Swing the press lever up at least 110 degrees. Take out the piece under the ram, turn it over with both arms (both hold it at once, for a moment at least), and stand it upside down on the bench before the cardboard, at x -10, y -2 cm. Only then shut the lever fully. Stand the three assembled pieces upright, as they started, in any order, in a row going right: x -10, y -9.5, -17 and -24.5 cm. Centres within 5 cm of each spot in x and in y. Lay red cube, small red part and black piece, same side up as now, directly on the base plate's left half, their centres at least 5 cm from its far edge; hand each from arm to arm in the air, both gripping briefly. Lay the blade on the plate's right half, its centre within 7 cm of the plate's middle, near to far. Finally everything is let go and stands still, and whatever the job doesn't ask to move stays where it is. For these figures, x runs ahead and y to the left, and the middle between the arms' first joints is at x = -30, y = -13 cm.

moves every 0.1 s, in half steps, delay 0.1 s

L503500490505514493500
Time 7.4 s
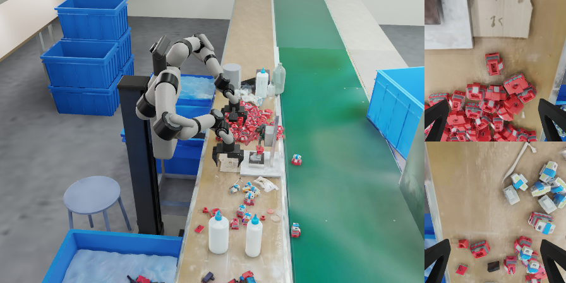C534 R518771613499600502600501493089e461684560 L529772699500600501401500510089e481684759

L504500479511528487500
L501500470513534487500
L507498471512534485500
L509498473512534485493e523476471
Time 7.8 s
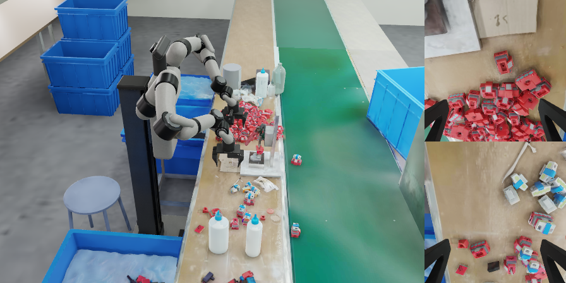C534 R518771613499600502600501493089e461684560 L530771695511599508405509529089e484683756

L505500473515532486493e525472469
L515492470514534482494
L515492468512536481500
L507500473512534485500
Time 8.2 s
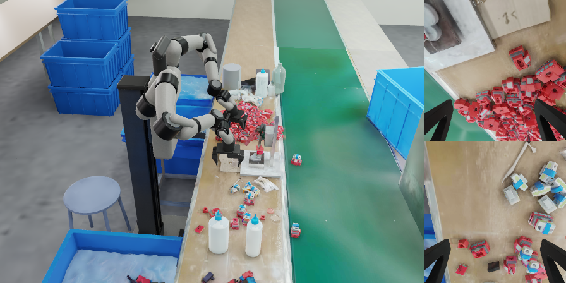C534 R518771613499600502600501493089e461684560 L533771690526596514416515552080e489679750

L507502473514532484500
L509498473514534482495
L505498473514534484495
L507498475514534484495e520476464
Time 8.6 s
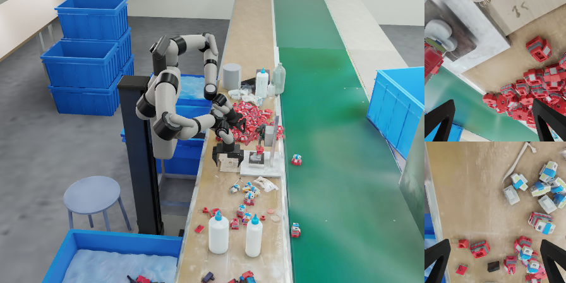C534 R518771613499600502600501493089e461684560 L534771686539591515430518569077e492677746

L509498473514534484500e522478462
L511498469512536483500
L509498469512534483500
L505502473514534484494
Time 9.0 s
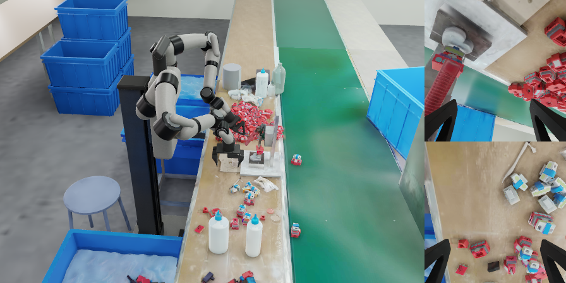C534 R518771613499600502600501493089e461684560 L536770680555583513454517587072e496673738

L507500471514534484494
L509498471514534484495
L507500471514534484500
L502500482509522491500e504508498
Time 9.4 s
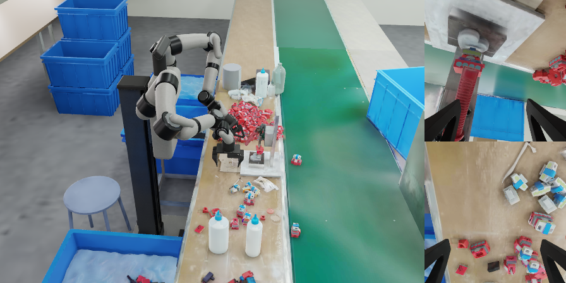C534 R518771613499600502600501493089e461684560 L538770675566574507477511597065e499671732

L500502484507518493500e501512508
L499506494507516493500
L501506490509518491500
L496508496508512497500
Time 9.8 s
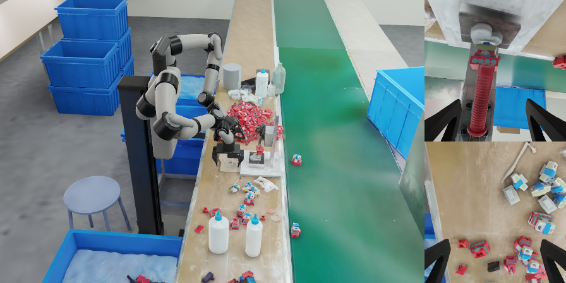C534 R518771613499600502600501493089e461684560 L539769671573569501492507599064e500672731

L499502492506510497494e497514514
L501500492506512495494e496518521
L500506498506510495500
L502506496506510495500
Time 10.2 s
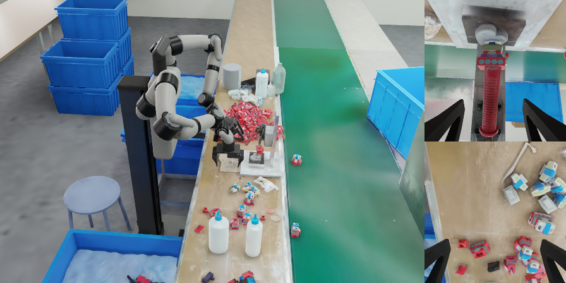C534 R518771613499600502600501493089e461684560 L540769669575566496503503600058e501673731

L503504494506510495500
L496506496506508497500e497514514
L496504500e496514517
L495508509
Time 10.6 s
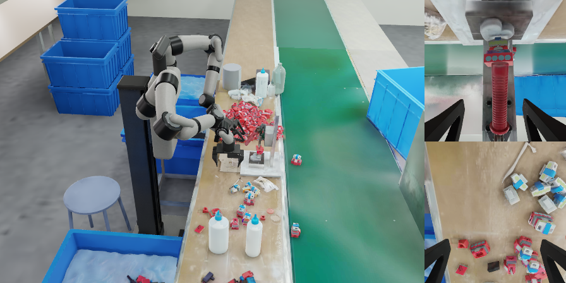C534 R518771613499600502600501493089e461684560 L540769667578563493510499599058e501674731

L496504504
L496504502
L496504502
L496504502
L496504502
L494504503
L496504502
hold
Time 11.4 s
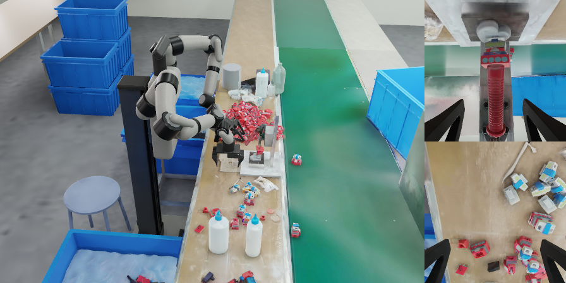C534 R518771613499600502600501493089e461684560 L540770668577563493509499600058e501675732

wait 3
L514514501
L532528501
L538534502500500500495
Re505482508 L530530495498502502495e505540514
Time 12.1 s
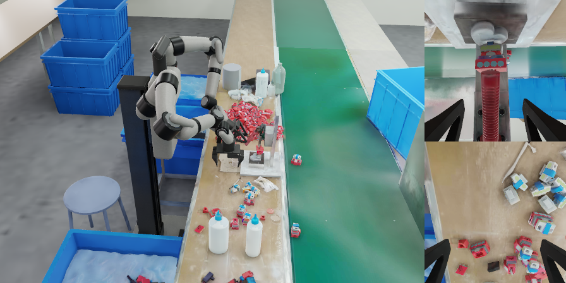C534 R518771613499600502600501493089e461684560 L544773669577563495507499600057e501678733

Re505478508 L523526490498502502492e502540516
R506496499 L524524502500500500492
R508494503 L517520506502502500492
R504498504 L512510495500502500492
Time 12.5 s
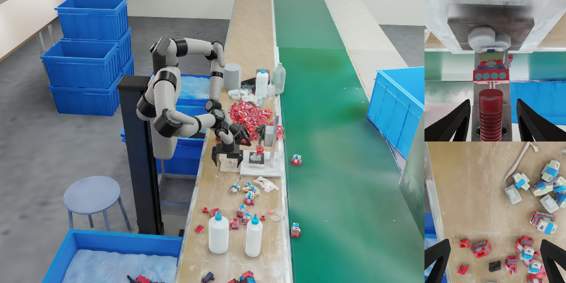C534 R517771613499600502600502493089e461682561 L548778668576564495507499600046e503684734

L507502493498502498492
Re505488506 L504502496500502500492e499510506
Re505488506 L502502498500502500492e497508508
R504498502 L502500500500502500492
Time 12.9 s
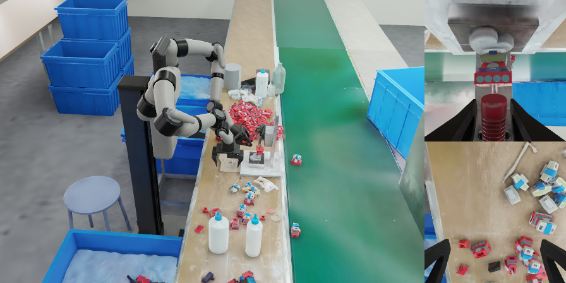C534 R517771613499600502600501493089e462681561 L550779668576564494508499600033e503685734

R504498502 L498502502500500500492
L500500500500502500492
L500500498500502500492
L500500500500500498492
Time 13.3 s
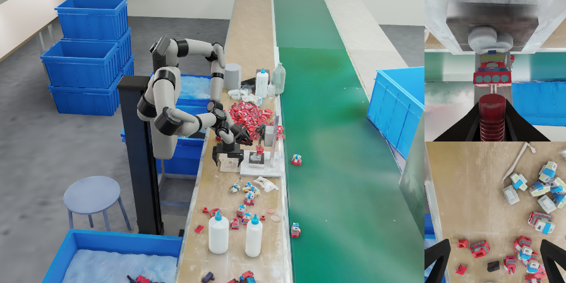C534 R518771613499600502600501493089e462680562 L550779668576564494508499600019e503685735

L500500500500500498492
L500500500500500500495
L500500500500500500495
R505502506495486494500 L476486502501502510506
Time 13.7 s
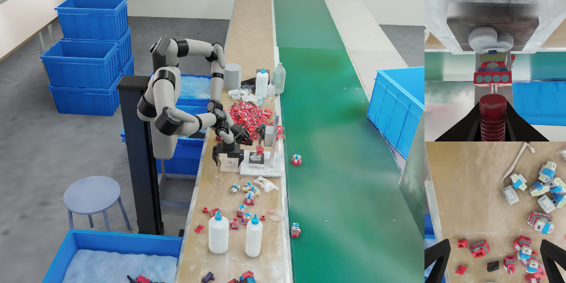C534 R518770613499600502600501493089e462680562 L550779668577564494508499600018e502685735

R511504511489472489500 L454470503502502520500
R518500516487466487500 L446452504500500522500
R520498516487466487500 L452448503500500522500
R520498514487466487500e516478516 L458444504500502522500
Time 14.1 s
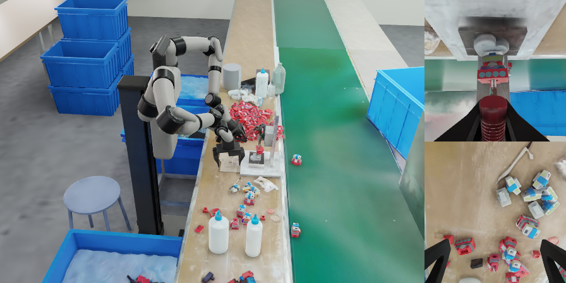C534 R520771615507600496599494512089e464679563 L542773669567574496508498600019e498677738

R515500512487466487500e516476518 L464440504500502522500
R526494513488464483495 L474436503500500522500
R526494515488464483495 L482432502500500522500
R520498514486466485500 L492428501500500522500
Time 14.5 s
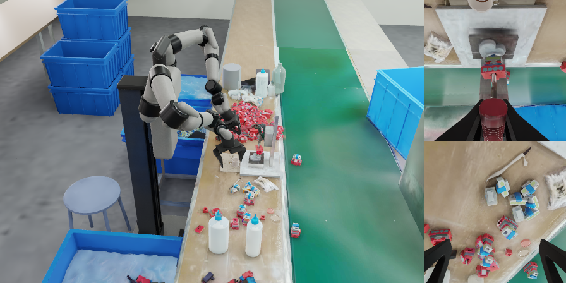C534 R523772618517598490592488537085e467676566 L535762669553585497508498600019e490667743

R520498516486466485500 L500424500500500520500
R522498516488466485500 L512426497500500520500
R522498514488466485500 L520428496502500520500
R520500514487466487500e518482520 L530428495502500520500
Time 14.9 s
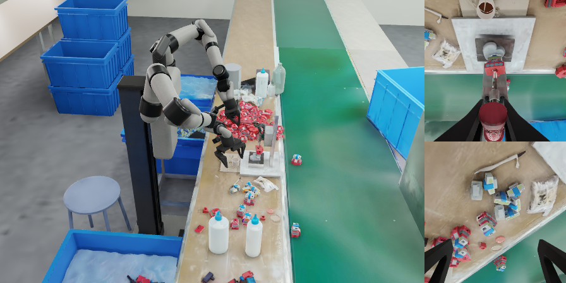C534 R526772621529595487579484560084e470674569 L533749669535594498509499600019e485660744

R520498516486466485500e520480522 L540428494502500518500
R524494518488466485495 L550436495502498516500
R520496516489470487495 L552446495501498514500
R515498509491480491500 L546460495501498508500
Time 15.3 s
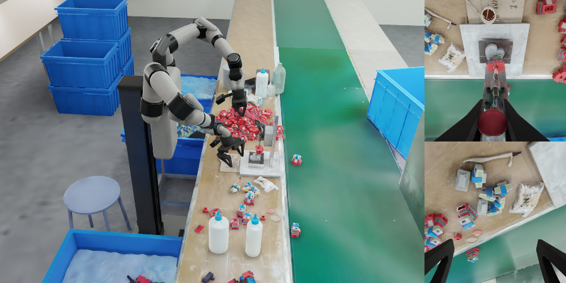C534 R529773624539591487563484576082e472671572 L537739668520598499509499600019e486658742

R511500513491476491500 L540472496501498506500
R518498514491470487500 L536480496501498506500
R511498511493478491500 L532482497
R511496509493484493500 L528486497500498502500
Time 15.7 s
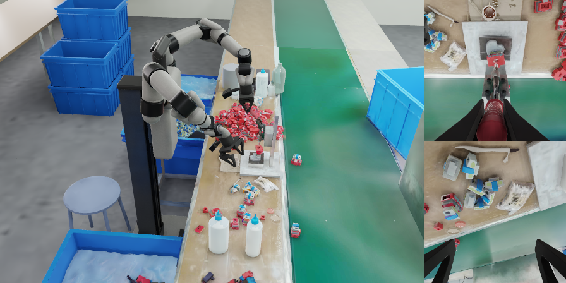C534 R531773626548587489546486588079e475670574 L543732667512599500509499600019e491658738

R511498511493482493500 L526488499500498504500
R509500509495482492500e500508496 L528488497500498504500
R509498507495486492500e497512492 L524490498
R502502502498494496500 L520492500
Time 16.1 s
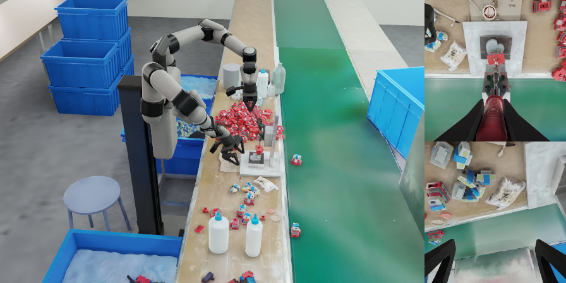C534 R533773628554584492533488593079e476670575 L546730667507600500509499600019e493659736

R504502504496490496500 L514496501
R507500505493486495500 L512496499
R511500505493484493500 L512498501
R507500509495482492500e499510494 L510496501
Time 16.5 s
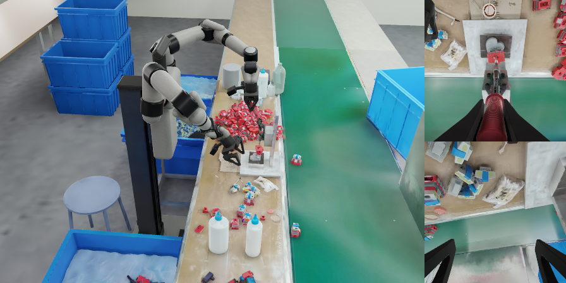C534 R534773628557582493528490595079e476670575 L547730667507600500509499600019e494659735

R507498507497488494500e495512488 L510496499
L510498501500498500524
L510498501500498498524
R502498498 L508498499500500498515
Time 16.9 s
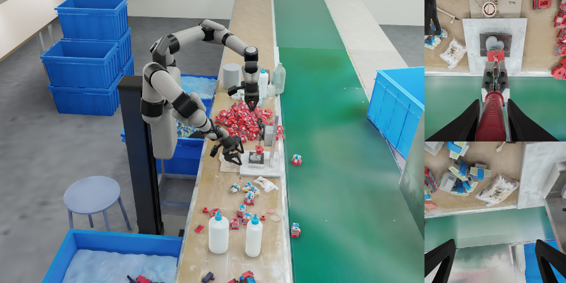C534 R535773630560580496518491598079e476671575 L548730667508600500508499600034e494659735

R502498498 L502500498
hold
hold
hold
hold
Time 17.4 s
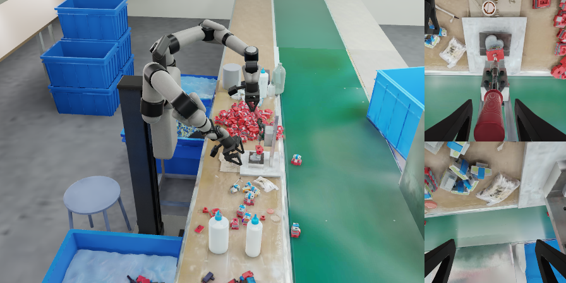C534 R535773629560580496519491598079e476672574 L548730667508600500508499600042e494659735

hold
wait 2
L476482500
L452464505
L460464506
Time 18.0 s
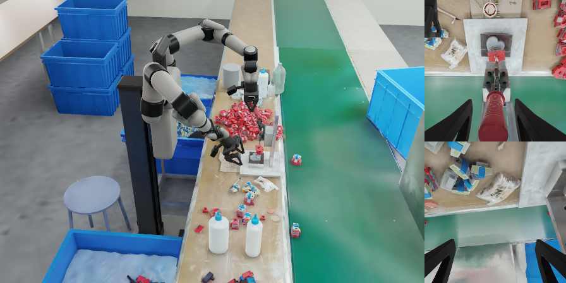C534 R535773629560580495519491598079e475672574 L545728666508600499509500600042e493659736

L470486525494496499500
L462504536486498501500
Re493512489 L467524548474498501500
Re493514487 L481538552468498497500
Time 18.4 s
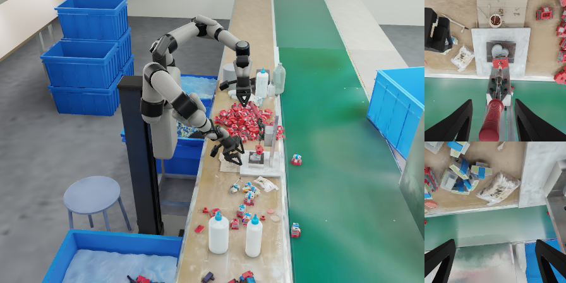C534 R535773629560580496519491598079e476672574 L538724669509599490510509599042e484656742

R507506525498496500496 L482556558468498501500
R516510555494490499495 L478556555468500503500
R516504555498490496500 L483534534480500502500
R513506551498490498500 L483534534480498502500
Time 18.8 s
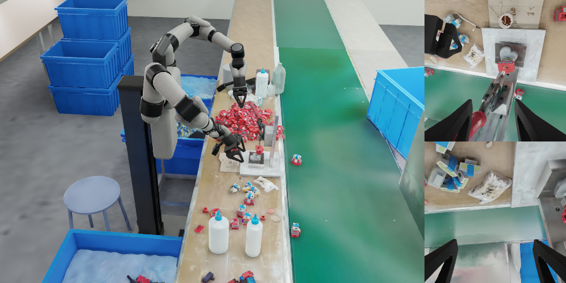C534 R537773636561579496515493599074e479675575 L536733679511594469511530595042e475660752

R522508556496490496500 L483540534472502499500
R518504552498490496500 L484536536480498502500
R512506555498488496500 L482540538482498504505
R520508558496488496500 L483538534472502501505
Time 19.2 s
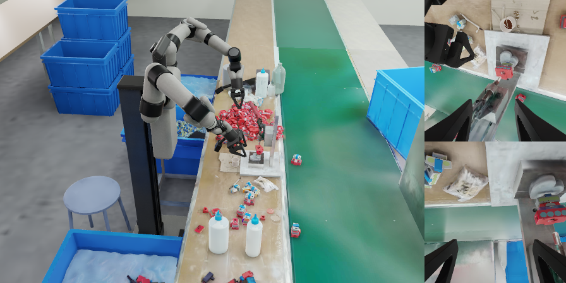C534 R540774645563577499509495599074e486679580 L534740685512588454512544589043e470663756

R517506550498490496500 L485534534480500502500
R511504551498490498500 L488534535482498502500
R515508545496492498500 L491532533478498500500
R517506548498492496500 L490536537480496502500
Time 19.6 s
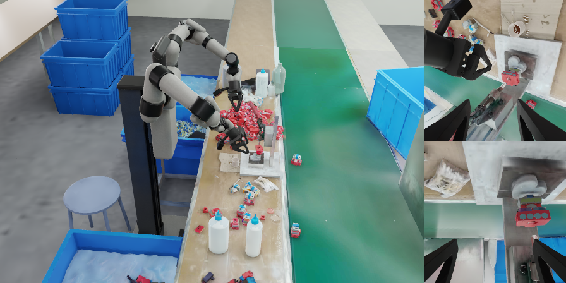C534 R544775654565576500503497600074e491682585 L531745690510579440516559580046e467666758

R505504534500494498500 L493526527490496501500
R504506524498494498500 L496516519492498501500
R510504521496494498500 L496516519490498501500
R509502527498494498500 L494520523490496501500
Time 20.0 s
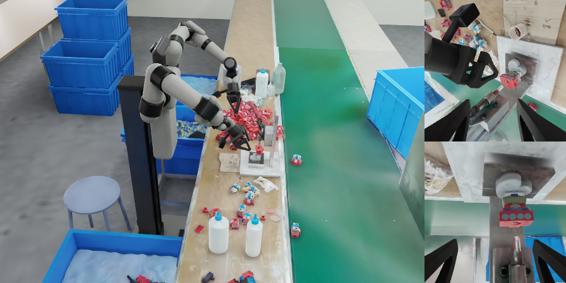C534 R546776660566575502499498600074e495684589 L530749694510573433515566574046e467668760

R506502523 L494518519492498501500
R504504518 L496516517494498501500
R505504514498496500500 L497512514494498501500
R503502514 L495512513e495512511
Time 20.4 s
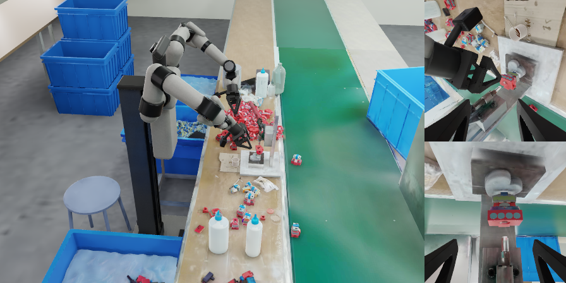C534 R547776664567574503497499600074e496685592 L530752696510569428516570570046e467669760

R503502512 L495512513496498500500e495512511
R503502514500498498500 L491512509
R505504514 L491512509494498503500
R503504508 L496506504
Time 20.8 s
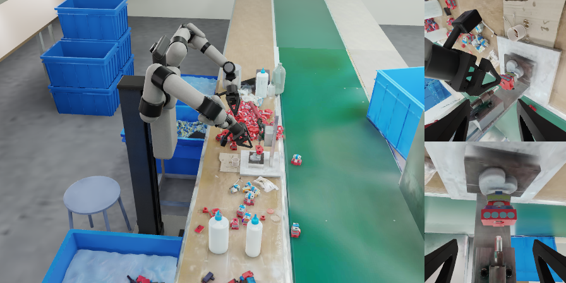C534 R548776666567574504495500600074e497686593 L530753698511567427515572568046e467671761

R500502504 L497506506
L499504506
L499504506
L499504506
L499504506
L499504506
L499502506
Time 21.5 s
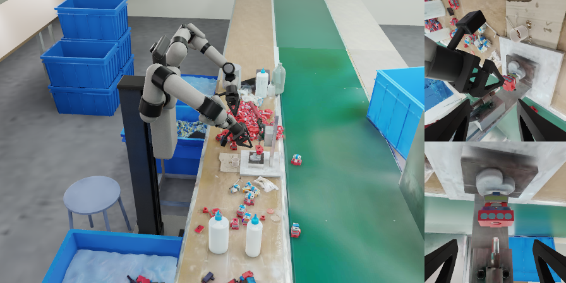C534 R548776667567574504495500600074e498686594 L529754698511566426515573567046e467672761

hold
hold
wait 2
R518516502500500500495
R534534502500500500495
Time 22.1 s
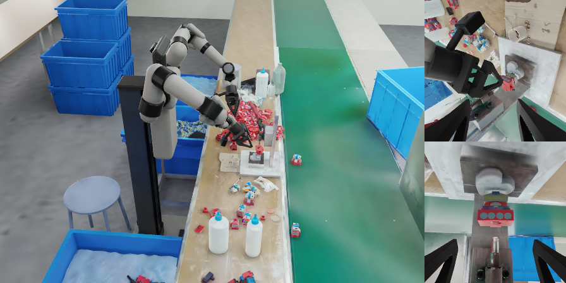C534 R548776667567574504495500600074e498686594 L529754698511566426515573567046e467671762

R521528504
R513524511
R517524512
R523526508
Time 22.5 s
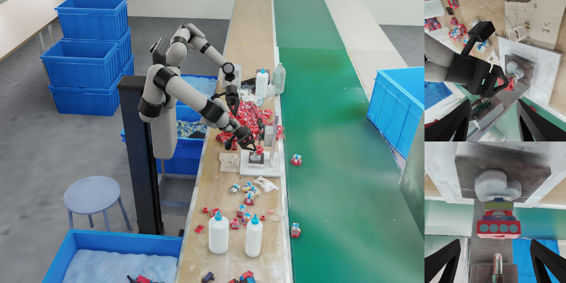C534 R553782666567574502496501600069e499690596 L529754698511566426514573567046e467671762

R511516505
R507512509
R509512509
R511512507
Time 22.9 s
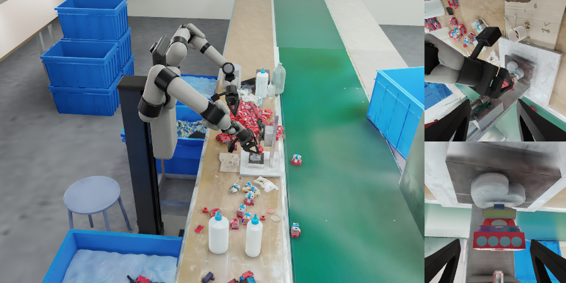C534 R557786666567574502496501600069e500694598 L529754698511566426514573567046e467671762

R505506508
R503506508
R505506506
R505508506
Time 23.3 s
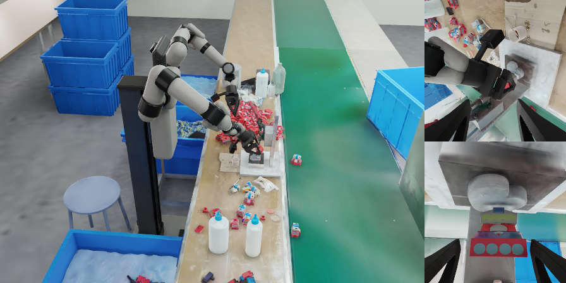C534 R559788667567574502496501600069e501695599 L529754698511566426514573567046e467671762

R505508506
R505508508
R503506506
R501502506500498500495
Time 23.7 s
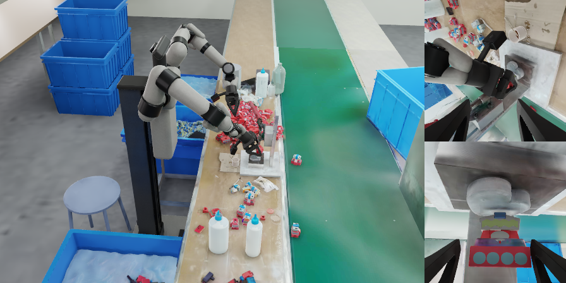C534 R560789667567574502496501600069e501696599 L529754698511566426514573567046e467671762

R499498506500498500495
R499500506500498502490
R498500504502498502490
R500498504502500500490
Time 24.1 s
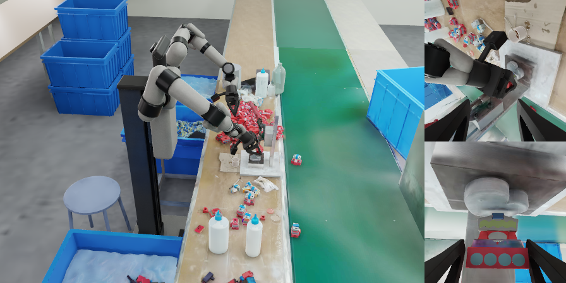C534 R560789667567574502495501600057e501697600 L529754698511566426514573567046e467671762

R498500502502500500490
R498500502500500502490
R498500502500498502490
R498500502500498500495
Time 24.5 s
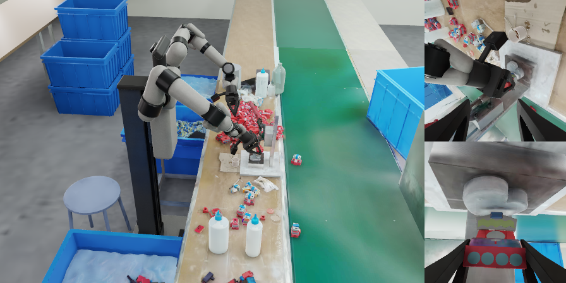C534 R560789667567574503496501600048e501697600 L529754698511566426514573567046e467671762

R498500502500498500495
R498500502500500500495
R498500502500500500505
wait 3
R488492499
R474486499
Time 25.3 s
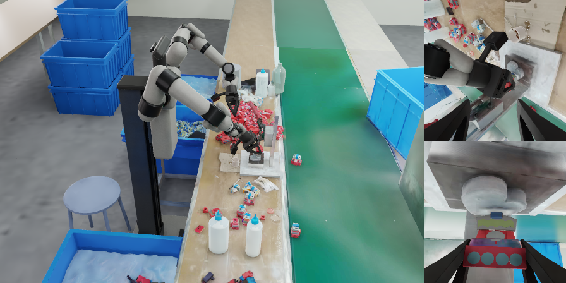C534 R560789668567574503496500600047e501696599 L529754698511566426514573567046e467671762

R452486499
R442490488
R436484485500500502500
R434476487504500504500
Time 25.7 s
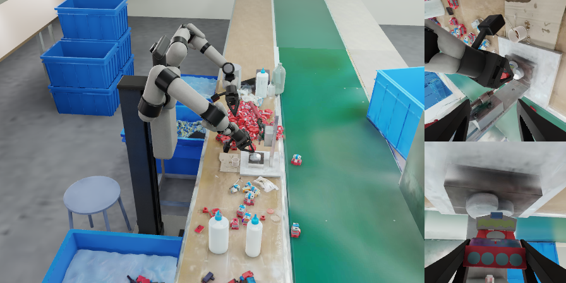C534 R549787669567575504495499600047e500695597 L529754698511566426514573567046e467671762

R465480488
R489492487511506511500
R499494490520510520500
R497492492527512525500
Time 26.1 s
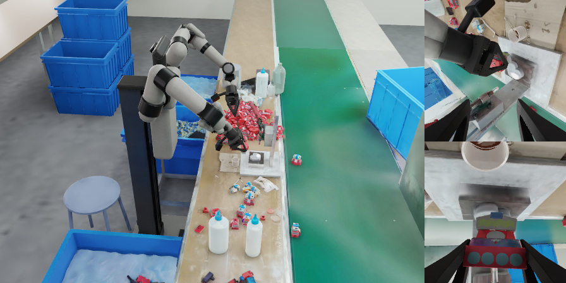C534 R542784667562578507497493600047e498692592 L529754698511566426514573567046e467672762

R490496497529510527500
R485500493527510529500 Le497508508
R487498493527510529500 Le497508508
R489494495529510527500 L492506499
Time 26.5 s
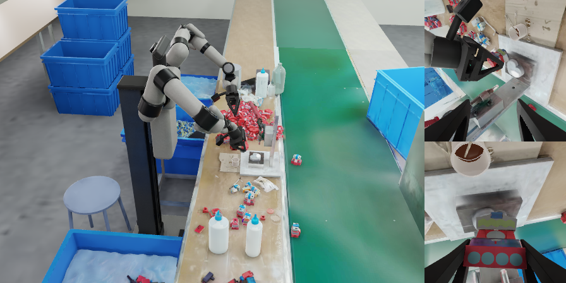C534 R541783667547586519508474596047e494692585 L530753699512565425515573566046e466672762

R489494495529512527500 L490508499
R487494495529512527500 L494502497
R490494497529510527500 L496502496
R489494495529510527500 L496502496
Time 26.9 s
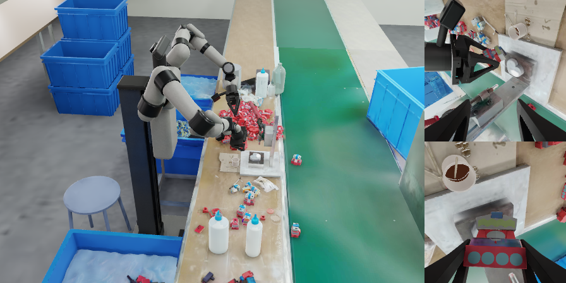C534 R539782667532588534521458588047e490694580 L530754699512565425514573566046e466672763

R491494495527510525500 L495502494
R493494491527512527500 L496502496
R493492495529512527500 L496502496
R493492493529512525500 L495500494
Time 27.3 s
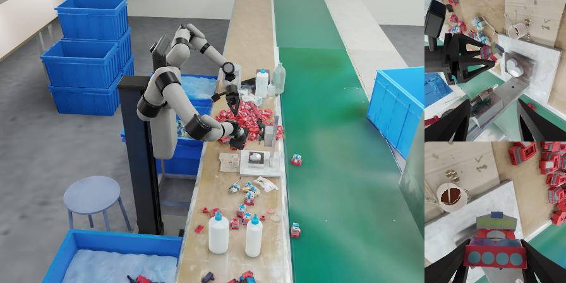C534 R537780667520586547534449579047e487696576 L530754699512565425514573567046e466672763

R491492493529512527500 L495500494
R493492493529512527500 L495502494
R497490494529512525500 L495502494
R493490495529512527500 L495500494
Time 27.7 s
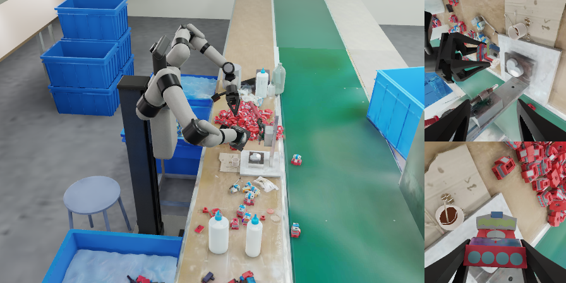C534 R535778667507576565552442563047e484699573 L530754699512565425514573567046e466672763

R491490495529512527500 L495502494
R495490494529512525500 L495502494
R495490494529512525500 L495500494
R495490494529512527500 L495502494
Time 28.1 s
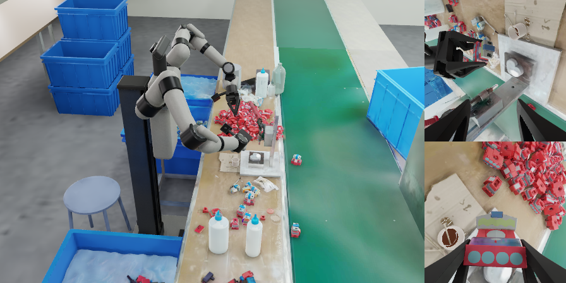C534 R533776667498562578567443547047e483704572 L530754699512565425514573567046e466672763

R495490492527512527500 L496502496
R495490492527512527500 L495500494
R493490495529512527500 L495500494
R493492493527512525500 L495502494e499508508
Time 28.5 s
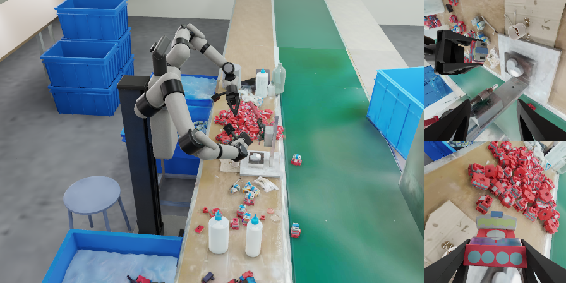C534 R532773667494544589581449530047e481709571 L530754699512565425514573567046e466672763

R493492493527510525500 L495502494e499508508
R495488492529510527500 L492506499
R497488494529512527500 L488508501
R494490497527510523500 L493500467
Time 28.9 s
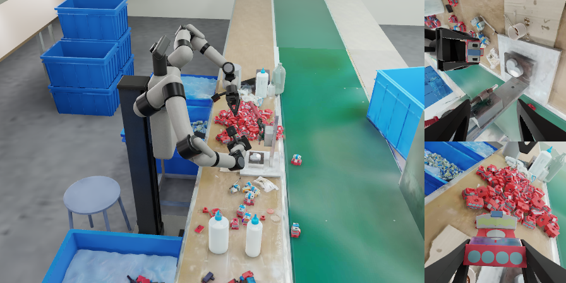C534 R530771666494525597591462515047e479715571 L530754699512566425514573567046e466673764

R495490494524510522500 L489498435502504502500
R499492494518508516500 L489496435
R499492494518508516500 L493498434
R501490494518508516500 L495502436
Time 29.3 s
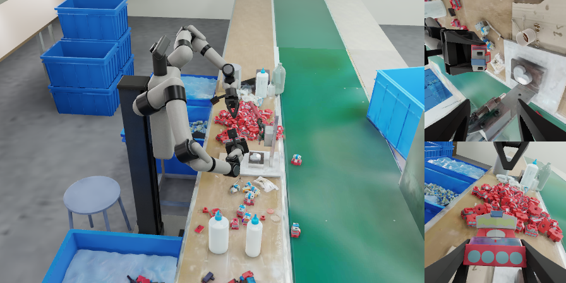C534 R529770666497511599596473506047e477719572 L528754691510566426514573567046e467675764

R499492494518508516500 L491502435
R501494494511506509500 L494498458
R503498494 L499504470
R505498493 L499510470
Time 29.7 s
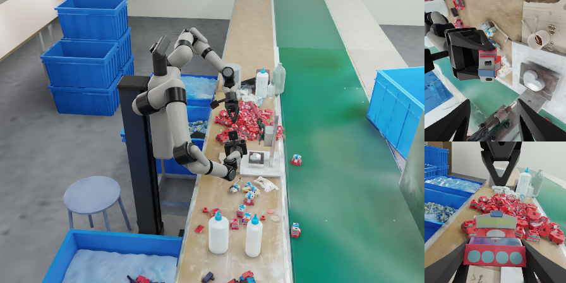C534 R528769666500500600598483500047e475722572 L528755682511567426514572568046e471678763

R505496493 L496512464
R505496493 L493512471
R505496493 L493508475
R505496493 L494506479
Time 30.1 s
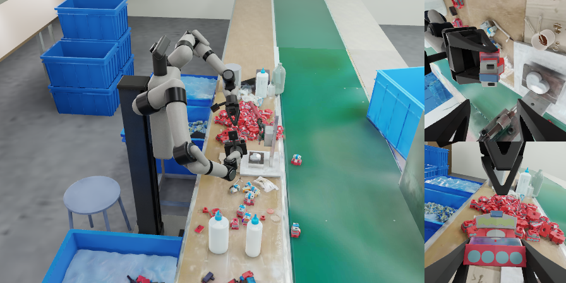C534 R528769666500500600598483500047e475722572 L529757678511567426515572568046e473681763

R505496493 L494504481
R506498495 L494506483
R504498498 L494504483
L494506483
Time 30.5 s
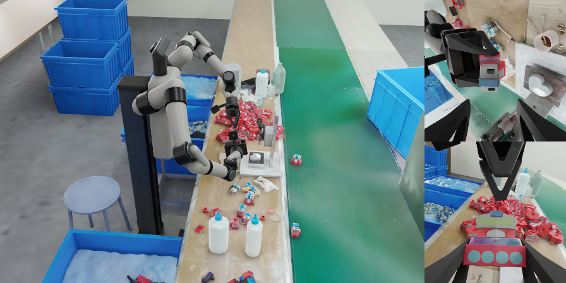C534 R529769666501500600598482499047e475722572 L529758675511567426515572568046e474682763

L494504484
L495502486
L495500490
L495500492
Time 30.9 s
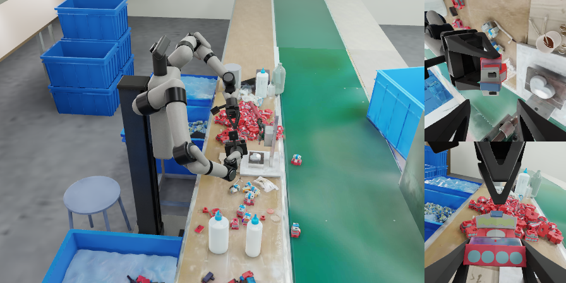C534 R529769665501500600598482499047e475722572 L529759674511567426515572568046e475683763

L495500494
L495500492
L495500492
L495500494
L495500494
L495500494
L495500494
L495500494
L498500496
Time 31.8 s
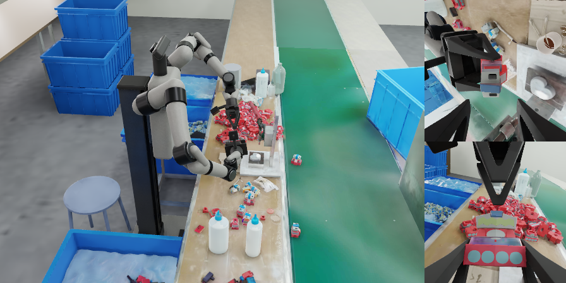C534 R529769665501500600598482499047e475722572 L528759674511567426515572568046e475683763

hold
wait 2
L501508486
L500516476
L498516478
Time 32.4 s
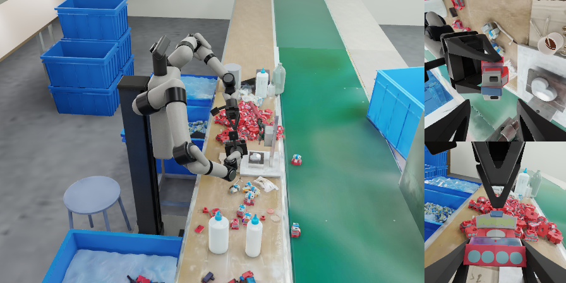C534 R529769665501500600598482499047e475722572 L528760672511567426515572567046e476685763

L498516484
L503514488
L503514490
L504512496
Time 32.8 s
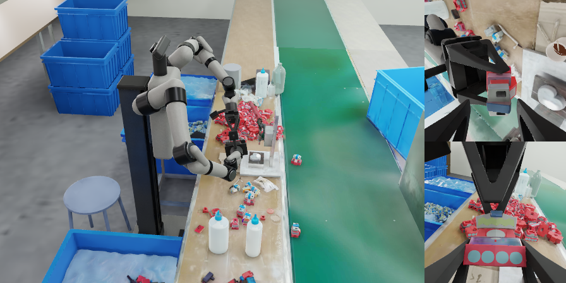C534 R529769665501500600598482499047e475722572 L527762667510566425515573567046e478688762

L506512499
L506512497
L506512497
L504512498
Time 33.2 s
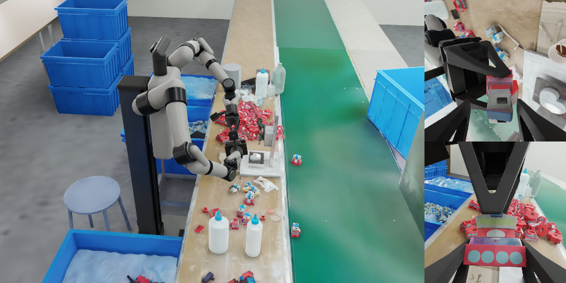C534 R529769665501500600598482499047e475722572 L528764665510566425515573567046e479690761

L504510500
L504508502502500500495e506494495
L505506506502500500495e504492496
L511498505502500498490
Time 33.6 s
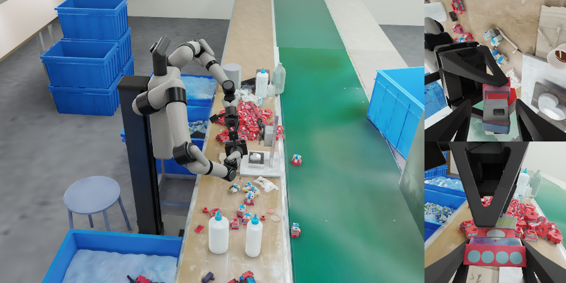C534 R529769665501500600598482499047e475722572 L526766665509567426514573567043e480691761

L512494503500498496490
L510496503500498496490
L508496503500500498490
L506496503500500498490
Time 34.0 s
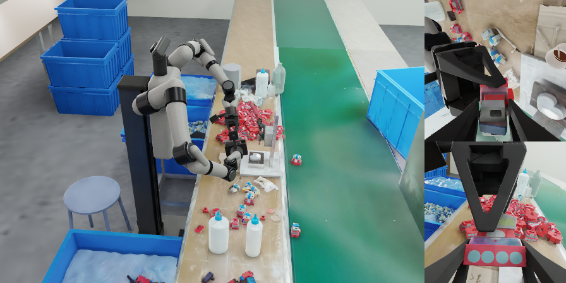C534 R529768665501499600598482499047e475722572 L527766665509567426514572568027e480691761

L504494502500500498490
L506496503500500498490
L506494503500500498495
L506496503500500498495
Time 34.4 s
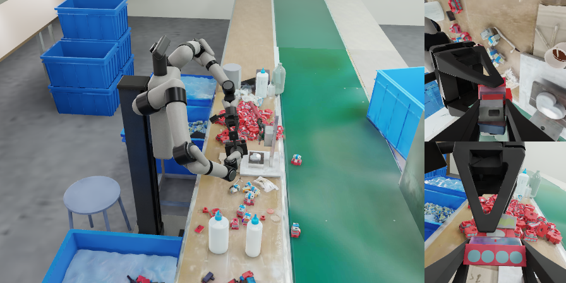C534 R529768665501499600598482499047e475722572 L527766665510567427514572568023e480691761

L506494501500500498495
L506494501500500500505
L506496503
L504494502
L504494502
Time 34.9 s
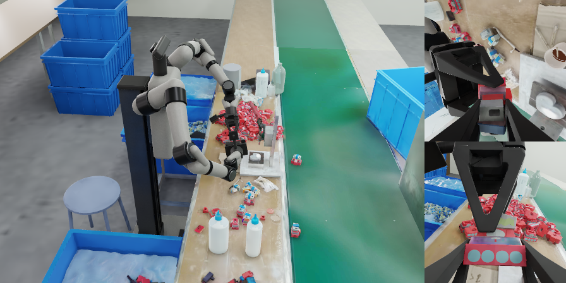C534 R529768665501499600598482499047e475722572 L527767665510567427514572568023e480691761

L506494501
L506494501
L504494502
L504494502
L506494501
L506494501
L504494502
L504494502
L506494501
L506494501
L504494502
L504494502
L506494501
L506494501
L504494502
L504494502
L506494501
L506494501
L504494502
L504494502
R498500500500500500529 L504494502
R500500500500500500529 L506494501
R500500500500500500518 L506494501
L504496502
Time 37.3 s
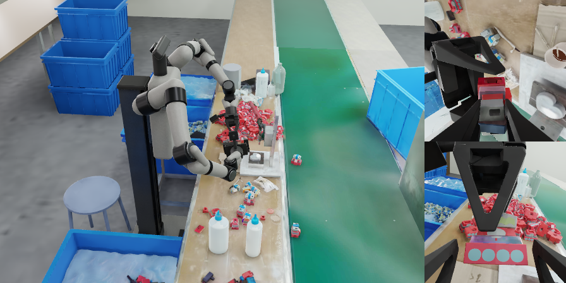C534 R529768665501500600598482499074e475722571 L527766665510567427514572568022e480690761

L504496502
L504496502
L504496502
R501500470 L504496502
R500500440 L504496502
R501502434 L504496502
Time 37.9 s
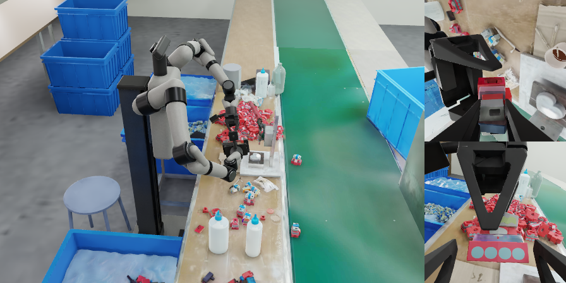C534 R529768663500499600598482500075e474721571 L527766665509567427514572568022e480690761

R501506434492502501500 L487508513514502501500
R497502432490502501500 L472522525530502501500
R501500448492502501500 L476518521524500502500
R503500451480504502500 L468520521524500503500
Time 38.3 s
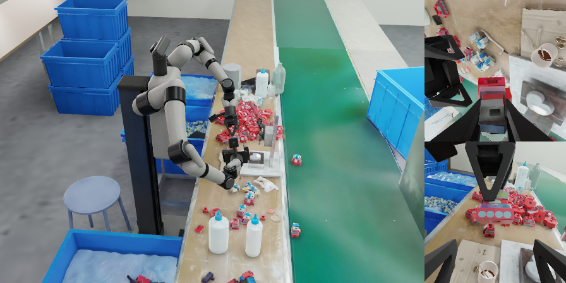C534 R528770651501503600599484499075e471717567 L526768667510574434515565575022e480689761

R503500447468504503500 L463526530535502504500
R503500433462506502500 L453528531539502506500
R505502429460506504500 L457528533539502504500
R499502436462504506500 L457530535539502504500
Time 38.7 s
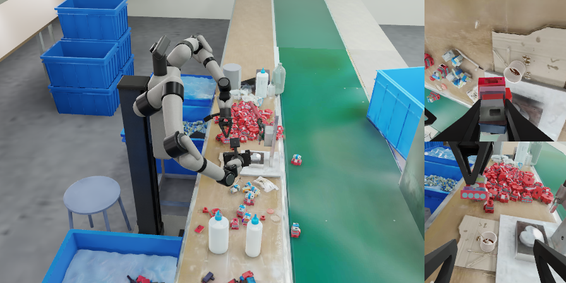C534 R529770640504522597599486499075e468706563 L519773672507587451514547587022e478686761

R504498437462506504500 L459528532539500504500e507484489
R503500435462506504500 L459528528539500504500e514488484
R503500435462506504500 L468526523538504502500
R503502435460506504505 L478530524538502500500
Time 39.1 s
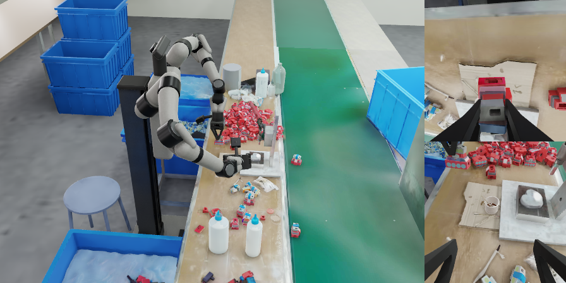C534 R529772626506551586600492498075e463691560 L508780680502598481513518597022e479684759

R502500438462504504505 L468536517537502504500
R502498438462504504500 L465550510521500504500
R501500436462506504500 L468564503
R498500438462504504500 L468574503e519534488
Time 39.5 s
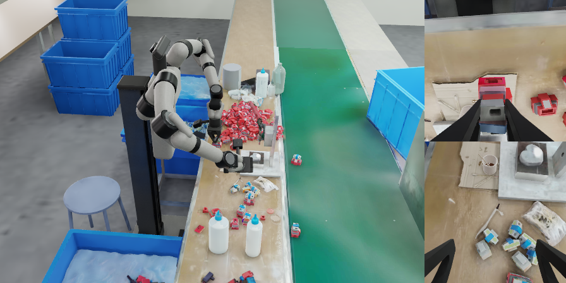C534 R530773613507573568600495495080e459682560 L504788683502600500514499599022e484689756

R500500438462504504500 L476574497e524538481
R500500438462504506500 L487554489
R500500438462504506500 L493540491
R500500440462504506500 L493528495
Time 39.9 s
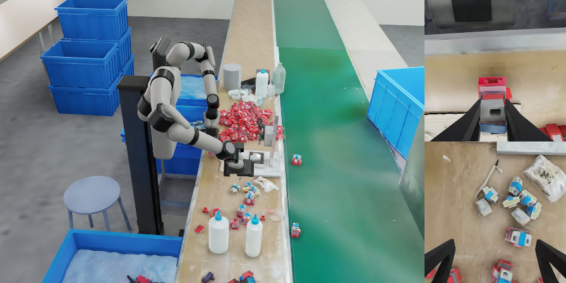C534 R530774600506589545600497492080e457676561 L500800683501600501514499599022e487695754

R498498442464504506500 L496522498
R501498468480502502500e496498498 L498512500
R502498498e498504496 L498508500500500500523
R497502508 L498504500500500500523
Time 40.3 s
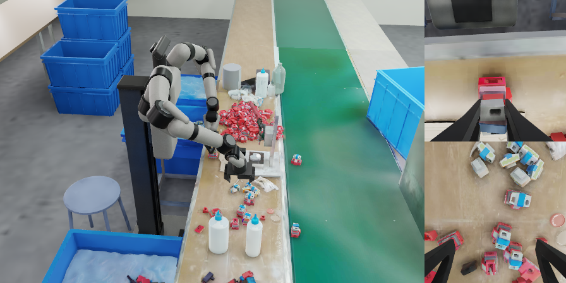C534 R530774590506596527599497490080e456673562 L500803683501600501514499599026e488698754

R494504497 L498504500500500500514
R494502497 L498504500
R496502496 L498504500
R496502498 L498504500
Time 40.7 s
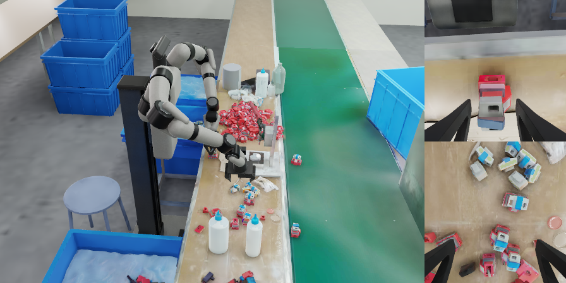C534 R531774591506596527599497490080e456674562 L500803683501600501514499599044e488698753

R496502500 L498504500
R496504478486500505505
R496504462477502506505
R496502466478502504500
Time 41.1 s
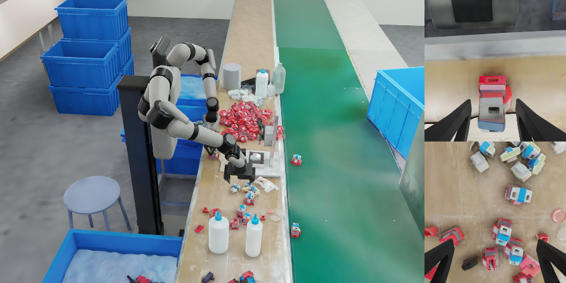C534 R530775587504598521599499488083e456674562 L500803683501600501514499599044e488698753

R503498486488500501500
R501500490490498501500
R499502486488498503500
R499500486488500503500
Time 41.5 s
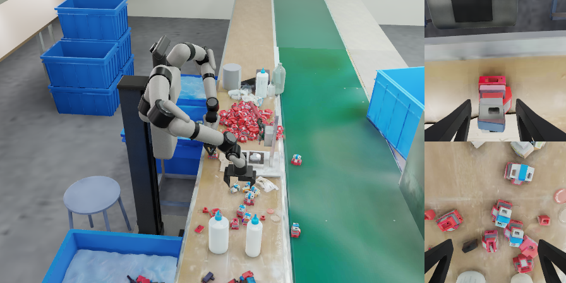C534 R530775582503599511599499487084e456673562 L500803683501600501514499599044e488698753

R501500490490500501500
R499500492492500501500
R499500494494498503500
R502500496494498503500
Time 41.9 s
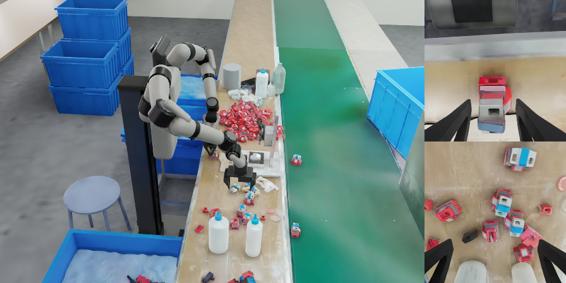C534 R529775579502600504599499486084e457673563 L500804683501600501514499599044e488698753

R501500494494500501500
R499502492494500501500
R500500496
hold
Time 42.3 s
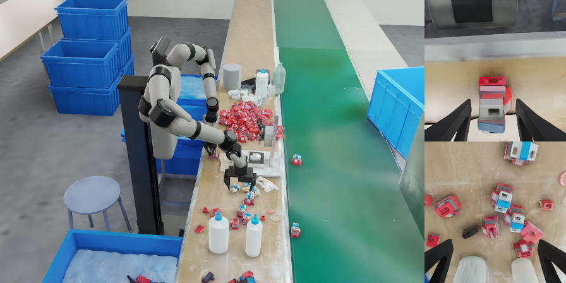C534 R529775577501600501599499485084e458673563 L500804683501600501514499599044e488698753

hold
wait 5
L500464500
L500428500
L508404499
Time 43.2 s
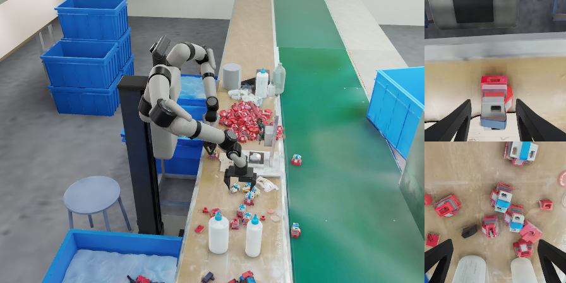C534 R530775578501600500599499486084e458673563 L499800682500600500514500599044e487696754

L516406502
L524410498
L535408488
L539412486e497438488
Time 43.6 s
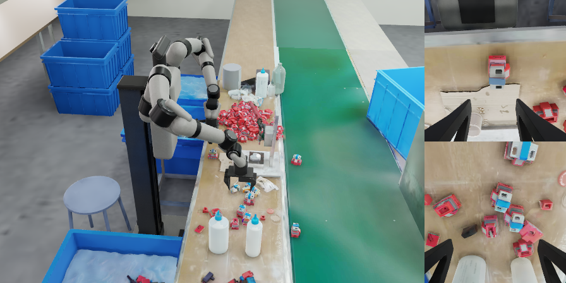C534 R530775578501600500599499486084e458673563 L499785681499600500514500599044e484686756

L539412484e498438484
L544412481
L541416484
L543416484
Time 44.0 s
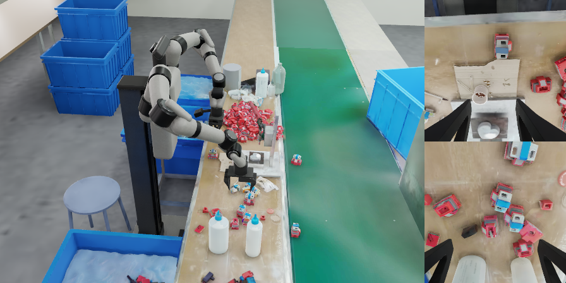C534 R530775578501600500599499486084e458673563 L506768678499600500513500599044e483676754

L541418484
L545418483e504456479
L547418483e506458477
L553418484501502494500
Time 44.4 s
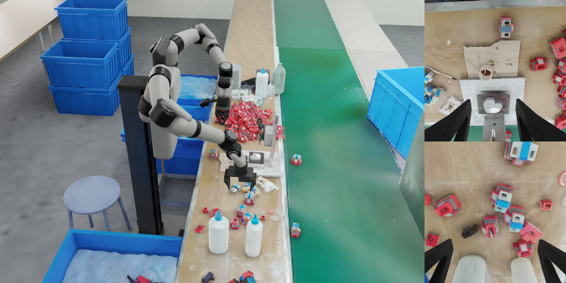C534 R530775578501600500599499486084e458673563 L515750674499600500513500599044e484668751

L553420484501500494500
L553426486501498492507
L557426484501498490507
L557428486501498492507
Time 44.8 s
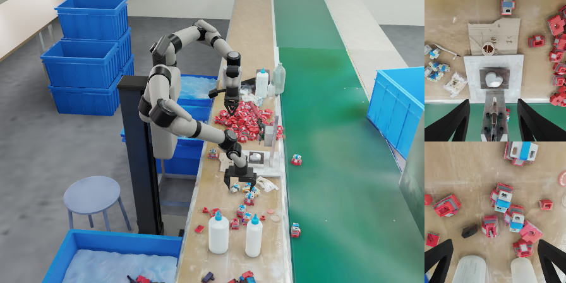C534 R530775578501600500599499486084e458673563 L524737671502600500511500599047e485664748

L561428488499498490505
L561430488499498490507
L561432488501498492505
L535458490
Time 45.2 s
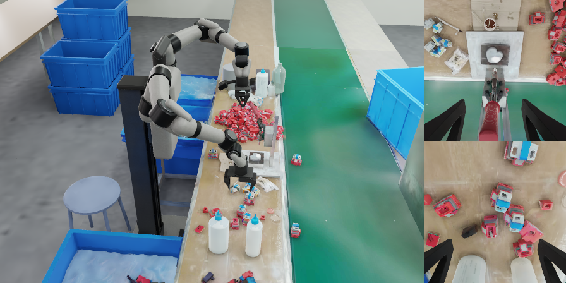C534 R530775578501600500599499486084e458673563 L539722669508600499507500600057e489661744

L507482493e499486488
L496492496e493486495
L498492496
L498492498
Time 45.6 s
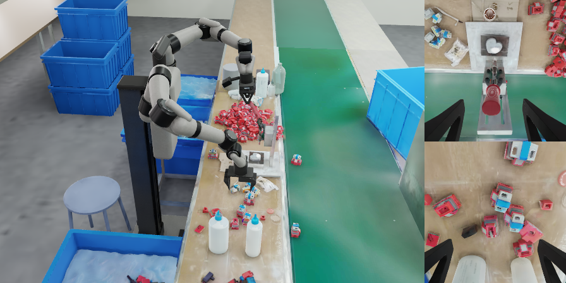C534 R530775578501600500599499486084e458673563 L542719668510600500507499600058e490659741

L498494498
L498494498
L498494498
L498494498
L498494498
L498496498
hold
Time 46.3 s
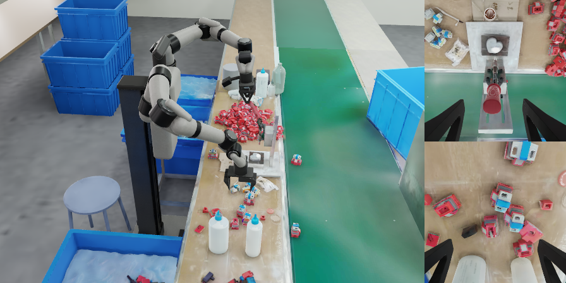C534 R530775578501600500599499486084e458673563 L542718668510600500507499600058e490659741

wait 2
L514516499
L526532495500502498500
L526544497500500498495
L516544496500500500495
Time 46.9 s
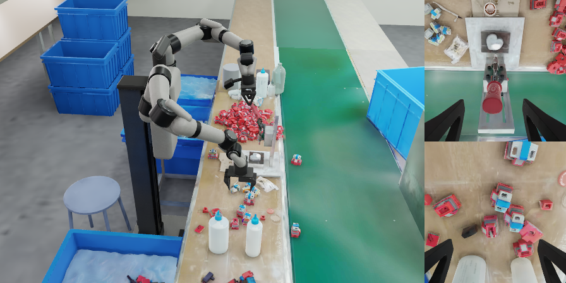C534 R530775578501600500599499486084e458673563 L545721667511599500508499600057e492661740

L508540499500500500495
L506538499500500500495
L502528500500500502495e504504496
L500520498500500502495e503500494
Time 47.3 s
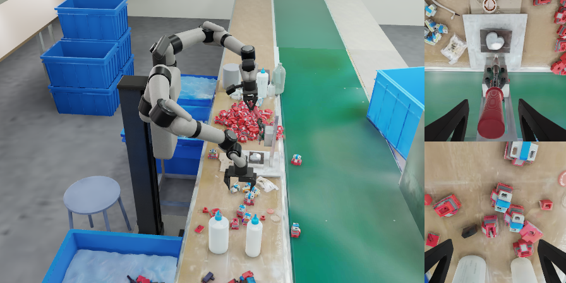C534 R530775578501600500599499486084e458673563 L547727667512599500508499600049e494664740

L502508500500498500495
L504500500500498498495
L502500502502500498495
L502500502502500498495
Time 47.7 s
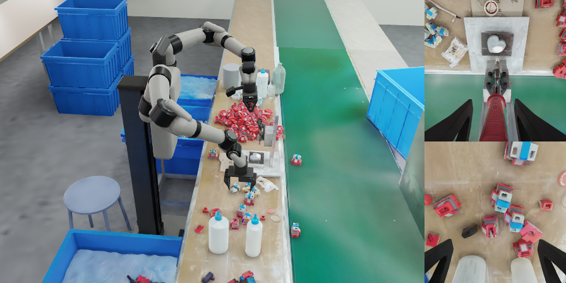C534 R530775578501600500599499486084e458673563 L546730667511599499508500600041e494664739

L502502502502500500495
L502502502500500500495
L500502502500500500495
L500502502502500500495
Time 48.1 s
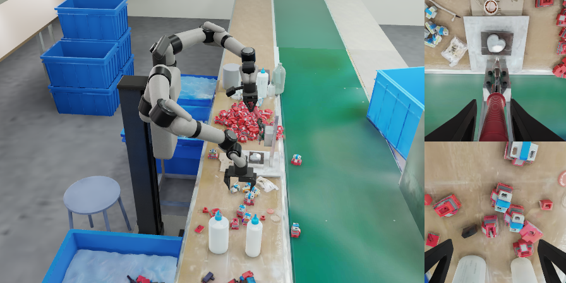C534 R530775578501600500599499486084e458673563 L546730667511599499508500600032e494664739

L500502500502500500495
L500502502502500500495
L500502502500500500495
L502502502500500500495
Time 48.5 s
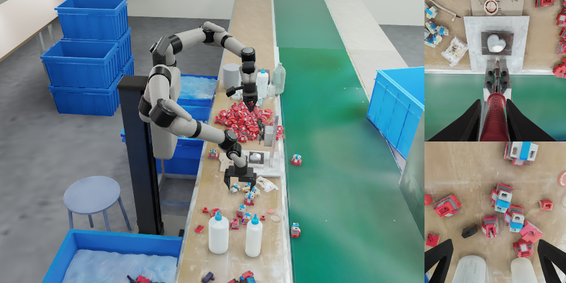C534 R530775578501600500599499486084e458673563 L546730666511599499508500600025e495664739

L500502502502500500495
L500502502502500500495
L500502500500500500495
L500502498500500500495
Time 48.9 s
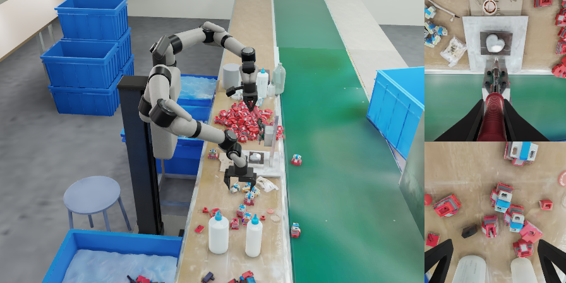C534 R530775578501600500599499486084e458673563 L547730667511599500508500600019e494664739

L500502498500500500495
R505506508500484500500 L478520502499500488508
R510512515500468500500 L456538505498500478500
R512516521500460502495 L444556504498500478500
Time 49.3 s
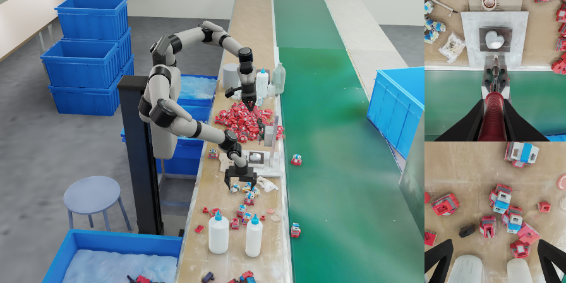C534 R530775578501600500599499490084e458673563 L546730667516599500508499600019e493663740

R512518521500460502495 L450562507498500480500
R512518521500462502495 L464564506496500476500
R508520521500462502500 L472564505496500476500
R510518521502462502495 L480570504498498478500
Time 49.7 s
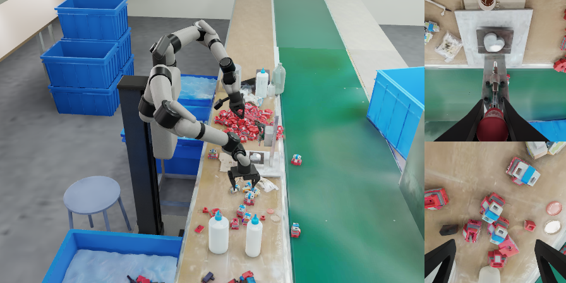C534 R534778583501600499597499522078e462675564 L536743668535594498509499600019e486664747

R510518521502462502500 L488568501498498476500
R510520519500462502495 L500568500496500476500
R514516521500462500500 L506570501498500476500e527528485
R516514522502462500495 L518568498498498476500e536532476
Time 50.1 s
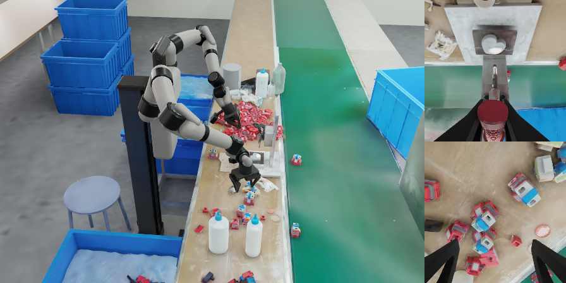C534 R535781586500600499589500546071e466677564 L535755669549587496509499600019e487669748

R516516520502462500500 L524566498500500476500
R516516522502460498500 L536562496498500476500
R515516525502460500500 L540558496498498476500
R515516525502464500495 L544548495498498478500
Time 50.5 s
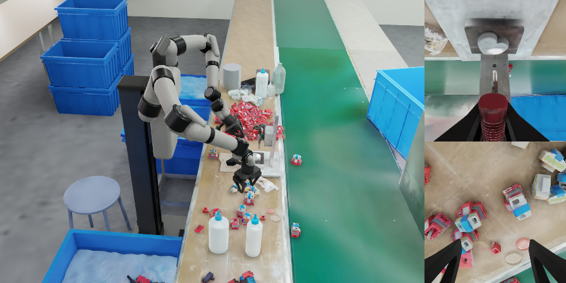C534 R538784590500600499570501572066e471680566 L541770668566575495509499600019e495678743

R514512521502472498495 L540538494498498482500
R510510517502476500500 L534528495498498484500
R507506509502488500500 L518516496499498492500
R509508511504484500500 L516510496499500494500
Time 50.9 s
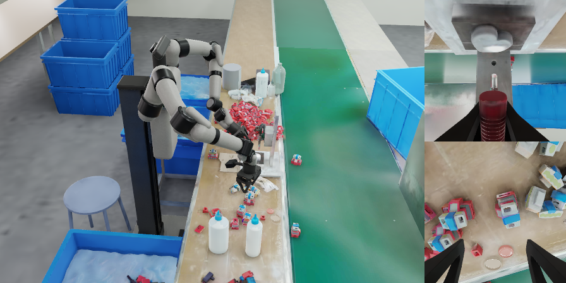C534 R539786593500600498555502583061e475683568 L548776668574567494508499600018e500686740

R510510515504476500500 L518510496499500492500
R510510517502478500500 L520512498499498492500
R506508516502486500500 L512508497
R505506512502488500495 L510508497500500496500
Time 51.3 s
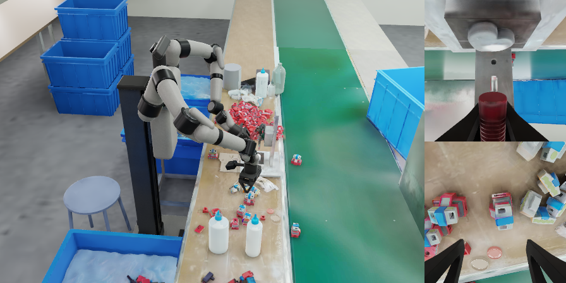C534 R541788595500600498543501590061e478685569 L551779668577563494509499600018e501689738

R505506508502488500495 L510508499500500496500
R505506510502488500500 L512506499498498496500
R505506510502488500500 L512504499498498496500
R505506510504488502500 L512506501499498494500
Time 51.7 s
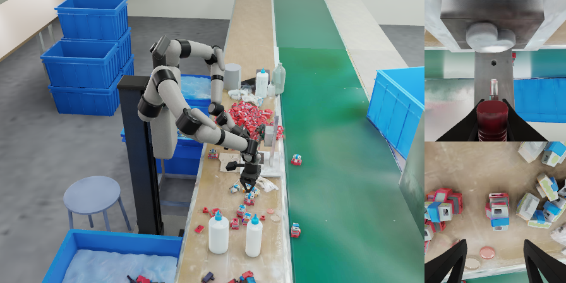C534 R542789596501600498535502594056e480686570 L553780667579562494509499600017e502691738

R505504510504490502500 L514504501499498494508
R503504510502492500500 L510504499
R501504508 L506502499
R498502504 L506500499
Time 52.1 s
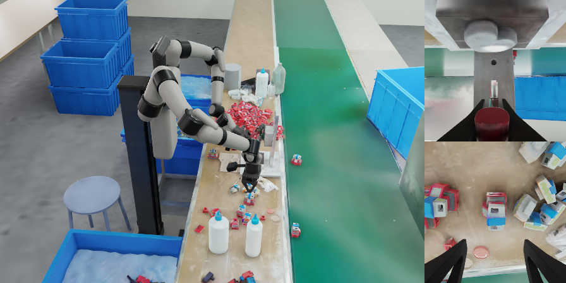C534 R543789597500600498529502596056e481687571 L554781667580560494509499600016e502692737

R498502504 L504500500500498498527
R498502504 L504500500500498498527
R498502504 L504498500498498498515
R498502504
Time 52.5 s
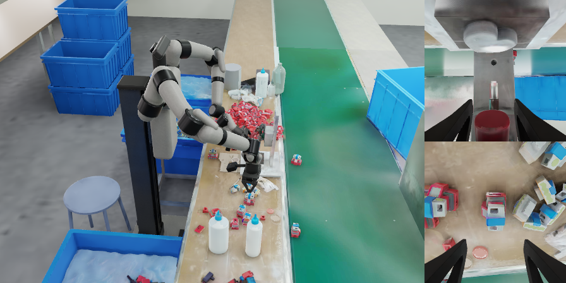C534 R543789597500600498528502596056e481687571 L554781667580559494509499600041e502692737

R498502504
R498502504
hold
hold
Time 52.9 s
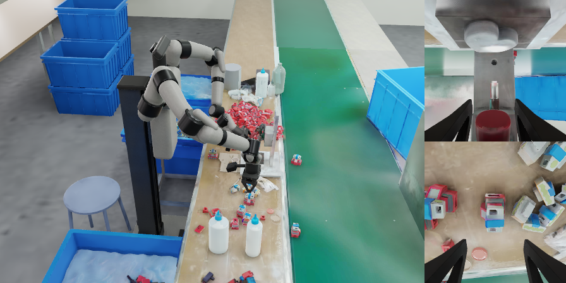C534 R543790597500600499528501596056e481687571 L554781667580559493509500600042e502693737

hold
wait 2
R498512498 L474484503
R496524498 L448470505
R494528499500498500500 L442468502
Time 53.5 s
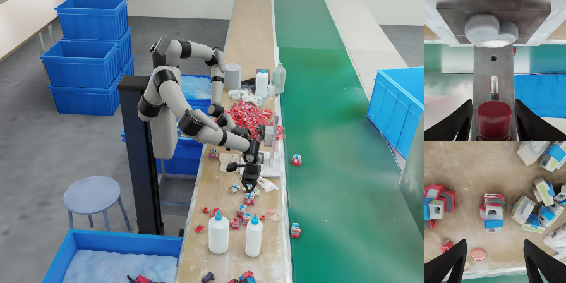C534 R543791597500600499528500596056e481688571 L552778667581558494508500600042e502692737

R498524500 L454474507
R500520500 L462474506
R502518500 L462478504
R502514500 L468484505
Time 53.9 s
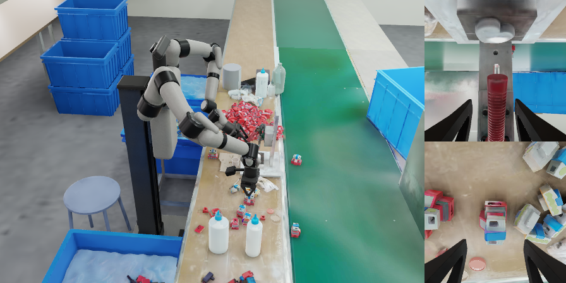C534 R542795597500600500526500596056e482690571 L543773667581558493508500600042e499688740

R504510500 L476484504e484498522
R504508500 L480490502e484504522
R504510500 L484500504
R504512500 L492500501
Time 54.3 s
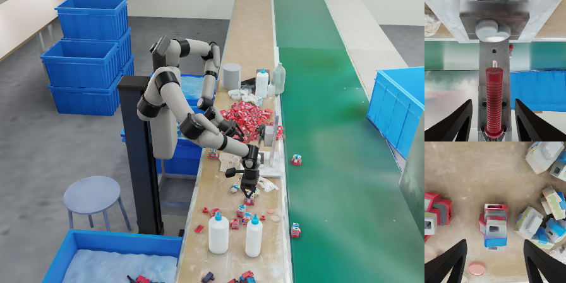C534 R542797597500600500526500596056e483692572 L539771669581558494508500600042e497687742

R504512500 L496498496
R502512500 L496500496
R504512502 L494500497e491510513
R504512500 L494500497e491510513
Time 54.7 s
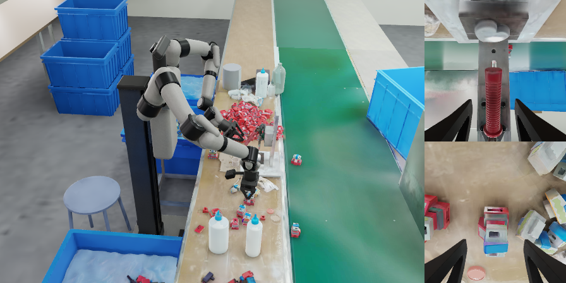C534 R542800597500600500526500596056e483693572 L540771668581558494508500600042e497688743

R504508502 L492502501
R504504500500502500492 L494502501
R504502500500502500492 L494500499
R502500500500502500485 L494500499
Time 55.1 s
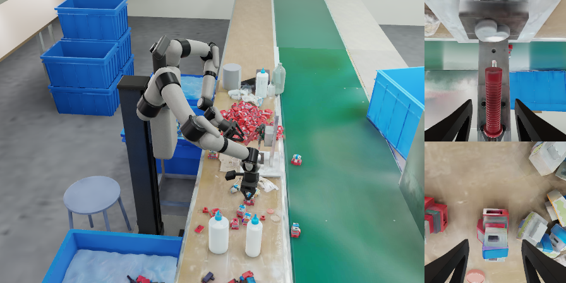C534 R542801597500600500527500596050e484694572 L539771669581558494508500600042e496689744

R500500502500500500485 L494500499
R500500500500500500485 L494500497
R502500502500500500485 L494500497
R502500502500500500485 L496500498
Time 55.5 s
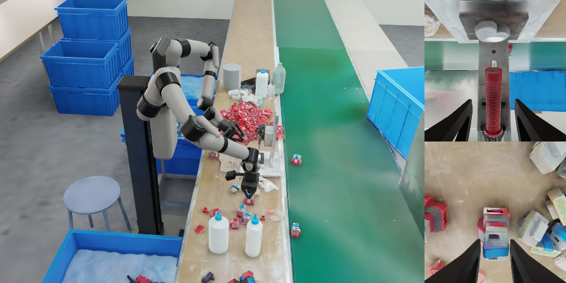C534 R542801597500600500527500596026e484694572 L539771669581558494508500600042e496689744

R500500500500502500486 L496500498
R500500500500502500492 L496502498
R500500500500500500492 L496500498
R500500498498500500492 L496500498
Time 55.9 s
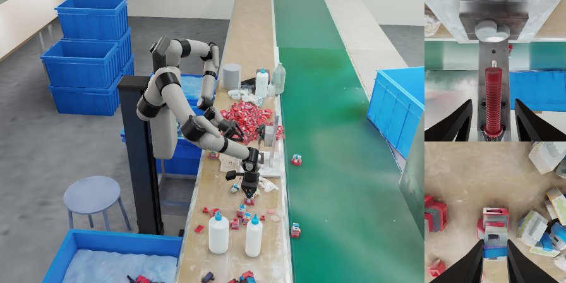C534 R542801597500600500527500596022e484694572 L539771669581558494508500600042e496689744

L496502498
L496500498
L496500496
L496500496
L496500498
L496500498
L496500498
L496500498
L496500498
L498500498
L498502498
hold
R500470500 L494502505495498513500
R500440500 L491502509490494523500
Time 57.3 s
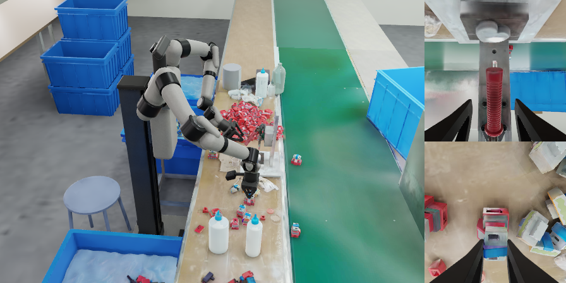C534 R542800597500600499527501596022e483693572 L538771669580560494508500600042e495689745

R504438500 L497496508490494519500
R500438496 L499494510490492517500
R487434507 L495498511488492523500
R485446510 L499496508490494517500
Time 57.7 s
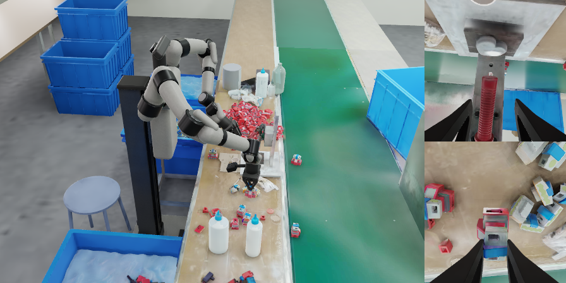C534 R542789599500600499527501596022e481687571 L536772671569572493501508600042e492686748

R484458522 L499496510490492517500
R466472542500496500490 L491500511487492526500
R464482544502494502490 L497496508488494519500
R472490543 L495498513490492517500e486478505
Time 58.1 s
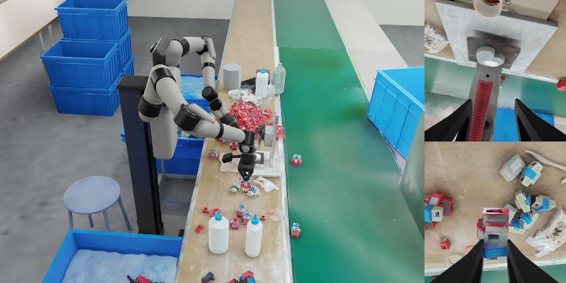C534 R537781606500600500525500597022e478681570 L536771673558581490494516599042e488683751

R468498542500498498490 L491500509488492523500e488476503
R464502544 L501494508492494517500
R467500548502496500490 L503494512490492517500
R467500548500498500490 L497500514488490521500
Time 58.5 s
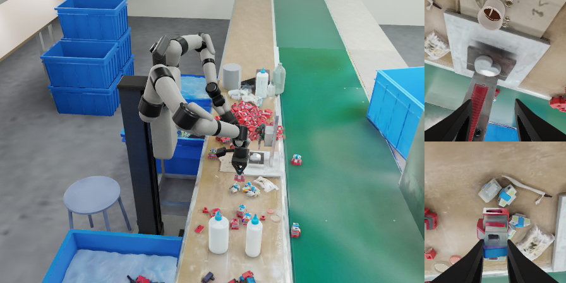C534 R531781615501600500523500597022e477680570 L533771674546588487487522597042e486679753

R465500548 L502500516492492517500
R467500548500496500490 L498504516490492519500
R465500554500494500490 L495504515486490524500
R465500554502492502490 L500504516492490519500e494488501
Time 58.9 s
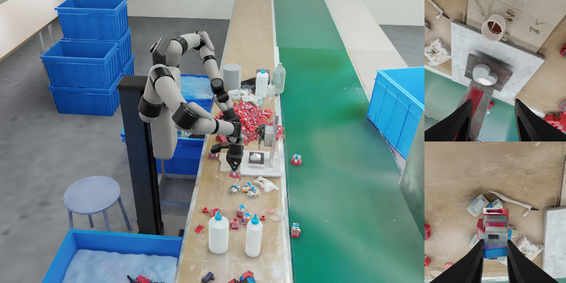C534 R525782624501600499522501598022e477680570 L532771675533593481478527594042e483678754

R469502551 L500504516492490519500e496488498
R466502556500496500490 L499498512488492521500
R463502552502494502490 L499500510490494519500
R465502554502494500490 L506500516490490519500
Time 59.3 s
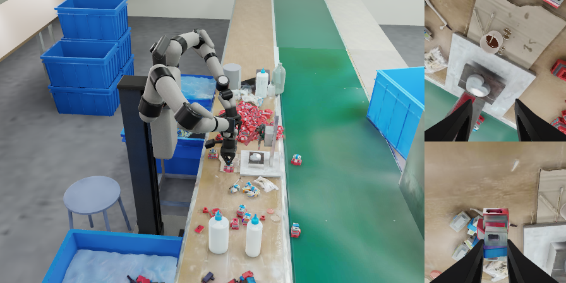C534 R519782634501600499519500598022e479681572 L530771677519595476469529590042e482676755

R461504554500494500490 L493504515488490523500
R463504552502492502490 L497502514490490519500
R464504556502494502490 L499502514490490519500
R462506556500496500490 L497502514488490523500
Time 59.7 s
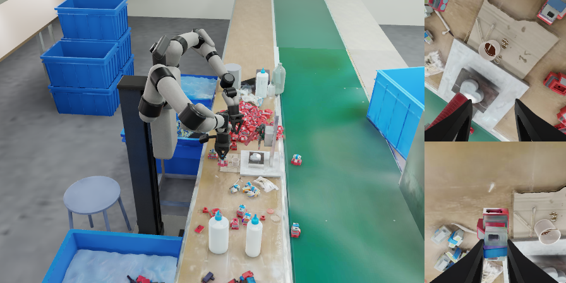C534 R512782644501600500516500599022e482683574 L529771679506595470459530586042e481676756

R461504552502492500490 L499504514492492519500
R461504554502492502490 L498504516492492519505
R464508556500494500490 L493502515489490525500
R463508552502494500490 L500504516492490521500
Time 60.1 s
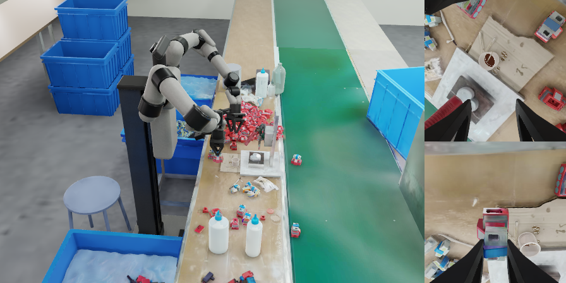C534 R506783654501600499514501599022e487687578 L528770681493592462450530581045e481677756

R463526548502494502490e520546520 L498504518492490523500
R474544539e523556524 L491502515487490528500
R477536527 L499504514492492519500
R489534511 L495506513494492517500
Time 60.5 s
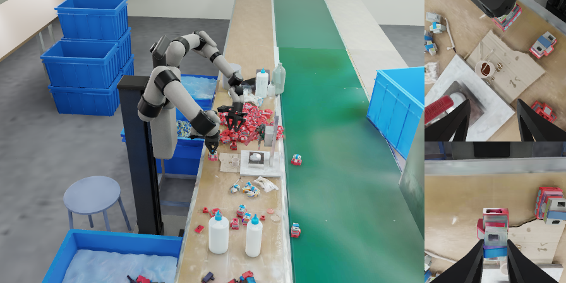C534 R500789663501600500512500599022e491695582 L527770683481587454440527576046e482679757

R500540504 L495502509492492519500
R500546500 L497504514492492519500
R492530505 L499504510495496513500
R497522506 L497502510494494517500
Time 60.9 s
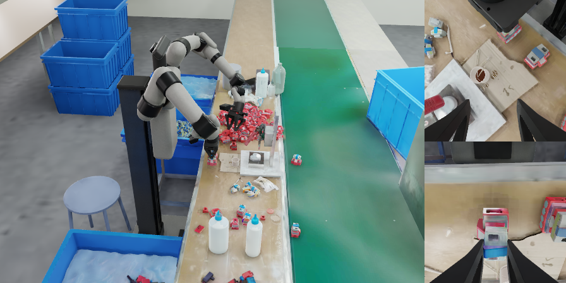C534 R500796663501600498512502599022e493700584 L525770685474581448434524571046e482681757

R499520506 L497500510490492523500
R498520504 L497504512492492519500
R498516504 L493504509490494521500
R496512504 L493500509488492523500
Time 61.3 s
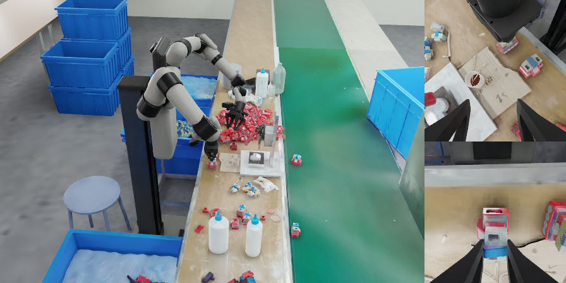C534 R500799663501600498512502599022e493702585 L525770687467575443428520567046e483683757

R496512504 L499504512492492521500
R498508504504498500521 L495504509492494519500
R498504504504498500521 L497502506492494519500
R496502502502498500515 L495502509490492519500
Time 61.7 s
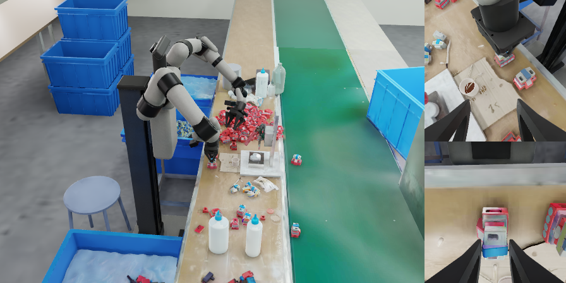C534 R500801663501600499512501599033e493704586 L523769689459564435422512561046e484687757

R496502500 L499502506493494513500
L500504504499498506500
hold
L504502502
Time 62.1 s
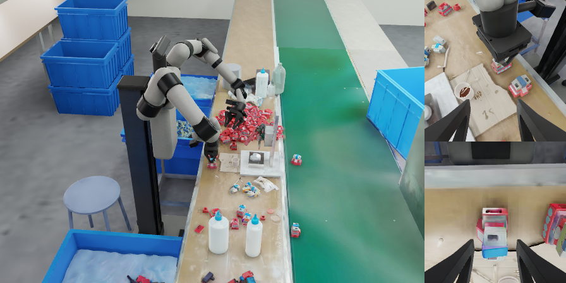C534 R500801663501600499511501599041e493704586 L522769690456558431420508559046e484688758

L504502500
L504502500
L504502500
L504502502
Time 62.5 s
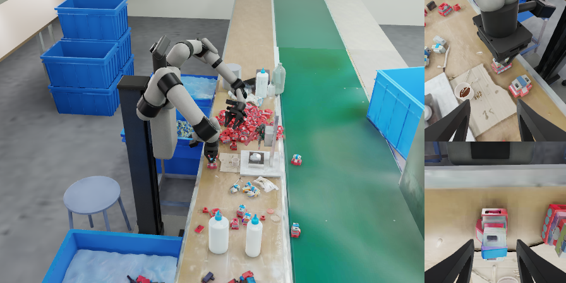C534 R500801664501600500511500599041e493704586 L522769690456558432420508559046e484689758

L504502502
hold
hold
hold
hold
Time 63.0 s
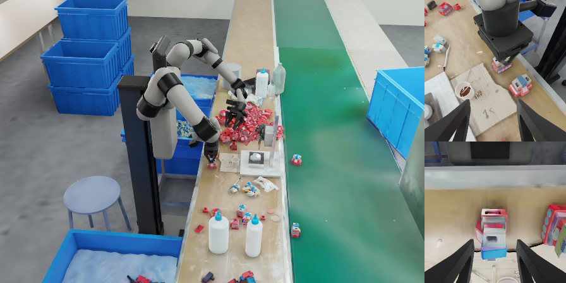C534 R499801664501600500511500599041e493703586 L523770690456558431420508559046e484689757

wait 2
R500464500
R502430500
R510420483498506500500
R527430465498514498500
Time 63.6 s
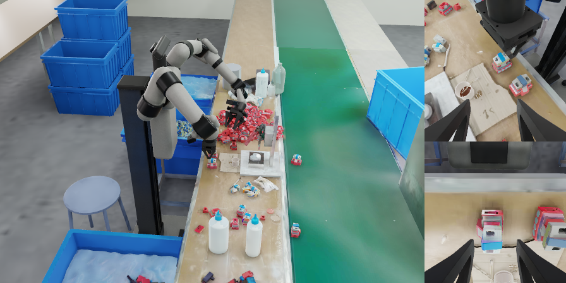C534 R497793665499600501510499600041e492699583 L523770690456558431420508559046e484689757

R528460443496526498500
R531482432496536498500
R533496428498540500500
R535496430500538498500
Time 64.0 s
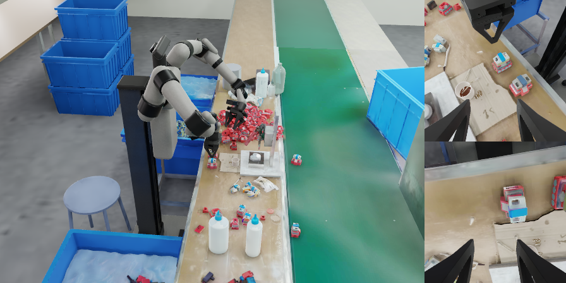C534 R502787654499600500528501596041e486692576 L523770690456558431420508559046e484689757

R526496455500524498500
R523496453500526500500
R530496445500532500500
R525498451498526498500
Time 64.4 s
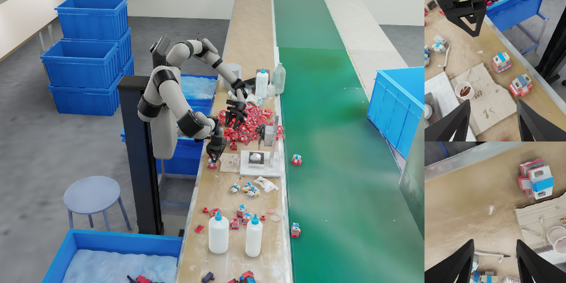C534 R506787644499600500545500589041e480689571 L523770690456558431420508559046e484689757

R523500449498526498500
R528500439500534498500
R525500449500526498500
R523502449500526500505
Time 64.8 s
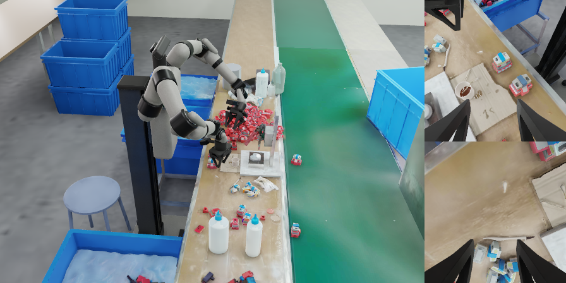C534 R511787634501600500561500579041e474686567 L523770690456558431420508559046e484689757

R526502443500534502505
R525500449498526500500
R522502445498526500500
R522500443500532500500
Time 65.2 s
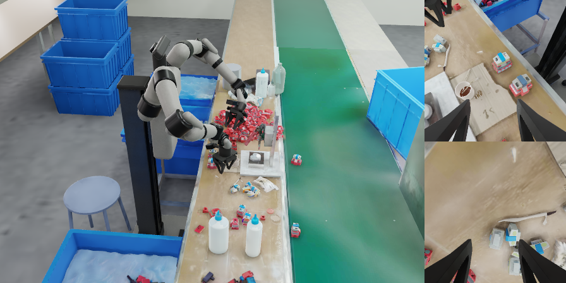C534 R515787624500600500574500567046e470685565 L523770690456558431420508559046e484689757

R521500452500526498500
R522502445498526498500
R524502441500532500500
R523500451498526500500
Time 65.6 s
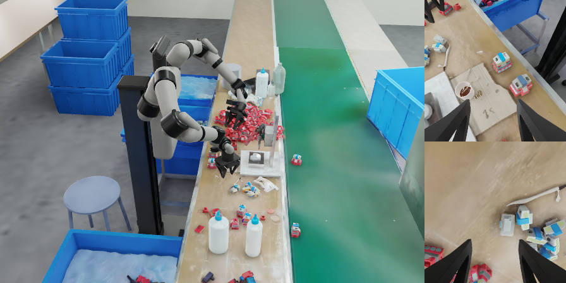C534 R517788617500600500583500556046e467684564 L523770690456558431420508559046e484689757

R520502446498528500500
R522502441500532500500
R521498450500524498500
R519500446498526500505
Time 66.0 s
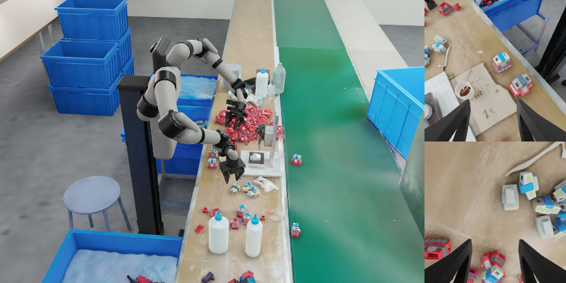C534 R523788605501600500593499536046e465684562 L523770690456558431420508559046e484689757

R524502443500534502505
R523500451500526498500
R519500446498526500500
R522500443500532502500
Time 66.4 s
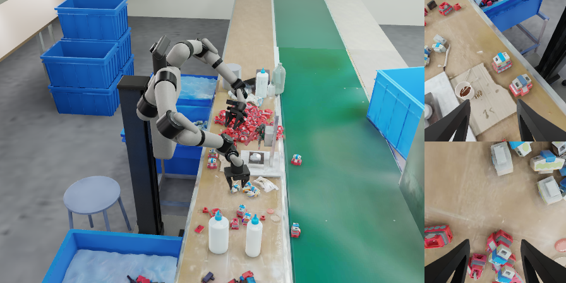C534 R527788595501600500598499519050e464684562 L523770690456558431420508559046e484689757

R521500452498524500500
R517500452500524500500
R522502445502532500500
R521500448498526498500
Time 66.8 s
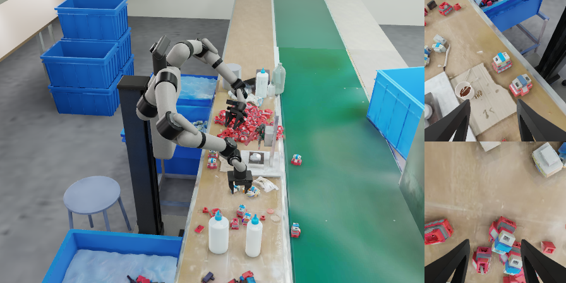C534 R531789586500600501600500502050e464685561 L523770690456558431420508559046e484689757

R517500454498524498500
R518500462502524500500
R521500450500526500500
R513498472500516500500
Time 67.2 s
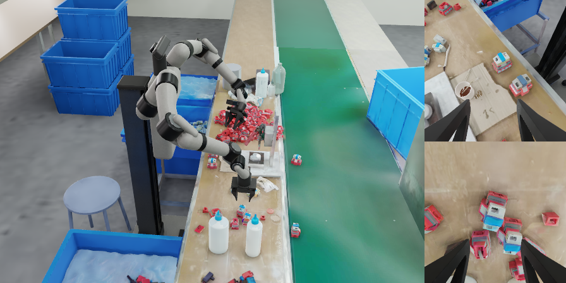C534 R534789576501600500599499484050e464686561 L523770690456558431420508559046e484689757

R509500487500512500500
R510500485502512500500
R516498480502512500500
R512498481500512500500
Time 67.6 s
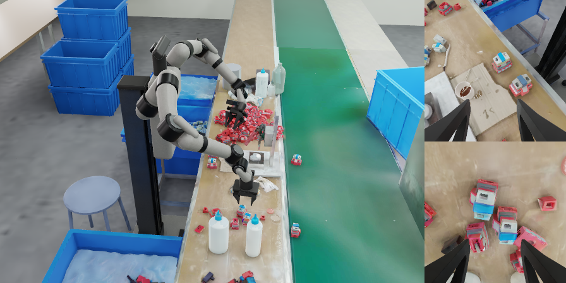C534 R536789571500600500597499476050e464687561 L523770690456558431420508559046e484689757

R509500491500510500500
R508500495502508500500
R507498491502508500500
R509496489500506500500
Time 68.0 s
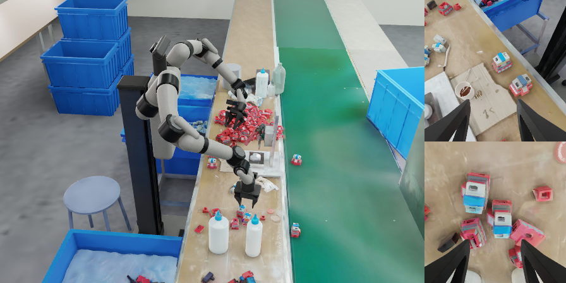C534 R537790568500600500596500471050e465687561 L523770690456558431420508559046e484689757

R507498491500506500500
R507498491500506500500
R506498495
R504498500
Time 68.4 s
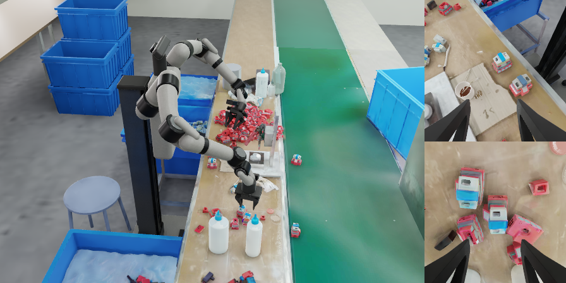C534 R538790566501600499595499468050e465688561 L523770690456558431420508559046e484689757

R504496504
R504496504
R504496504
R504496504
R504496502
hold
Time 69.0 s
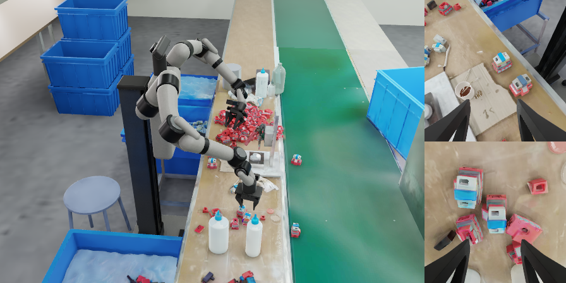C534 R538790566501600499595499467050e465688561 L523770690456558431420508559046e484689757

hold
hold
R502516502502498500500
R504530502500492500500
R498528504500492502500
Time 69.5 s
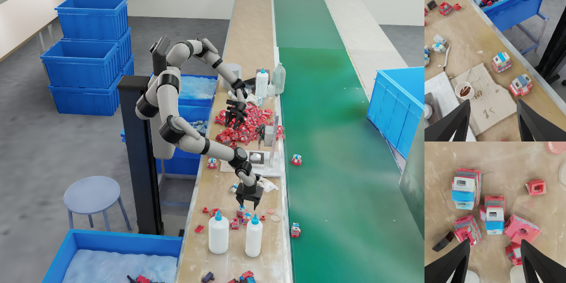C534 R539791566501600500595499468050e466689561 L523770690456558431420508559046e484689757

R498524504
R500522500
R500526498
R502516500
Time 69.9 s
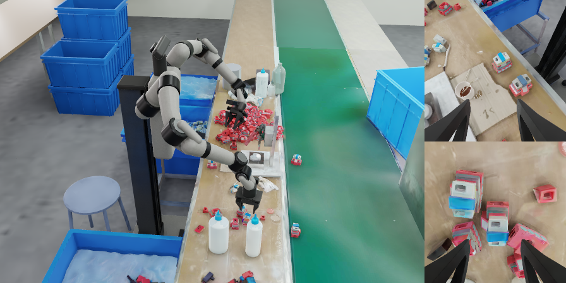C534 R538796567499600500595501470050e467692561 L523770690456558431420508559046e484689757

R504510502
R506510499
R504512500
R502512500
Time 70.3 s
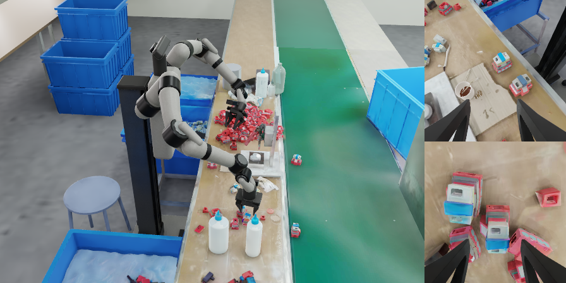C534 R538798567499600500595501470050e468693562 L523770690456558431420508559046e484689757

R504512500
R504510500
R504508500
R504506500500498498492
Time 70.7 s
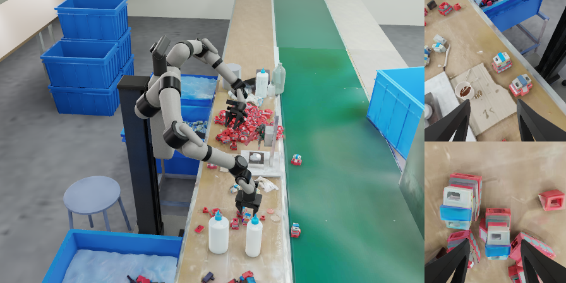C534 R538800567499600500595501470050e469695562 L523770690456558431420508559046e484689757

R504502498500498498492
R504500498500500498485
R504500498498500496485
R502500498498500498485
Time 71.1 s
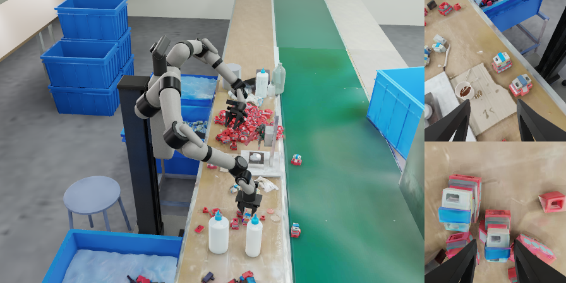C534 R538801567500600501595501470032e469695562 L523770690456558431420508559046e484689757

R500502498500500500485
R500502498500498500486
R500502500500498500487
R498502500500498500492
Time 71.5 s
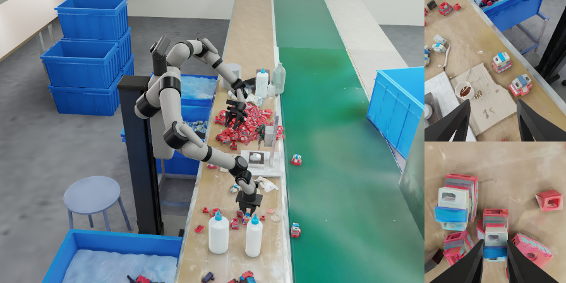C534 R539801567500600500595500470022e469695562 L523770690456558431420508559046e484689757

R498502500500498500492
R498502500500498500492
hold
hold
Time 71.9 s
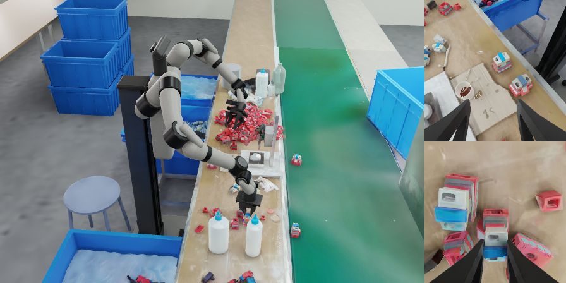C534 R539801567500600500595500470022e469695562 L523770690456558431420508559046e484689757

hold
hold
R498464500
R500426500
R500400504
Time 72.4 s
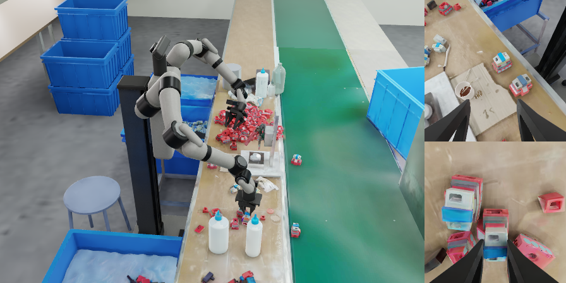C534 R538800567500600501596501471022e468694562 L523770690456558431420508559046e484689757

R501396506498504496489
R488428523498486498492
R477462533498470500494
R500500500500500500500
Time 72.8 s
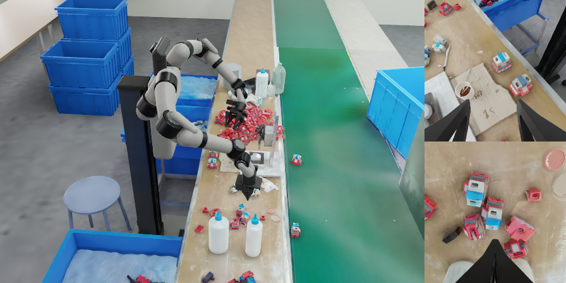C534 R537782572501600500598499478000e463683561 L523770690456558431420508559046e484689757

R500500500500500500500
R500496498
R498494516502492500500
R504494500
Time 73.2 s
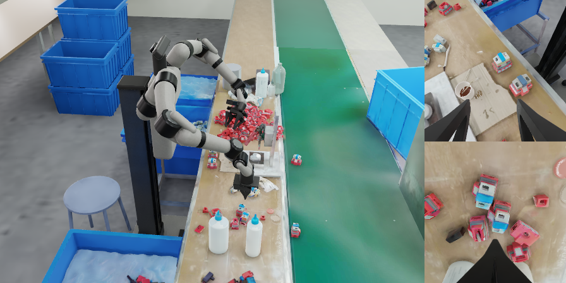C534 R535782573500600500598500481000e462682561 L523770690456558431420508559046e484689757

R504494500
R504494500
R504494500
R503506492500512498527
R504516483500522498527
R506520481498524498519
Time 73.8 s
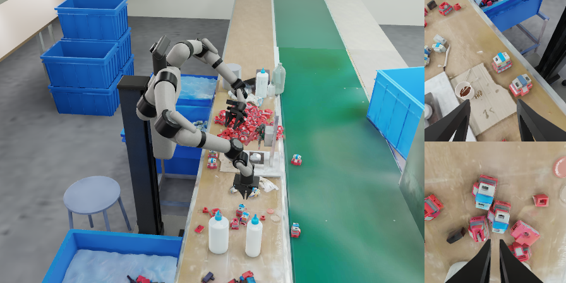C534 R536783572500600500597500477016e462683561 L523770690456558431420508559046e484689757

R503514494500514500500
R506510497500512500528
R507510493500514498528
R505510491500512498515
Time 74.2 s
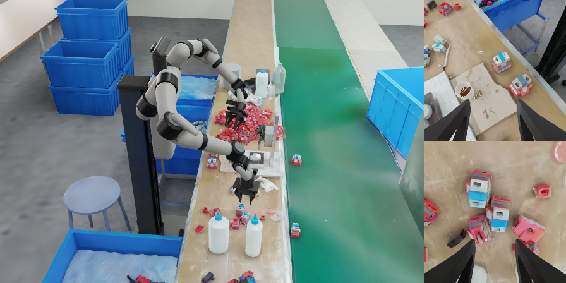C534 R536786570500600500594500467046e464685561 L523770690456558431420508559046e484689757

R502510496500510498500
R503508494500510498500
R506508495500510500500
R505508493500510500500
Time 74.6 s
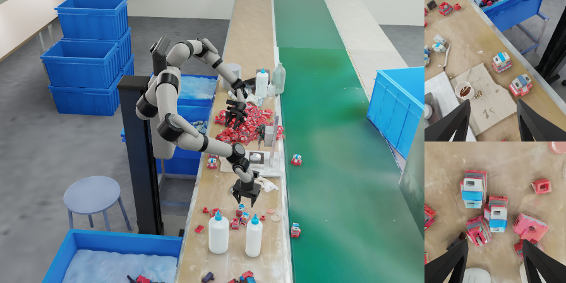C534 R536787569501600500592499461054e464686561 L523770690456558431420508559046e484689757

R504506498500508498500
R502504500
hold
R504498502
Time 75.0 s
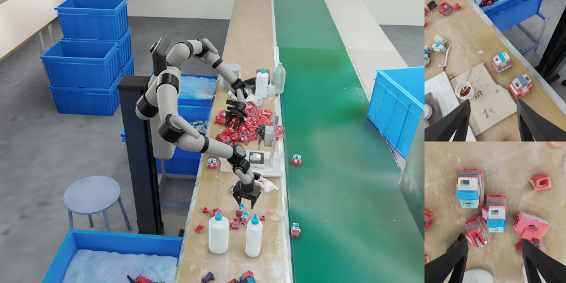C534 R536789567500600499590499457054e465687561 L523770690456558431420508559046e484689757

R504498502
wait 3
R504516502500496500500
R504532500500494500500
R500526500500494500500
R500522500
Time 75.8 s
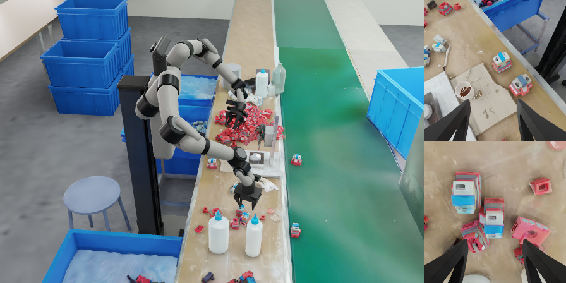C534 R537791568501600500591499458054e466689561 L523770690456558431420508559046e484689757

R502522498
R502524500
R498516500
R502512500
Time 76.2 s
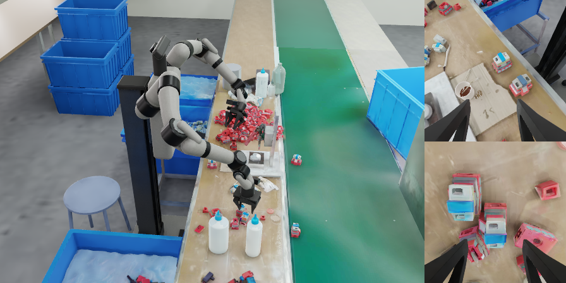C534 R536796568500600500591500459054e467692561 L523770690456558431420508559046e484689757

R504510498
R502512498
R500512498
R502510498
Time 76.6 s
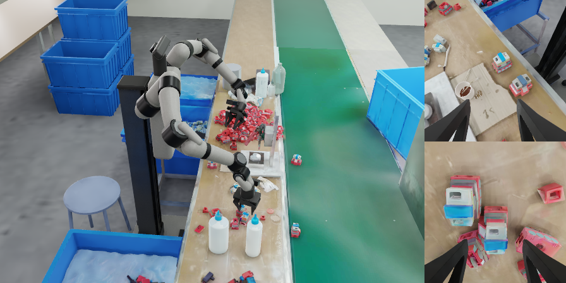C534 R537798568500600500591500459054e468693561 L523770690456558431420508559046e484689757

R502512498
R502510500
R502506498500498500492
R502502498500498500492
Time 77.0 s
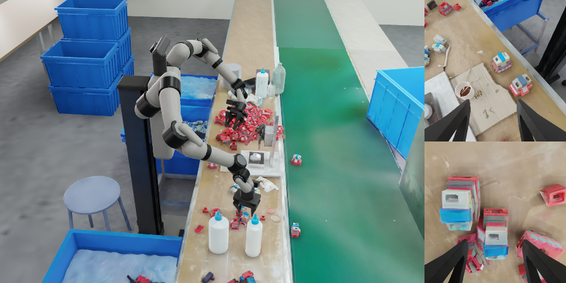C534 R537800568501600500591500459052e468694562 L523770690456558431420508559046e484689757

R502500498500498500485
R500500498500500500485
R502500498498500500485
R500500498500500500485
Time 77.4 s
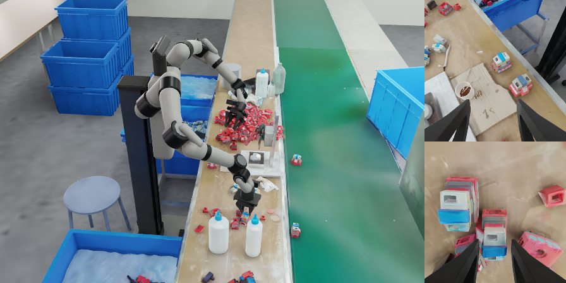C534 R537800568501600500591499459029e468694562 L523770690456558431420508559046e484689757

R500500498500498500485
R498500496500498500487
R498500498500500500492
R498500498500500500492
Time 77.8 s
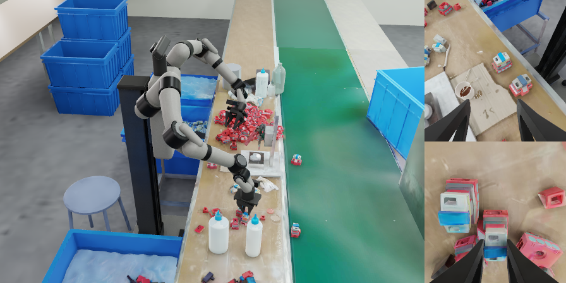C534 R537800568501600500591499459022e469695562 L523770690456558431420508559046e484689757

R500500496498500500492
R500500496
hold
hold
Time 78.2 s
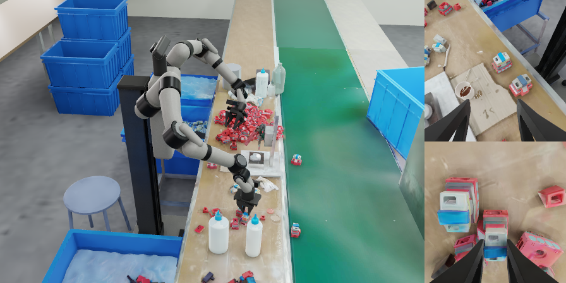C534 R537800568501600500591499459022e468694562 L523770690456558431420508559046e484689757

R498500496
R498500496
R500500496
R500500496
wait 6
R500462498
R500426500
R501402506
R495404511
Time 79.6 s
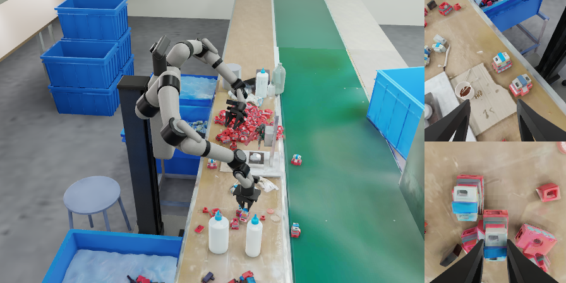C534 R537792569501600499591499460022e466690561 L523770690456558431420508559046e484689757

R483436526502484500490
R475466535502470502490
R472486541500462502490
R469494547500462502490
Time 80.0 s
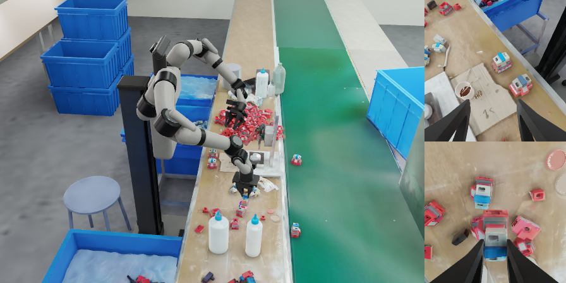C534 R535780574502600499596498473022e461681561 L523770690456558431420508559046e484689757

R471494553502462502490
R469496553500462502490
R468500556500460502490
R468500558502460502490
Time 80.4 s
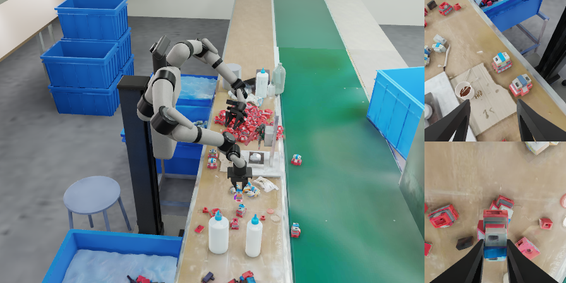C534 R529780585502600500600498500022e459679561 L523770690456558431420508559046e484689757

R470498555500462500490
R467498554500462500490
R468500558500460502490
R469500553500462502490
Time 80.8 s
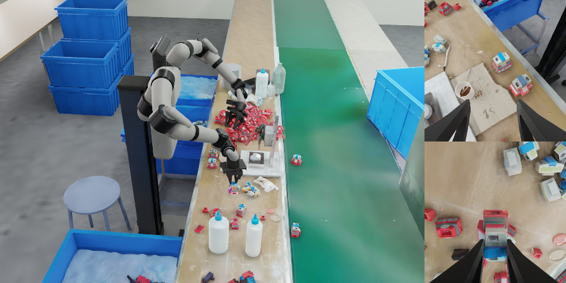C534 R522781597502600500596498528022e458678561 L523770690456558431420508559046e484689757

R470500557500462502490
R468500564500460502490
R468500564500458502490
R468500560500458502490
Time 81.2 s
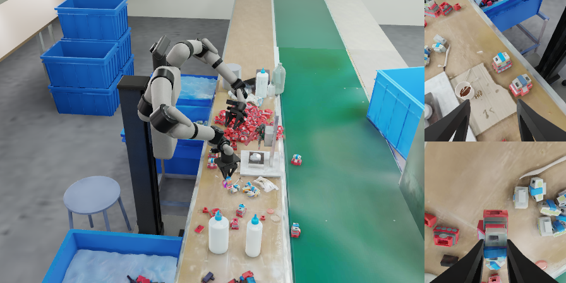C534 R516781607502600500585499553022e459678562 L523770690456558431420508559046e484689757

R468500560500460502490
R468502562500460502490
R468502562500458500490
R468500562500458500490
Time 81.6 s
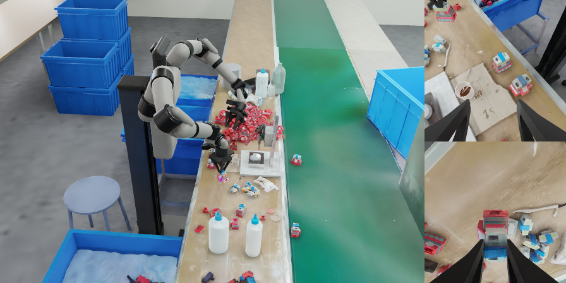C534 R510782619501600500567499574022e462679563 L523770690456558431420508559046e484689757

R468500560500460502490
R468500560500460502490
R466502560500458502490
R466502562500458502490
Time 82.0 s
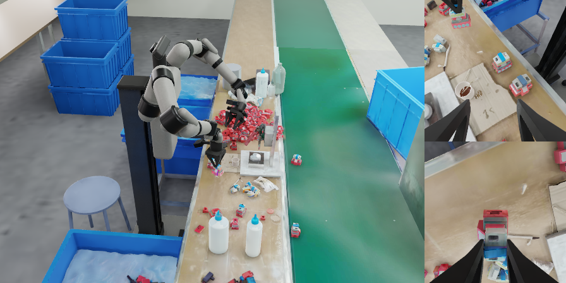C534 R504783631501600501544499590022e467681565 L523770690456558431420508559046e484689757

R470504555498458500490
R471508551498458500490
R474524543500468502490
R478540537500480502490e543528528
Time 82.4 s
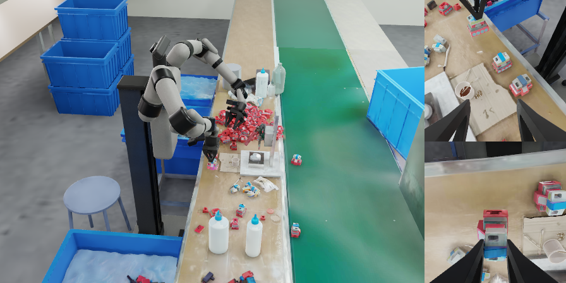C534 R499784642502600501517499599022e475685569 L523770690456558431420508559046e484689757

R484550516498490502490e535530523
R491544511
R498536504
R498530502
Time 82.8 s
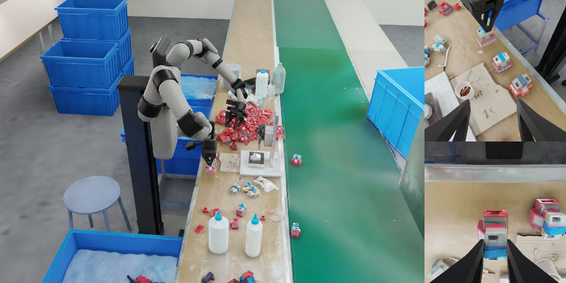C534 R497792645501600500510500599022e480690572 L523770690456558431420508559046e484689757

R494520503
R494518503
R494516503
R494516501
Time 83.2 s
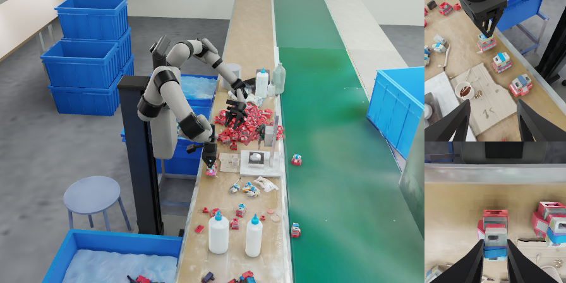C534 R498796645501600500510500599022e482692573 L523770690456558431420508559046e484689757

R494516501
R496514500
R494512501
R494512503
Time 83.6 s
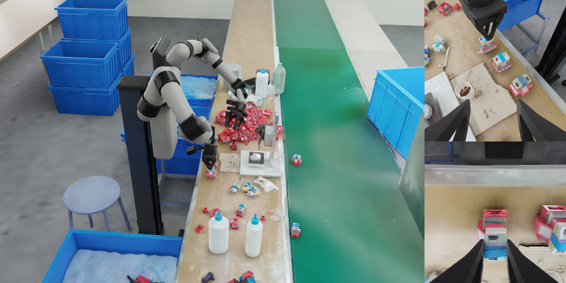C534 R498799645501600500510500599022e482694573 L523770690456558431420508559046e484689757

R496512500
R496508500500500502521
R496506500500500502521
R494504503500500502515
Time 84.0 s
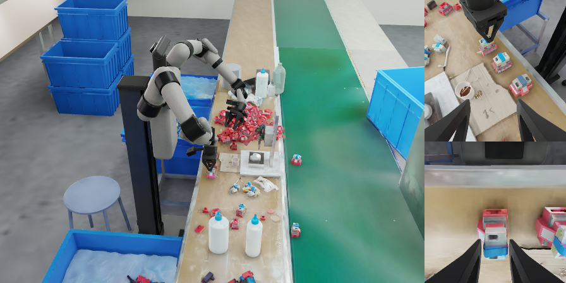C534 R498800645501600500511500599033e482695574 L523770690456558431420508559046e484689757

R494502503
R496502500
R496502500
R496502500
R496502500
R496502502
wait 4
R498464498
R498426496
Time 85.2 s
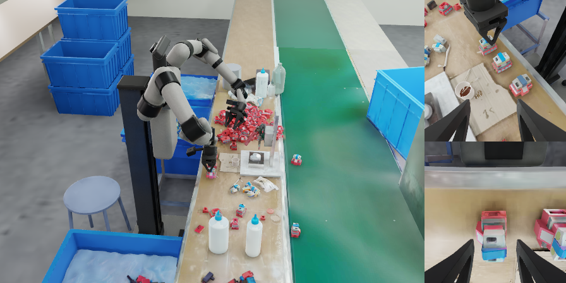C534 R497800645500600501511499599041e482694573 L523770690456558431420508559046e484689757

R508418483500508498500
R522438463498516496500
R527466453496530498500
R527482453496538498500
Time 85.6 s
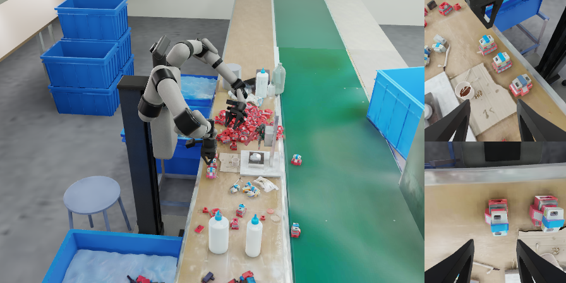C534 R497787642500600501518499598041e477686570 L523770690456558431420508559046e484689757

R525492453498540500500
R525496451500540500500
R531500449500540498500
R525504451500540500500
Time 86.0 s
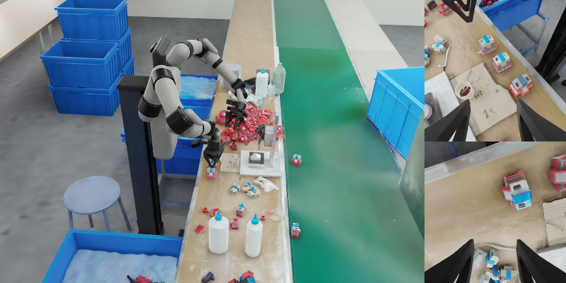C534 R502786634501600500541500591041e471683567 L523770690456558431420508559046e484689757

R527502451500540500505
R529502447500540500505
R529502447500540500500
R527502447500540500500
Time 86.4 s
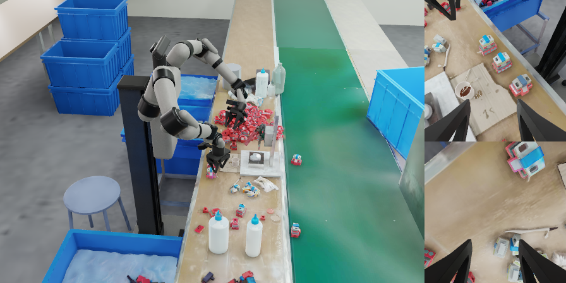C534 R508786624501600500567499574046e466682564 L523770690456558431420508559046e484689757

R527502449500540500500
R527504449500540500500
R527504449500540500500
R525504449500540500500
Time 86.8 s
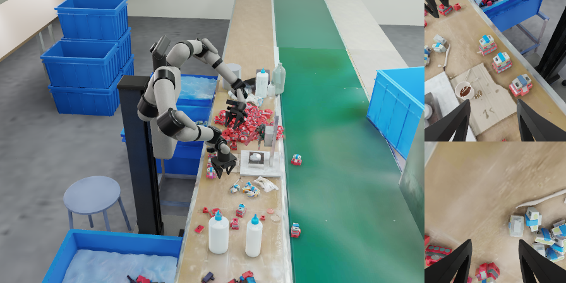C534 R514787614501600500585499553046e464682563 L523770690456558431420508559046e484689757

R527502447500540500500
R525502447500540500500
R525502447500540498505
R525504449500540500505
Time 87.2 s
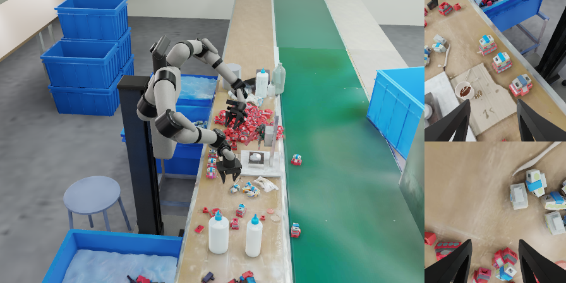C534 R519788605501600501596499527047e462683562 L523770690456558431420508559046e484689757

R525504449500540500500
R527502449498540500500
R523504449500540500500
R527504451500540500500
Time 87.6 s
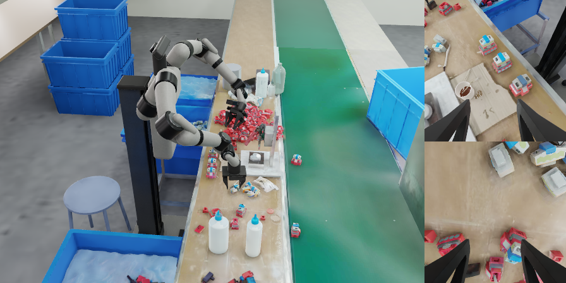C534 R525788595501600500600499498050e463685561 L523770690456558431420508559046e484689757

R513502472500522500500
R511502475500520500500
R516500476502524500500
R519500470500524498500
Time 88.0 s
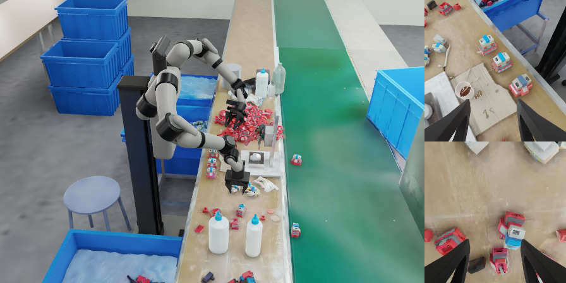C534 R528789587500600500598500479050e463686561 L523770690456558431420508559046e484689757

R510500483500512498500
R507502491500510500500
R511500489500512500500
R512498485500512500500
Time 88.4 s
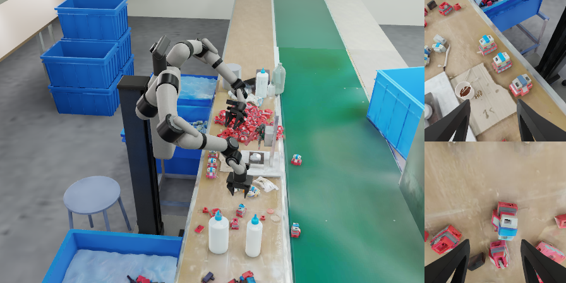C534 R530789583501600499595499468050e464687561 L523770690456558431420508559046e484689757

R509500489502510500500
R507500491500510500500
R507500493500508500500
R510498495502508498500
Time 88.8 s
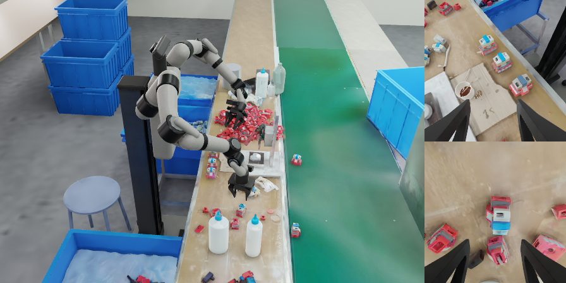C534 R531789581500600499592499462050e465688561 L523770690456558431420508559046e484689757

R509498491500508498500
R505498491
R504498496
R504498502
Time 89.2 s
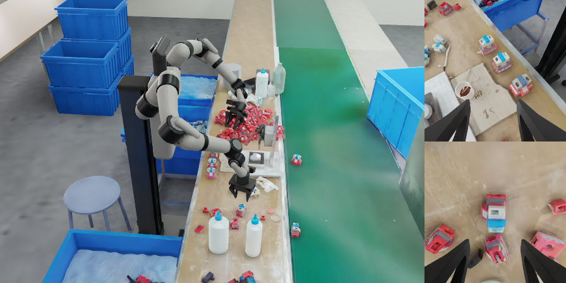C534 R532790579501600499591499458050e465688561 L523770690456558431420508559046e484689757

R504498502
R504498502
R504498500
R504498502
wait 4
R500514502
R500530502
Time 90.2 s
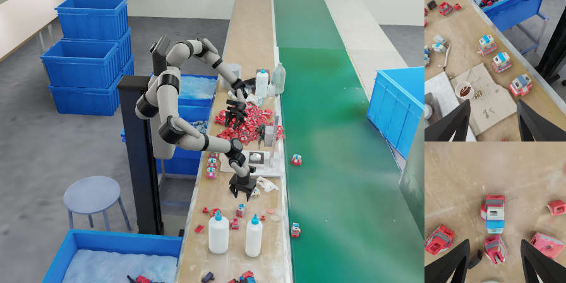C534 R533790579501600499591499458050e465689561 L523770690456558431420508559046e484689757

R498526504
R500522504
R504520502
R502522500
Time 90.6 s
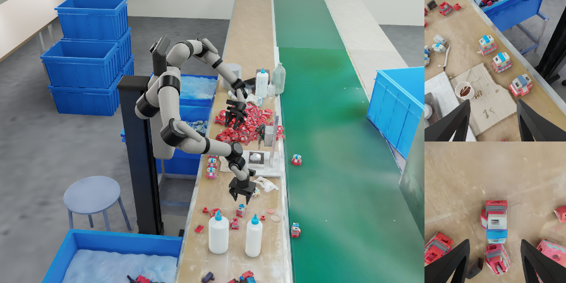C534 R533795580501600500590499457050e467692561 L523770690456558431420508559046e484689757

R500514500
R504510502
R506508499
R504510500
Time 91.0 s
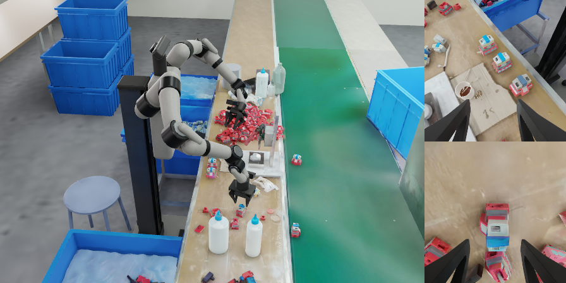C534 R532798580500600500590500457050e467694561 L523770690456558431420508559046e484689757

R504510500
R504510500
R504510502
R504508502
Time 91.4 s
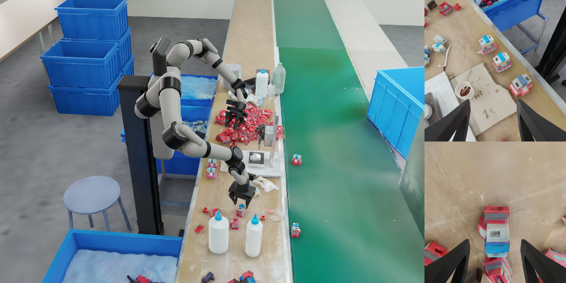C534 R532800580500600500590500457050e468695561 L523770690456558431420508559046e484689757

R504504500500498498492
R504500500500498498492
R504498498500498498485
R504498498500498498485
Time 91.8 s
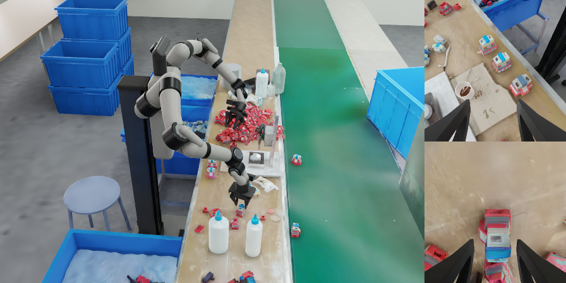C534 R532801580500600500590500457039e468696562 L523770690456558431420508559046e484689757

R504498498500498498485
R504498496500498500485
R502498496498500500486
R502498496498500500487
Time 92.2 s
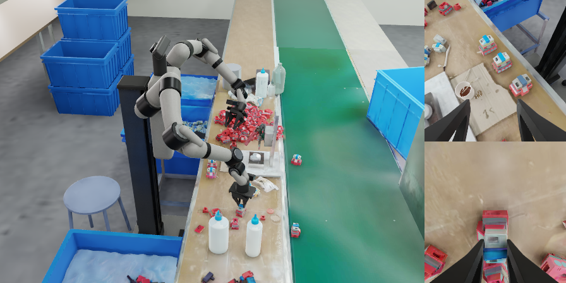C534 R533801580501600500591499458022e468696562 L523770690456558431420508559046e484689757

R502498498500500500492
R502498498500498498492
R500498498500498498492
hold
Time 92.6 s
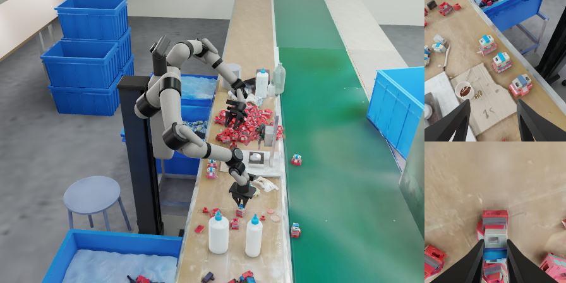C534 R533801580501600500591499457022e468696562 L523770690456558431420508559046e484689757

hold
hold
R500462498
R500426498
R500402502
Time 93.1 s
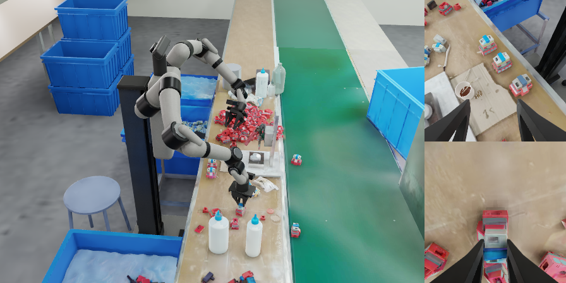C534 R532798581501600501591499459022e467694561 L523770690456558431420508559046e484689757

R493404507
R482436516498486502490
R476468519498470502490
R478484520500462500490
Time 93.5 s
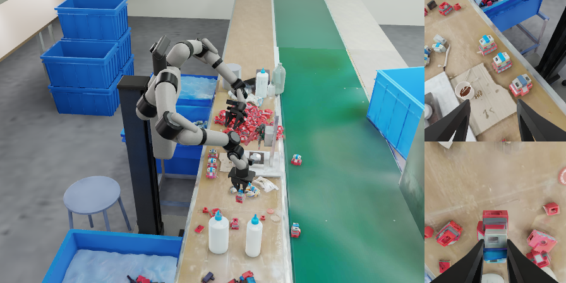C534 R532782583502600500592498462022e463684561 L523770690456558431420508559046e484689757

R474490523500462502490
R478490524498462500490
R475492529498462500490
R471498531500462502490
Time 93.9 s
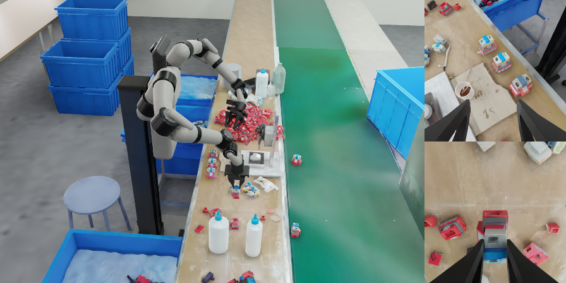C534 R526781589502600500600498492022e459680560 L523770690456558431420508559046e484689757

R473498529500462500490
R473498529498462500490
R471498531498460500490
R471498531500460500490
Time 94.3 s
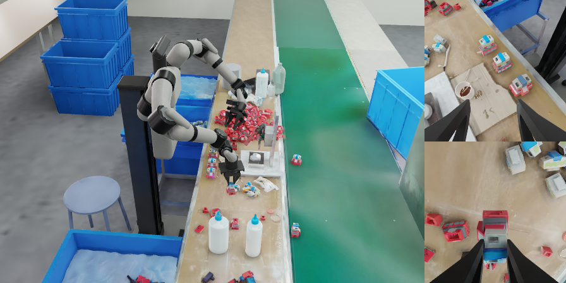C534 R520782596502600500598498521022e456678561 L523770690456558431420508559046e484689757

R471498531500462502490
R471498529498462500490
R473498531498462500490
R471498531498462500490
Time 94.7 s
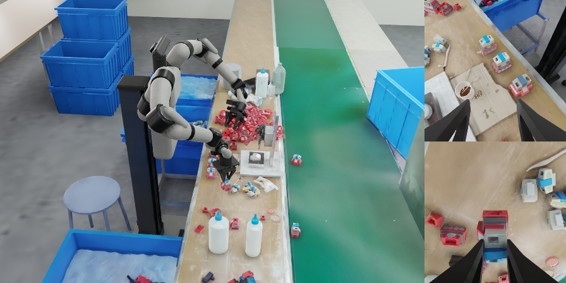C534 R515782603501600501588498547022e455677561 L523770690456558431420508559046e484689757

R473498531498460500490
R471500535500460500490
R473500533498462500490
R474500537500460500490
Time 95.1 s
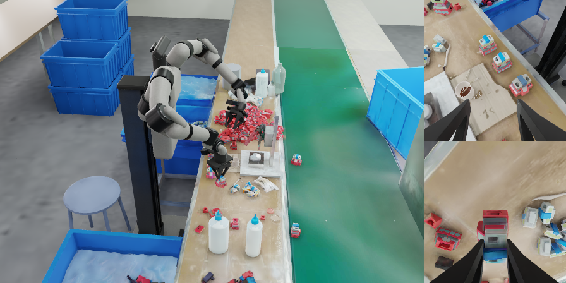C534 R508783609501600500572499569022e455677561 L523770690456558431420508559046e484689757

R474498537500458500490
R473500535498460500490
R474500537500460500490
R474500537500460500490
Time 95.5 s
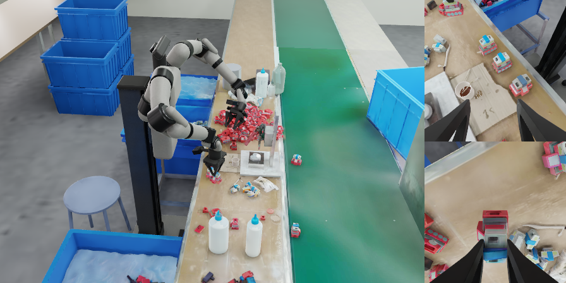C534 R503783616500600501550499587022e456677562 L523770690456558431420508559046e484689757

R475502533500460498490
R479504532500458498490
R481508530500460500490
R485522528500470500490
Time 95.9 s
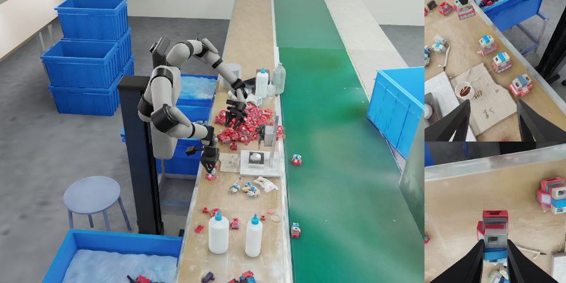C534 R497784622500600500523500597022e460678563 L523770690456558431420508559046e484689757

R483536528500478498490
R488546515500490500490e535524510
R489544509e529524509
R504536502
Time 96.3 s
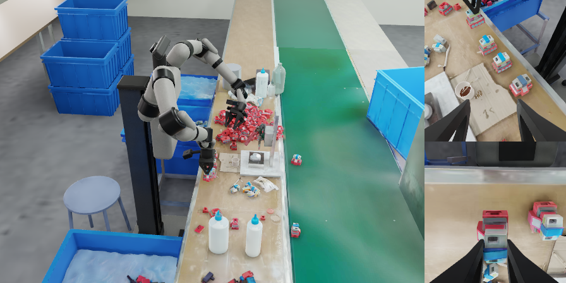C534 R494790626500600501510499599022e465682564 L523770690456558431420508559046e484689757

R502530504
R500518502
R500514502
R502516502
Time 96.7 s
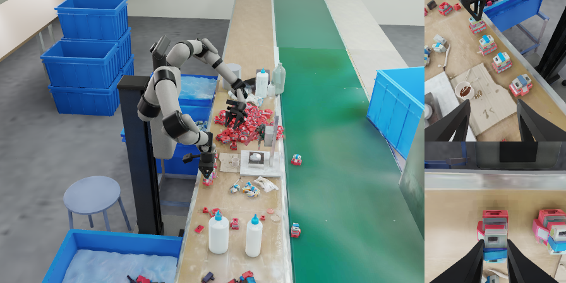C534 R494796626500600501511499599022e468686565 L523770690456558431420508559046e484689757

R502516500
R502512502
R504510502
R502512502
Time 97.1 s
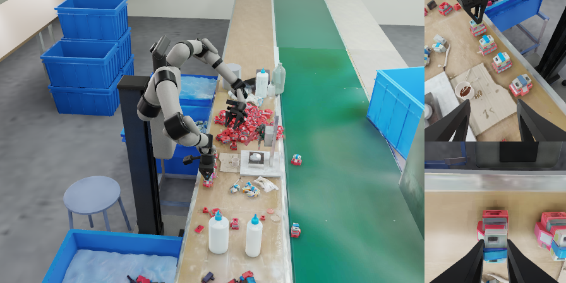C534 R494799626500600501511499599022e469688565 L523770690456558431420508559046e484689757

R502512500
R502510500
R504506502498500498521
R504502502500500498521
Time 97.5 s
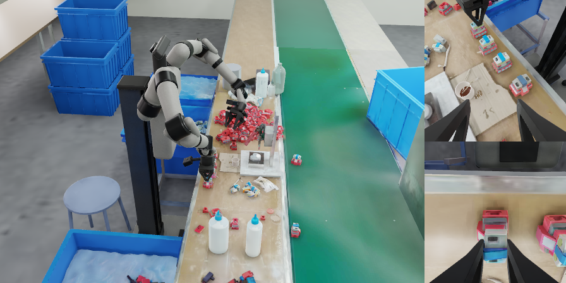C534 R494801626500600501511499599022e470689565 L523770690456558431420508559046e484689757

R502502500500498498515
hold
hold
hold
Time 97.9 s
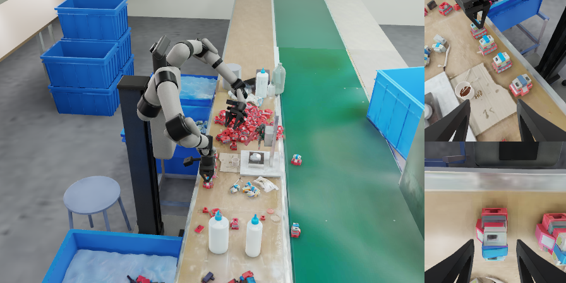C534 R495801626501600501510499599041e469688565 L523770690456558431420508559046e484689757

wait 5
R500462500
R500424500
R520414482
R544428459
R561460445
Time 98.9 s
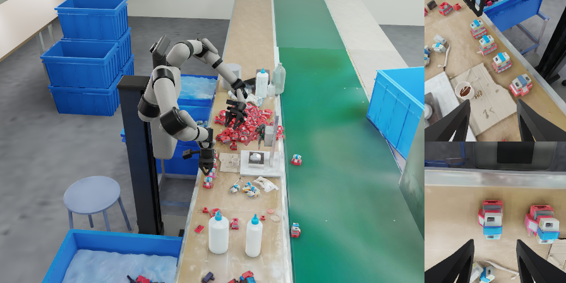C534 R495789626499600502508498600041e466681564 L523770690456558431420508559046e484689757

R563484445
R546498455
R542498463
R548500461
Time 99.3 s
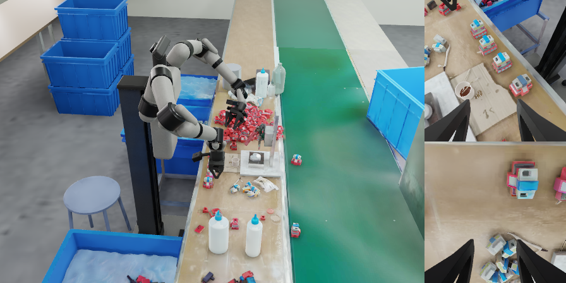C534 R506786615501600500510500600041e464677565 L523770690456558431420508559046e484689757

R548500463
R545500467
R547502465
R545500467
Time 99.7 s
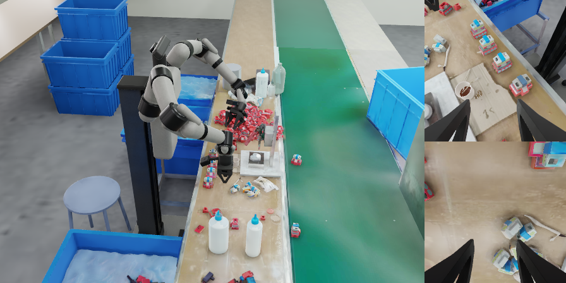C534 R516786606501600500510500600041e467678565 L523770690456558431420508559046e484689757

R543500465
R548502463
R549502465
R545502467
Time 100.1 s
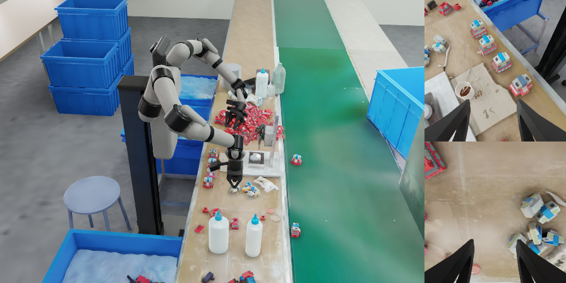C534 R526786598501600500511500599041e471680566 L523770690456558431420508559046e484689757

R545502465
R545502465
R545502465
R549504467
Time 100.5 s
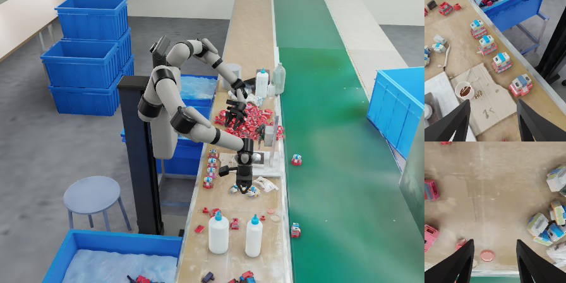C534 R536786589501600500511500599041e476683568 L523770690456558431420508559046e484689757

R545502469
R543506469
R544510463
R541510468
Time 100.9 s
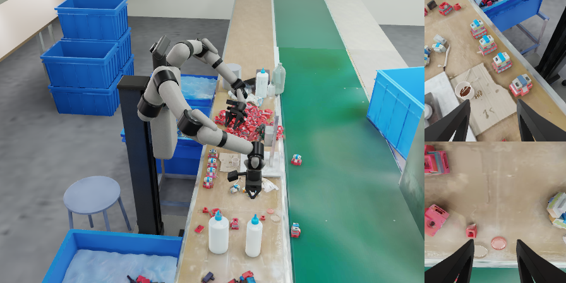C534 R545787581501600500510500599041e481688571 L523770690456558431420508559046e484689757

R528520475501496494500
R520530482501492486500
R514530480501494486500
R507516489501498492500
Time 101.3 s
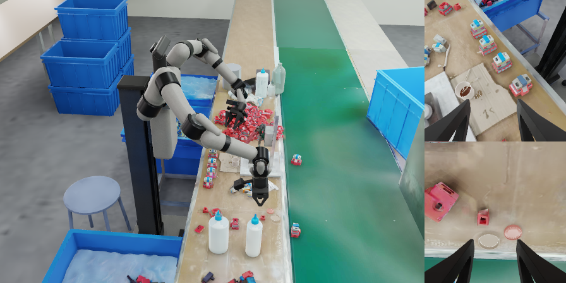C534 R551791575506600499507500600041e485692572 L523770690456558431420508559046e484689757

R505510485499498490500
R505512487499496488500
R499516488501496490500
R495518490499498492500
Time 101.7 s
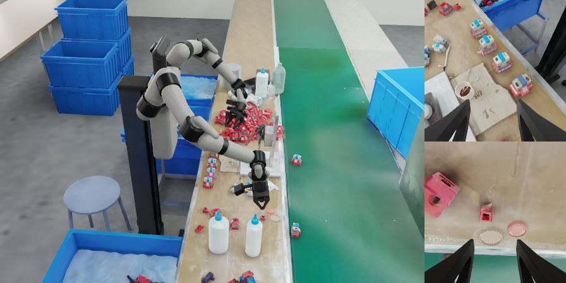C534 R554794573515599500504499600041e483694571 L523770690456558431420508559046e484689757

R495514492499498494500
R497510494499498494500
R499508492499498494500
R497510492499498494500
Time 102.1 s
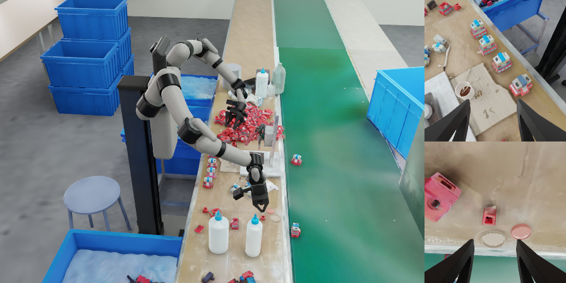C534 R554796572520598500502500600041e481695569 L523770690456558431420508559046e484689757

R495510492499498494500
R496508496
R496504496
hold
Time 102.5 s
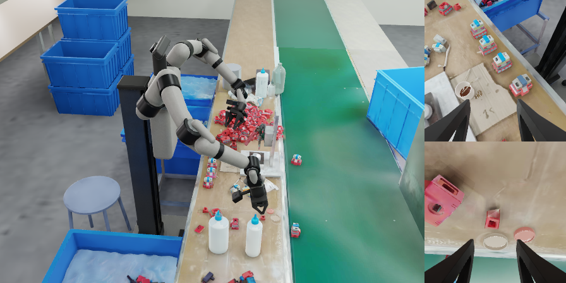C534 R553798571523597500501500600041e480696569 L523770690456558431420508559046e484689757

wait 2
R492514497500500500494
R485528495500502500494
R481534496
R487520495
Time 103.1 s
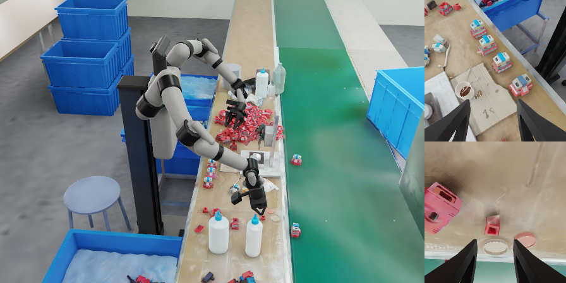C534 R552801571524597500501499600035e480697568 L523770690456558431420508559046e484689757

R498514496
R502514496
R500516498
R501510506
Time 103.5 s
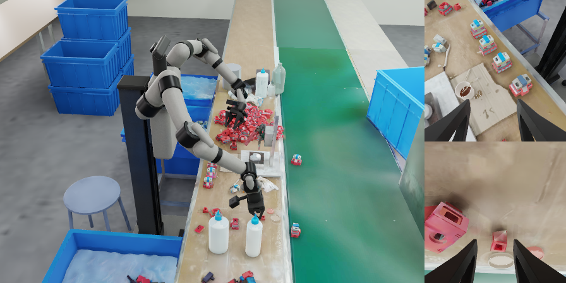C534 R550805569523597499502501600035e479699568 L523770690456558431420508559046e484689757

R505508508
R504508502
R502512504
R502512504
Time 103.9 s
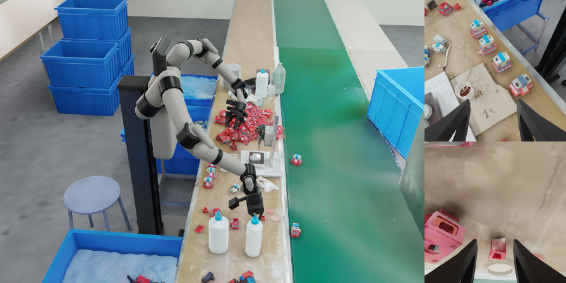C534 R550807570522597499502500600035e480700569 L523770690456558431420508559046e484689757

R504510504
R506504503
R508500503
R508498503
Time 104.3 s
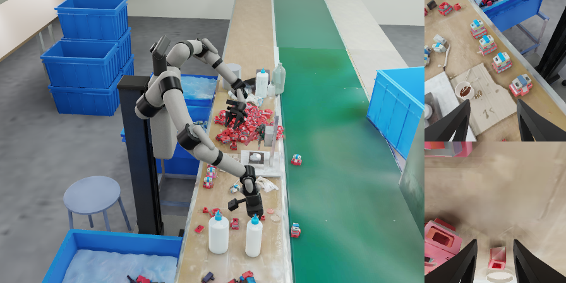C534 R549809570522598499502500600035e480701569 L523770690456558431420508559046e484689757

R506498503
R506498503
R506498503
R506498503
R506498503
R506498503
R504500502
hold
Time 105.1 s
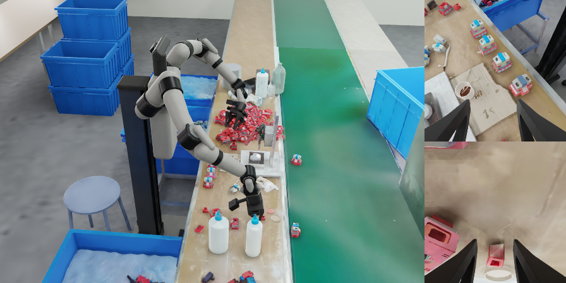C534 R550809570522597500502500600035e480702569 L523770690456558431420508559046e484689757

hold
hold
R506498499
R508498499
R506498501500500500495
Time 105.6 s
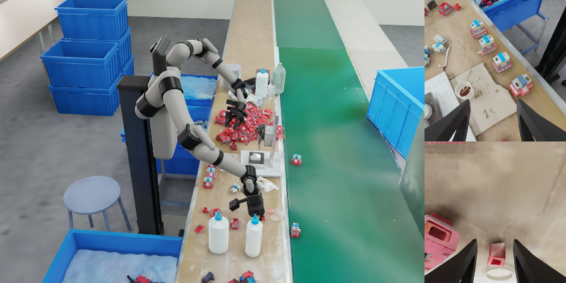C534 R551809570523597499502500600035e481702570 L523770690456558431420508559046e484689757

R500500502500500500495
R498500500500500502490
R498500500500500502490
R498500500500500502490
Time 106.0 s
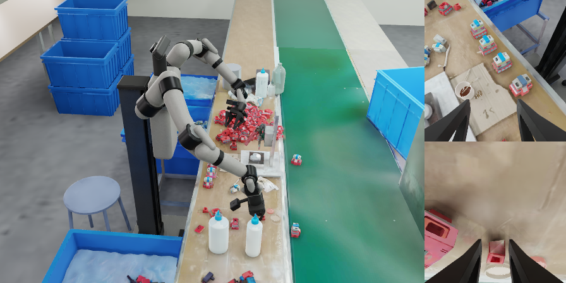C534 R552809570523597499502500600026e481702570 L523770690456558431420508559046e484689757

R498500500500500500490
R498500500500500500491
R498500500500500500493
R498500498500500500495
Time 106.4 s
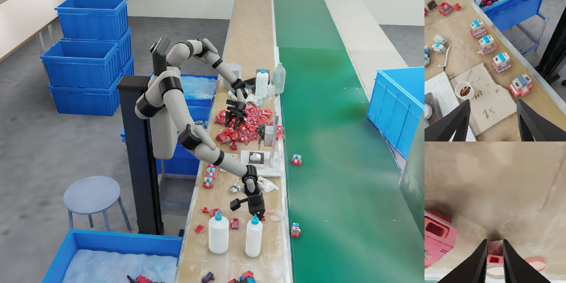C534 R552809570523597500502500600015e481702570 L523770690456558431420508559046e484689757

R498500498500500500495
R498500498500500502505
hold
hold
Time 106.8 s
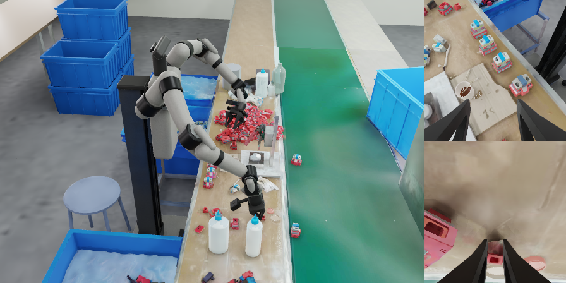C534 R552809570523597500502500600015e481702570 L523770690456558431420508559046e484689757

hold
hold
hold
hold
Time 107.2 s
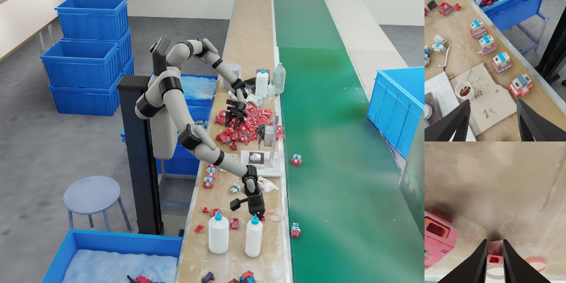C534 R552809570523597500502500600015e481702570 L523770690456558431420508559046e484689757

R500470502
R500440500
R504436496
R499434490
R482436504
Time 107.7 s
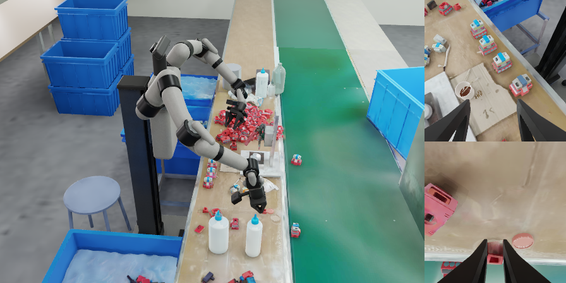C534 R552799572523597501501499600015e479696568 L523770690456558431420508559046e484689757

R485448508
R484454516496490496500
R465462532496478498500
R467472532498480500500
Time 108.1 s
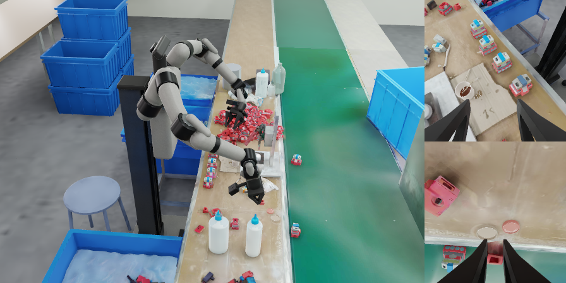C534 R550790575523597501499499600015e475689566 L523770690456558431420508559046e484689757

R471476529496482498500
R462480540496478496500
R462488540498482498500
R467486536498482498500
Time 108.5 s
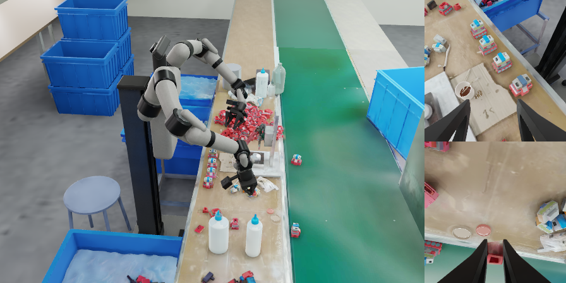C534 R541786586522597505480500598015e470683565 L523770690456558431420508559046e484689757

R466482538496480496500
R467486536498484496500
R470486537496482496500
R464482540494480497500
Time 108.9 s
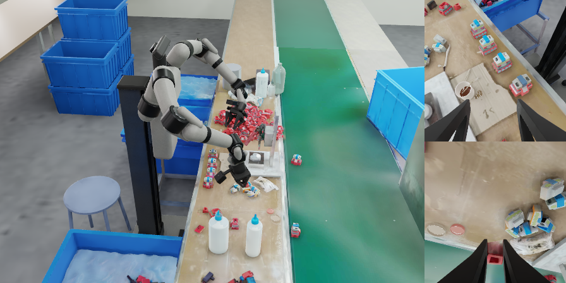C534 R534784595523597507467501594015e467680564 L523770690456558431420508559046e484689757

R468484540498482498500
R468486540498482498500
R460486538496480498500
R462488540498482500500
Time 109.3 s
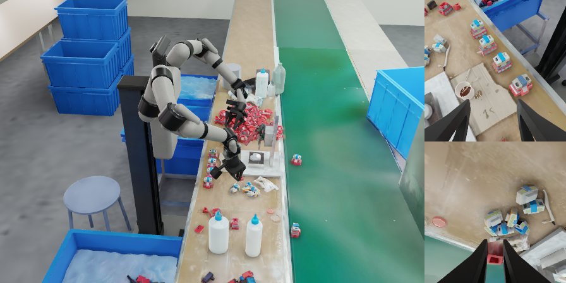C534 R527781604523597508454504589015e465677564 L523770690456558431420508559046e484689757

R468486538496482498500 L499498470
R464484540496480496500 L500496442
R462486544498482498500 L502490438
R466488540496482498500 L498490440
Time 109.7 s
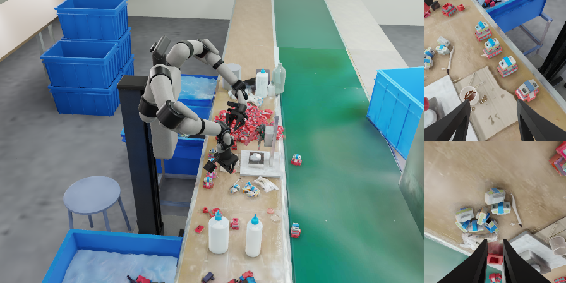C534 R521779612522597510442505582015e464675565 L523770685456558431419508558046e485689757

R464486542496478498500 L500494438
R464488544498480498500 L498494444
R467488546498480498500 L496492438
R461486548496478498500 L495496436
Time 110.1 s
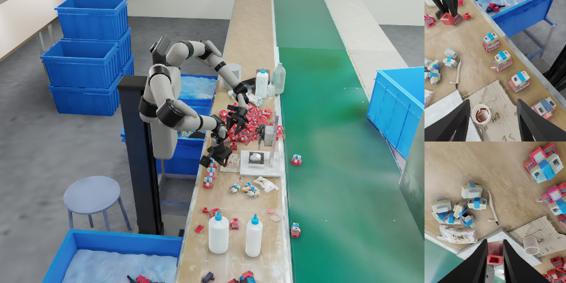C534 R513776621521597511431507572015e464674565 L523768672456558431419508558046e489691754

R465486548498480498500 L494496442
R483490550500484498500 L486502443
R493492551498486498500 L481510448
R494492555498486500500e541494524 L477510448
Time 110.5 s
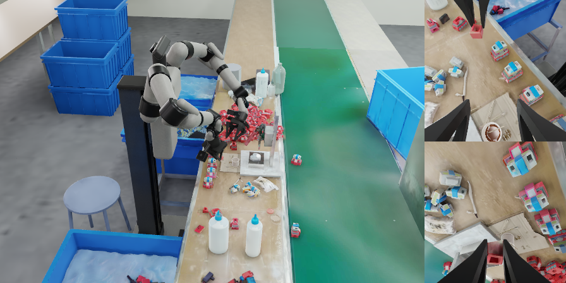C534 R507774631520597513422508562015e467674567 L522769661456558431419508558046e492693751

R498492534500492498500e524488520 L487504469
R508496521 L488508479
R512502515 L484512480
R514500523 L480512478
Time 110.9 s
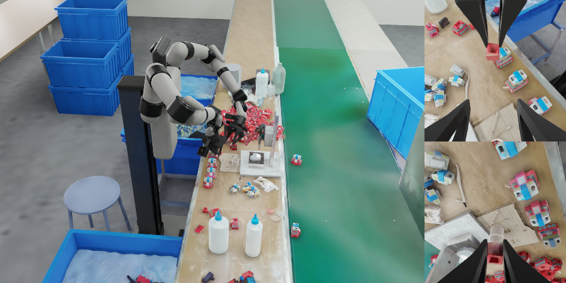C534 R507773638520597514419508558015e473673570 L520770655457558431419509558046e494694749

R512498521 L480508478
R509500513 L486506483
R505502510 L489506489
R505500510 L489506489
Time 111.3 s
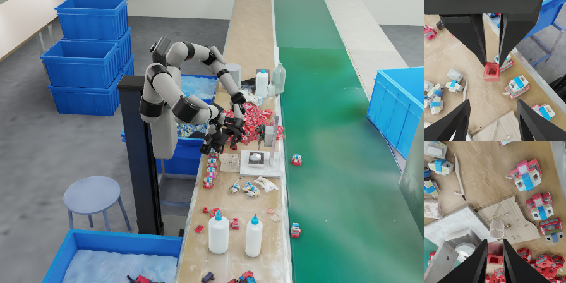C534 R510773642521597513419509558015e477674573 L518771652456558431419509559046e495696748

R503502508e511494511 L489506489
R505502510e511494513 L487506489
R507498509 L489504489
R503500508 L489504491
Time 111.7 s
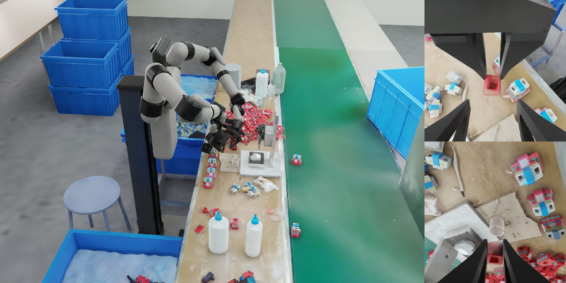C534 R511773644520597514419509558015e479674574 L517772650456558431419509559046e496696748

R504500502 L493504495
L494504497
L496502498
L496502498
L496502498
L496502498
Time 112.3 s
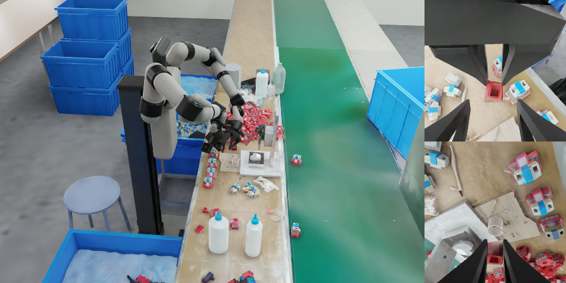C534 R511773645520597514419508558015e480674575 L516772649456558431420509559046e496697748

L496502498
L496502498
hold
hold
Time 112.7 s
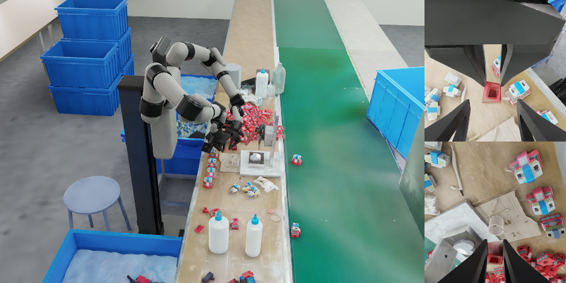C534 R512773645520597514419509558015e480674575 L516773649456558431419509559046e496697747

hold
L496502496500500500495
L495502492500500500495
L495502490
L495500490498500500492
L495502492500500500492
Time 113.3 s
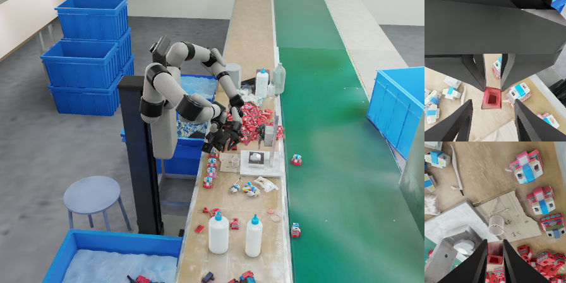C534 R512773645520597513419509558015e480674575 L515773648456558431419509559041e496697747

L495502492
L497500494
hold
hold
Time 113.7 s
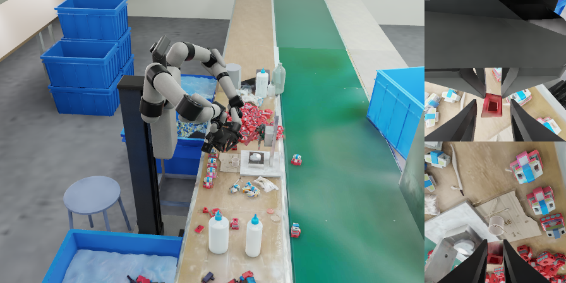C534 R512773645520597513419509558015e480674575 L514773647456558431419509559033e497698747

hold
L500500502500500500495
L500500502500500500495
L500500500500500500490
L500500500500500500490
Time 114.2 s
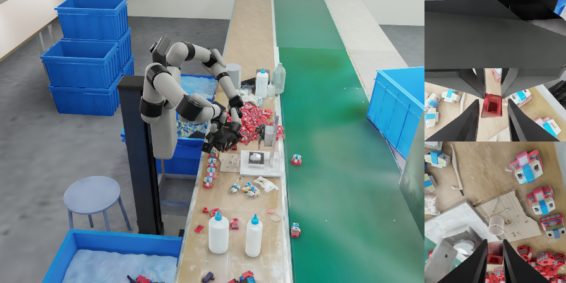C534 R512773645520597513419509558015e480674575 L514773647456558431419509559026e497698747

L502500500500500500490
L500500502500500500491
L500500502500500500491
L500500502500500500495
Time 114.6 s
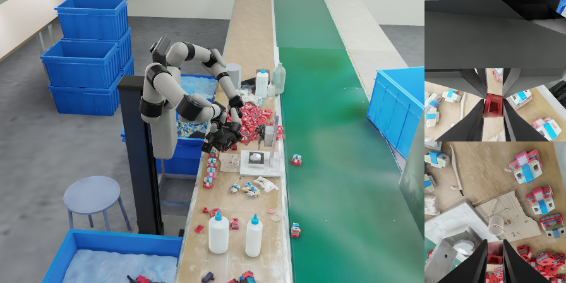C534 R511773645520597514419508559015e480674575 L514773646456558431419509558018e497698747

L500500502500500500495
L500500502500500500495
L500500500500500500505
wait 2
R500500500500500500526
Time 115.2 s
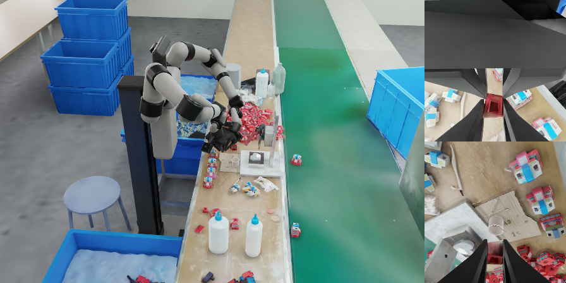C534 R511773645520597514419508559015e480674575 L514773646456558431419509558018e497698747

R500500500500500500526
R500500500500500500516
hold
hold
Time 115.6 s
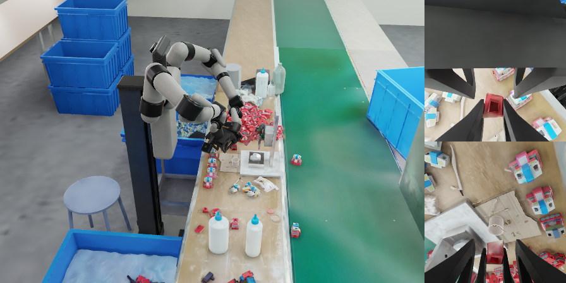C534 R511773645520597514419508559040e479674575 L514773646456558431419509558018e497698747

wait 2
R484488478
R467478455
R463480456
R471494453 L517500526
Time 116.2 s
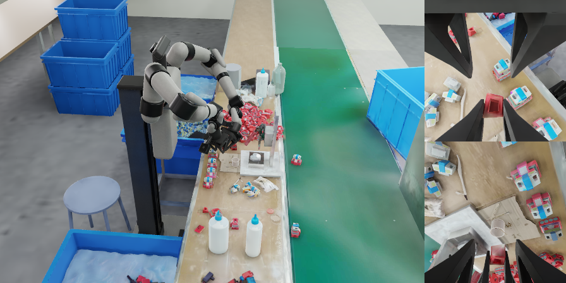C534 R509771639521597513420510559040e473671572 L514773646456558431419509558018e497698747

R472504445 L533500551
R473508449 L538506558
R479512450e457478494 L538506558504486500500
R478518446e457480496 L528504555504478502500
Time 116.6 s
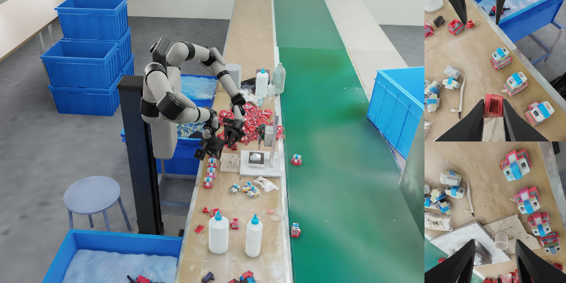C534 R503772629521597513419509558040e463668568 L518774654457558431419508558018e495697749

R486516447 L523504548504478502500
R491516449 L521502546506476501500
R482520446 L517504550508472501500
R480522446 L515504547506476501500
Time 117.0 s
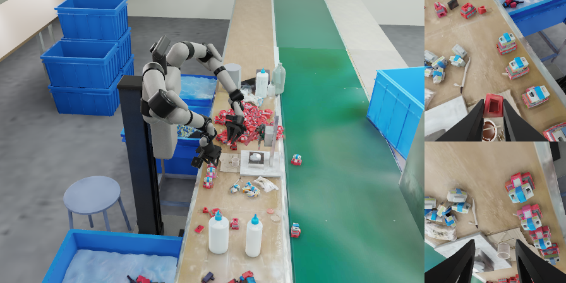C534 R500775618521597513419510558040e456666567 L522775663467560427411506545018e490693753

R485520449 L519504552506472501500
R480522446 L520504554508468501500
R478522446e480490504 L513506549508474501500
R483520450e486490505 L521504548506474501500
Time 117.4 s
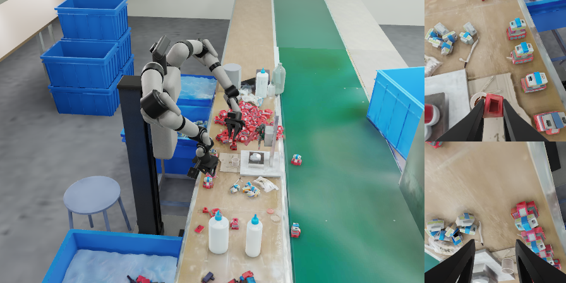C534 R497780606521597513419510558040e450666566 L525776673481563425404503527018e484688757

R487518449 L523504548506470501500
R485516453 L518504542506476501500
R479526452 L522506540508474501500
R481534452 L532506535508470501500
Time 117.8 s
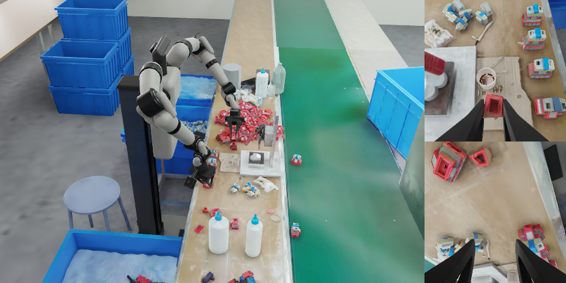C534 R495784596521597513419510558040e447665566 L529778682494566426400501509018e480685759

R481530456 L525504530506476501500
R486520481502512504500 L539510530504484500500
R494512499506524503500 L555516530504486500500
R494510501504520502500 L549516529504490500500
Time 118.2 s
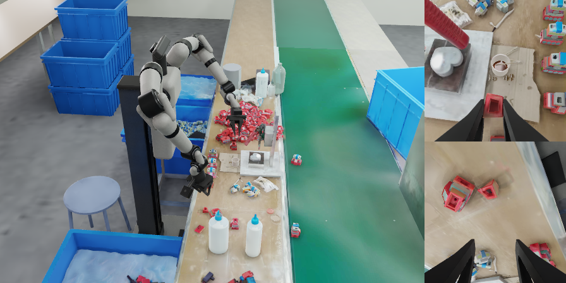C534 R492789588521597511422510562040e448665566 L533779686503569427400499496018e479684759

R492508499502520502500 L551514507
R494510497502528502500 L562520500
R494510497502526504500 L560516498
R490510499504524504500 L555518492
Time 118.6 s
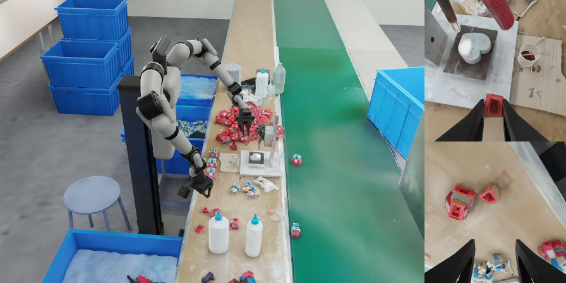C534 R492790586523597509435508575040e447667565 L546783690507570429400501491018e484690757

R494510499504528502500e481516488 L561522492
R494508499504524502500e481516488 L559518492
R482512500505526506500 L555518488
R480516498505530506500 L563524489
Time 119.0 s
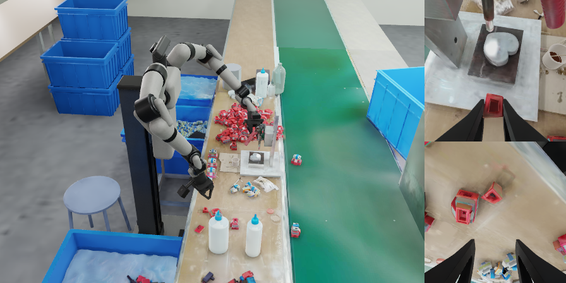C534 R493791585525597507449507586040e445669564 L557787689507570429400500491018e491697753

R490512501504524504500 L557520492
R498508500504528502500 L545532487
R498512498504536502500 L541548488
R494514497504538502500e489514491 L525558485
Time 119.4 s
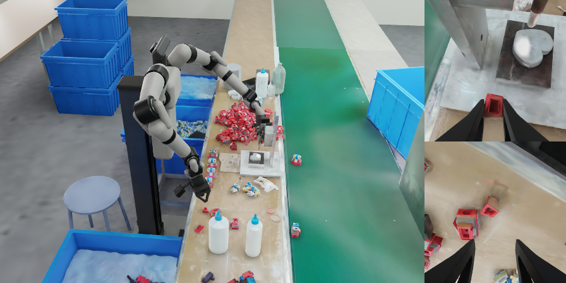C534 R492794584524597504465505593040e444670563 L567791688507570429400500491018e496703748

R492516499504538502500e489516491 L504560479
R486518499506540503500 L499544486
R482520500507538505500 L502528496
R490516499504538504500 L506514499
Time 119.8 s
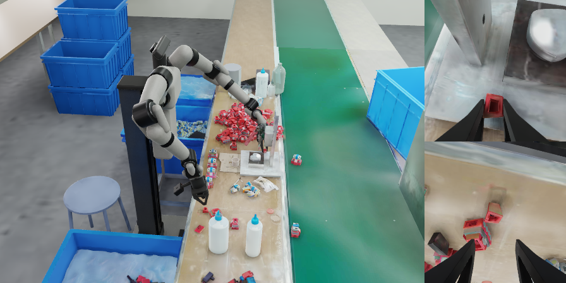C534 R491797583524597499495502600040e443673562 L570804685506570429400499491018e499713742

R500514496504538500500 L506508501e498518498
R496510500504522502500 L502506502
R492506503502506502500 L498504500
R498500502 L496504500500500502517
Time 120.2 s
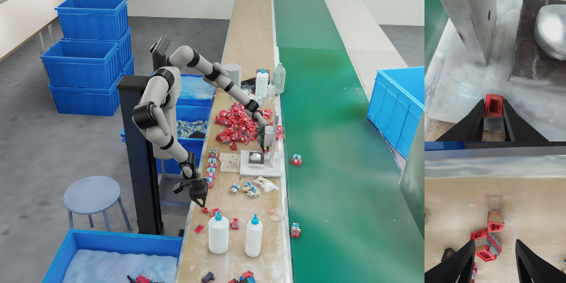C534 R491799582523597497515500599040e444674561 L571805685507570429400501491018e499716741

R498500504 L496504502500500502517
L496502500498500502511
hold
hold
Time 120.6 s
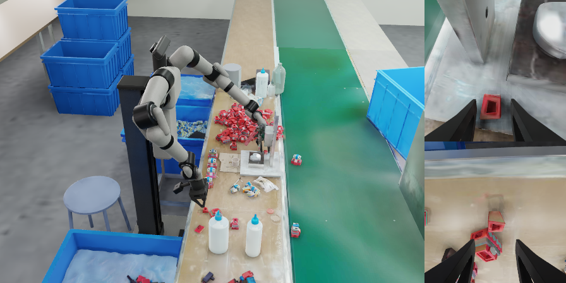C534 R491799582523597497515500599040e444674561 L571805685507570429400500491033e499716741

hold
hold
hold
hold
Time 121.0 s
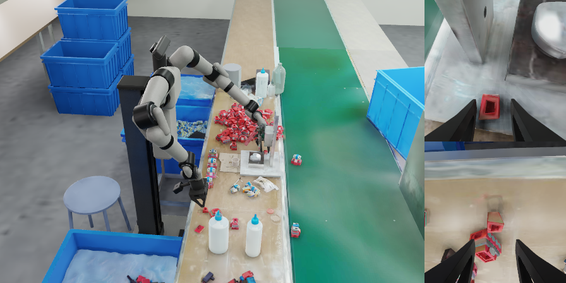C534 R491799582523597497515500599040e444674561 L570806685506570429400500491034e499716741

L501486510
L500472518
L499464526
L501458528
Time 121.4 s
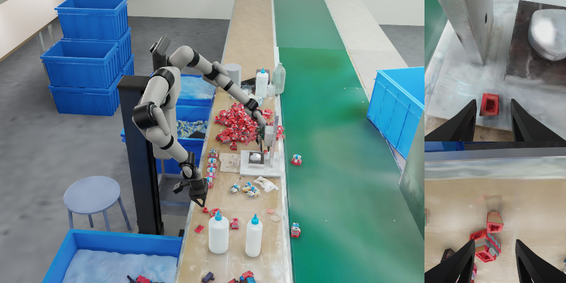C534 R491799582523597497515500599040e443674561 L570802686506569428400500491034e498714743

L490456523
L484454520
L488454519
L495474515
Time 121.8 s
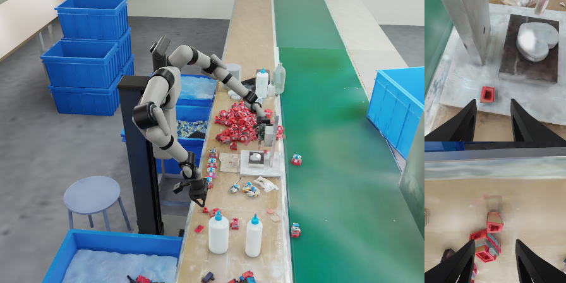C534 R491799582523597497515500599040e443674561 L569794689506569427400499491034e496708748

L495480513
L491480507
L493478509
L499480510
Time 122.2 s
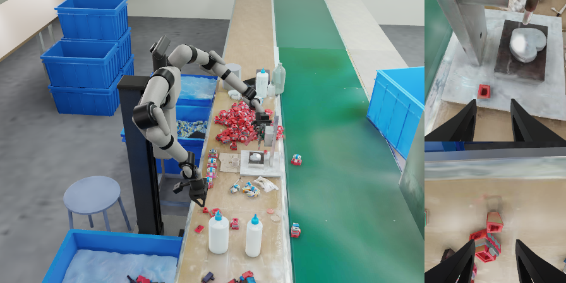C534 R491799582523597497515500599040e443674561 L567788691505569428400499492034e494703751

L497486508
L495490507
L497490506
L499490506
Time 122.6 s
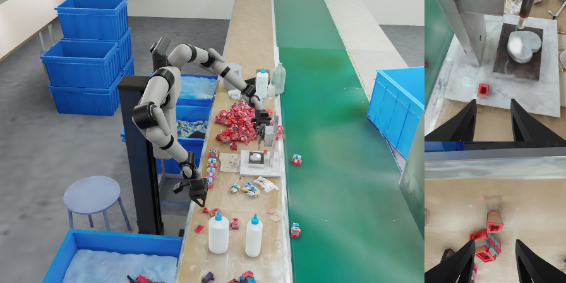C534 R491799582523597497515500599040e443674561 L566786692506569428400499492034e493701752

L498488504
L498490504
L498494504
L500498504
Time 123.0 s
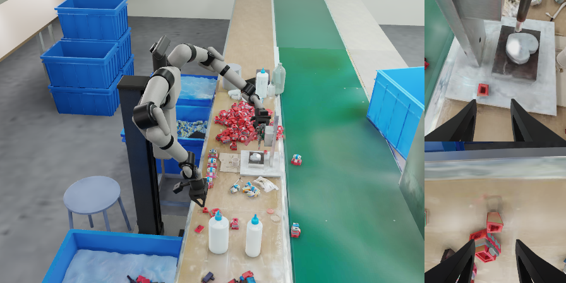C534 R491799582523597497515500599040e443674561 L566784692506569428400499492034e492699753

hold
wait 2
R496500500500502500500
R492500501500504500500
R492500501
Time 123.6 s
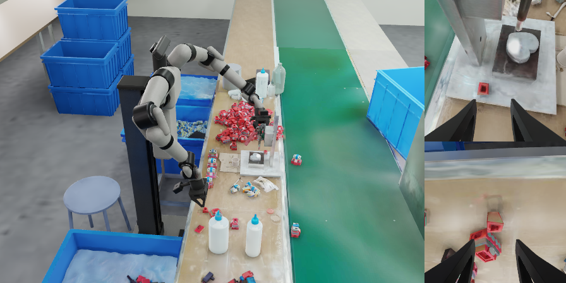C534 R491799582523597497515500599040e443674561 L566784693506569428400500491034e492699753

R496502500
hold
R496502500
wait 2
R496502500
R492500501
R494500501
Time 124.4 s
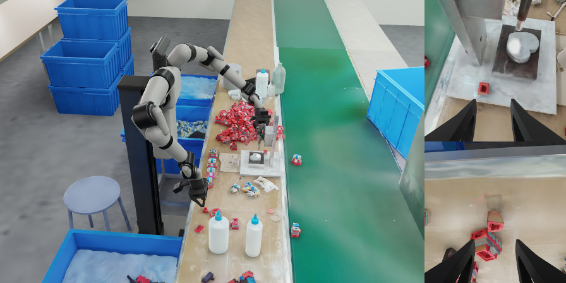C534 R491799582524597496516500599040e443674561 L566784693506569428400500491034e492699753

R494502503
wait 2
R496502502
R496502502
R496500502
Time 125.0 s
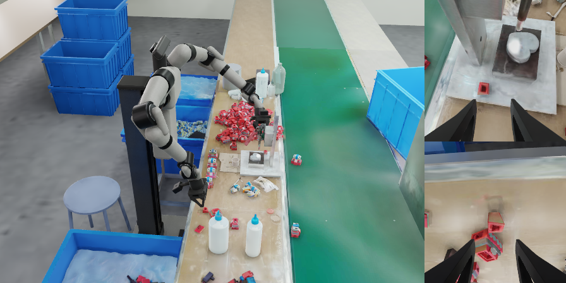C534 R490799582523597496517500599040e443674561 L566784693506569428400500491034e492698753

hold
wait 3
R500516500
R500528500
R498532500
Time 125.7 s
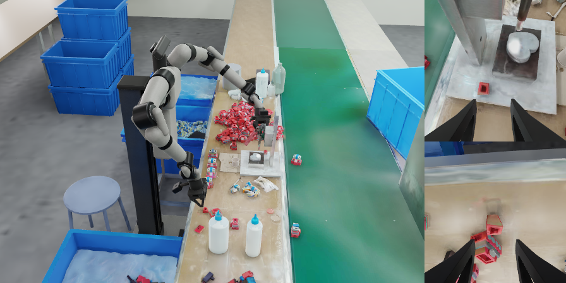C534 R490800583523597497517499598040e443675561 L566784693506569428400500491034e492698753

R500526500
R502520500
R502518500
R504512500
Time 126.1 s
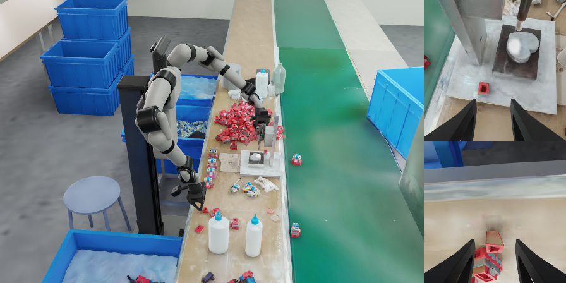C534 R488805583522597497518499598040e446678560 L566784693506569428400500491034e492698753

R506510499
R508508499
R508510499
R508512497
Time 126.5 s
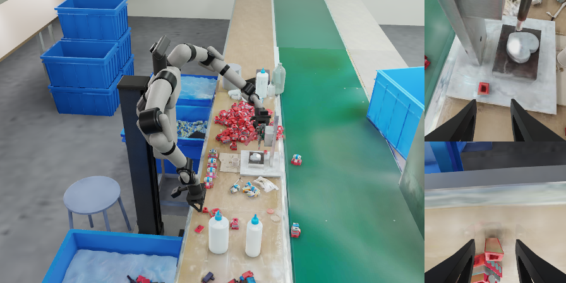C534 R488807583522598497517499598040e448679560 L566784693506569428400500491034e492698753

R508512497
R508506499
R508502501
R508500499
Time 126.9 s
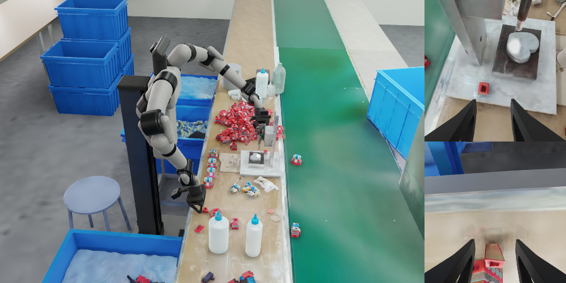C534 R488808583522598497517499598040e449681560 L566784693506569428400500491034e492698753

R508500499
R508500499
R508500499
R508500499
R508500499
R504502500
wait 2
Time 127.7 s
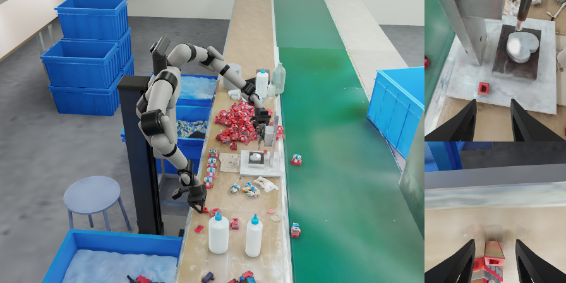C534 R489809583523597497517499599040e449681560 L566784693506569428400500491034e492698753

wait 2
R504498500
R506498497
R506498497500500500495
R502498500500502500495
R500498502500500502490
R500498502500500502490
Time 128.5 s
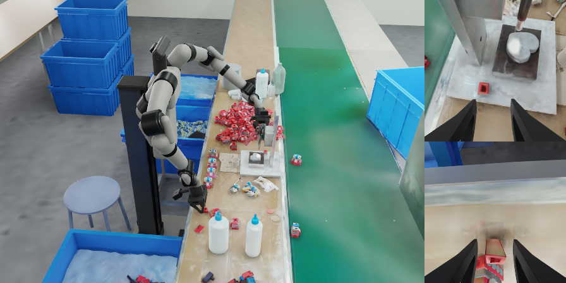C534 R490808582523597496517500599033e449681560 L566784693506569428400500491034e492698753

R498500502500500502490
R498500502500502500490
R498500502500502500490
R500498500500500500491
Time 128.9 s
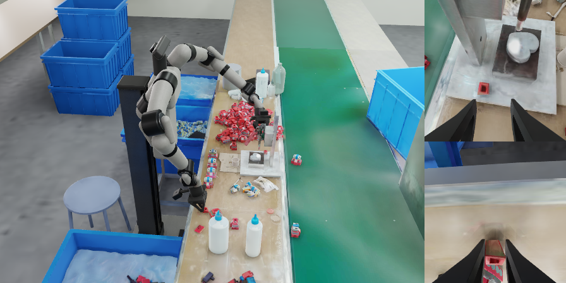C534 R490809583523597496517500599019e449681560 L566784693506569428400500491034e492698753

R498498500500500502495
R498498500500500502495
R498500502500500502495
R498500502500502500505
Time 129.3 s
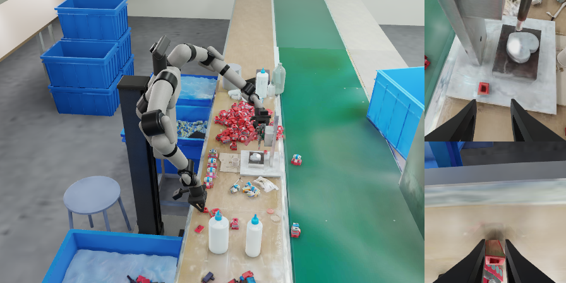C534 R490809583523597496517500599019e449681560 L566784693506569428400500491034e492698753

hold
hold
hold
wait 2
R498470498
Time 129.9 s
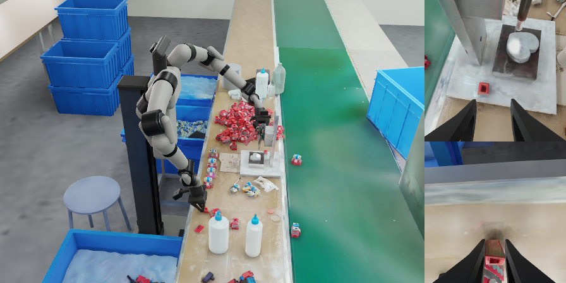C534 R490809582523597496517500599019e449681560 L566784693506569428400500491034e492698753

R498440500
R504440496
R502446498 L469494495
R499440510 L441488492
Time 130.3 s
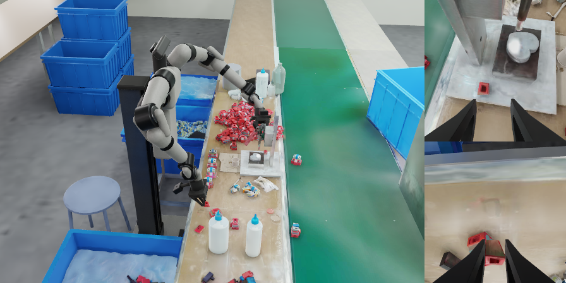C534 R491799583523597496517500599019e443675561 L565783692506569428400500491034e491698753

R501446514 L443488496
R507460513500488500500 L452484501
R504468524498478500500 L445480496
R509472525498478498500 L447484493
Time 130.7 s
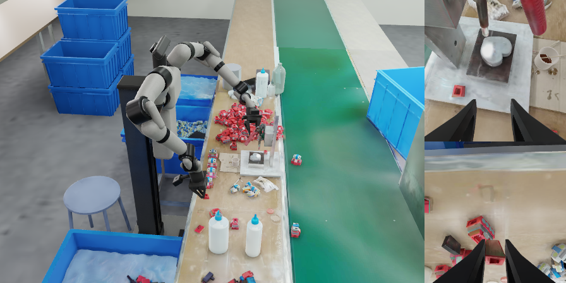C534 R491790586522597497513501599019e438670563 L552781690506569428400500491034e486692757

R509476531500476498500 L449486497
R506482536498472500500 L443482494
R506484540500476500500 L449484491
R511486545500474500500 L455484489
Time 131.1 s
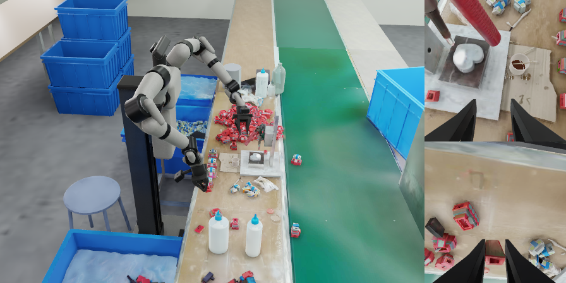C534 R493786592524597499497502600019e437668563 L540778688506569428400499491034e480686760

R511486545498470500500 L450480481
R511486543500474498500 L451482475
R513484547500470498500 L467484477498516496500
R516484553496464498500 L477484476495530494500
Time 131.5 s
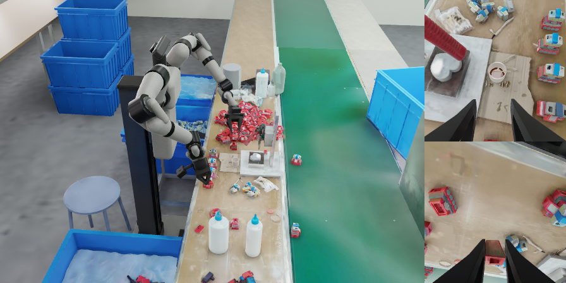C534 R494783600524597502479503598019e441669563 L530775684505569428400499493034e476682761

R517480569498460498500 L476482464492538497506
R521478566498460498500 L482484460490540497506
R522478560498460498500 L493484454490540497506
R521480562498460498500 L495486454490540497500
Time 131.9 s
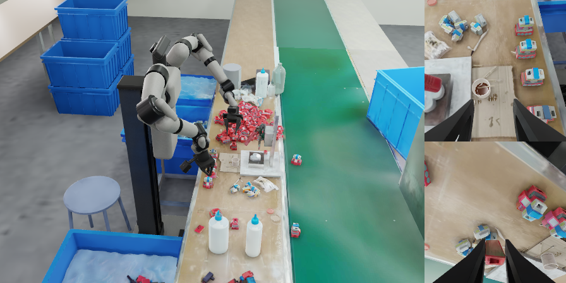C534 R497781610523597506458504591019e447670563 L525772678490565425401501515039e478683760

R519480564498460498500e558492518 L493488450490540497505
R517478567498460498500e561488524 L495488448490540497500
R519480562498460498500 L493490448490540497505
R516484559496460500500 L491494451490540497500
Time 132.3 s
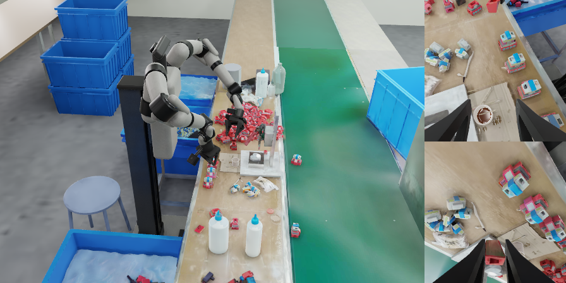C534 R501776625522597511432507573019e460669567 L523769668468560427410505544045e486689756

R526486558498470498500 L480504446494528499500
R530490553498480498500 L478510444496514500500
R520496540498488500500 L479508454498508500500
R515498533498494500500 L482508462
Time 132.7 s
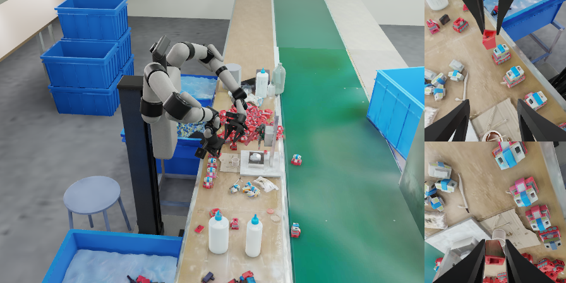C534 R506773636521597513420509560019e470670571 L521769658457558431419508558047e492695752

R515500525e530496521 L481512470e506524495
R514502521e526496521 L481512474e504522496
R516498518 L486510477
R511500513 L494504481
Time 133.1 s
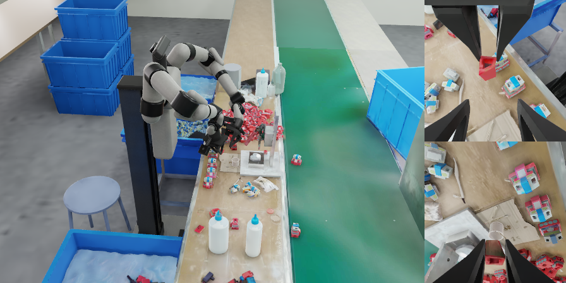C534 R509773641520597513420508559019e476670574 L517772653456558432419507559047e493699751

R509500511 L492504483
R509498509 L492504485
R507500509 L491506487
R507500507 L489506487
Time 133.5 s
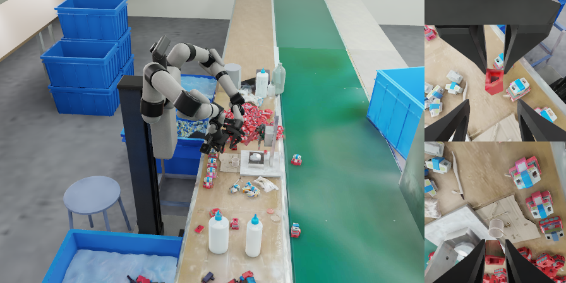C534 R510773643520597513420509559019e478671576 L517772650457558431419509558047e494700750

R507500507 L489504487
R505500508 L491504489
R502500504 L493504493
R500502500 L493502495
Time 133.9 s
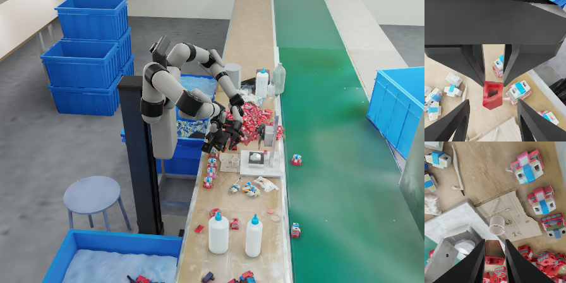C534 R512773645521597513420509559019e480671577 L516772649457558431419509558047e495700749

L496502496
L496502496
L496502496
L498502496
L496502496
L496502496
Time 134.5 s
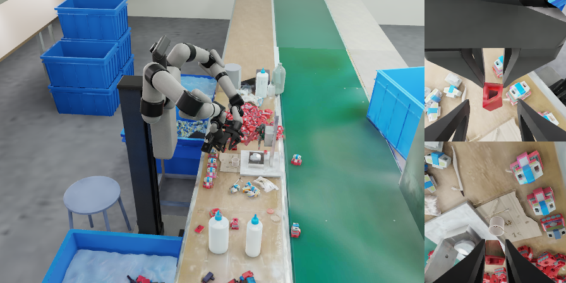C534 R511773644520597513419509559019e480671577 L515773649456558431419509558047e495700749

L496502496
L496502496
L496502496
L498502496
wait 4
L498502498500500500495
L495502494500500500495
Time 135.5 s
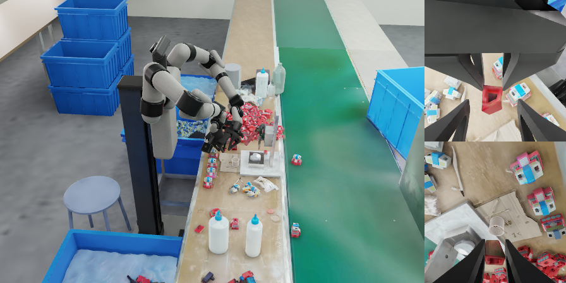C534 R512773644520597513419509559019e480671577 L515773648456558431420509559046e495701749

L497502494
L495502492500500500495
L495502490500500500495
L493500493
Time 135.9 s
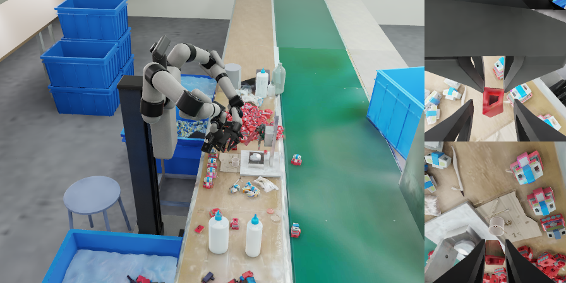C534 R512773644520597513419509559019e480671577 L515773647456558431419509558038e495701749

L496498496
hold
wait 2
L498500500500500500495
L498500500500500500495
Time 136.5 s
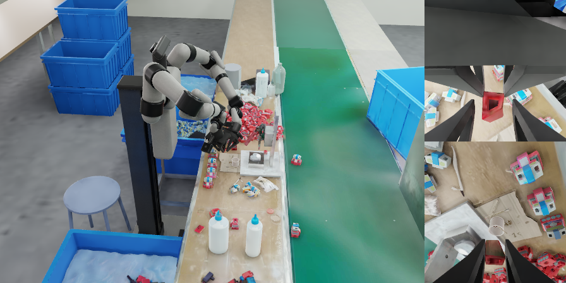C534 R512773644520597513419509559019e480671577 L514773646456558431419509559036e495702748

L500500500500500500490
L500500500500500500490
L502500500500500500490
L500500500500500500490
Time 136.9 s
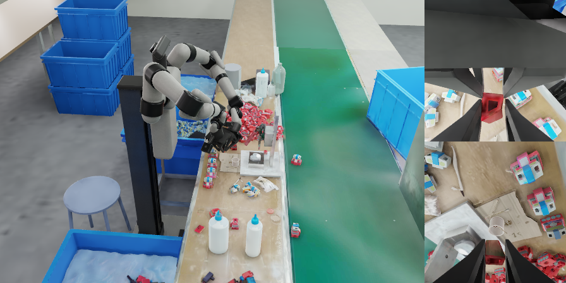C534 R512773644520597513419509559019e480671577 L514773646456558431419509559021e495702748

L500500500500500500490
L500500500500500500491
L500500500500500500495
L500500500500500500495
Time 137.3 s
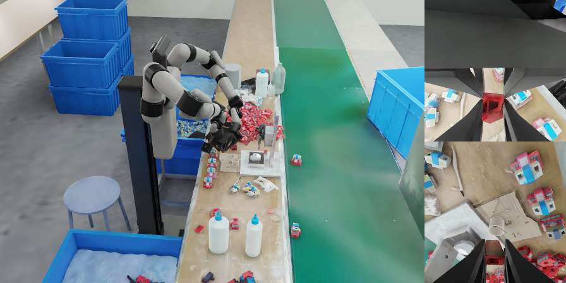C534 R511773644520597513419509559019e480671577 L514773646456558431419509559019e495702748

L500500500500500500495
L500500500500500500505
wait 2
R500500500500500500522
R500500500500500500522
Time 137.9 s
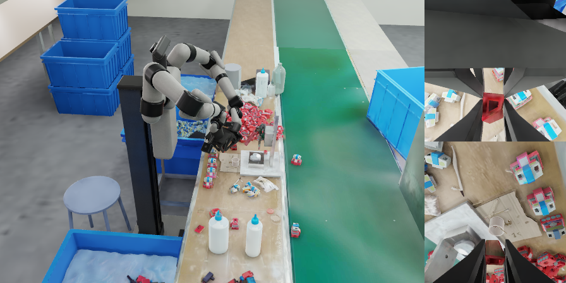C534 R511773644520597513419509559023e480671577 L514773646456558431419509559019e495702748

R500500500500500500513
hold
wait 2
R484488478
R469476453
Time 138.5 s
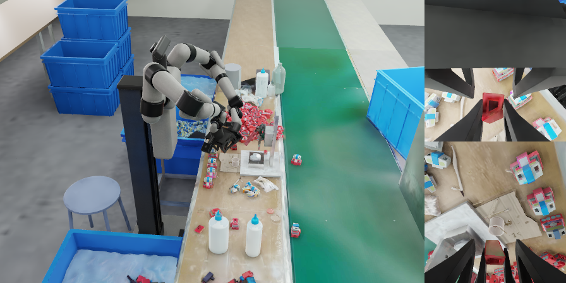C534 R511773644520597513419509558039e479671576 L514773646456558431419509559019e495702748

R471478453
R484490447 L517500526
R490498439 L533500551
R488502443 L538506556
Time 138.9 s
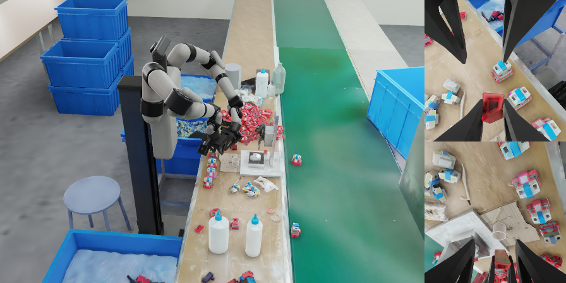C534 R507770634520597513419509558039e470667572 L514773648455557431420509560019e495701749

R498506444 L538506558504486500500
R504512439e465486494 L526502558504478502500
R502514443e474488497 L523502550504480502500
R508510443 L521502550506478501500
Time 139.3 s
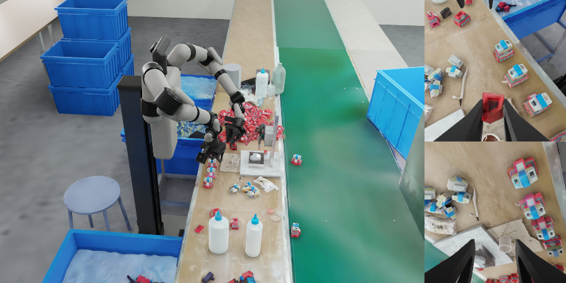C534 R506772624519597514419508558039e462665570 L520774658461559429416508553019e492698752

R506512441 L519502552506472501500
R504514443 L513504549506476501500
R502514443 L518506552508474501500
R502516441 L520502554508470501500
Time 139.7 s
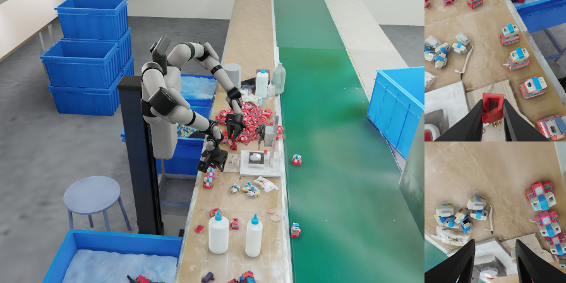C534 R508775612520597513419509558039e457664568 L524776669473562426407505537019e486693757

R498516442 L513502547506476501500
R500516442 L518506552508474501500
R500518442e496494504 L519504550506470501500
R494518446e501494506 L516502543506476501500
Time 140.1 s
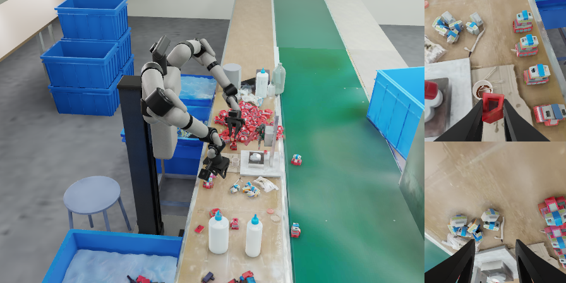C534 R509778600521597513419509558039e455664568 L527777677487565425402502519019e481689759

R502512445 L520506542508476501500
R513508452 L526504538506470501500
R504514445 L521504532504476502500
R499518450 L530510533504482502500
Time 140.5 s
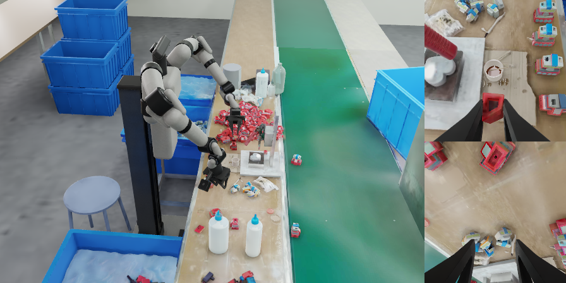C534 R510781587521597512420510558039e455664568 L531779685500568427400501501019e478686761

R498520444e515504505 L542518534504484502500
R496518444e517500506 L540520534504486500500
R497516452 L552520515502494498500
R512514457 L565524503
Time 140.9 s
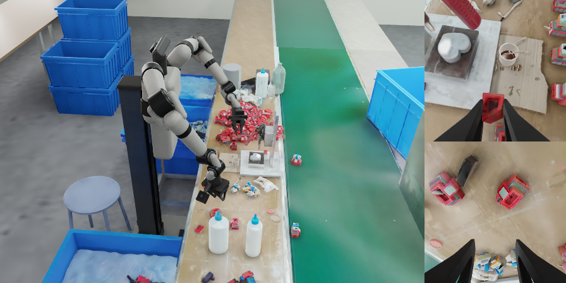C534 R509785575520597512420509559039e456666568 L537783691506570429400500492019e478688761

R507518449 L556522500
R493524467502506504500 L548526493
R496526480504512504500 L555532492
R498522484504512502500 L553526490
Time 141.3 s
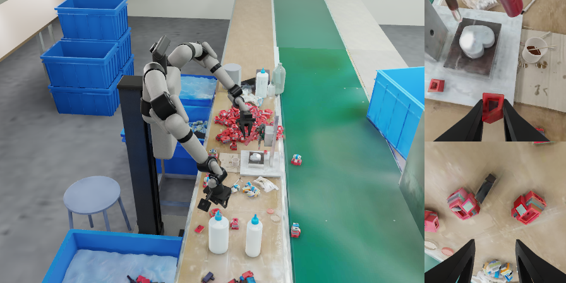C534 R510787567520597512421510560039e458668567 L546787691507570429400501491019e484694758

R496518484504522502500 L539534488
R499518490506532503500e510510499 L533550489
R499520486504536504500e508514497 L519558488
R498522482502536504500 L504556483
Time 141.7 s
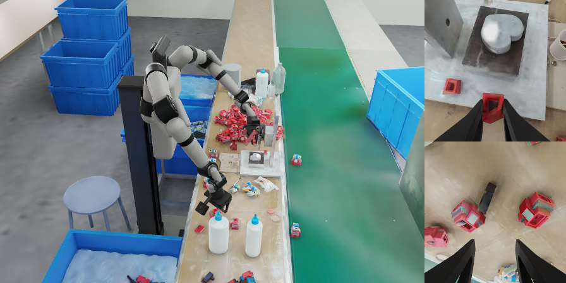C534 R511791563521597512434506575039e460671566 L556796690507570429400501491019e490704754

R495526488504538504500 L501542490
R495526486504538504500 L504526498
R492526483502538504500 L508510501
R492526485502538504500 L508508503
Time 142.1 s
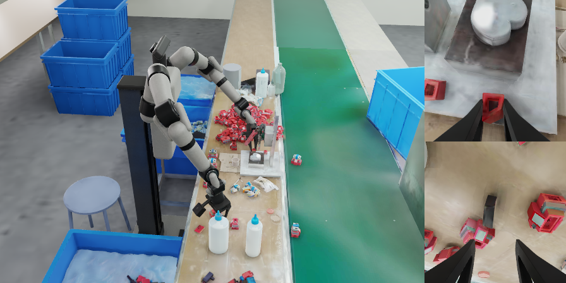C534 R511796562522597509455502589039e461675565 L555804688506570429400499492019e492710751

R493516493502522504500e491516489 L506506503
R491506493500506502500e489508491 L502506504
R489502495 L503504506500500502519
R490504501 L503504506500500502519
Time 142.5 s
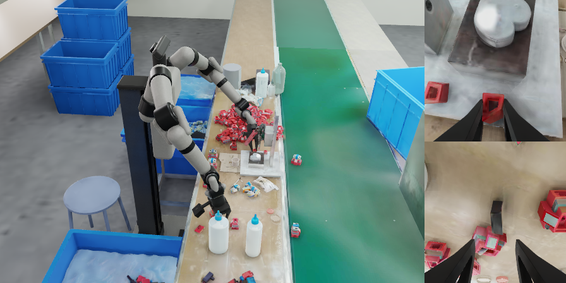C534 R512798560522597507468500595039e461677564 L556805687506569428400500492022e492711750

R494502503 L503502506500498500512
R494502503 L504498504
R494502503 L504498504
R494502503 L504498504
R494502503 L504498504
R494502501 L504498504
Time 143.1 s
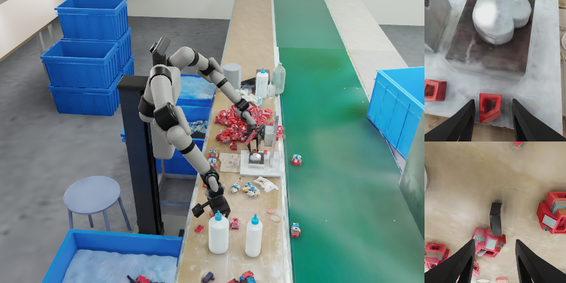C534 R512798560522597507468500595039e461677564 L556805687506570428400500492037e492712750

R496502500 L504498504
L503484510
L500472518
L498462524
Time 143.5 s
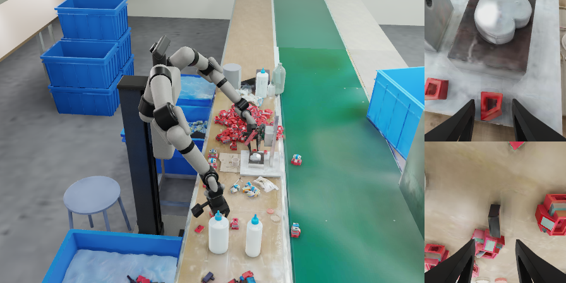C534 R511798560522597508468500595039e460677564 L556804688507569428400500491037e492711751

L498458522
L486454520
L478454516
L482456516
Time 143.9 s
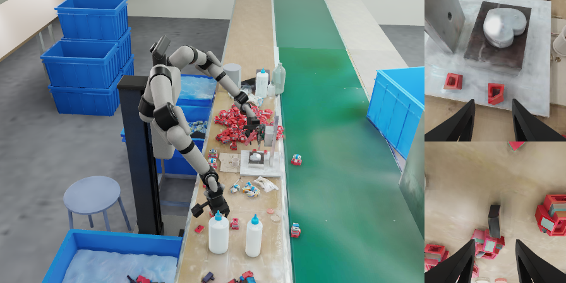C534 R511798560522597507468500595039e460677564 L556795692508569428401501490037e489704754

L489472511
L487480507
L482482504
L486478505
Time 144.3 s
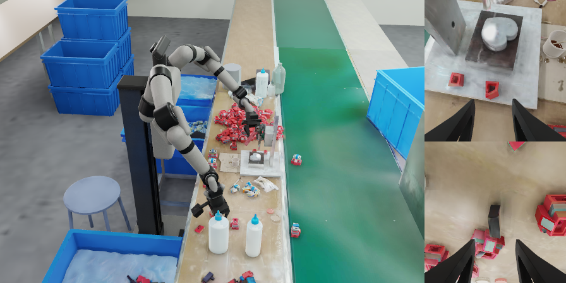C534 R511798560522597507468500595039e460677564 L554790694508569428401502490037e487699757

L491480507
L488486505
L486490503
L488490501
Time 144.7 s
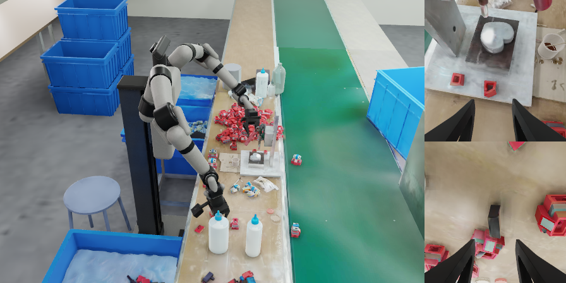C534 R511798560522597507468500595039e460677564 L554786695509569428401502490037e485696758

L490488501
L490490501
L490492503
L490496503
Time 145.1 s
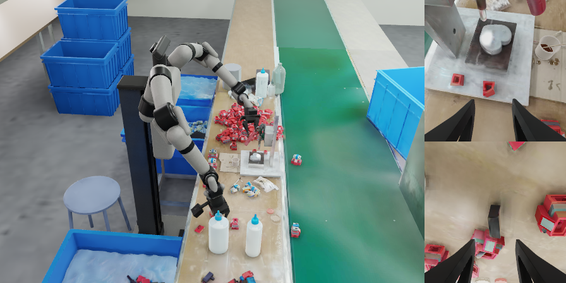C534 R511798560522597507468500595039e460677564 L553784695509569428401502490037e485694758

L492498499
L492498497
L492498497
L492500499
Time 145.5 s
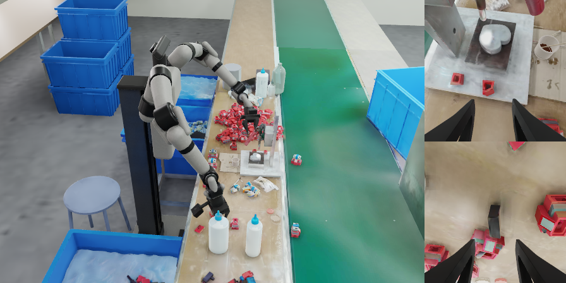C534 R511798560522597507468500595039e460677564 L553784696508569428401502490037e484693758

L492500499
L492500499
L492500499
L492500499
L492500499
L496500500
hold
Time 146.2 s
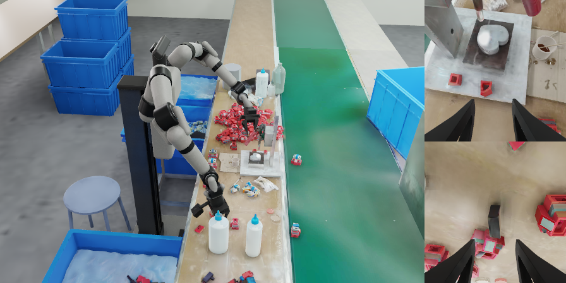C534 R511798560522597507467500595039e460677564 L552784696507569428400501491037e484693758

hold
R496516496500502500495
R492530497500504500495
R489534495500504502495
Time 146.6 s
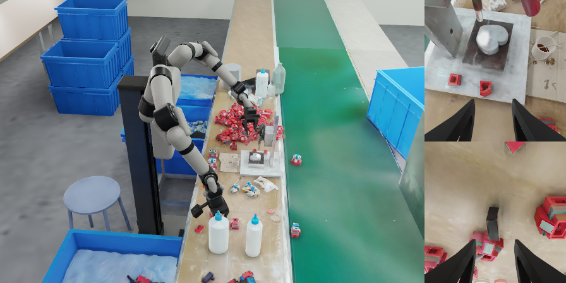C534 R510800560522597507468500595036e461678564 L552784696507569428400501491037e484693758

R498518498
R506514501
R510514501
R508516501
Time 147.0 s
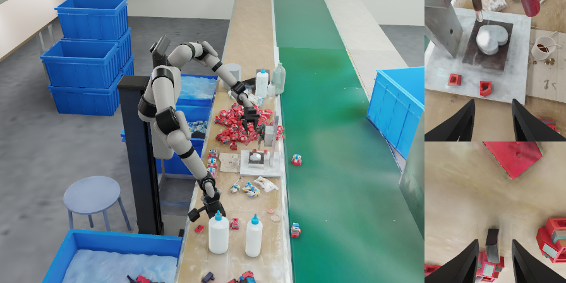C534 R507805559520598507469500595032e462681563 L552784696507569428400501491037e484693758

R508508501
R510506499
R512506499
R510508501
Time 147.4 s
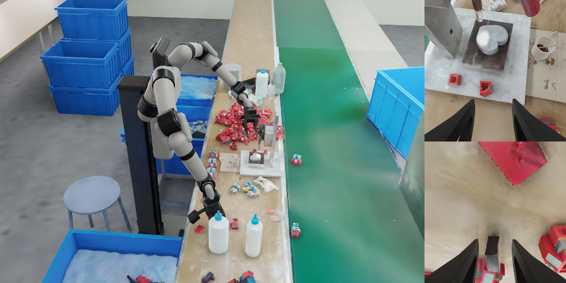C534 R507807559520598507469500595032e463683564 L552784696507569428400501491037e484693758

R508510503
R510510501
R510506501
R510502501
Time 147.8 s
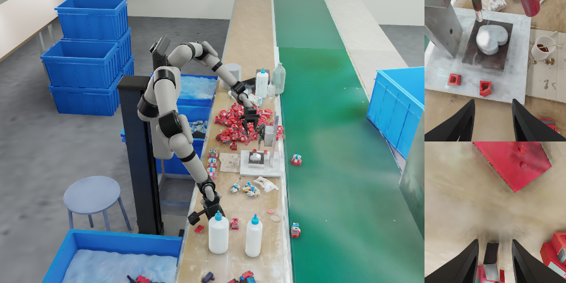C534 R507809559520598507469499595032e464684564 L552784696507569428400501491037e484693758

R510498501
R510498499500502498495
R510498499500502498495
R510498501500500498490
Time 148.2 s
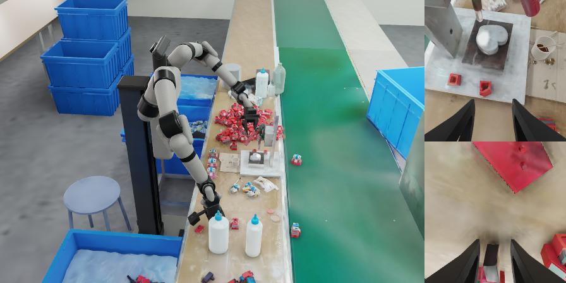C534 R507810559520598507469500595028e464685564 L552784696507569428400501491037e484693758

R510498501500500498490
R510498501500500498490
R508498501500500498491
R508498501502500498493
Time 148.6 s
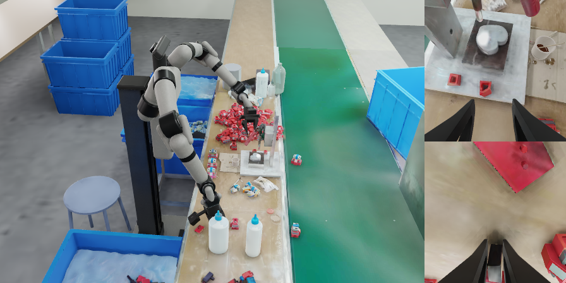C534 R507810559521598507469500595013e464685564 L552784696507569428400501491037e484693758

R508498499500502498494
R506498499500502500495
R506498499500500500495
R506498501500500500505
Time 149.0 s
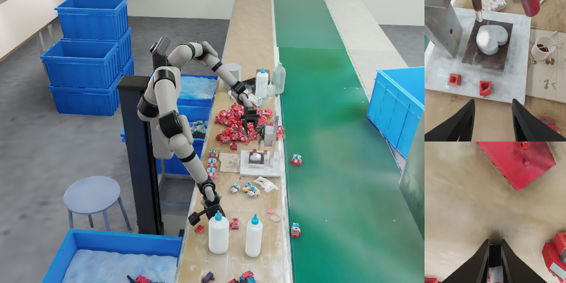C534 R508810559521598507469500595011e464685564 L552784696507569428400501491037e484693758

R506498501
R506498501
R506498501
R506498499
R506498501
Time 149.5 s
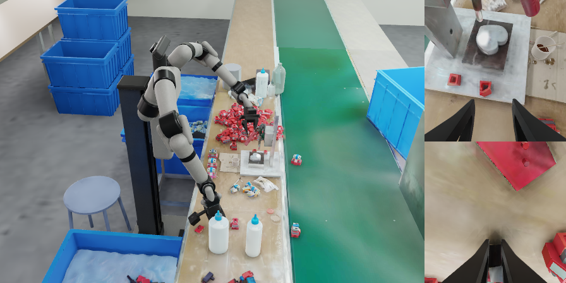C534 R508810559521598507469500595011e464685564 L552784696507569428400501491037e484693758

R506498501
R504498502
R504500500
R504500502
R504498502
R506468501
R504438502
R510438497
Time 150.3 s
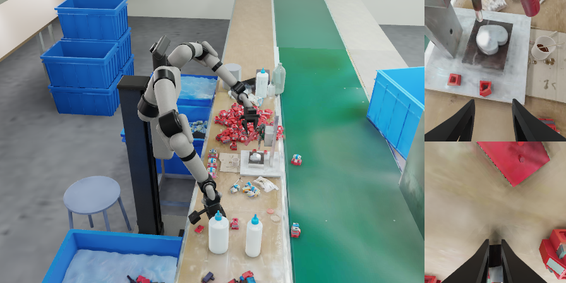C534 R508809560520598507468500595011e464684564 L552784696507569428400501491037e484693758

R502438496
R495434511
R497446514
R506454523500494496500 L473490491
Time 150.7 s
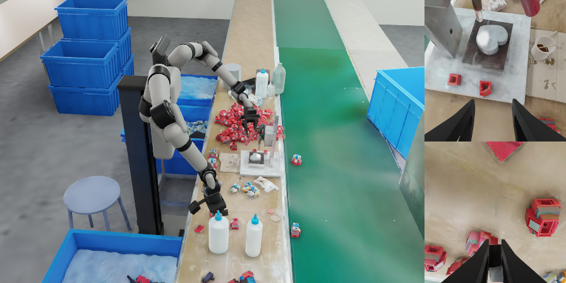C534 R508795562521598506468500595011e457674564 L552784696507569428400501491037e484693759

R497460545500488498500 L446480481
R496466543500486498500 L452480481
R502472542498488496500e476488498 L462476484
R497480553496486498500e478492498 L454474479
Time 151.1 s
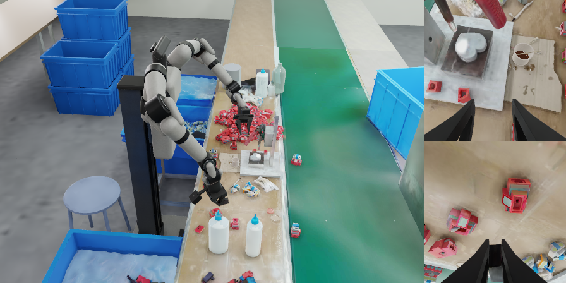C534 R508788570521597509461500592011e453669565 L542781692506569428400499491037e480688760

R495486551500488498500 L456478478
R495488549498488498500 L463478476500502498500
R498484557496486498500 L462476468502504496500
R499484552500486498500 L466478467500506498500
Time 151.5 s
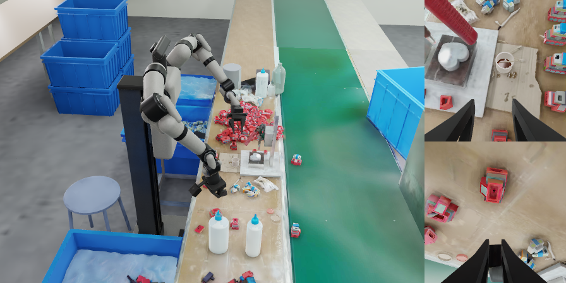C534 R507785581521597509453502588011e451668565 L532777687505569428400499492037e476684761

R499486552500486498500 L481482472496516496500
R498486559496484498500 L487486475493526495500
R498486557498486498500 L488488477494522497500
R498486555500486498500e502502498 L493490473494524497505
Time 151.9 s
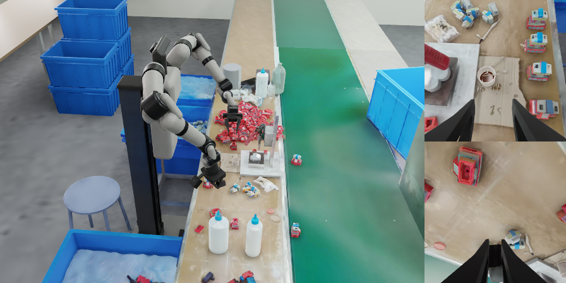C534 R506782593521597510444503583011e451667566 L526774682497567426400499504037e475683761

R496486557498484498500e504504498 L494484464491530495505
R500486554500488498500 L499486468494524497500
R495490551498488500500 L497490468494524497500
R498486561498484498500 L500490464493528495500
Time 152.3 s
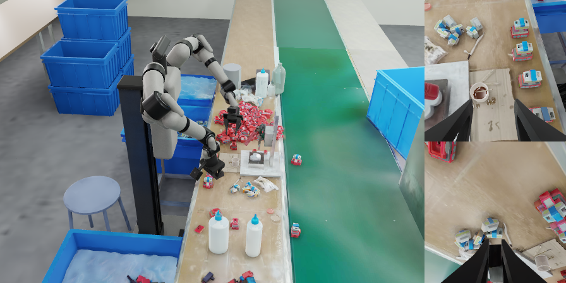C534 R505780603521597510436505577011e453667566 L524772676484564425402501521041e479685760

R500484560500486498500 L502488466493524495500
R502484558500486498500 L498490464492524497505
R502484560498484496500 L498490464492528497505
R500484558500486498500 L501492468494524497500
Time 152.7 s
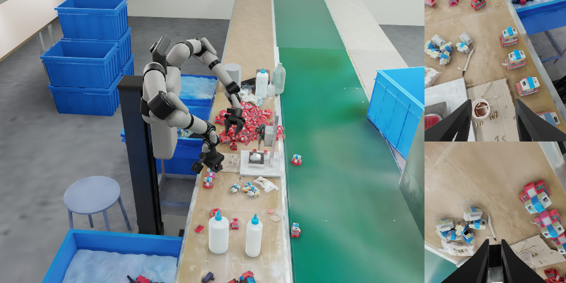C534 R504778614520597511429507570011e457667567 L523770670472562426408504538044e483689758

R500484558500486498500 L496494464492526499500
R502484562498486498500 L494498462492530499500
R502484558500486498500 L496496466492524497500
R510488557500488498500 L487500455494514497500
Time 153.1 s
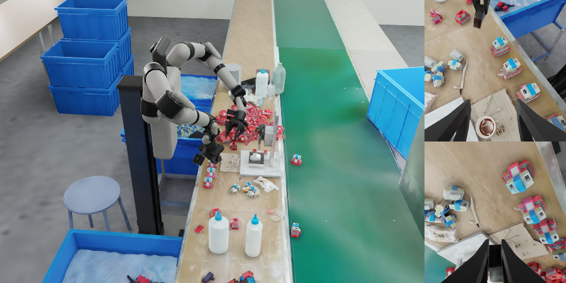C534 R504776625520597512424508564011e463667569 L523769665460559430415506552045e489693755

R515492551498492498500 L483510453498506498500
R518492556500492498500 L481510452498504498500
R507500527e528496519 L484502465
R510502519e524496518 L485506473
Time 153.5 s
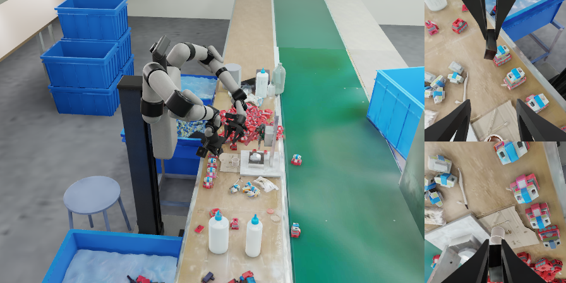C534 R506773637521597513419509558011e472669573 L520769656456558431419508558045e492697752

R518498520 L487512473
R518498522 L481512470
R518498520 L483506472
R511500513 L488504479
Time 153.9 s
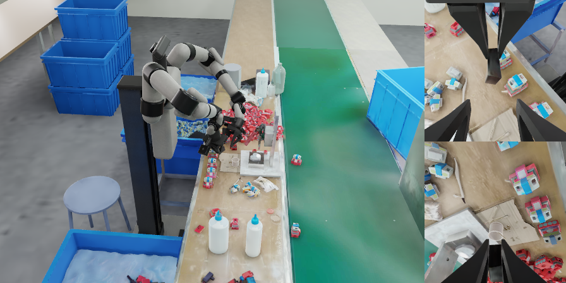C534 R509773641521597513419509558011e476669575 L518771653456558431419508558045e493699751

R507500511 L490504483
R507500509 L490504483
R509500509 L490504483
R509500509 L490504483
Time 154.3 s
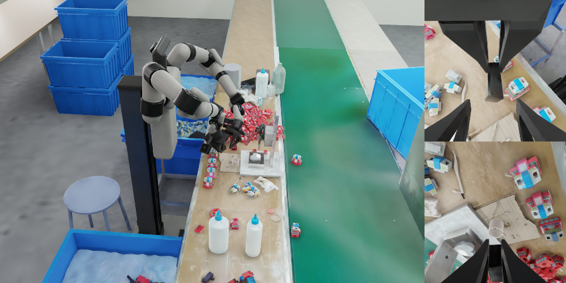C534 R510773643521597513419509558011e479669577 L517772651457558431419508558045e494700750

R507500507 L490504483
R507500505 L492502485
R504502504 L493500489
L495500492
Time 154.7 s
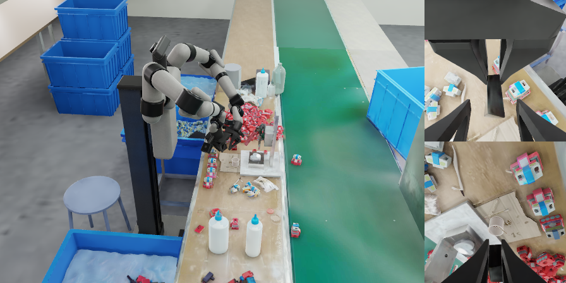C534 R511773644521597513419509558011e480670578 L516773649456558431419508558045e495700749

L497500494
L497500494
L497500494
L497500494
L497500492
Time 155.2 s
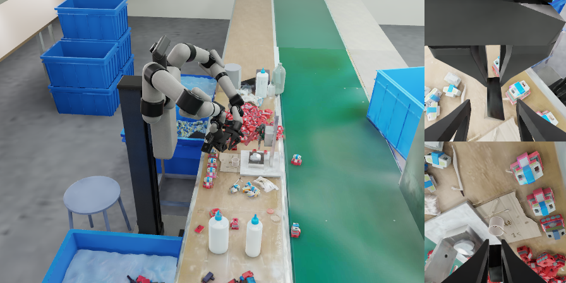C534 R511773644520597513419509558011e480670578 L516773649456558431419508558045e495701749

L497500494
L498498496
hold
L498498496
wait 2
L497500494500500500495
L493502493500500500495
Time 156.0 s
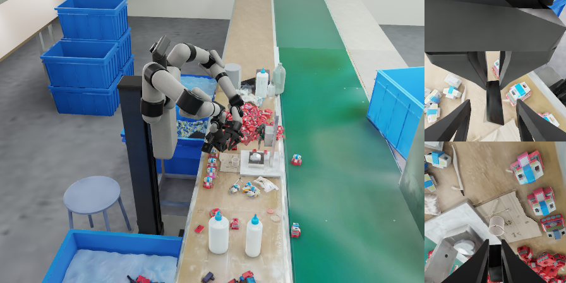C534 R512773644521597513419509558011e480670578 L515773648456558431419509558045e495701749

L493502493500502500490
L495500494498500500490
L500500496500500500494
hold
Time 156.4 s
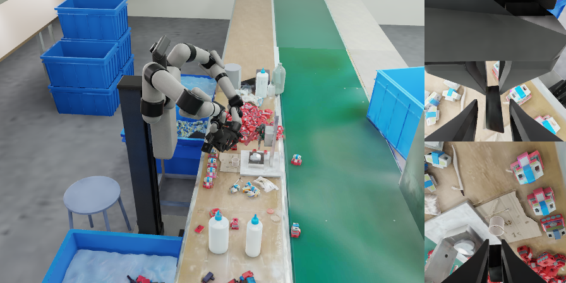C534 R512773644521597513419509558011e480670578 L514773647456558431419509559031e495701749

hold
hold
hold
L498498500500500500495
L498498500500500500495
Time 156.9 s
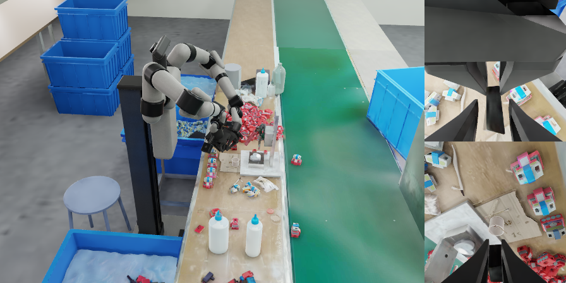C534 R512773644521597513419509558011e480670578 L514773647456558431419509558030e495701749

L500500500500500500490
L502502502500500500490
L502502504500500500490
L502502502500500500492
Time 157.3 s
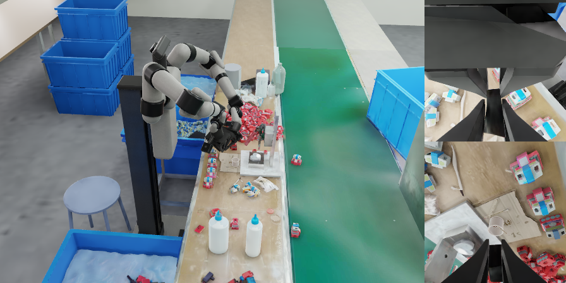C534 R511773645520597513419509558011e480670578 L514773647456558431419509559016e495701749

L502502502500500500495
L502500502500500500495
L502500502500500500505
hold
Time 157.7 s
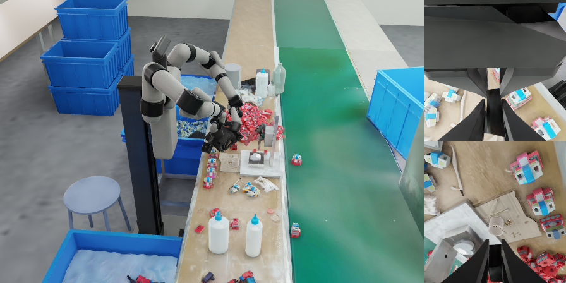C534 R511773645520597513419509558011e480670578 L514773647456558431419509559016e495701749

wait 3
R500500500500500500529
R500498500500500500529
R500498500500500500518
hold
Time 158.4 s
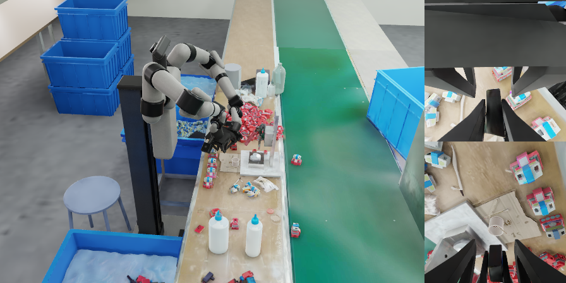C534 R511773645520597513419509558038e480670578 L514773647456558431420509559016e495701749

hold
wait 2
R485490475
R471480453
R473482455
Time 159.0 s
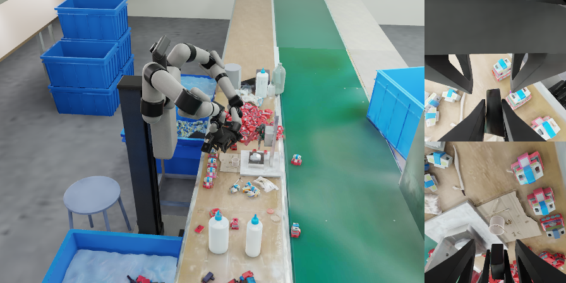C534 R511772644521597514419509558039e479669577 L514773647456558431420509559016e495701749

R500510462 L517502524
R521532466 L533502551
R521538468 L538504552
R520544476 L532504553504484500500
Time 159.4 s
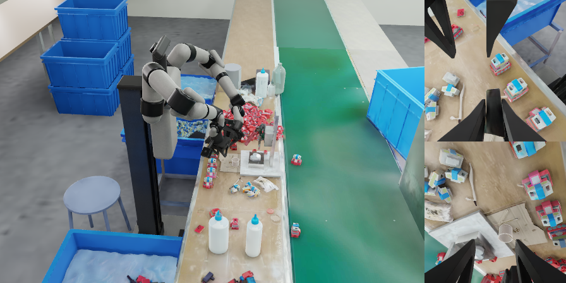C534 R512773634522597512419511558039e473668574 L517773652455558432420509560016e494700750

R530550481 L521504550504476502500
R525542485 L518504542504478502500
R521544490 L514504541506476501500
R527552491 L512506543506470503500
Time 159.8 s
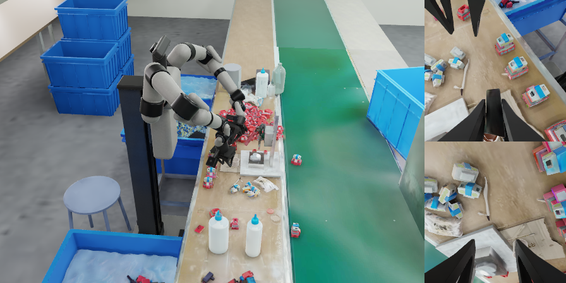C534 R518782628521597512420511559039e477673574 L523774662464560428413507549016e490696754

R525546489 L508506539506476503500
R516540502495498513500 L515506547508472501500
R515542510490498523500 L515504551508464501500
R516548514485498528495 L518508560510460501500
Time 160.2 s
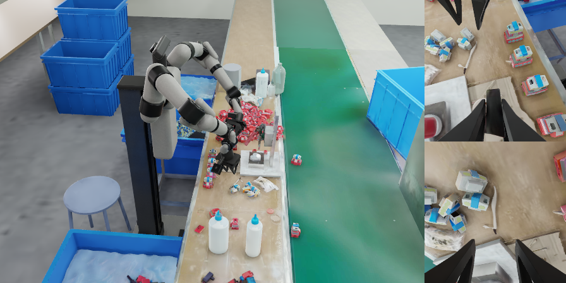C534 R524791626516598508419509558039e483680577 L525776671477562425405503531015e484692758

R504550520483496532495 L521512562510460501500
R496530523492496521493 L519508548510460501500
R494510519501498508500 L518510542510460503500
R491502507 L530520539506470501500
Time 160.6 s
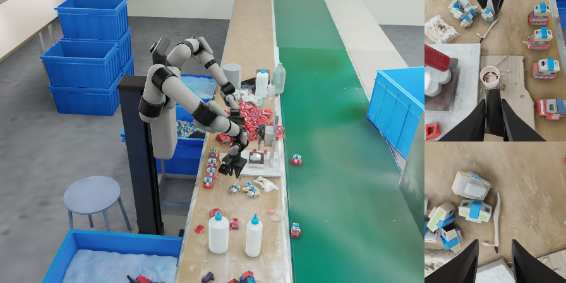C534 R526798627502600499418502557031e493687585 L529779682498568426400501504015e479687760

R494502503 L541530542504480500500
R494502505 L547548527504488502500
R494502505 L554548498
R494502503 L540538480
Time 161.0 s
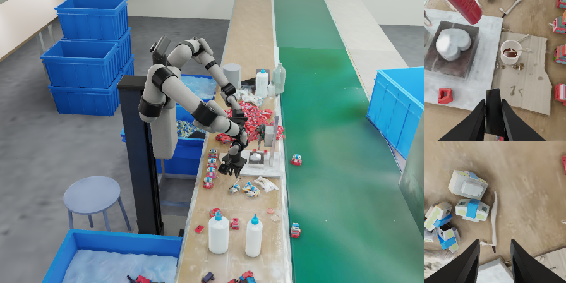C534 R526798628501600499418501557030e493687586 L538786690507571430400500491015e480690760

R494502503 L524546481
R494502503 L523556486
R494502503 L512562485
R494502503 L500560478
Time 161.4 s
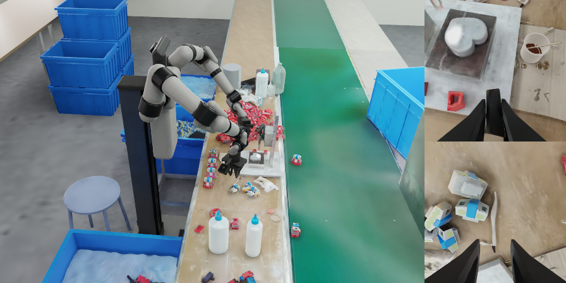C534 R526798628501600499418501557030e493687586 L544796688507571430400500490015e486699757

R494502503 L496544484
R494502503 L501528492
R496500500 L508514497
L508512499
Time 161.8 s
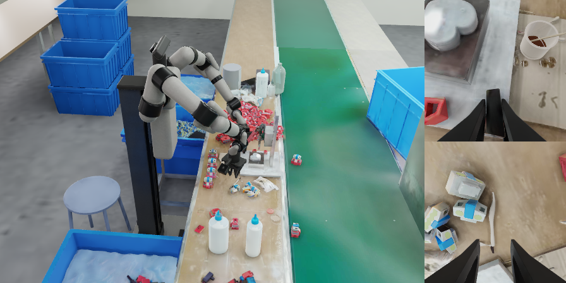C534 R525798628500600500418501557030e493687586 L543804686505570429400498492015e488706755

L506506497
L504502498
L506498499500500496517
L506500499500500496517
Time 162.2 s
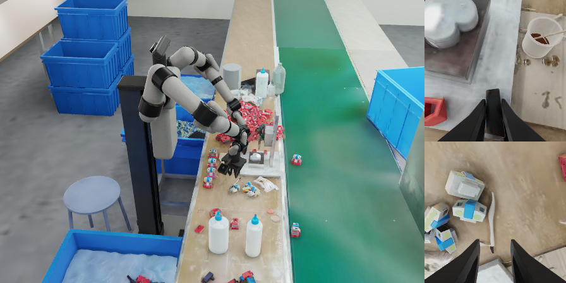C534 R525798628500600500418500557030e493687586 L543805685505570429400498492015e488707754

L506500501500498498510
L506500501
L506500499
L506500499
L506500499
L504500500
L505486510
L502472518
L498462522
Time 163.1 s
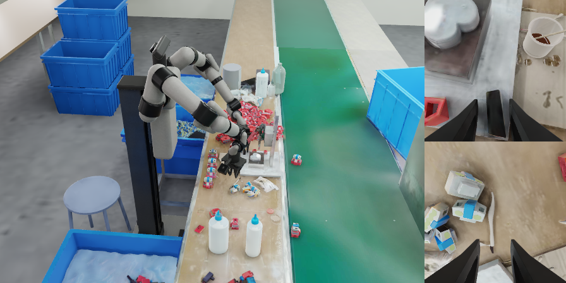C534 R525798628500600500418500557030e493687586 L543804686506570429400499491031e488706755

L498458522
L486452518
L479450514
L483452514
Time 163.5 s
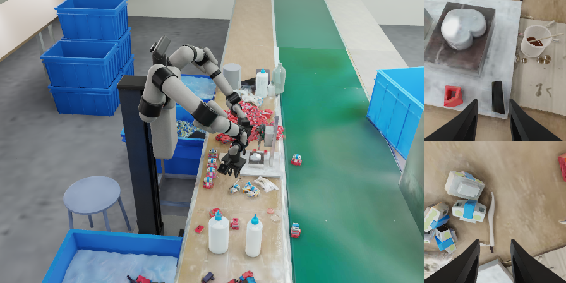C534 R525798628500600500418500557030e493687586 L543796690507570429400501491031e485700758

L491472509
L488480505
L484480502
L486476503
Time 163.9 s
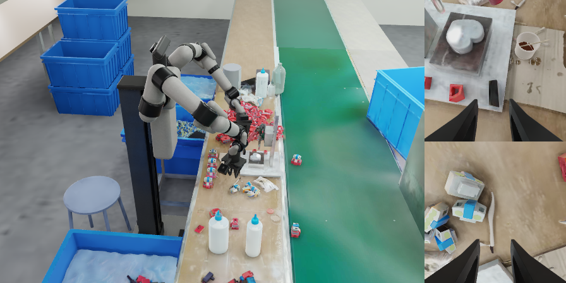C534 R525798628500600500418500557030e493687586 L541790692507570428400501491031e482694759

L491480507
L490484505
L488488503
L490488501
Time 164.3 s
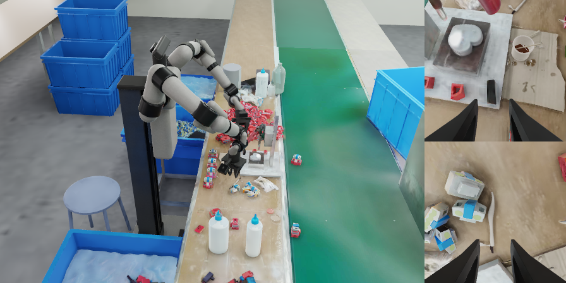C534 R525798628500600500418500557030e493687586 L541786693507570429400501491031e480691760

L490488501
L490488501
L490490501
L492496501
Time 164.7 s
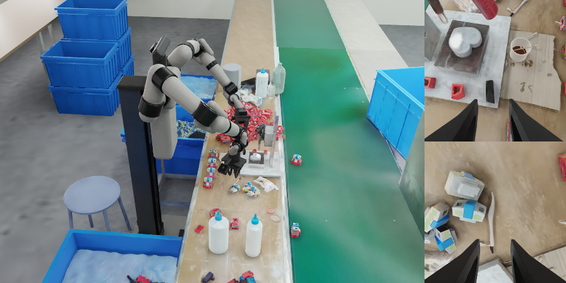C534 R525798628500600500418500557030e493687586 L540784693507570428400501491031e479689760

L492498499
L492498499
L492500499
L494500499
L494498499
L494498497
L494500499
L494500499
L494498499
L494498497
L494500499
L494500499
L494498497
L494498499
L494500499
L494500497
L494500497
L494500499
L494498499
L494498497
L494500499
L494500499
L494498499
L494498499
R502504502500500500495 L494500497
R504508502500500500495 L494498497
R504512502 L494498499
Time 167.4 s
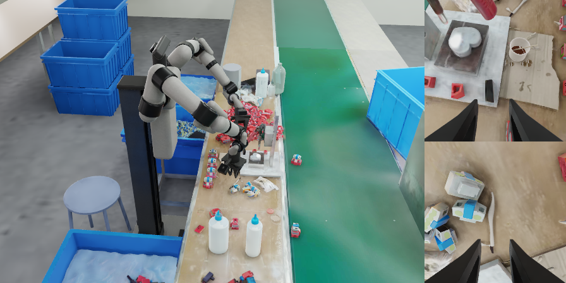C534 R525798628500600500418500557028e493687586 L540784693507570429400501491031e479689761

R503512506 L494500499
R503510508 L494500499
R507510507 L494500497
R509512505 L494500499
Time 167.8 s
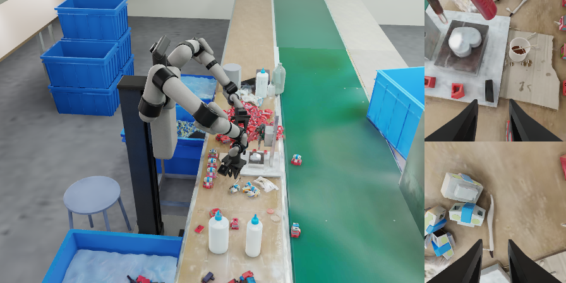C534 R525800628499600499418500557025e494689586 L540784693507570429400501491031e479689761

R509510507 L494500497
R507510507 L494498497
R507510509 L494500497
R507510507 L494500499
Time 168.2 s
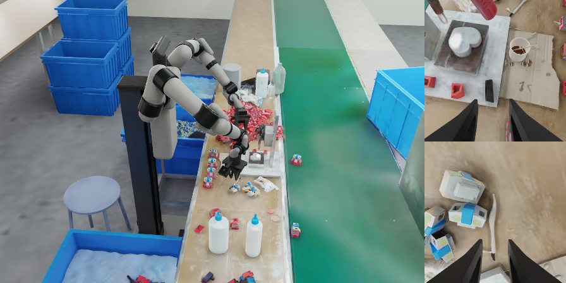C534 R526802628499600499418500557025e495691587 L540784693507570429400501491031e479689761

R507510507 L494498499
R509510507 L494500499
R507510507 L494500499
R507510507 L494498497
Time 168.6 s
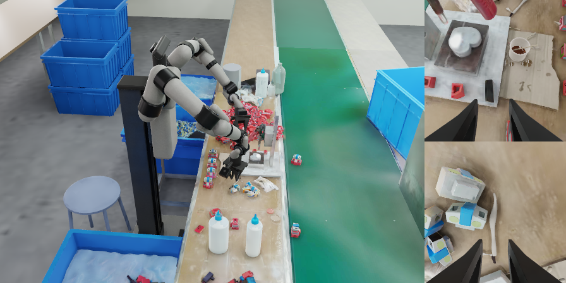C534 R527804629499600499418500557025e495692588 L540784693507570429400501491031e479689761

R505510506 L494500497
R505510506 L494500499
R505508506 L494498497
R505510506 L494498497
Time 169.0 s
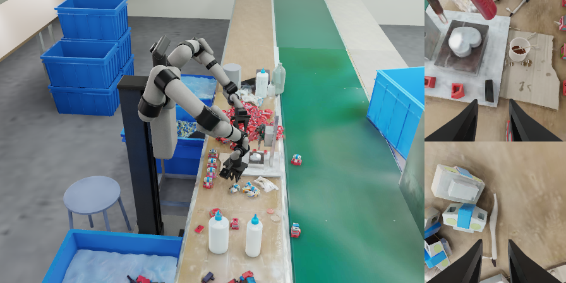C534 R527806629499600499418500557025e496694589 L540784693507570429400501491031e479689761

R502510504 L494500499
R502512504 L494500497
R502510504 L494500497
R502510504 L494500497
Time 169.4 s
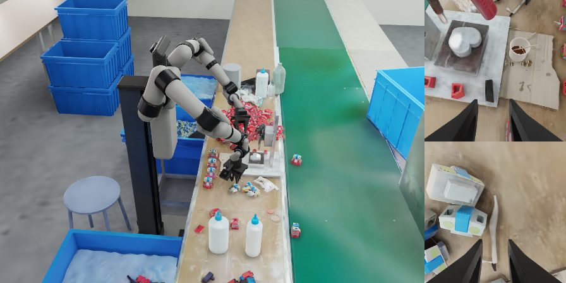C534 R527807629499600499418500557025e496695589 L540784693507570429400501491031e479689761

R502510504 L494500499
R502512504 L494500499
R502510504 L496498498
R500510504 L496498498
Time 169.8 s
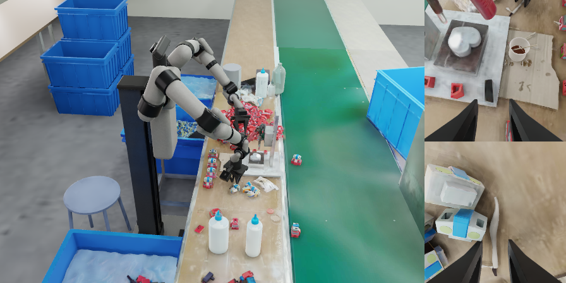C534 R528809629499600499418500557025e496696589 L540784693507570429400501491031e479689761

R500512504 L496498498
R502514502 L496498498
R502510502 L496498498
R500500500 L496500498
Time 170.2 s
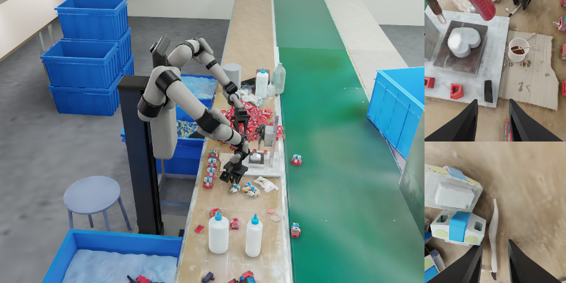C534 R527810629499600500418499557025e497697590 L539784693507570429400501491031e479689761

R500500500500500500500
R502498500
R500498498
R500496498
R500496500
hold
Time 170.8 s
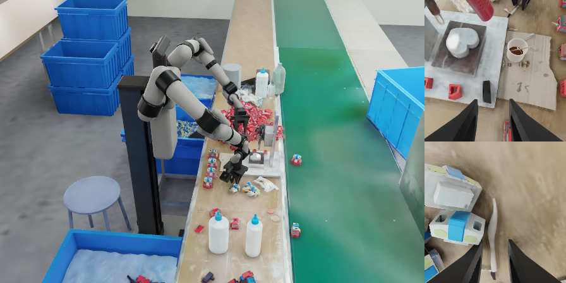C534 R527810630499600500418499557025e497697590 L539784693507570429400501491031e479689761

R500498496
R500498496
R502498498500500500494
R502498498500500500494
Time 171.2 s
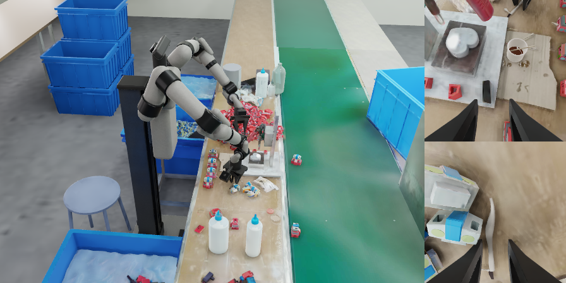C534 R527810630498600500418498557023e497697589 L539784693507570429400500491031e479689761

R502498498498500498488
R502498498500500498490
R502498498500500500492
R504500496500500500495
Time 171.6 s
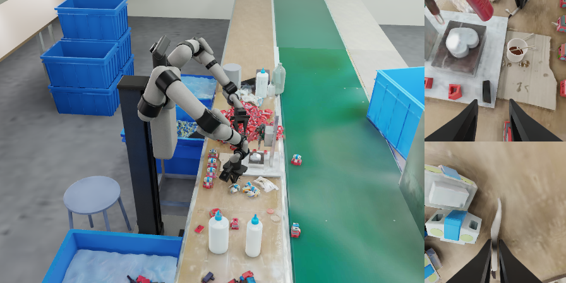C534 R527810630498600500418498557007e496697589 L539784693507570429400500491031e479689761

R504500498500500500495
R504500500500500498495
R504500498498500498495
R502500498498500498504
hold
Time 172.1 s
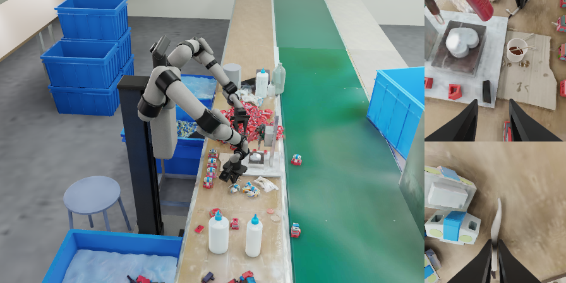C534 R527810630498600501418498557006e496697589 L539784693507570429400500491031e479689761

hold
hold
hold
R502462500 L479474512
R502426500 L457450527
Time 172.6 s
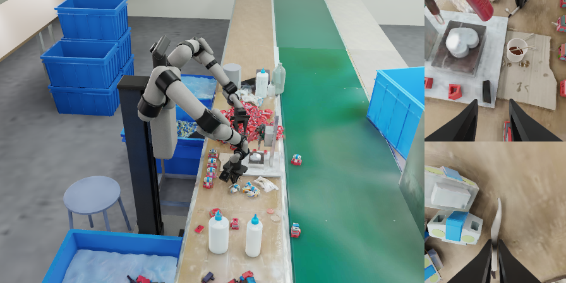C534 R527810630499600500418499557006e496697589 L539784693507570429400500491031e479689761

R518418502502506500500 L452436537
R535432504504512500500 L456434539
R533458511508524503500 L474460521
R530478513513534505500 L495486509
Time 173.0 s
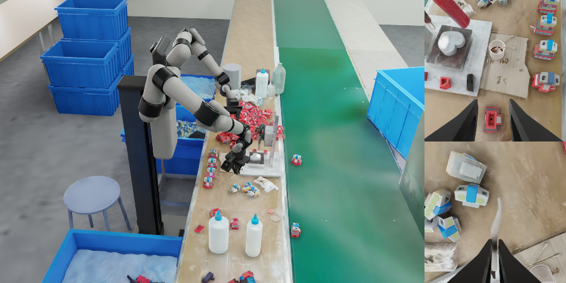C534 R530795632498600502422497562006e495688588 L528772699507570429400500491031e468677763

R535492508511536505500
R535500510511536507500
R536502516513536507500
R537502524513536505500
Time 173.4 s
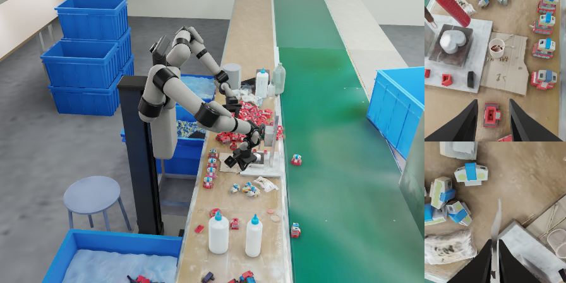C534 R538792633496599511441488580006e496689587 L528771700507570429400501491031e466675763

R537502526513536505500
R541502526513534505500
R543502524513534505500
R541502526515536505500
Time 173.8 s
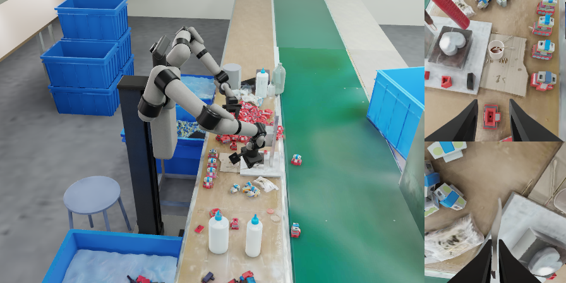C534 R545792637496598520461480590006e497692589 L528771700507570429400501491031e466675763

R539502526515536507500
R539502524513536507500
R539504524513536505500
R535506525513536505500
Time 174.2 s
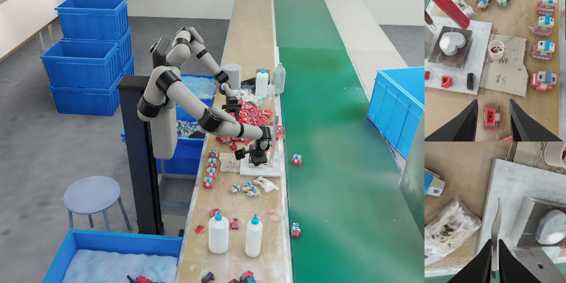C534 R554791642499595531490469595006e499696591 L528771700507570429400501491031e466675763

R529520525510528503500
R525530528506518503500
R513538529504508504500
R505536526
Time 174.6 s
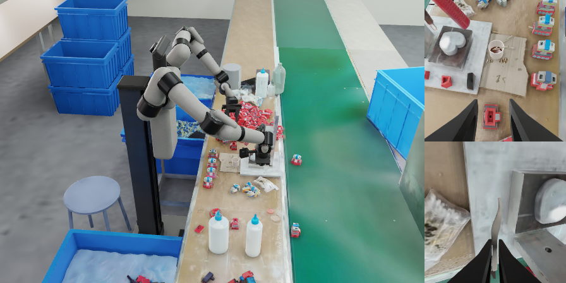C534 R560794646503593536507464593006e500701593 L528771700507570429400501491031e466675763

R500532518
R500526516
R499520514
R499516514
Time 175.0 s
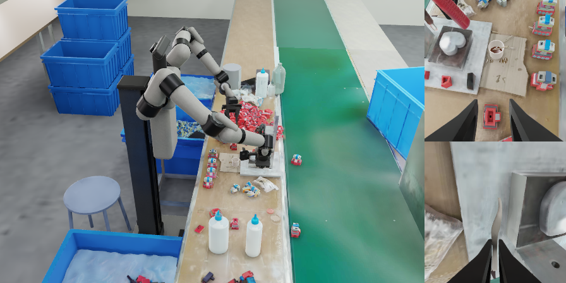C534 R560800648502593536508464593006e502705597 L528771700507570429400501491031e466675763

R503514512
R503512510
R501508510
R501508508
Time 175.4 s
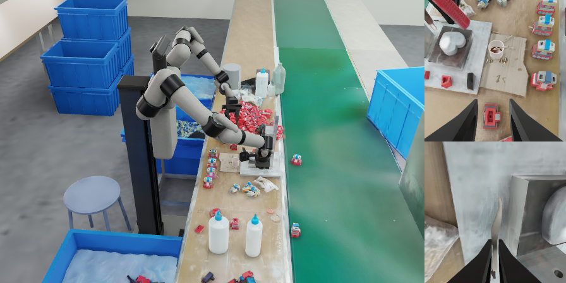C534 R560802649502593536507464593006e502707598 L528771700507570429400501491031e466675763

R505510508
R505510508
R501508508502502498514
R501504506502500498506
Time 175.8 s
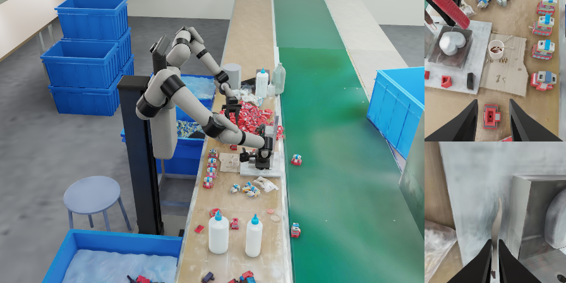C534 R561804650502593536508464593006e502708599 L528771700507570429400501491031e466675763

R498502504
R498502504
R498502504
R498502502
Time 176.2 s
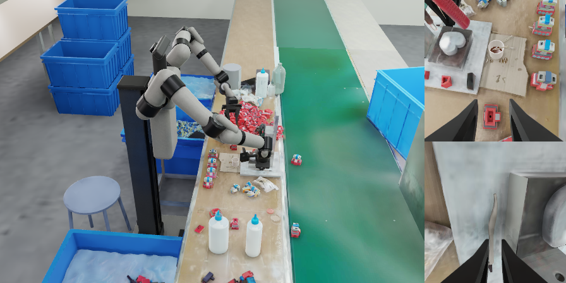C534 R561804651504593536508464593012e502708599 L528771700507570429400501491031e466675763

hold
R498502504
R498502504
R498502504
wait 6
R499482494
R499464486
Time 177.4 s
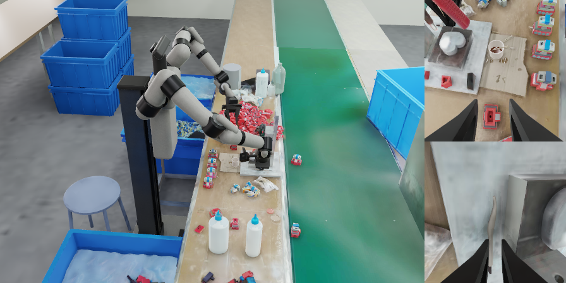C534 R561804651503593537508463593012e502708599 L528771700507570429400501491031e466675763

R493452475494502501505
R491446469490502499506
R465444471480502500525
R444444468468504501522
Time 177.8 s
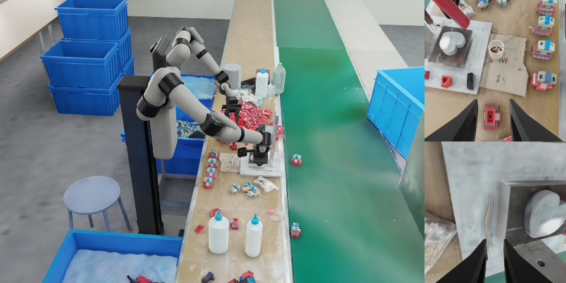C534 R557795649502594534507466594022e500701593 L528771700507570429400501491031e466675763

R437440470466504502532
R441440470466504502522
R436442468466504502532
R435444473466502502522
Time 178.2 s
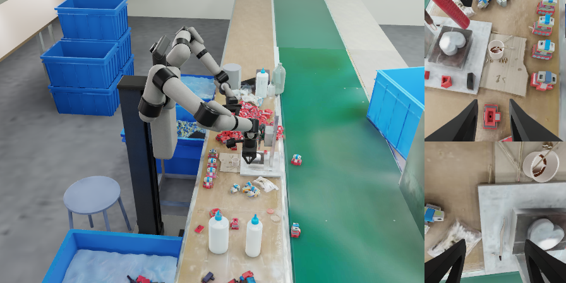C534 R542785645501599512509488599063e495687586 L528771700507570429400501491031e466675763

R466462479480502500511
R497484488492502499500
R509498487
R503500490
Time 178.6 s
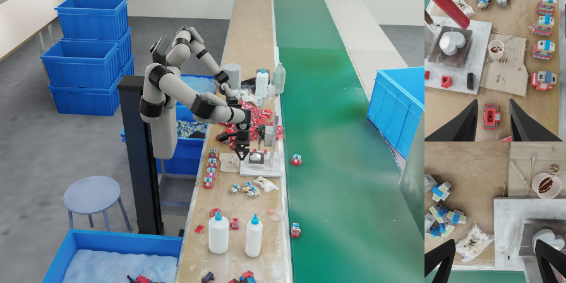C534 R536778644501600501509499600079e492679585 L528771700507570429400501491031e466675763

R501500492
R501500492
R501500492
R501500492
R501500492
R501500492
R501500494
R502500496
hold
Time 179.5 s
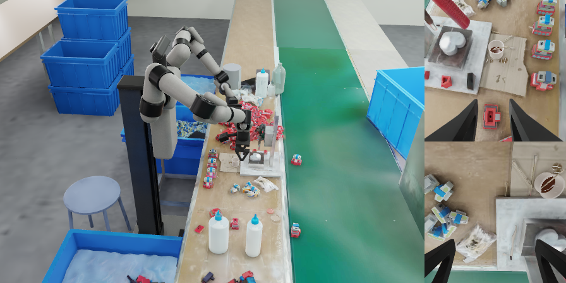C534 R536779643500600500510500600079e492679585 L528771700507570429400501491031e466675763

hold
hold
hold
hold
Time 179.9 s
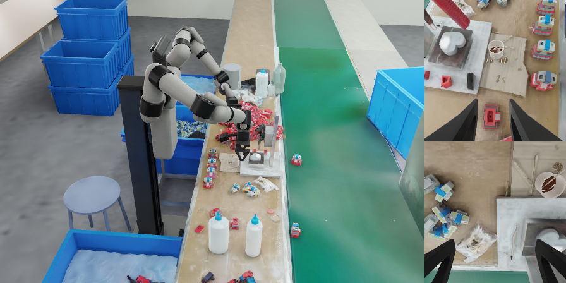C534 R536779643500600500510500599079e492679585 L528771700507570429400501491031e466675763

hold
hold
hold
hold
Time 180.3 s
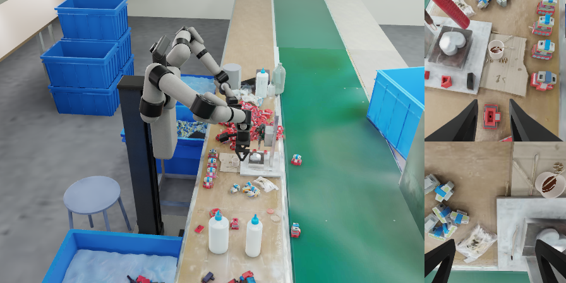C534 R536779643500600500510500599079e492679585 L528771700507570429400501491031e466675763

hold
hold
hold
hold
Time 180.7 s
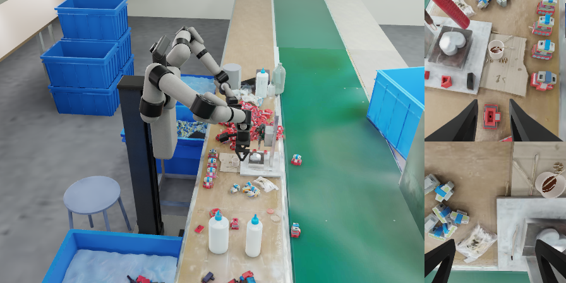C534 R536779643500600500510500599079e492679585 L528771700507570429400501491031e466675763

done
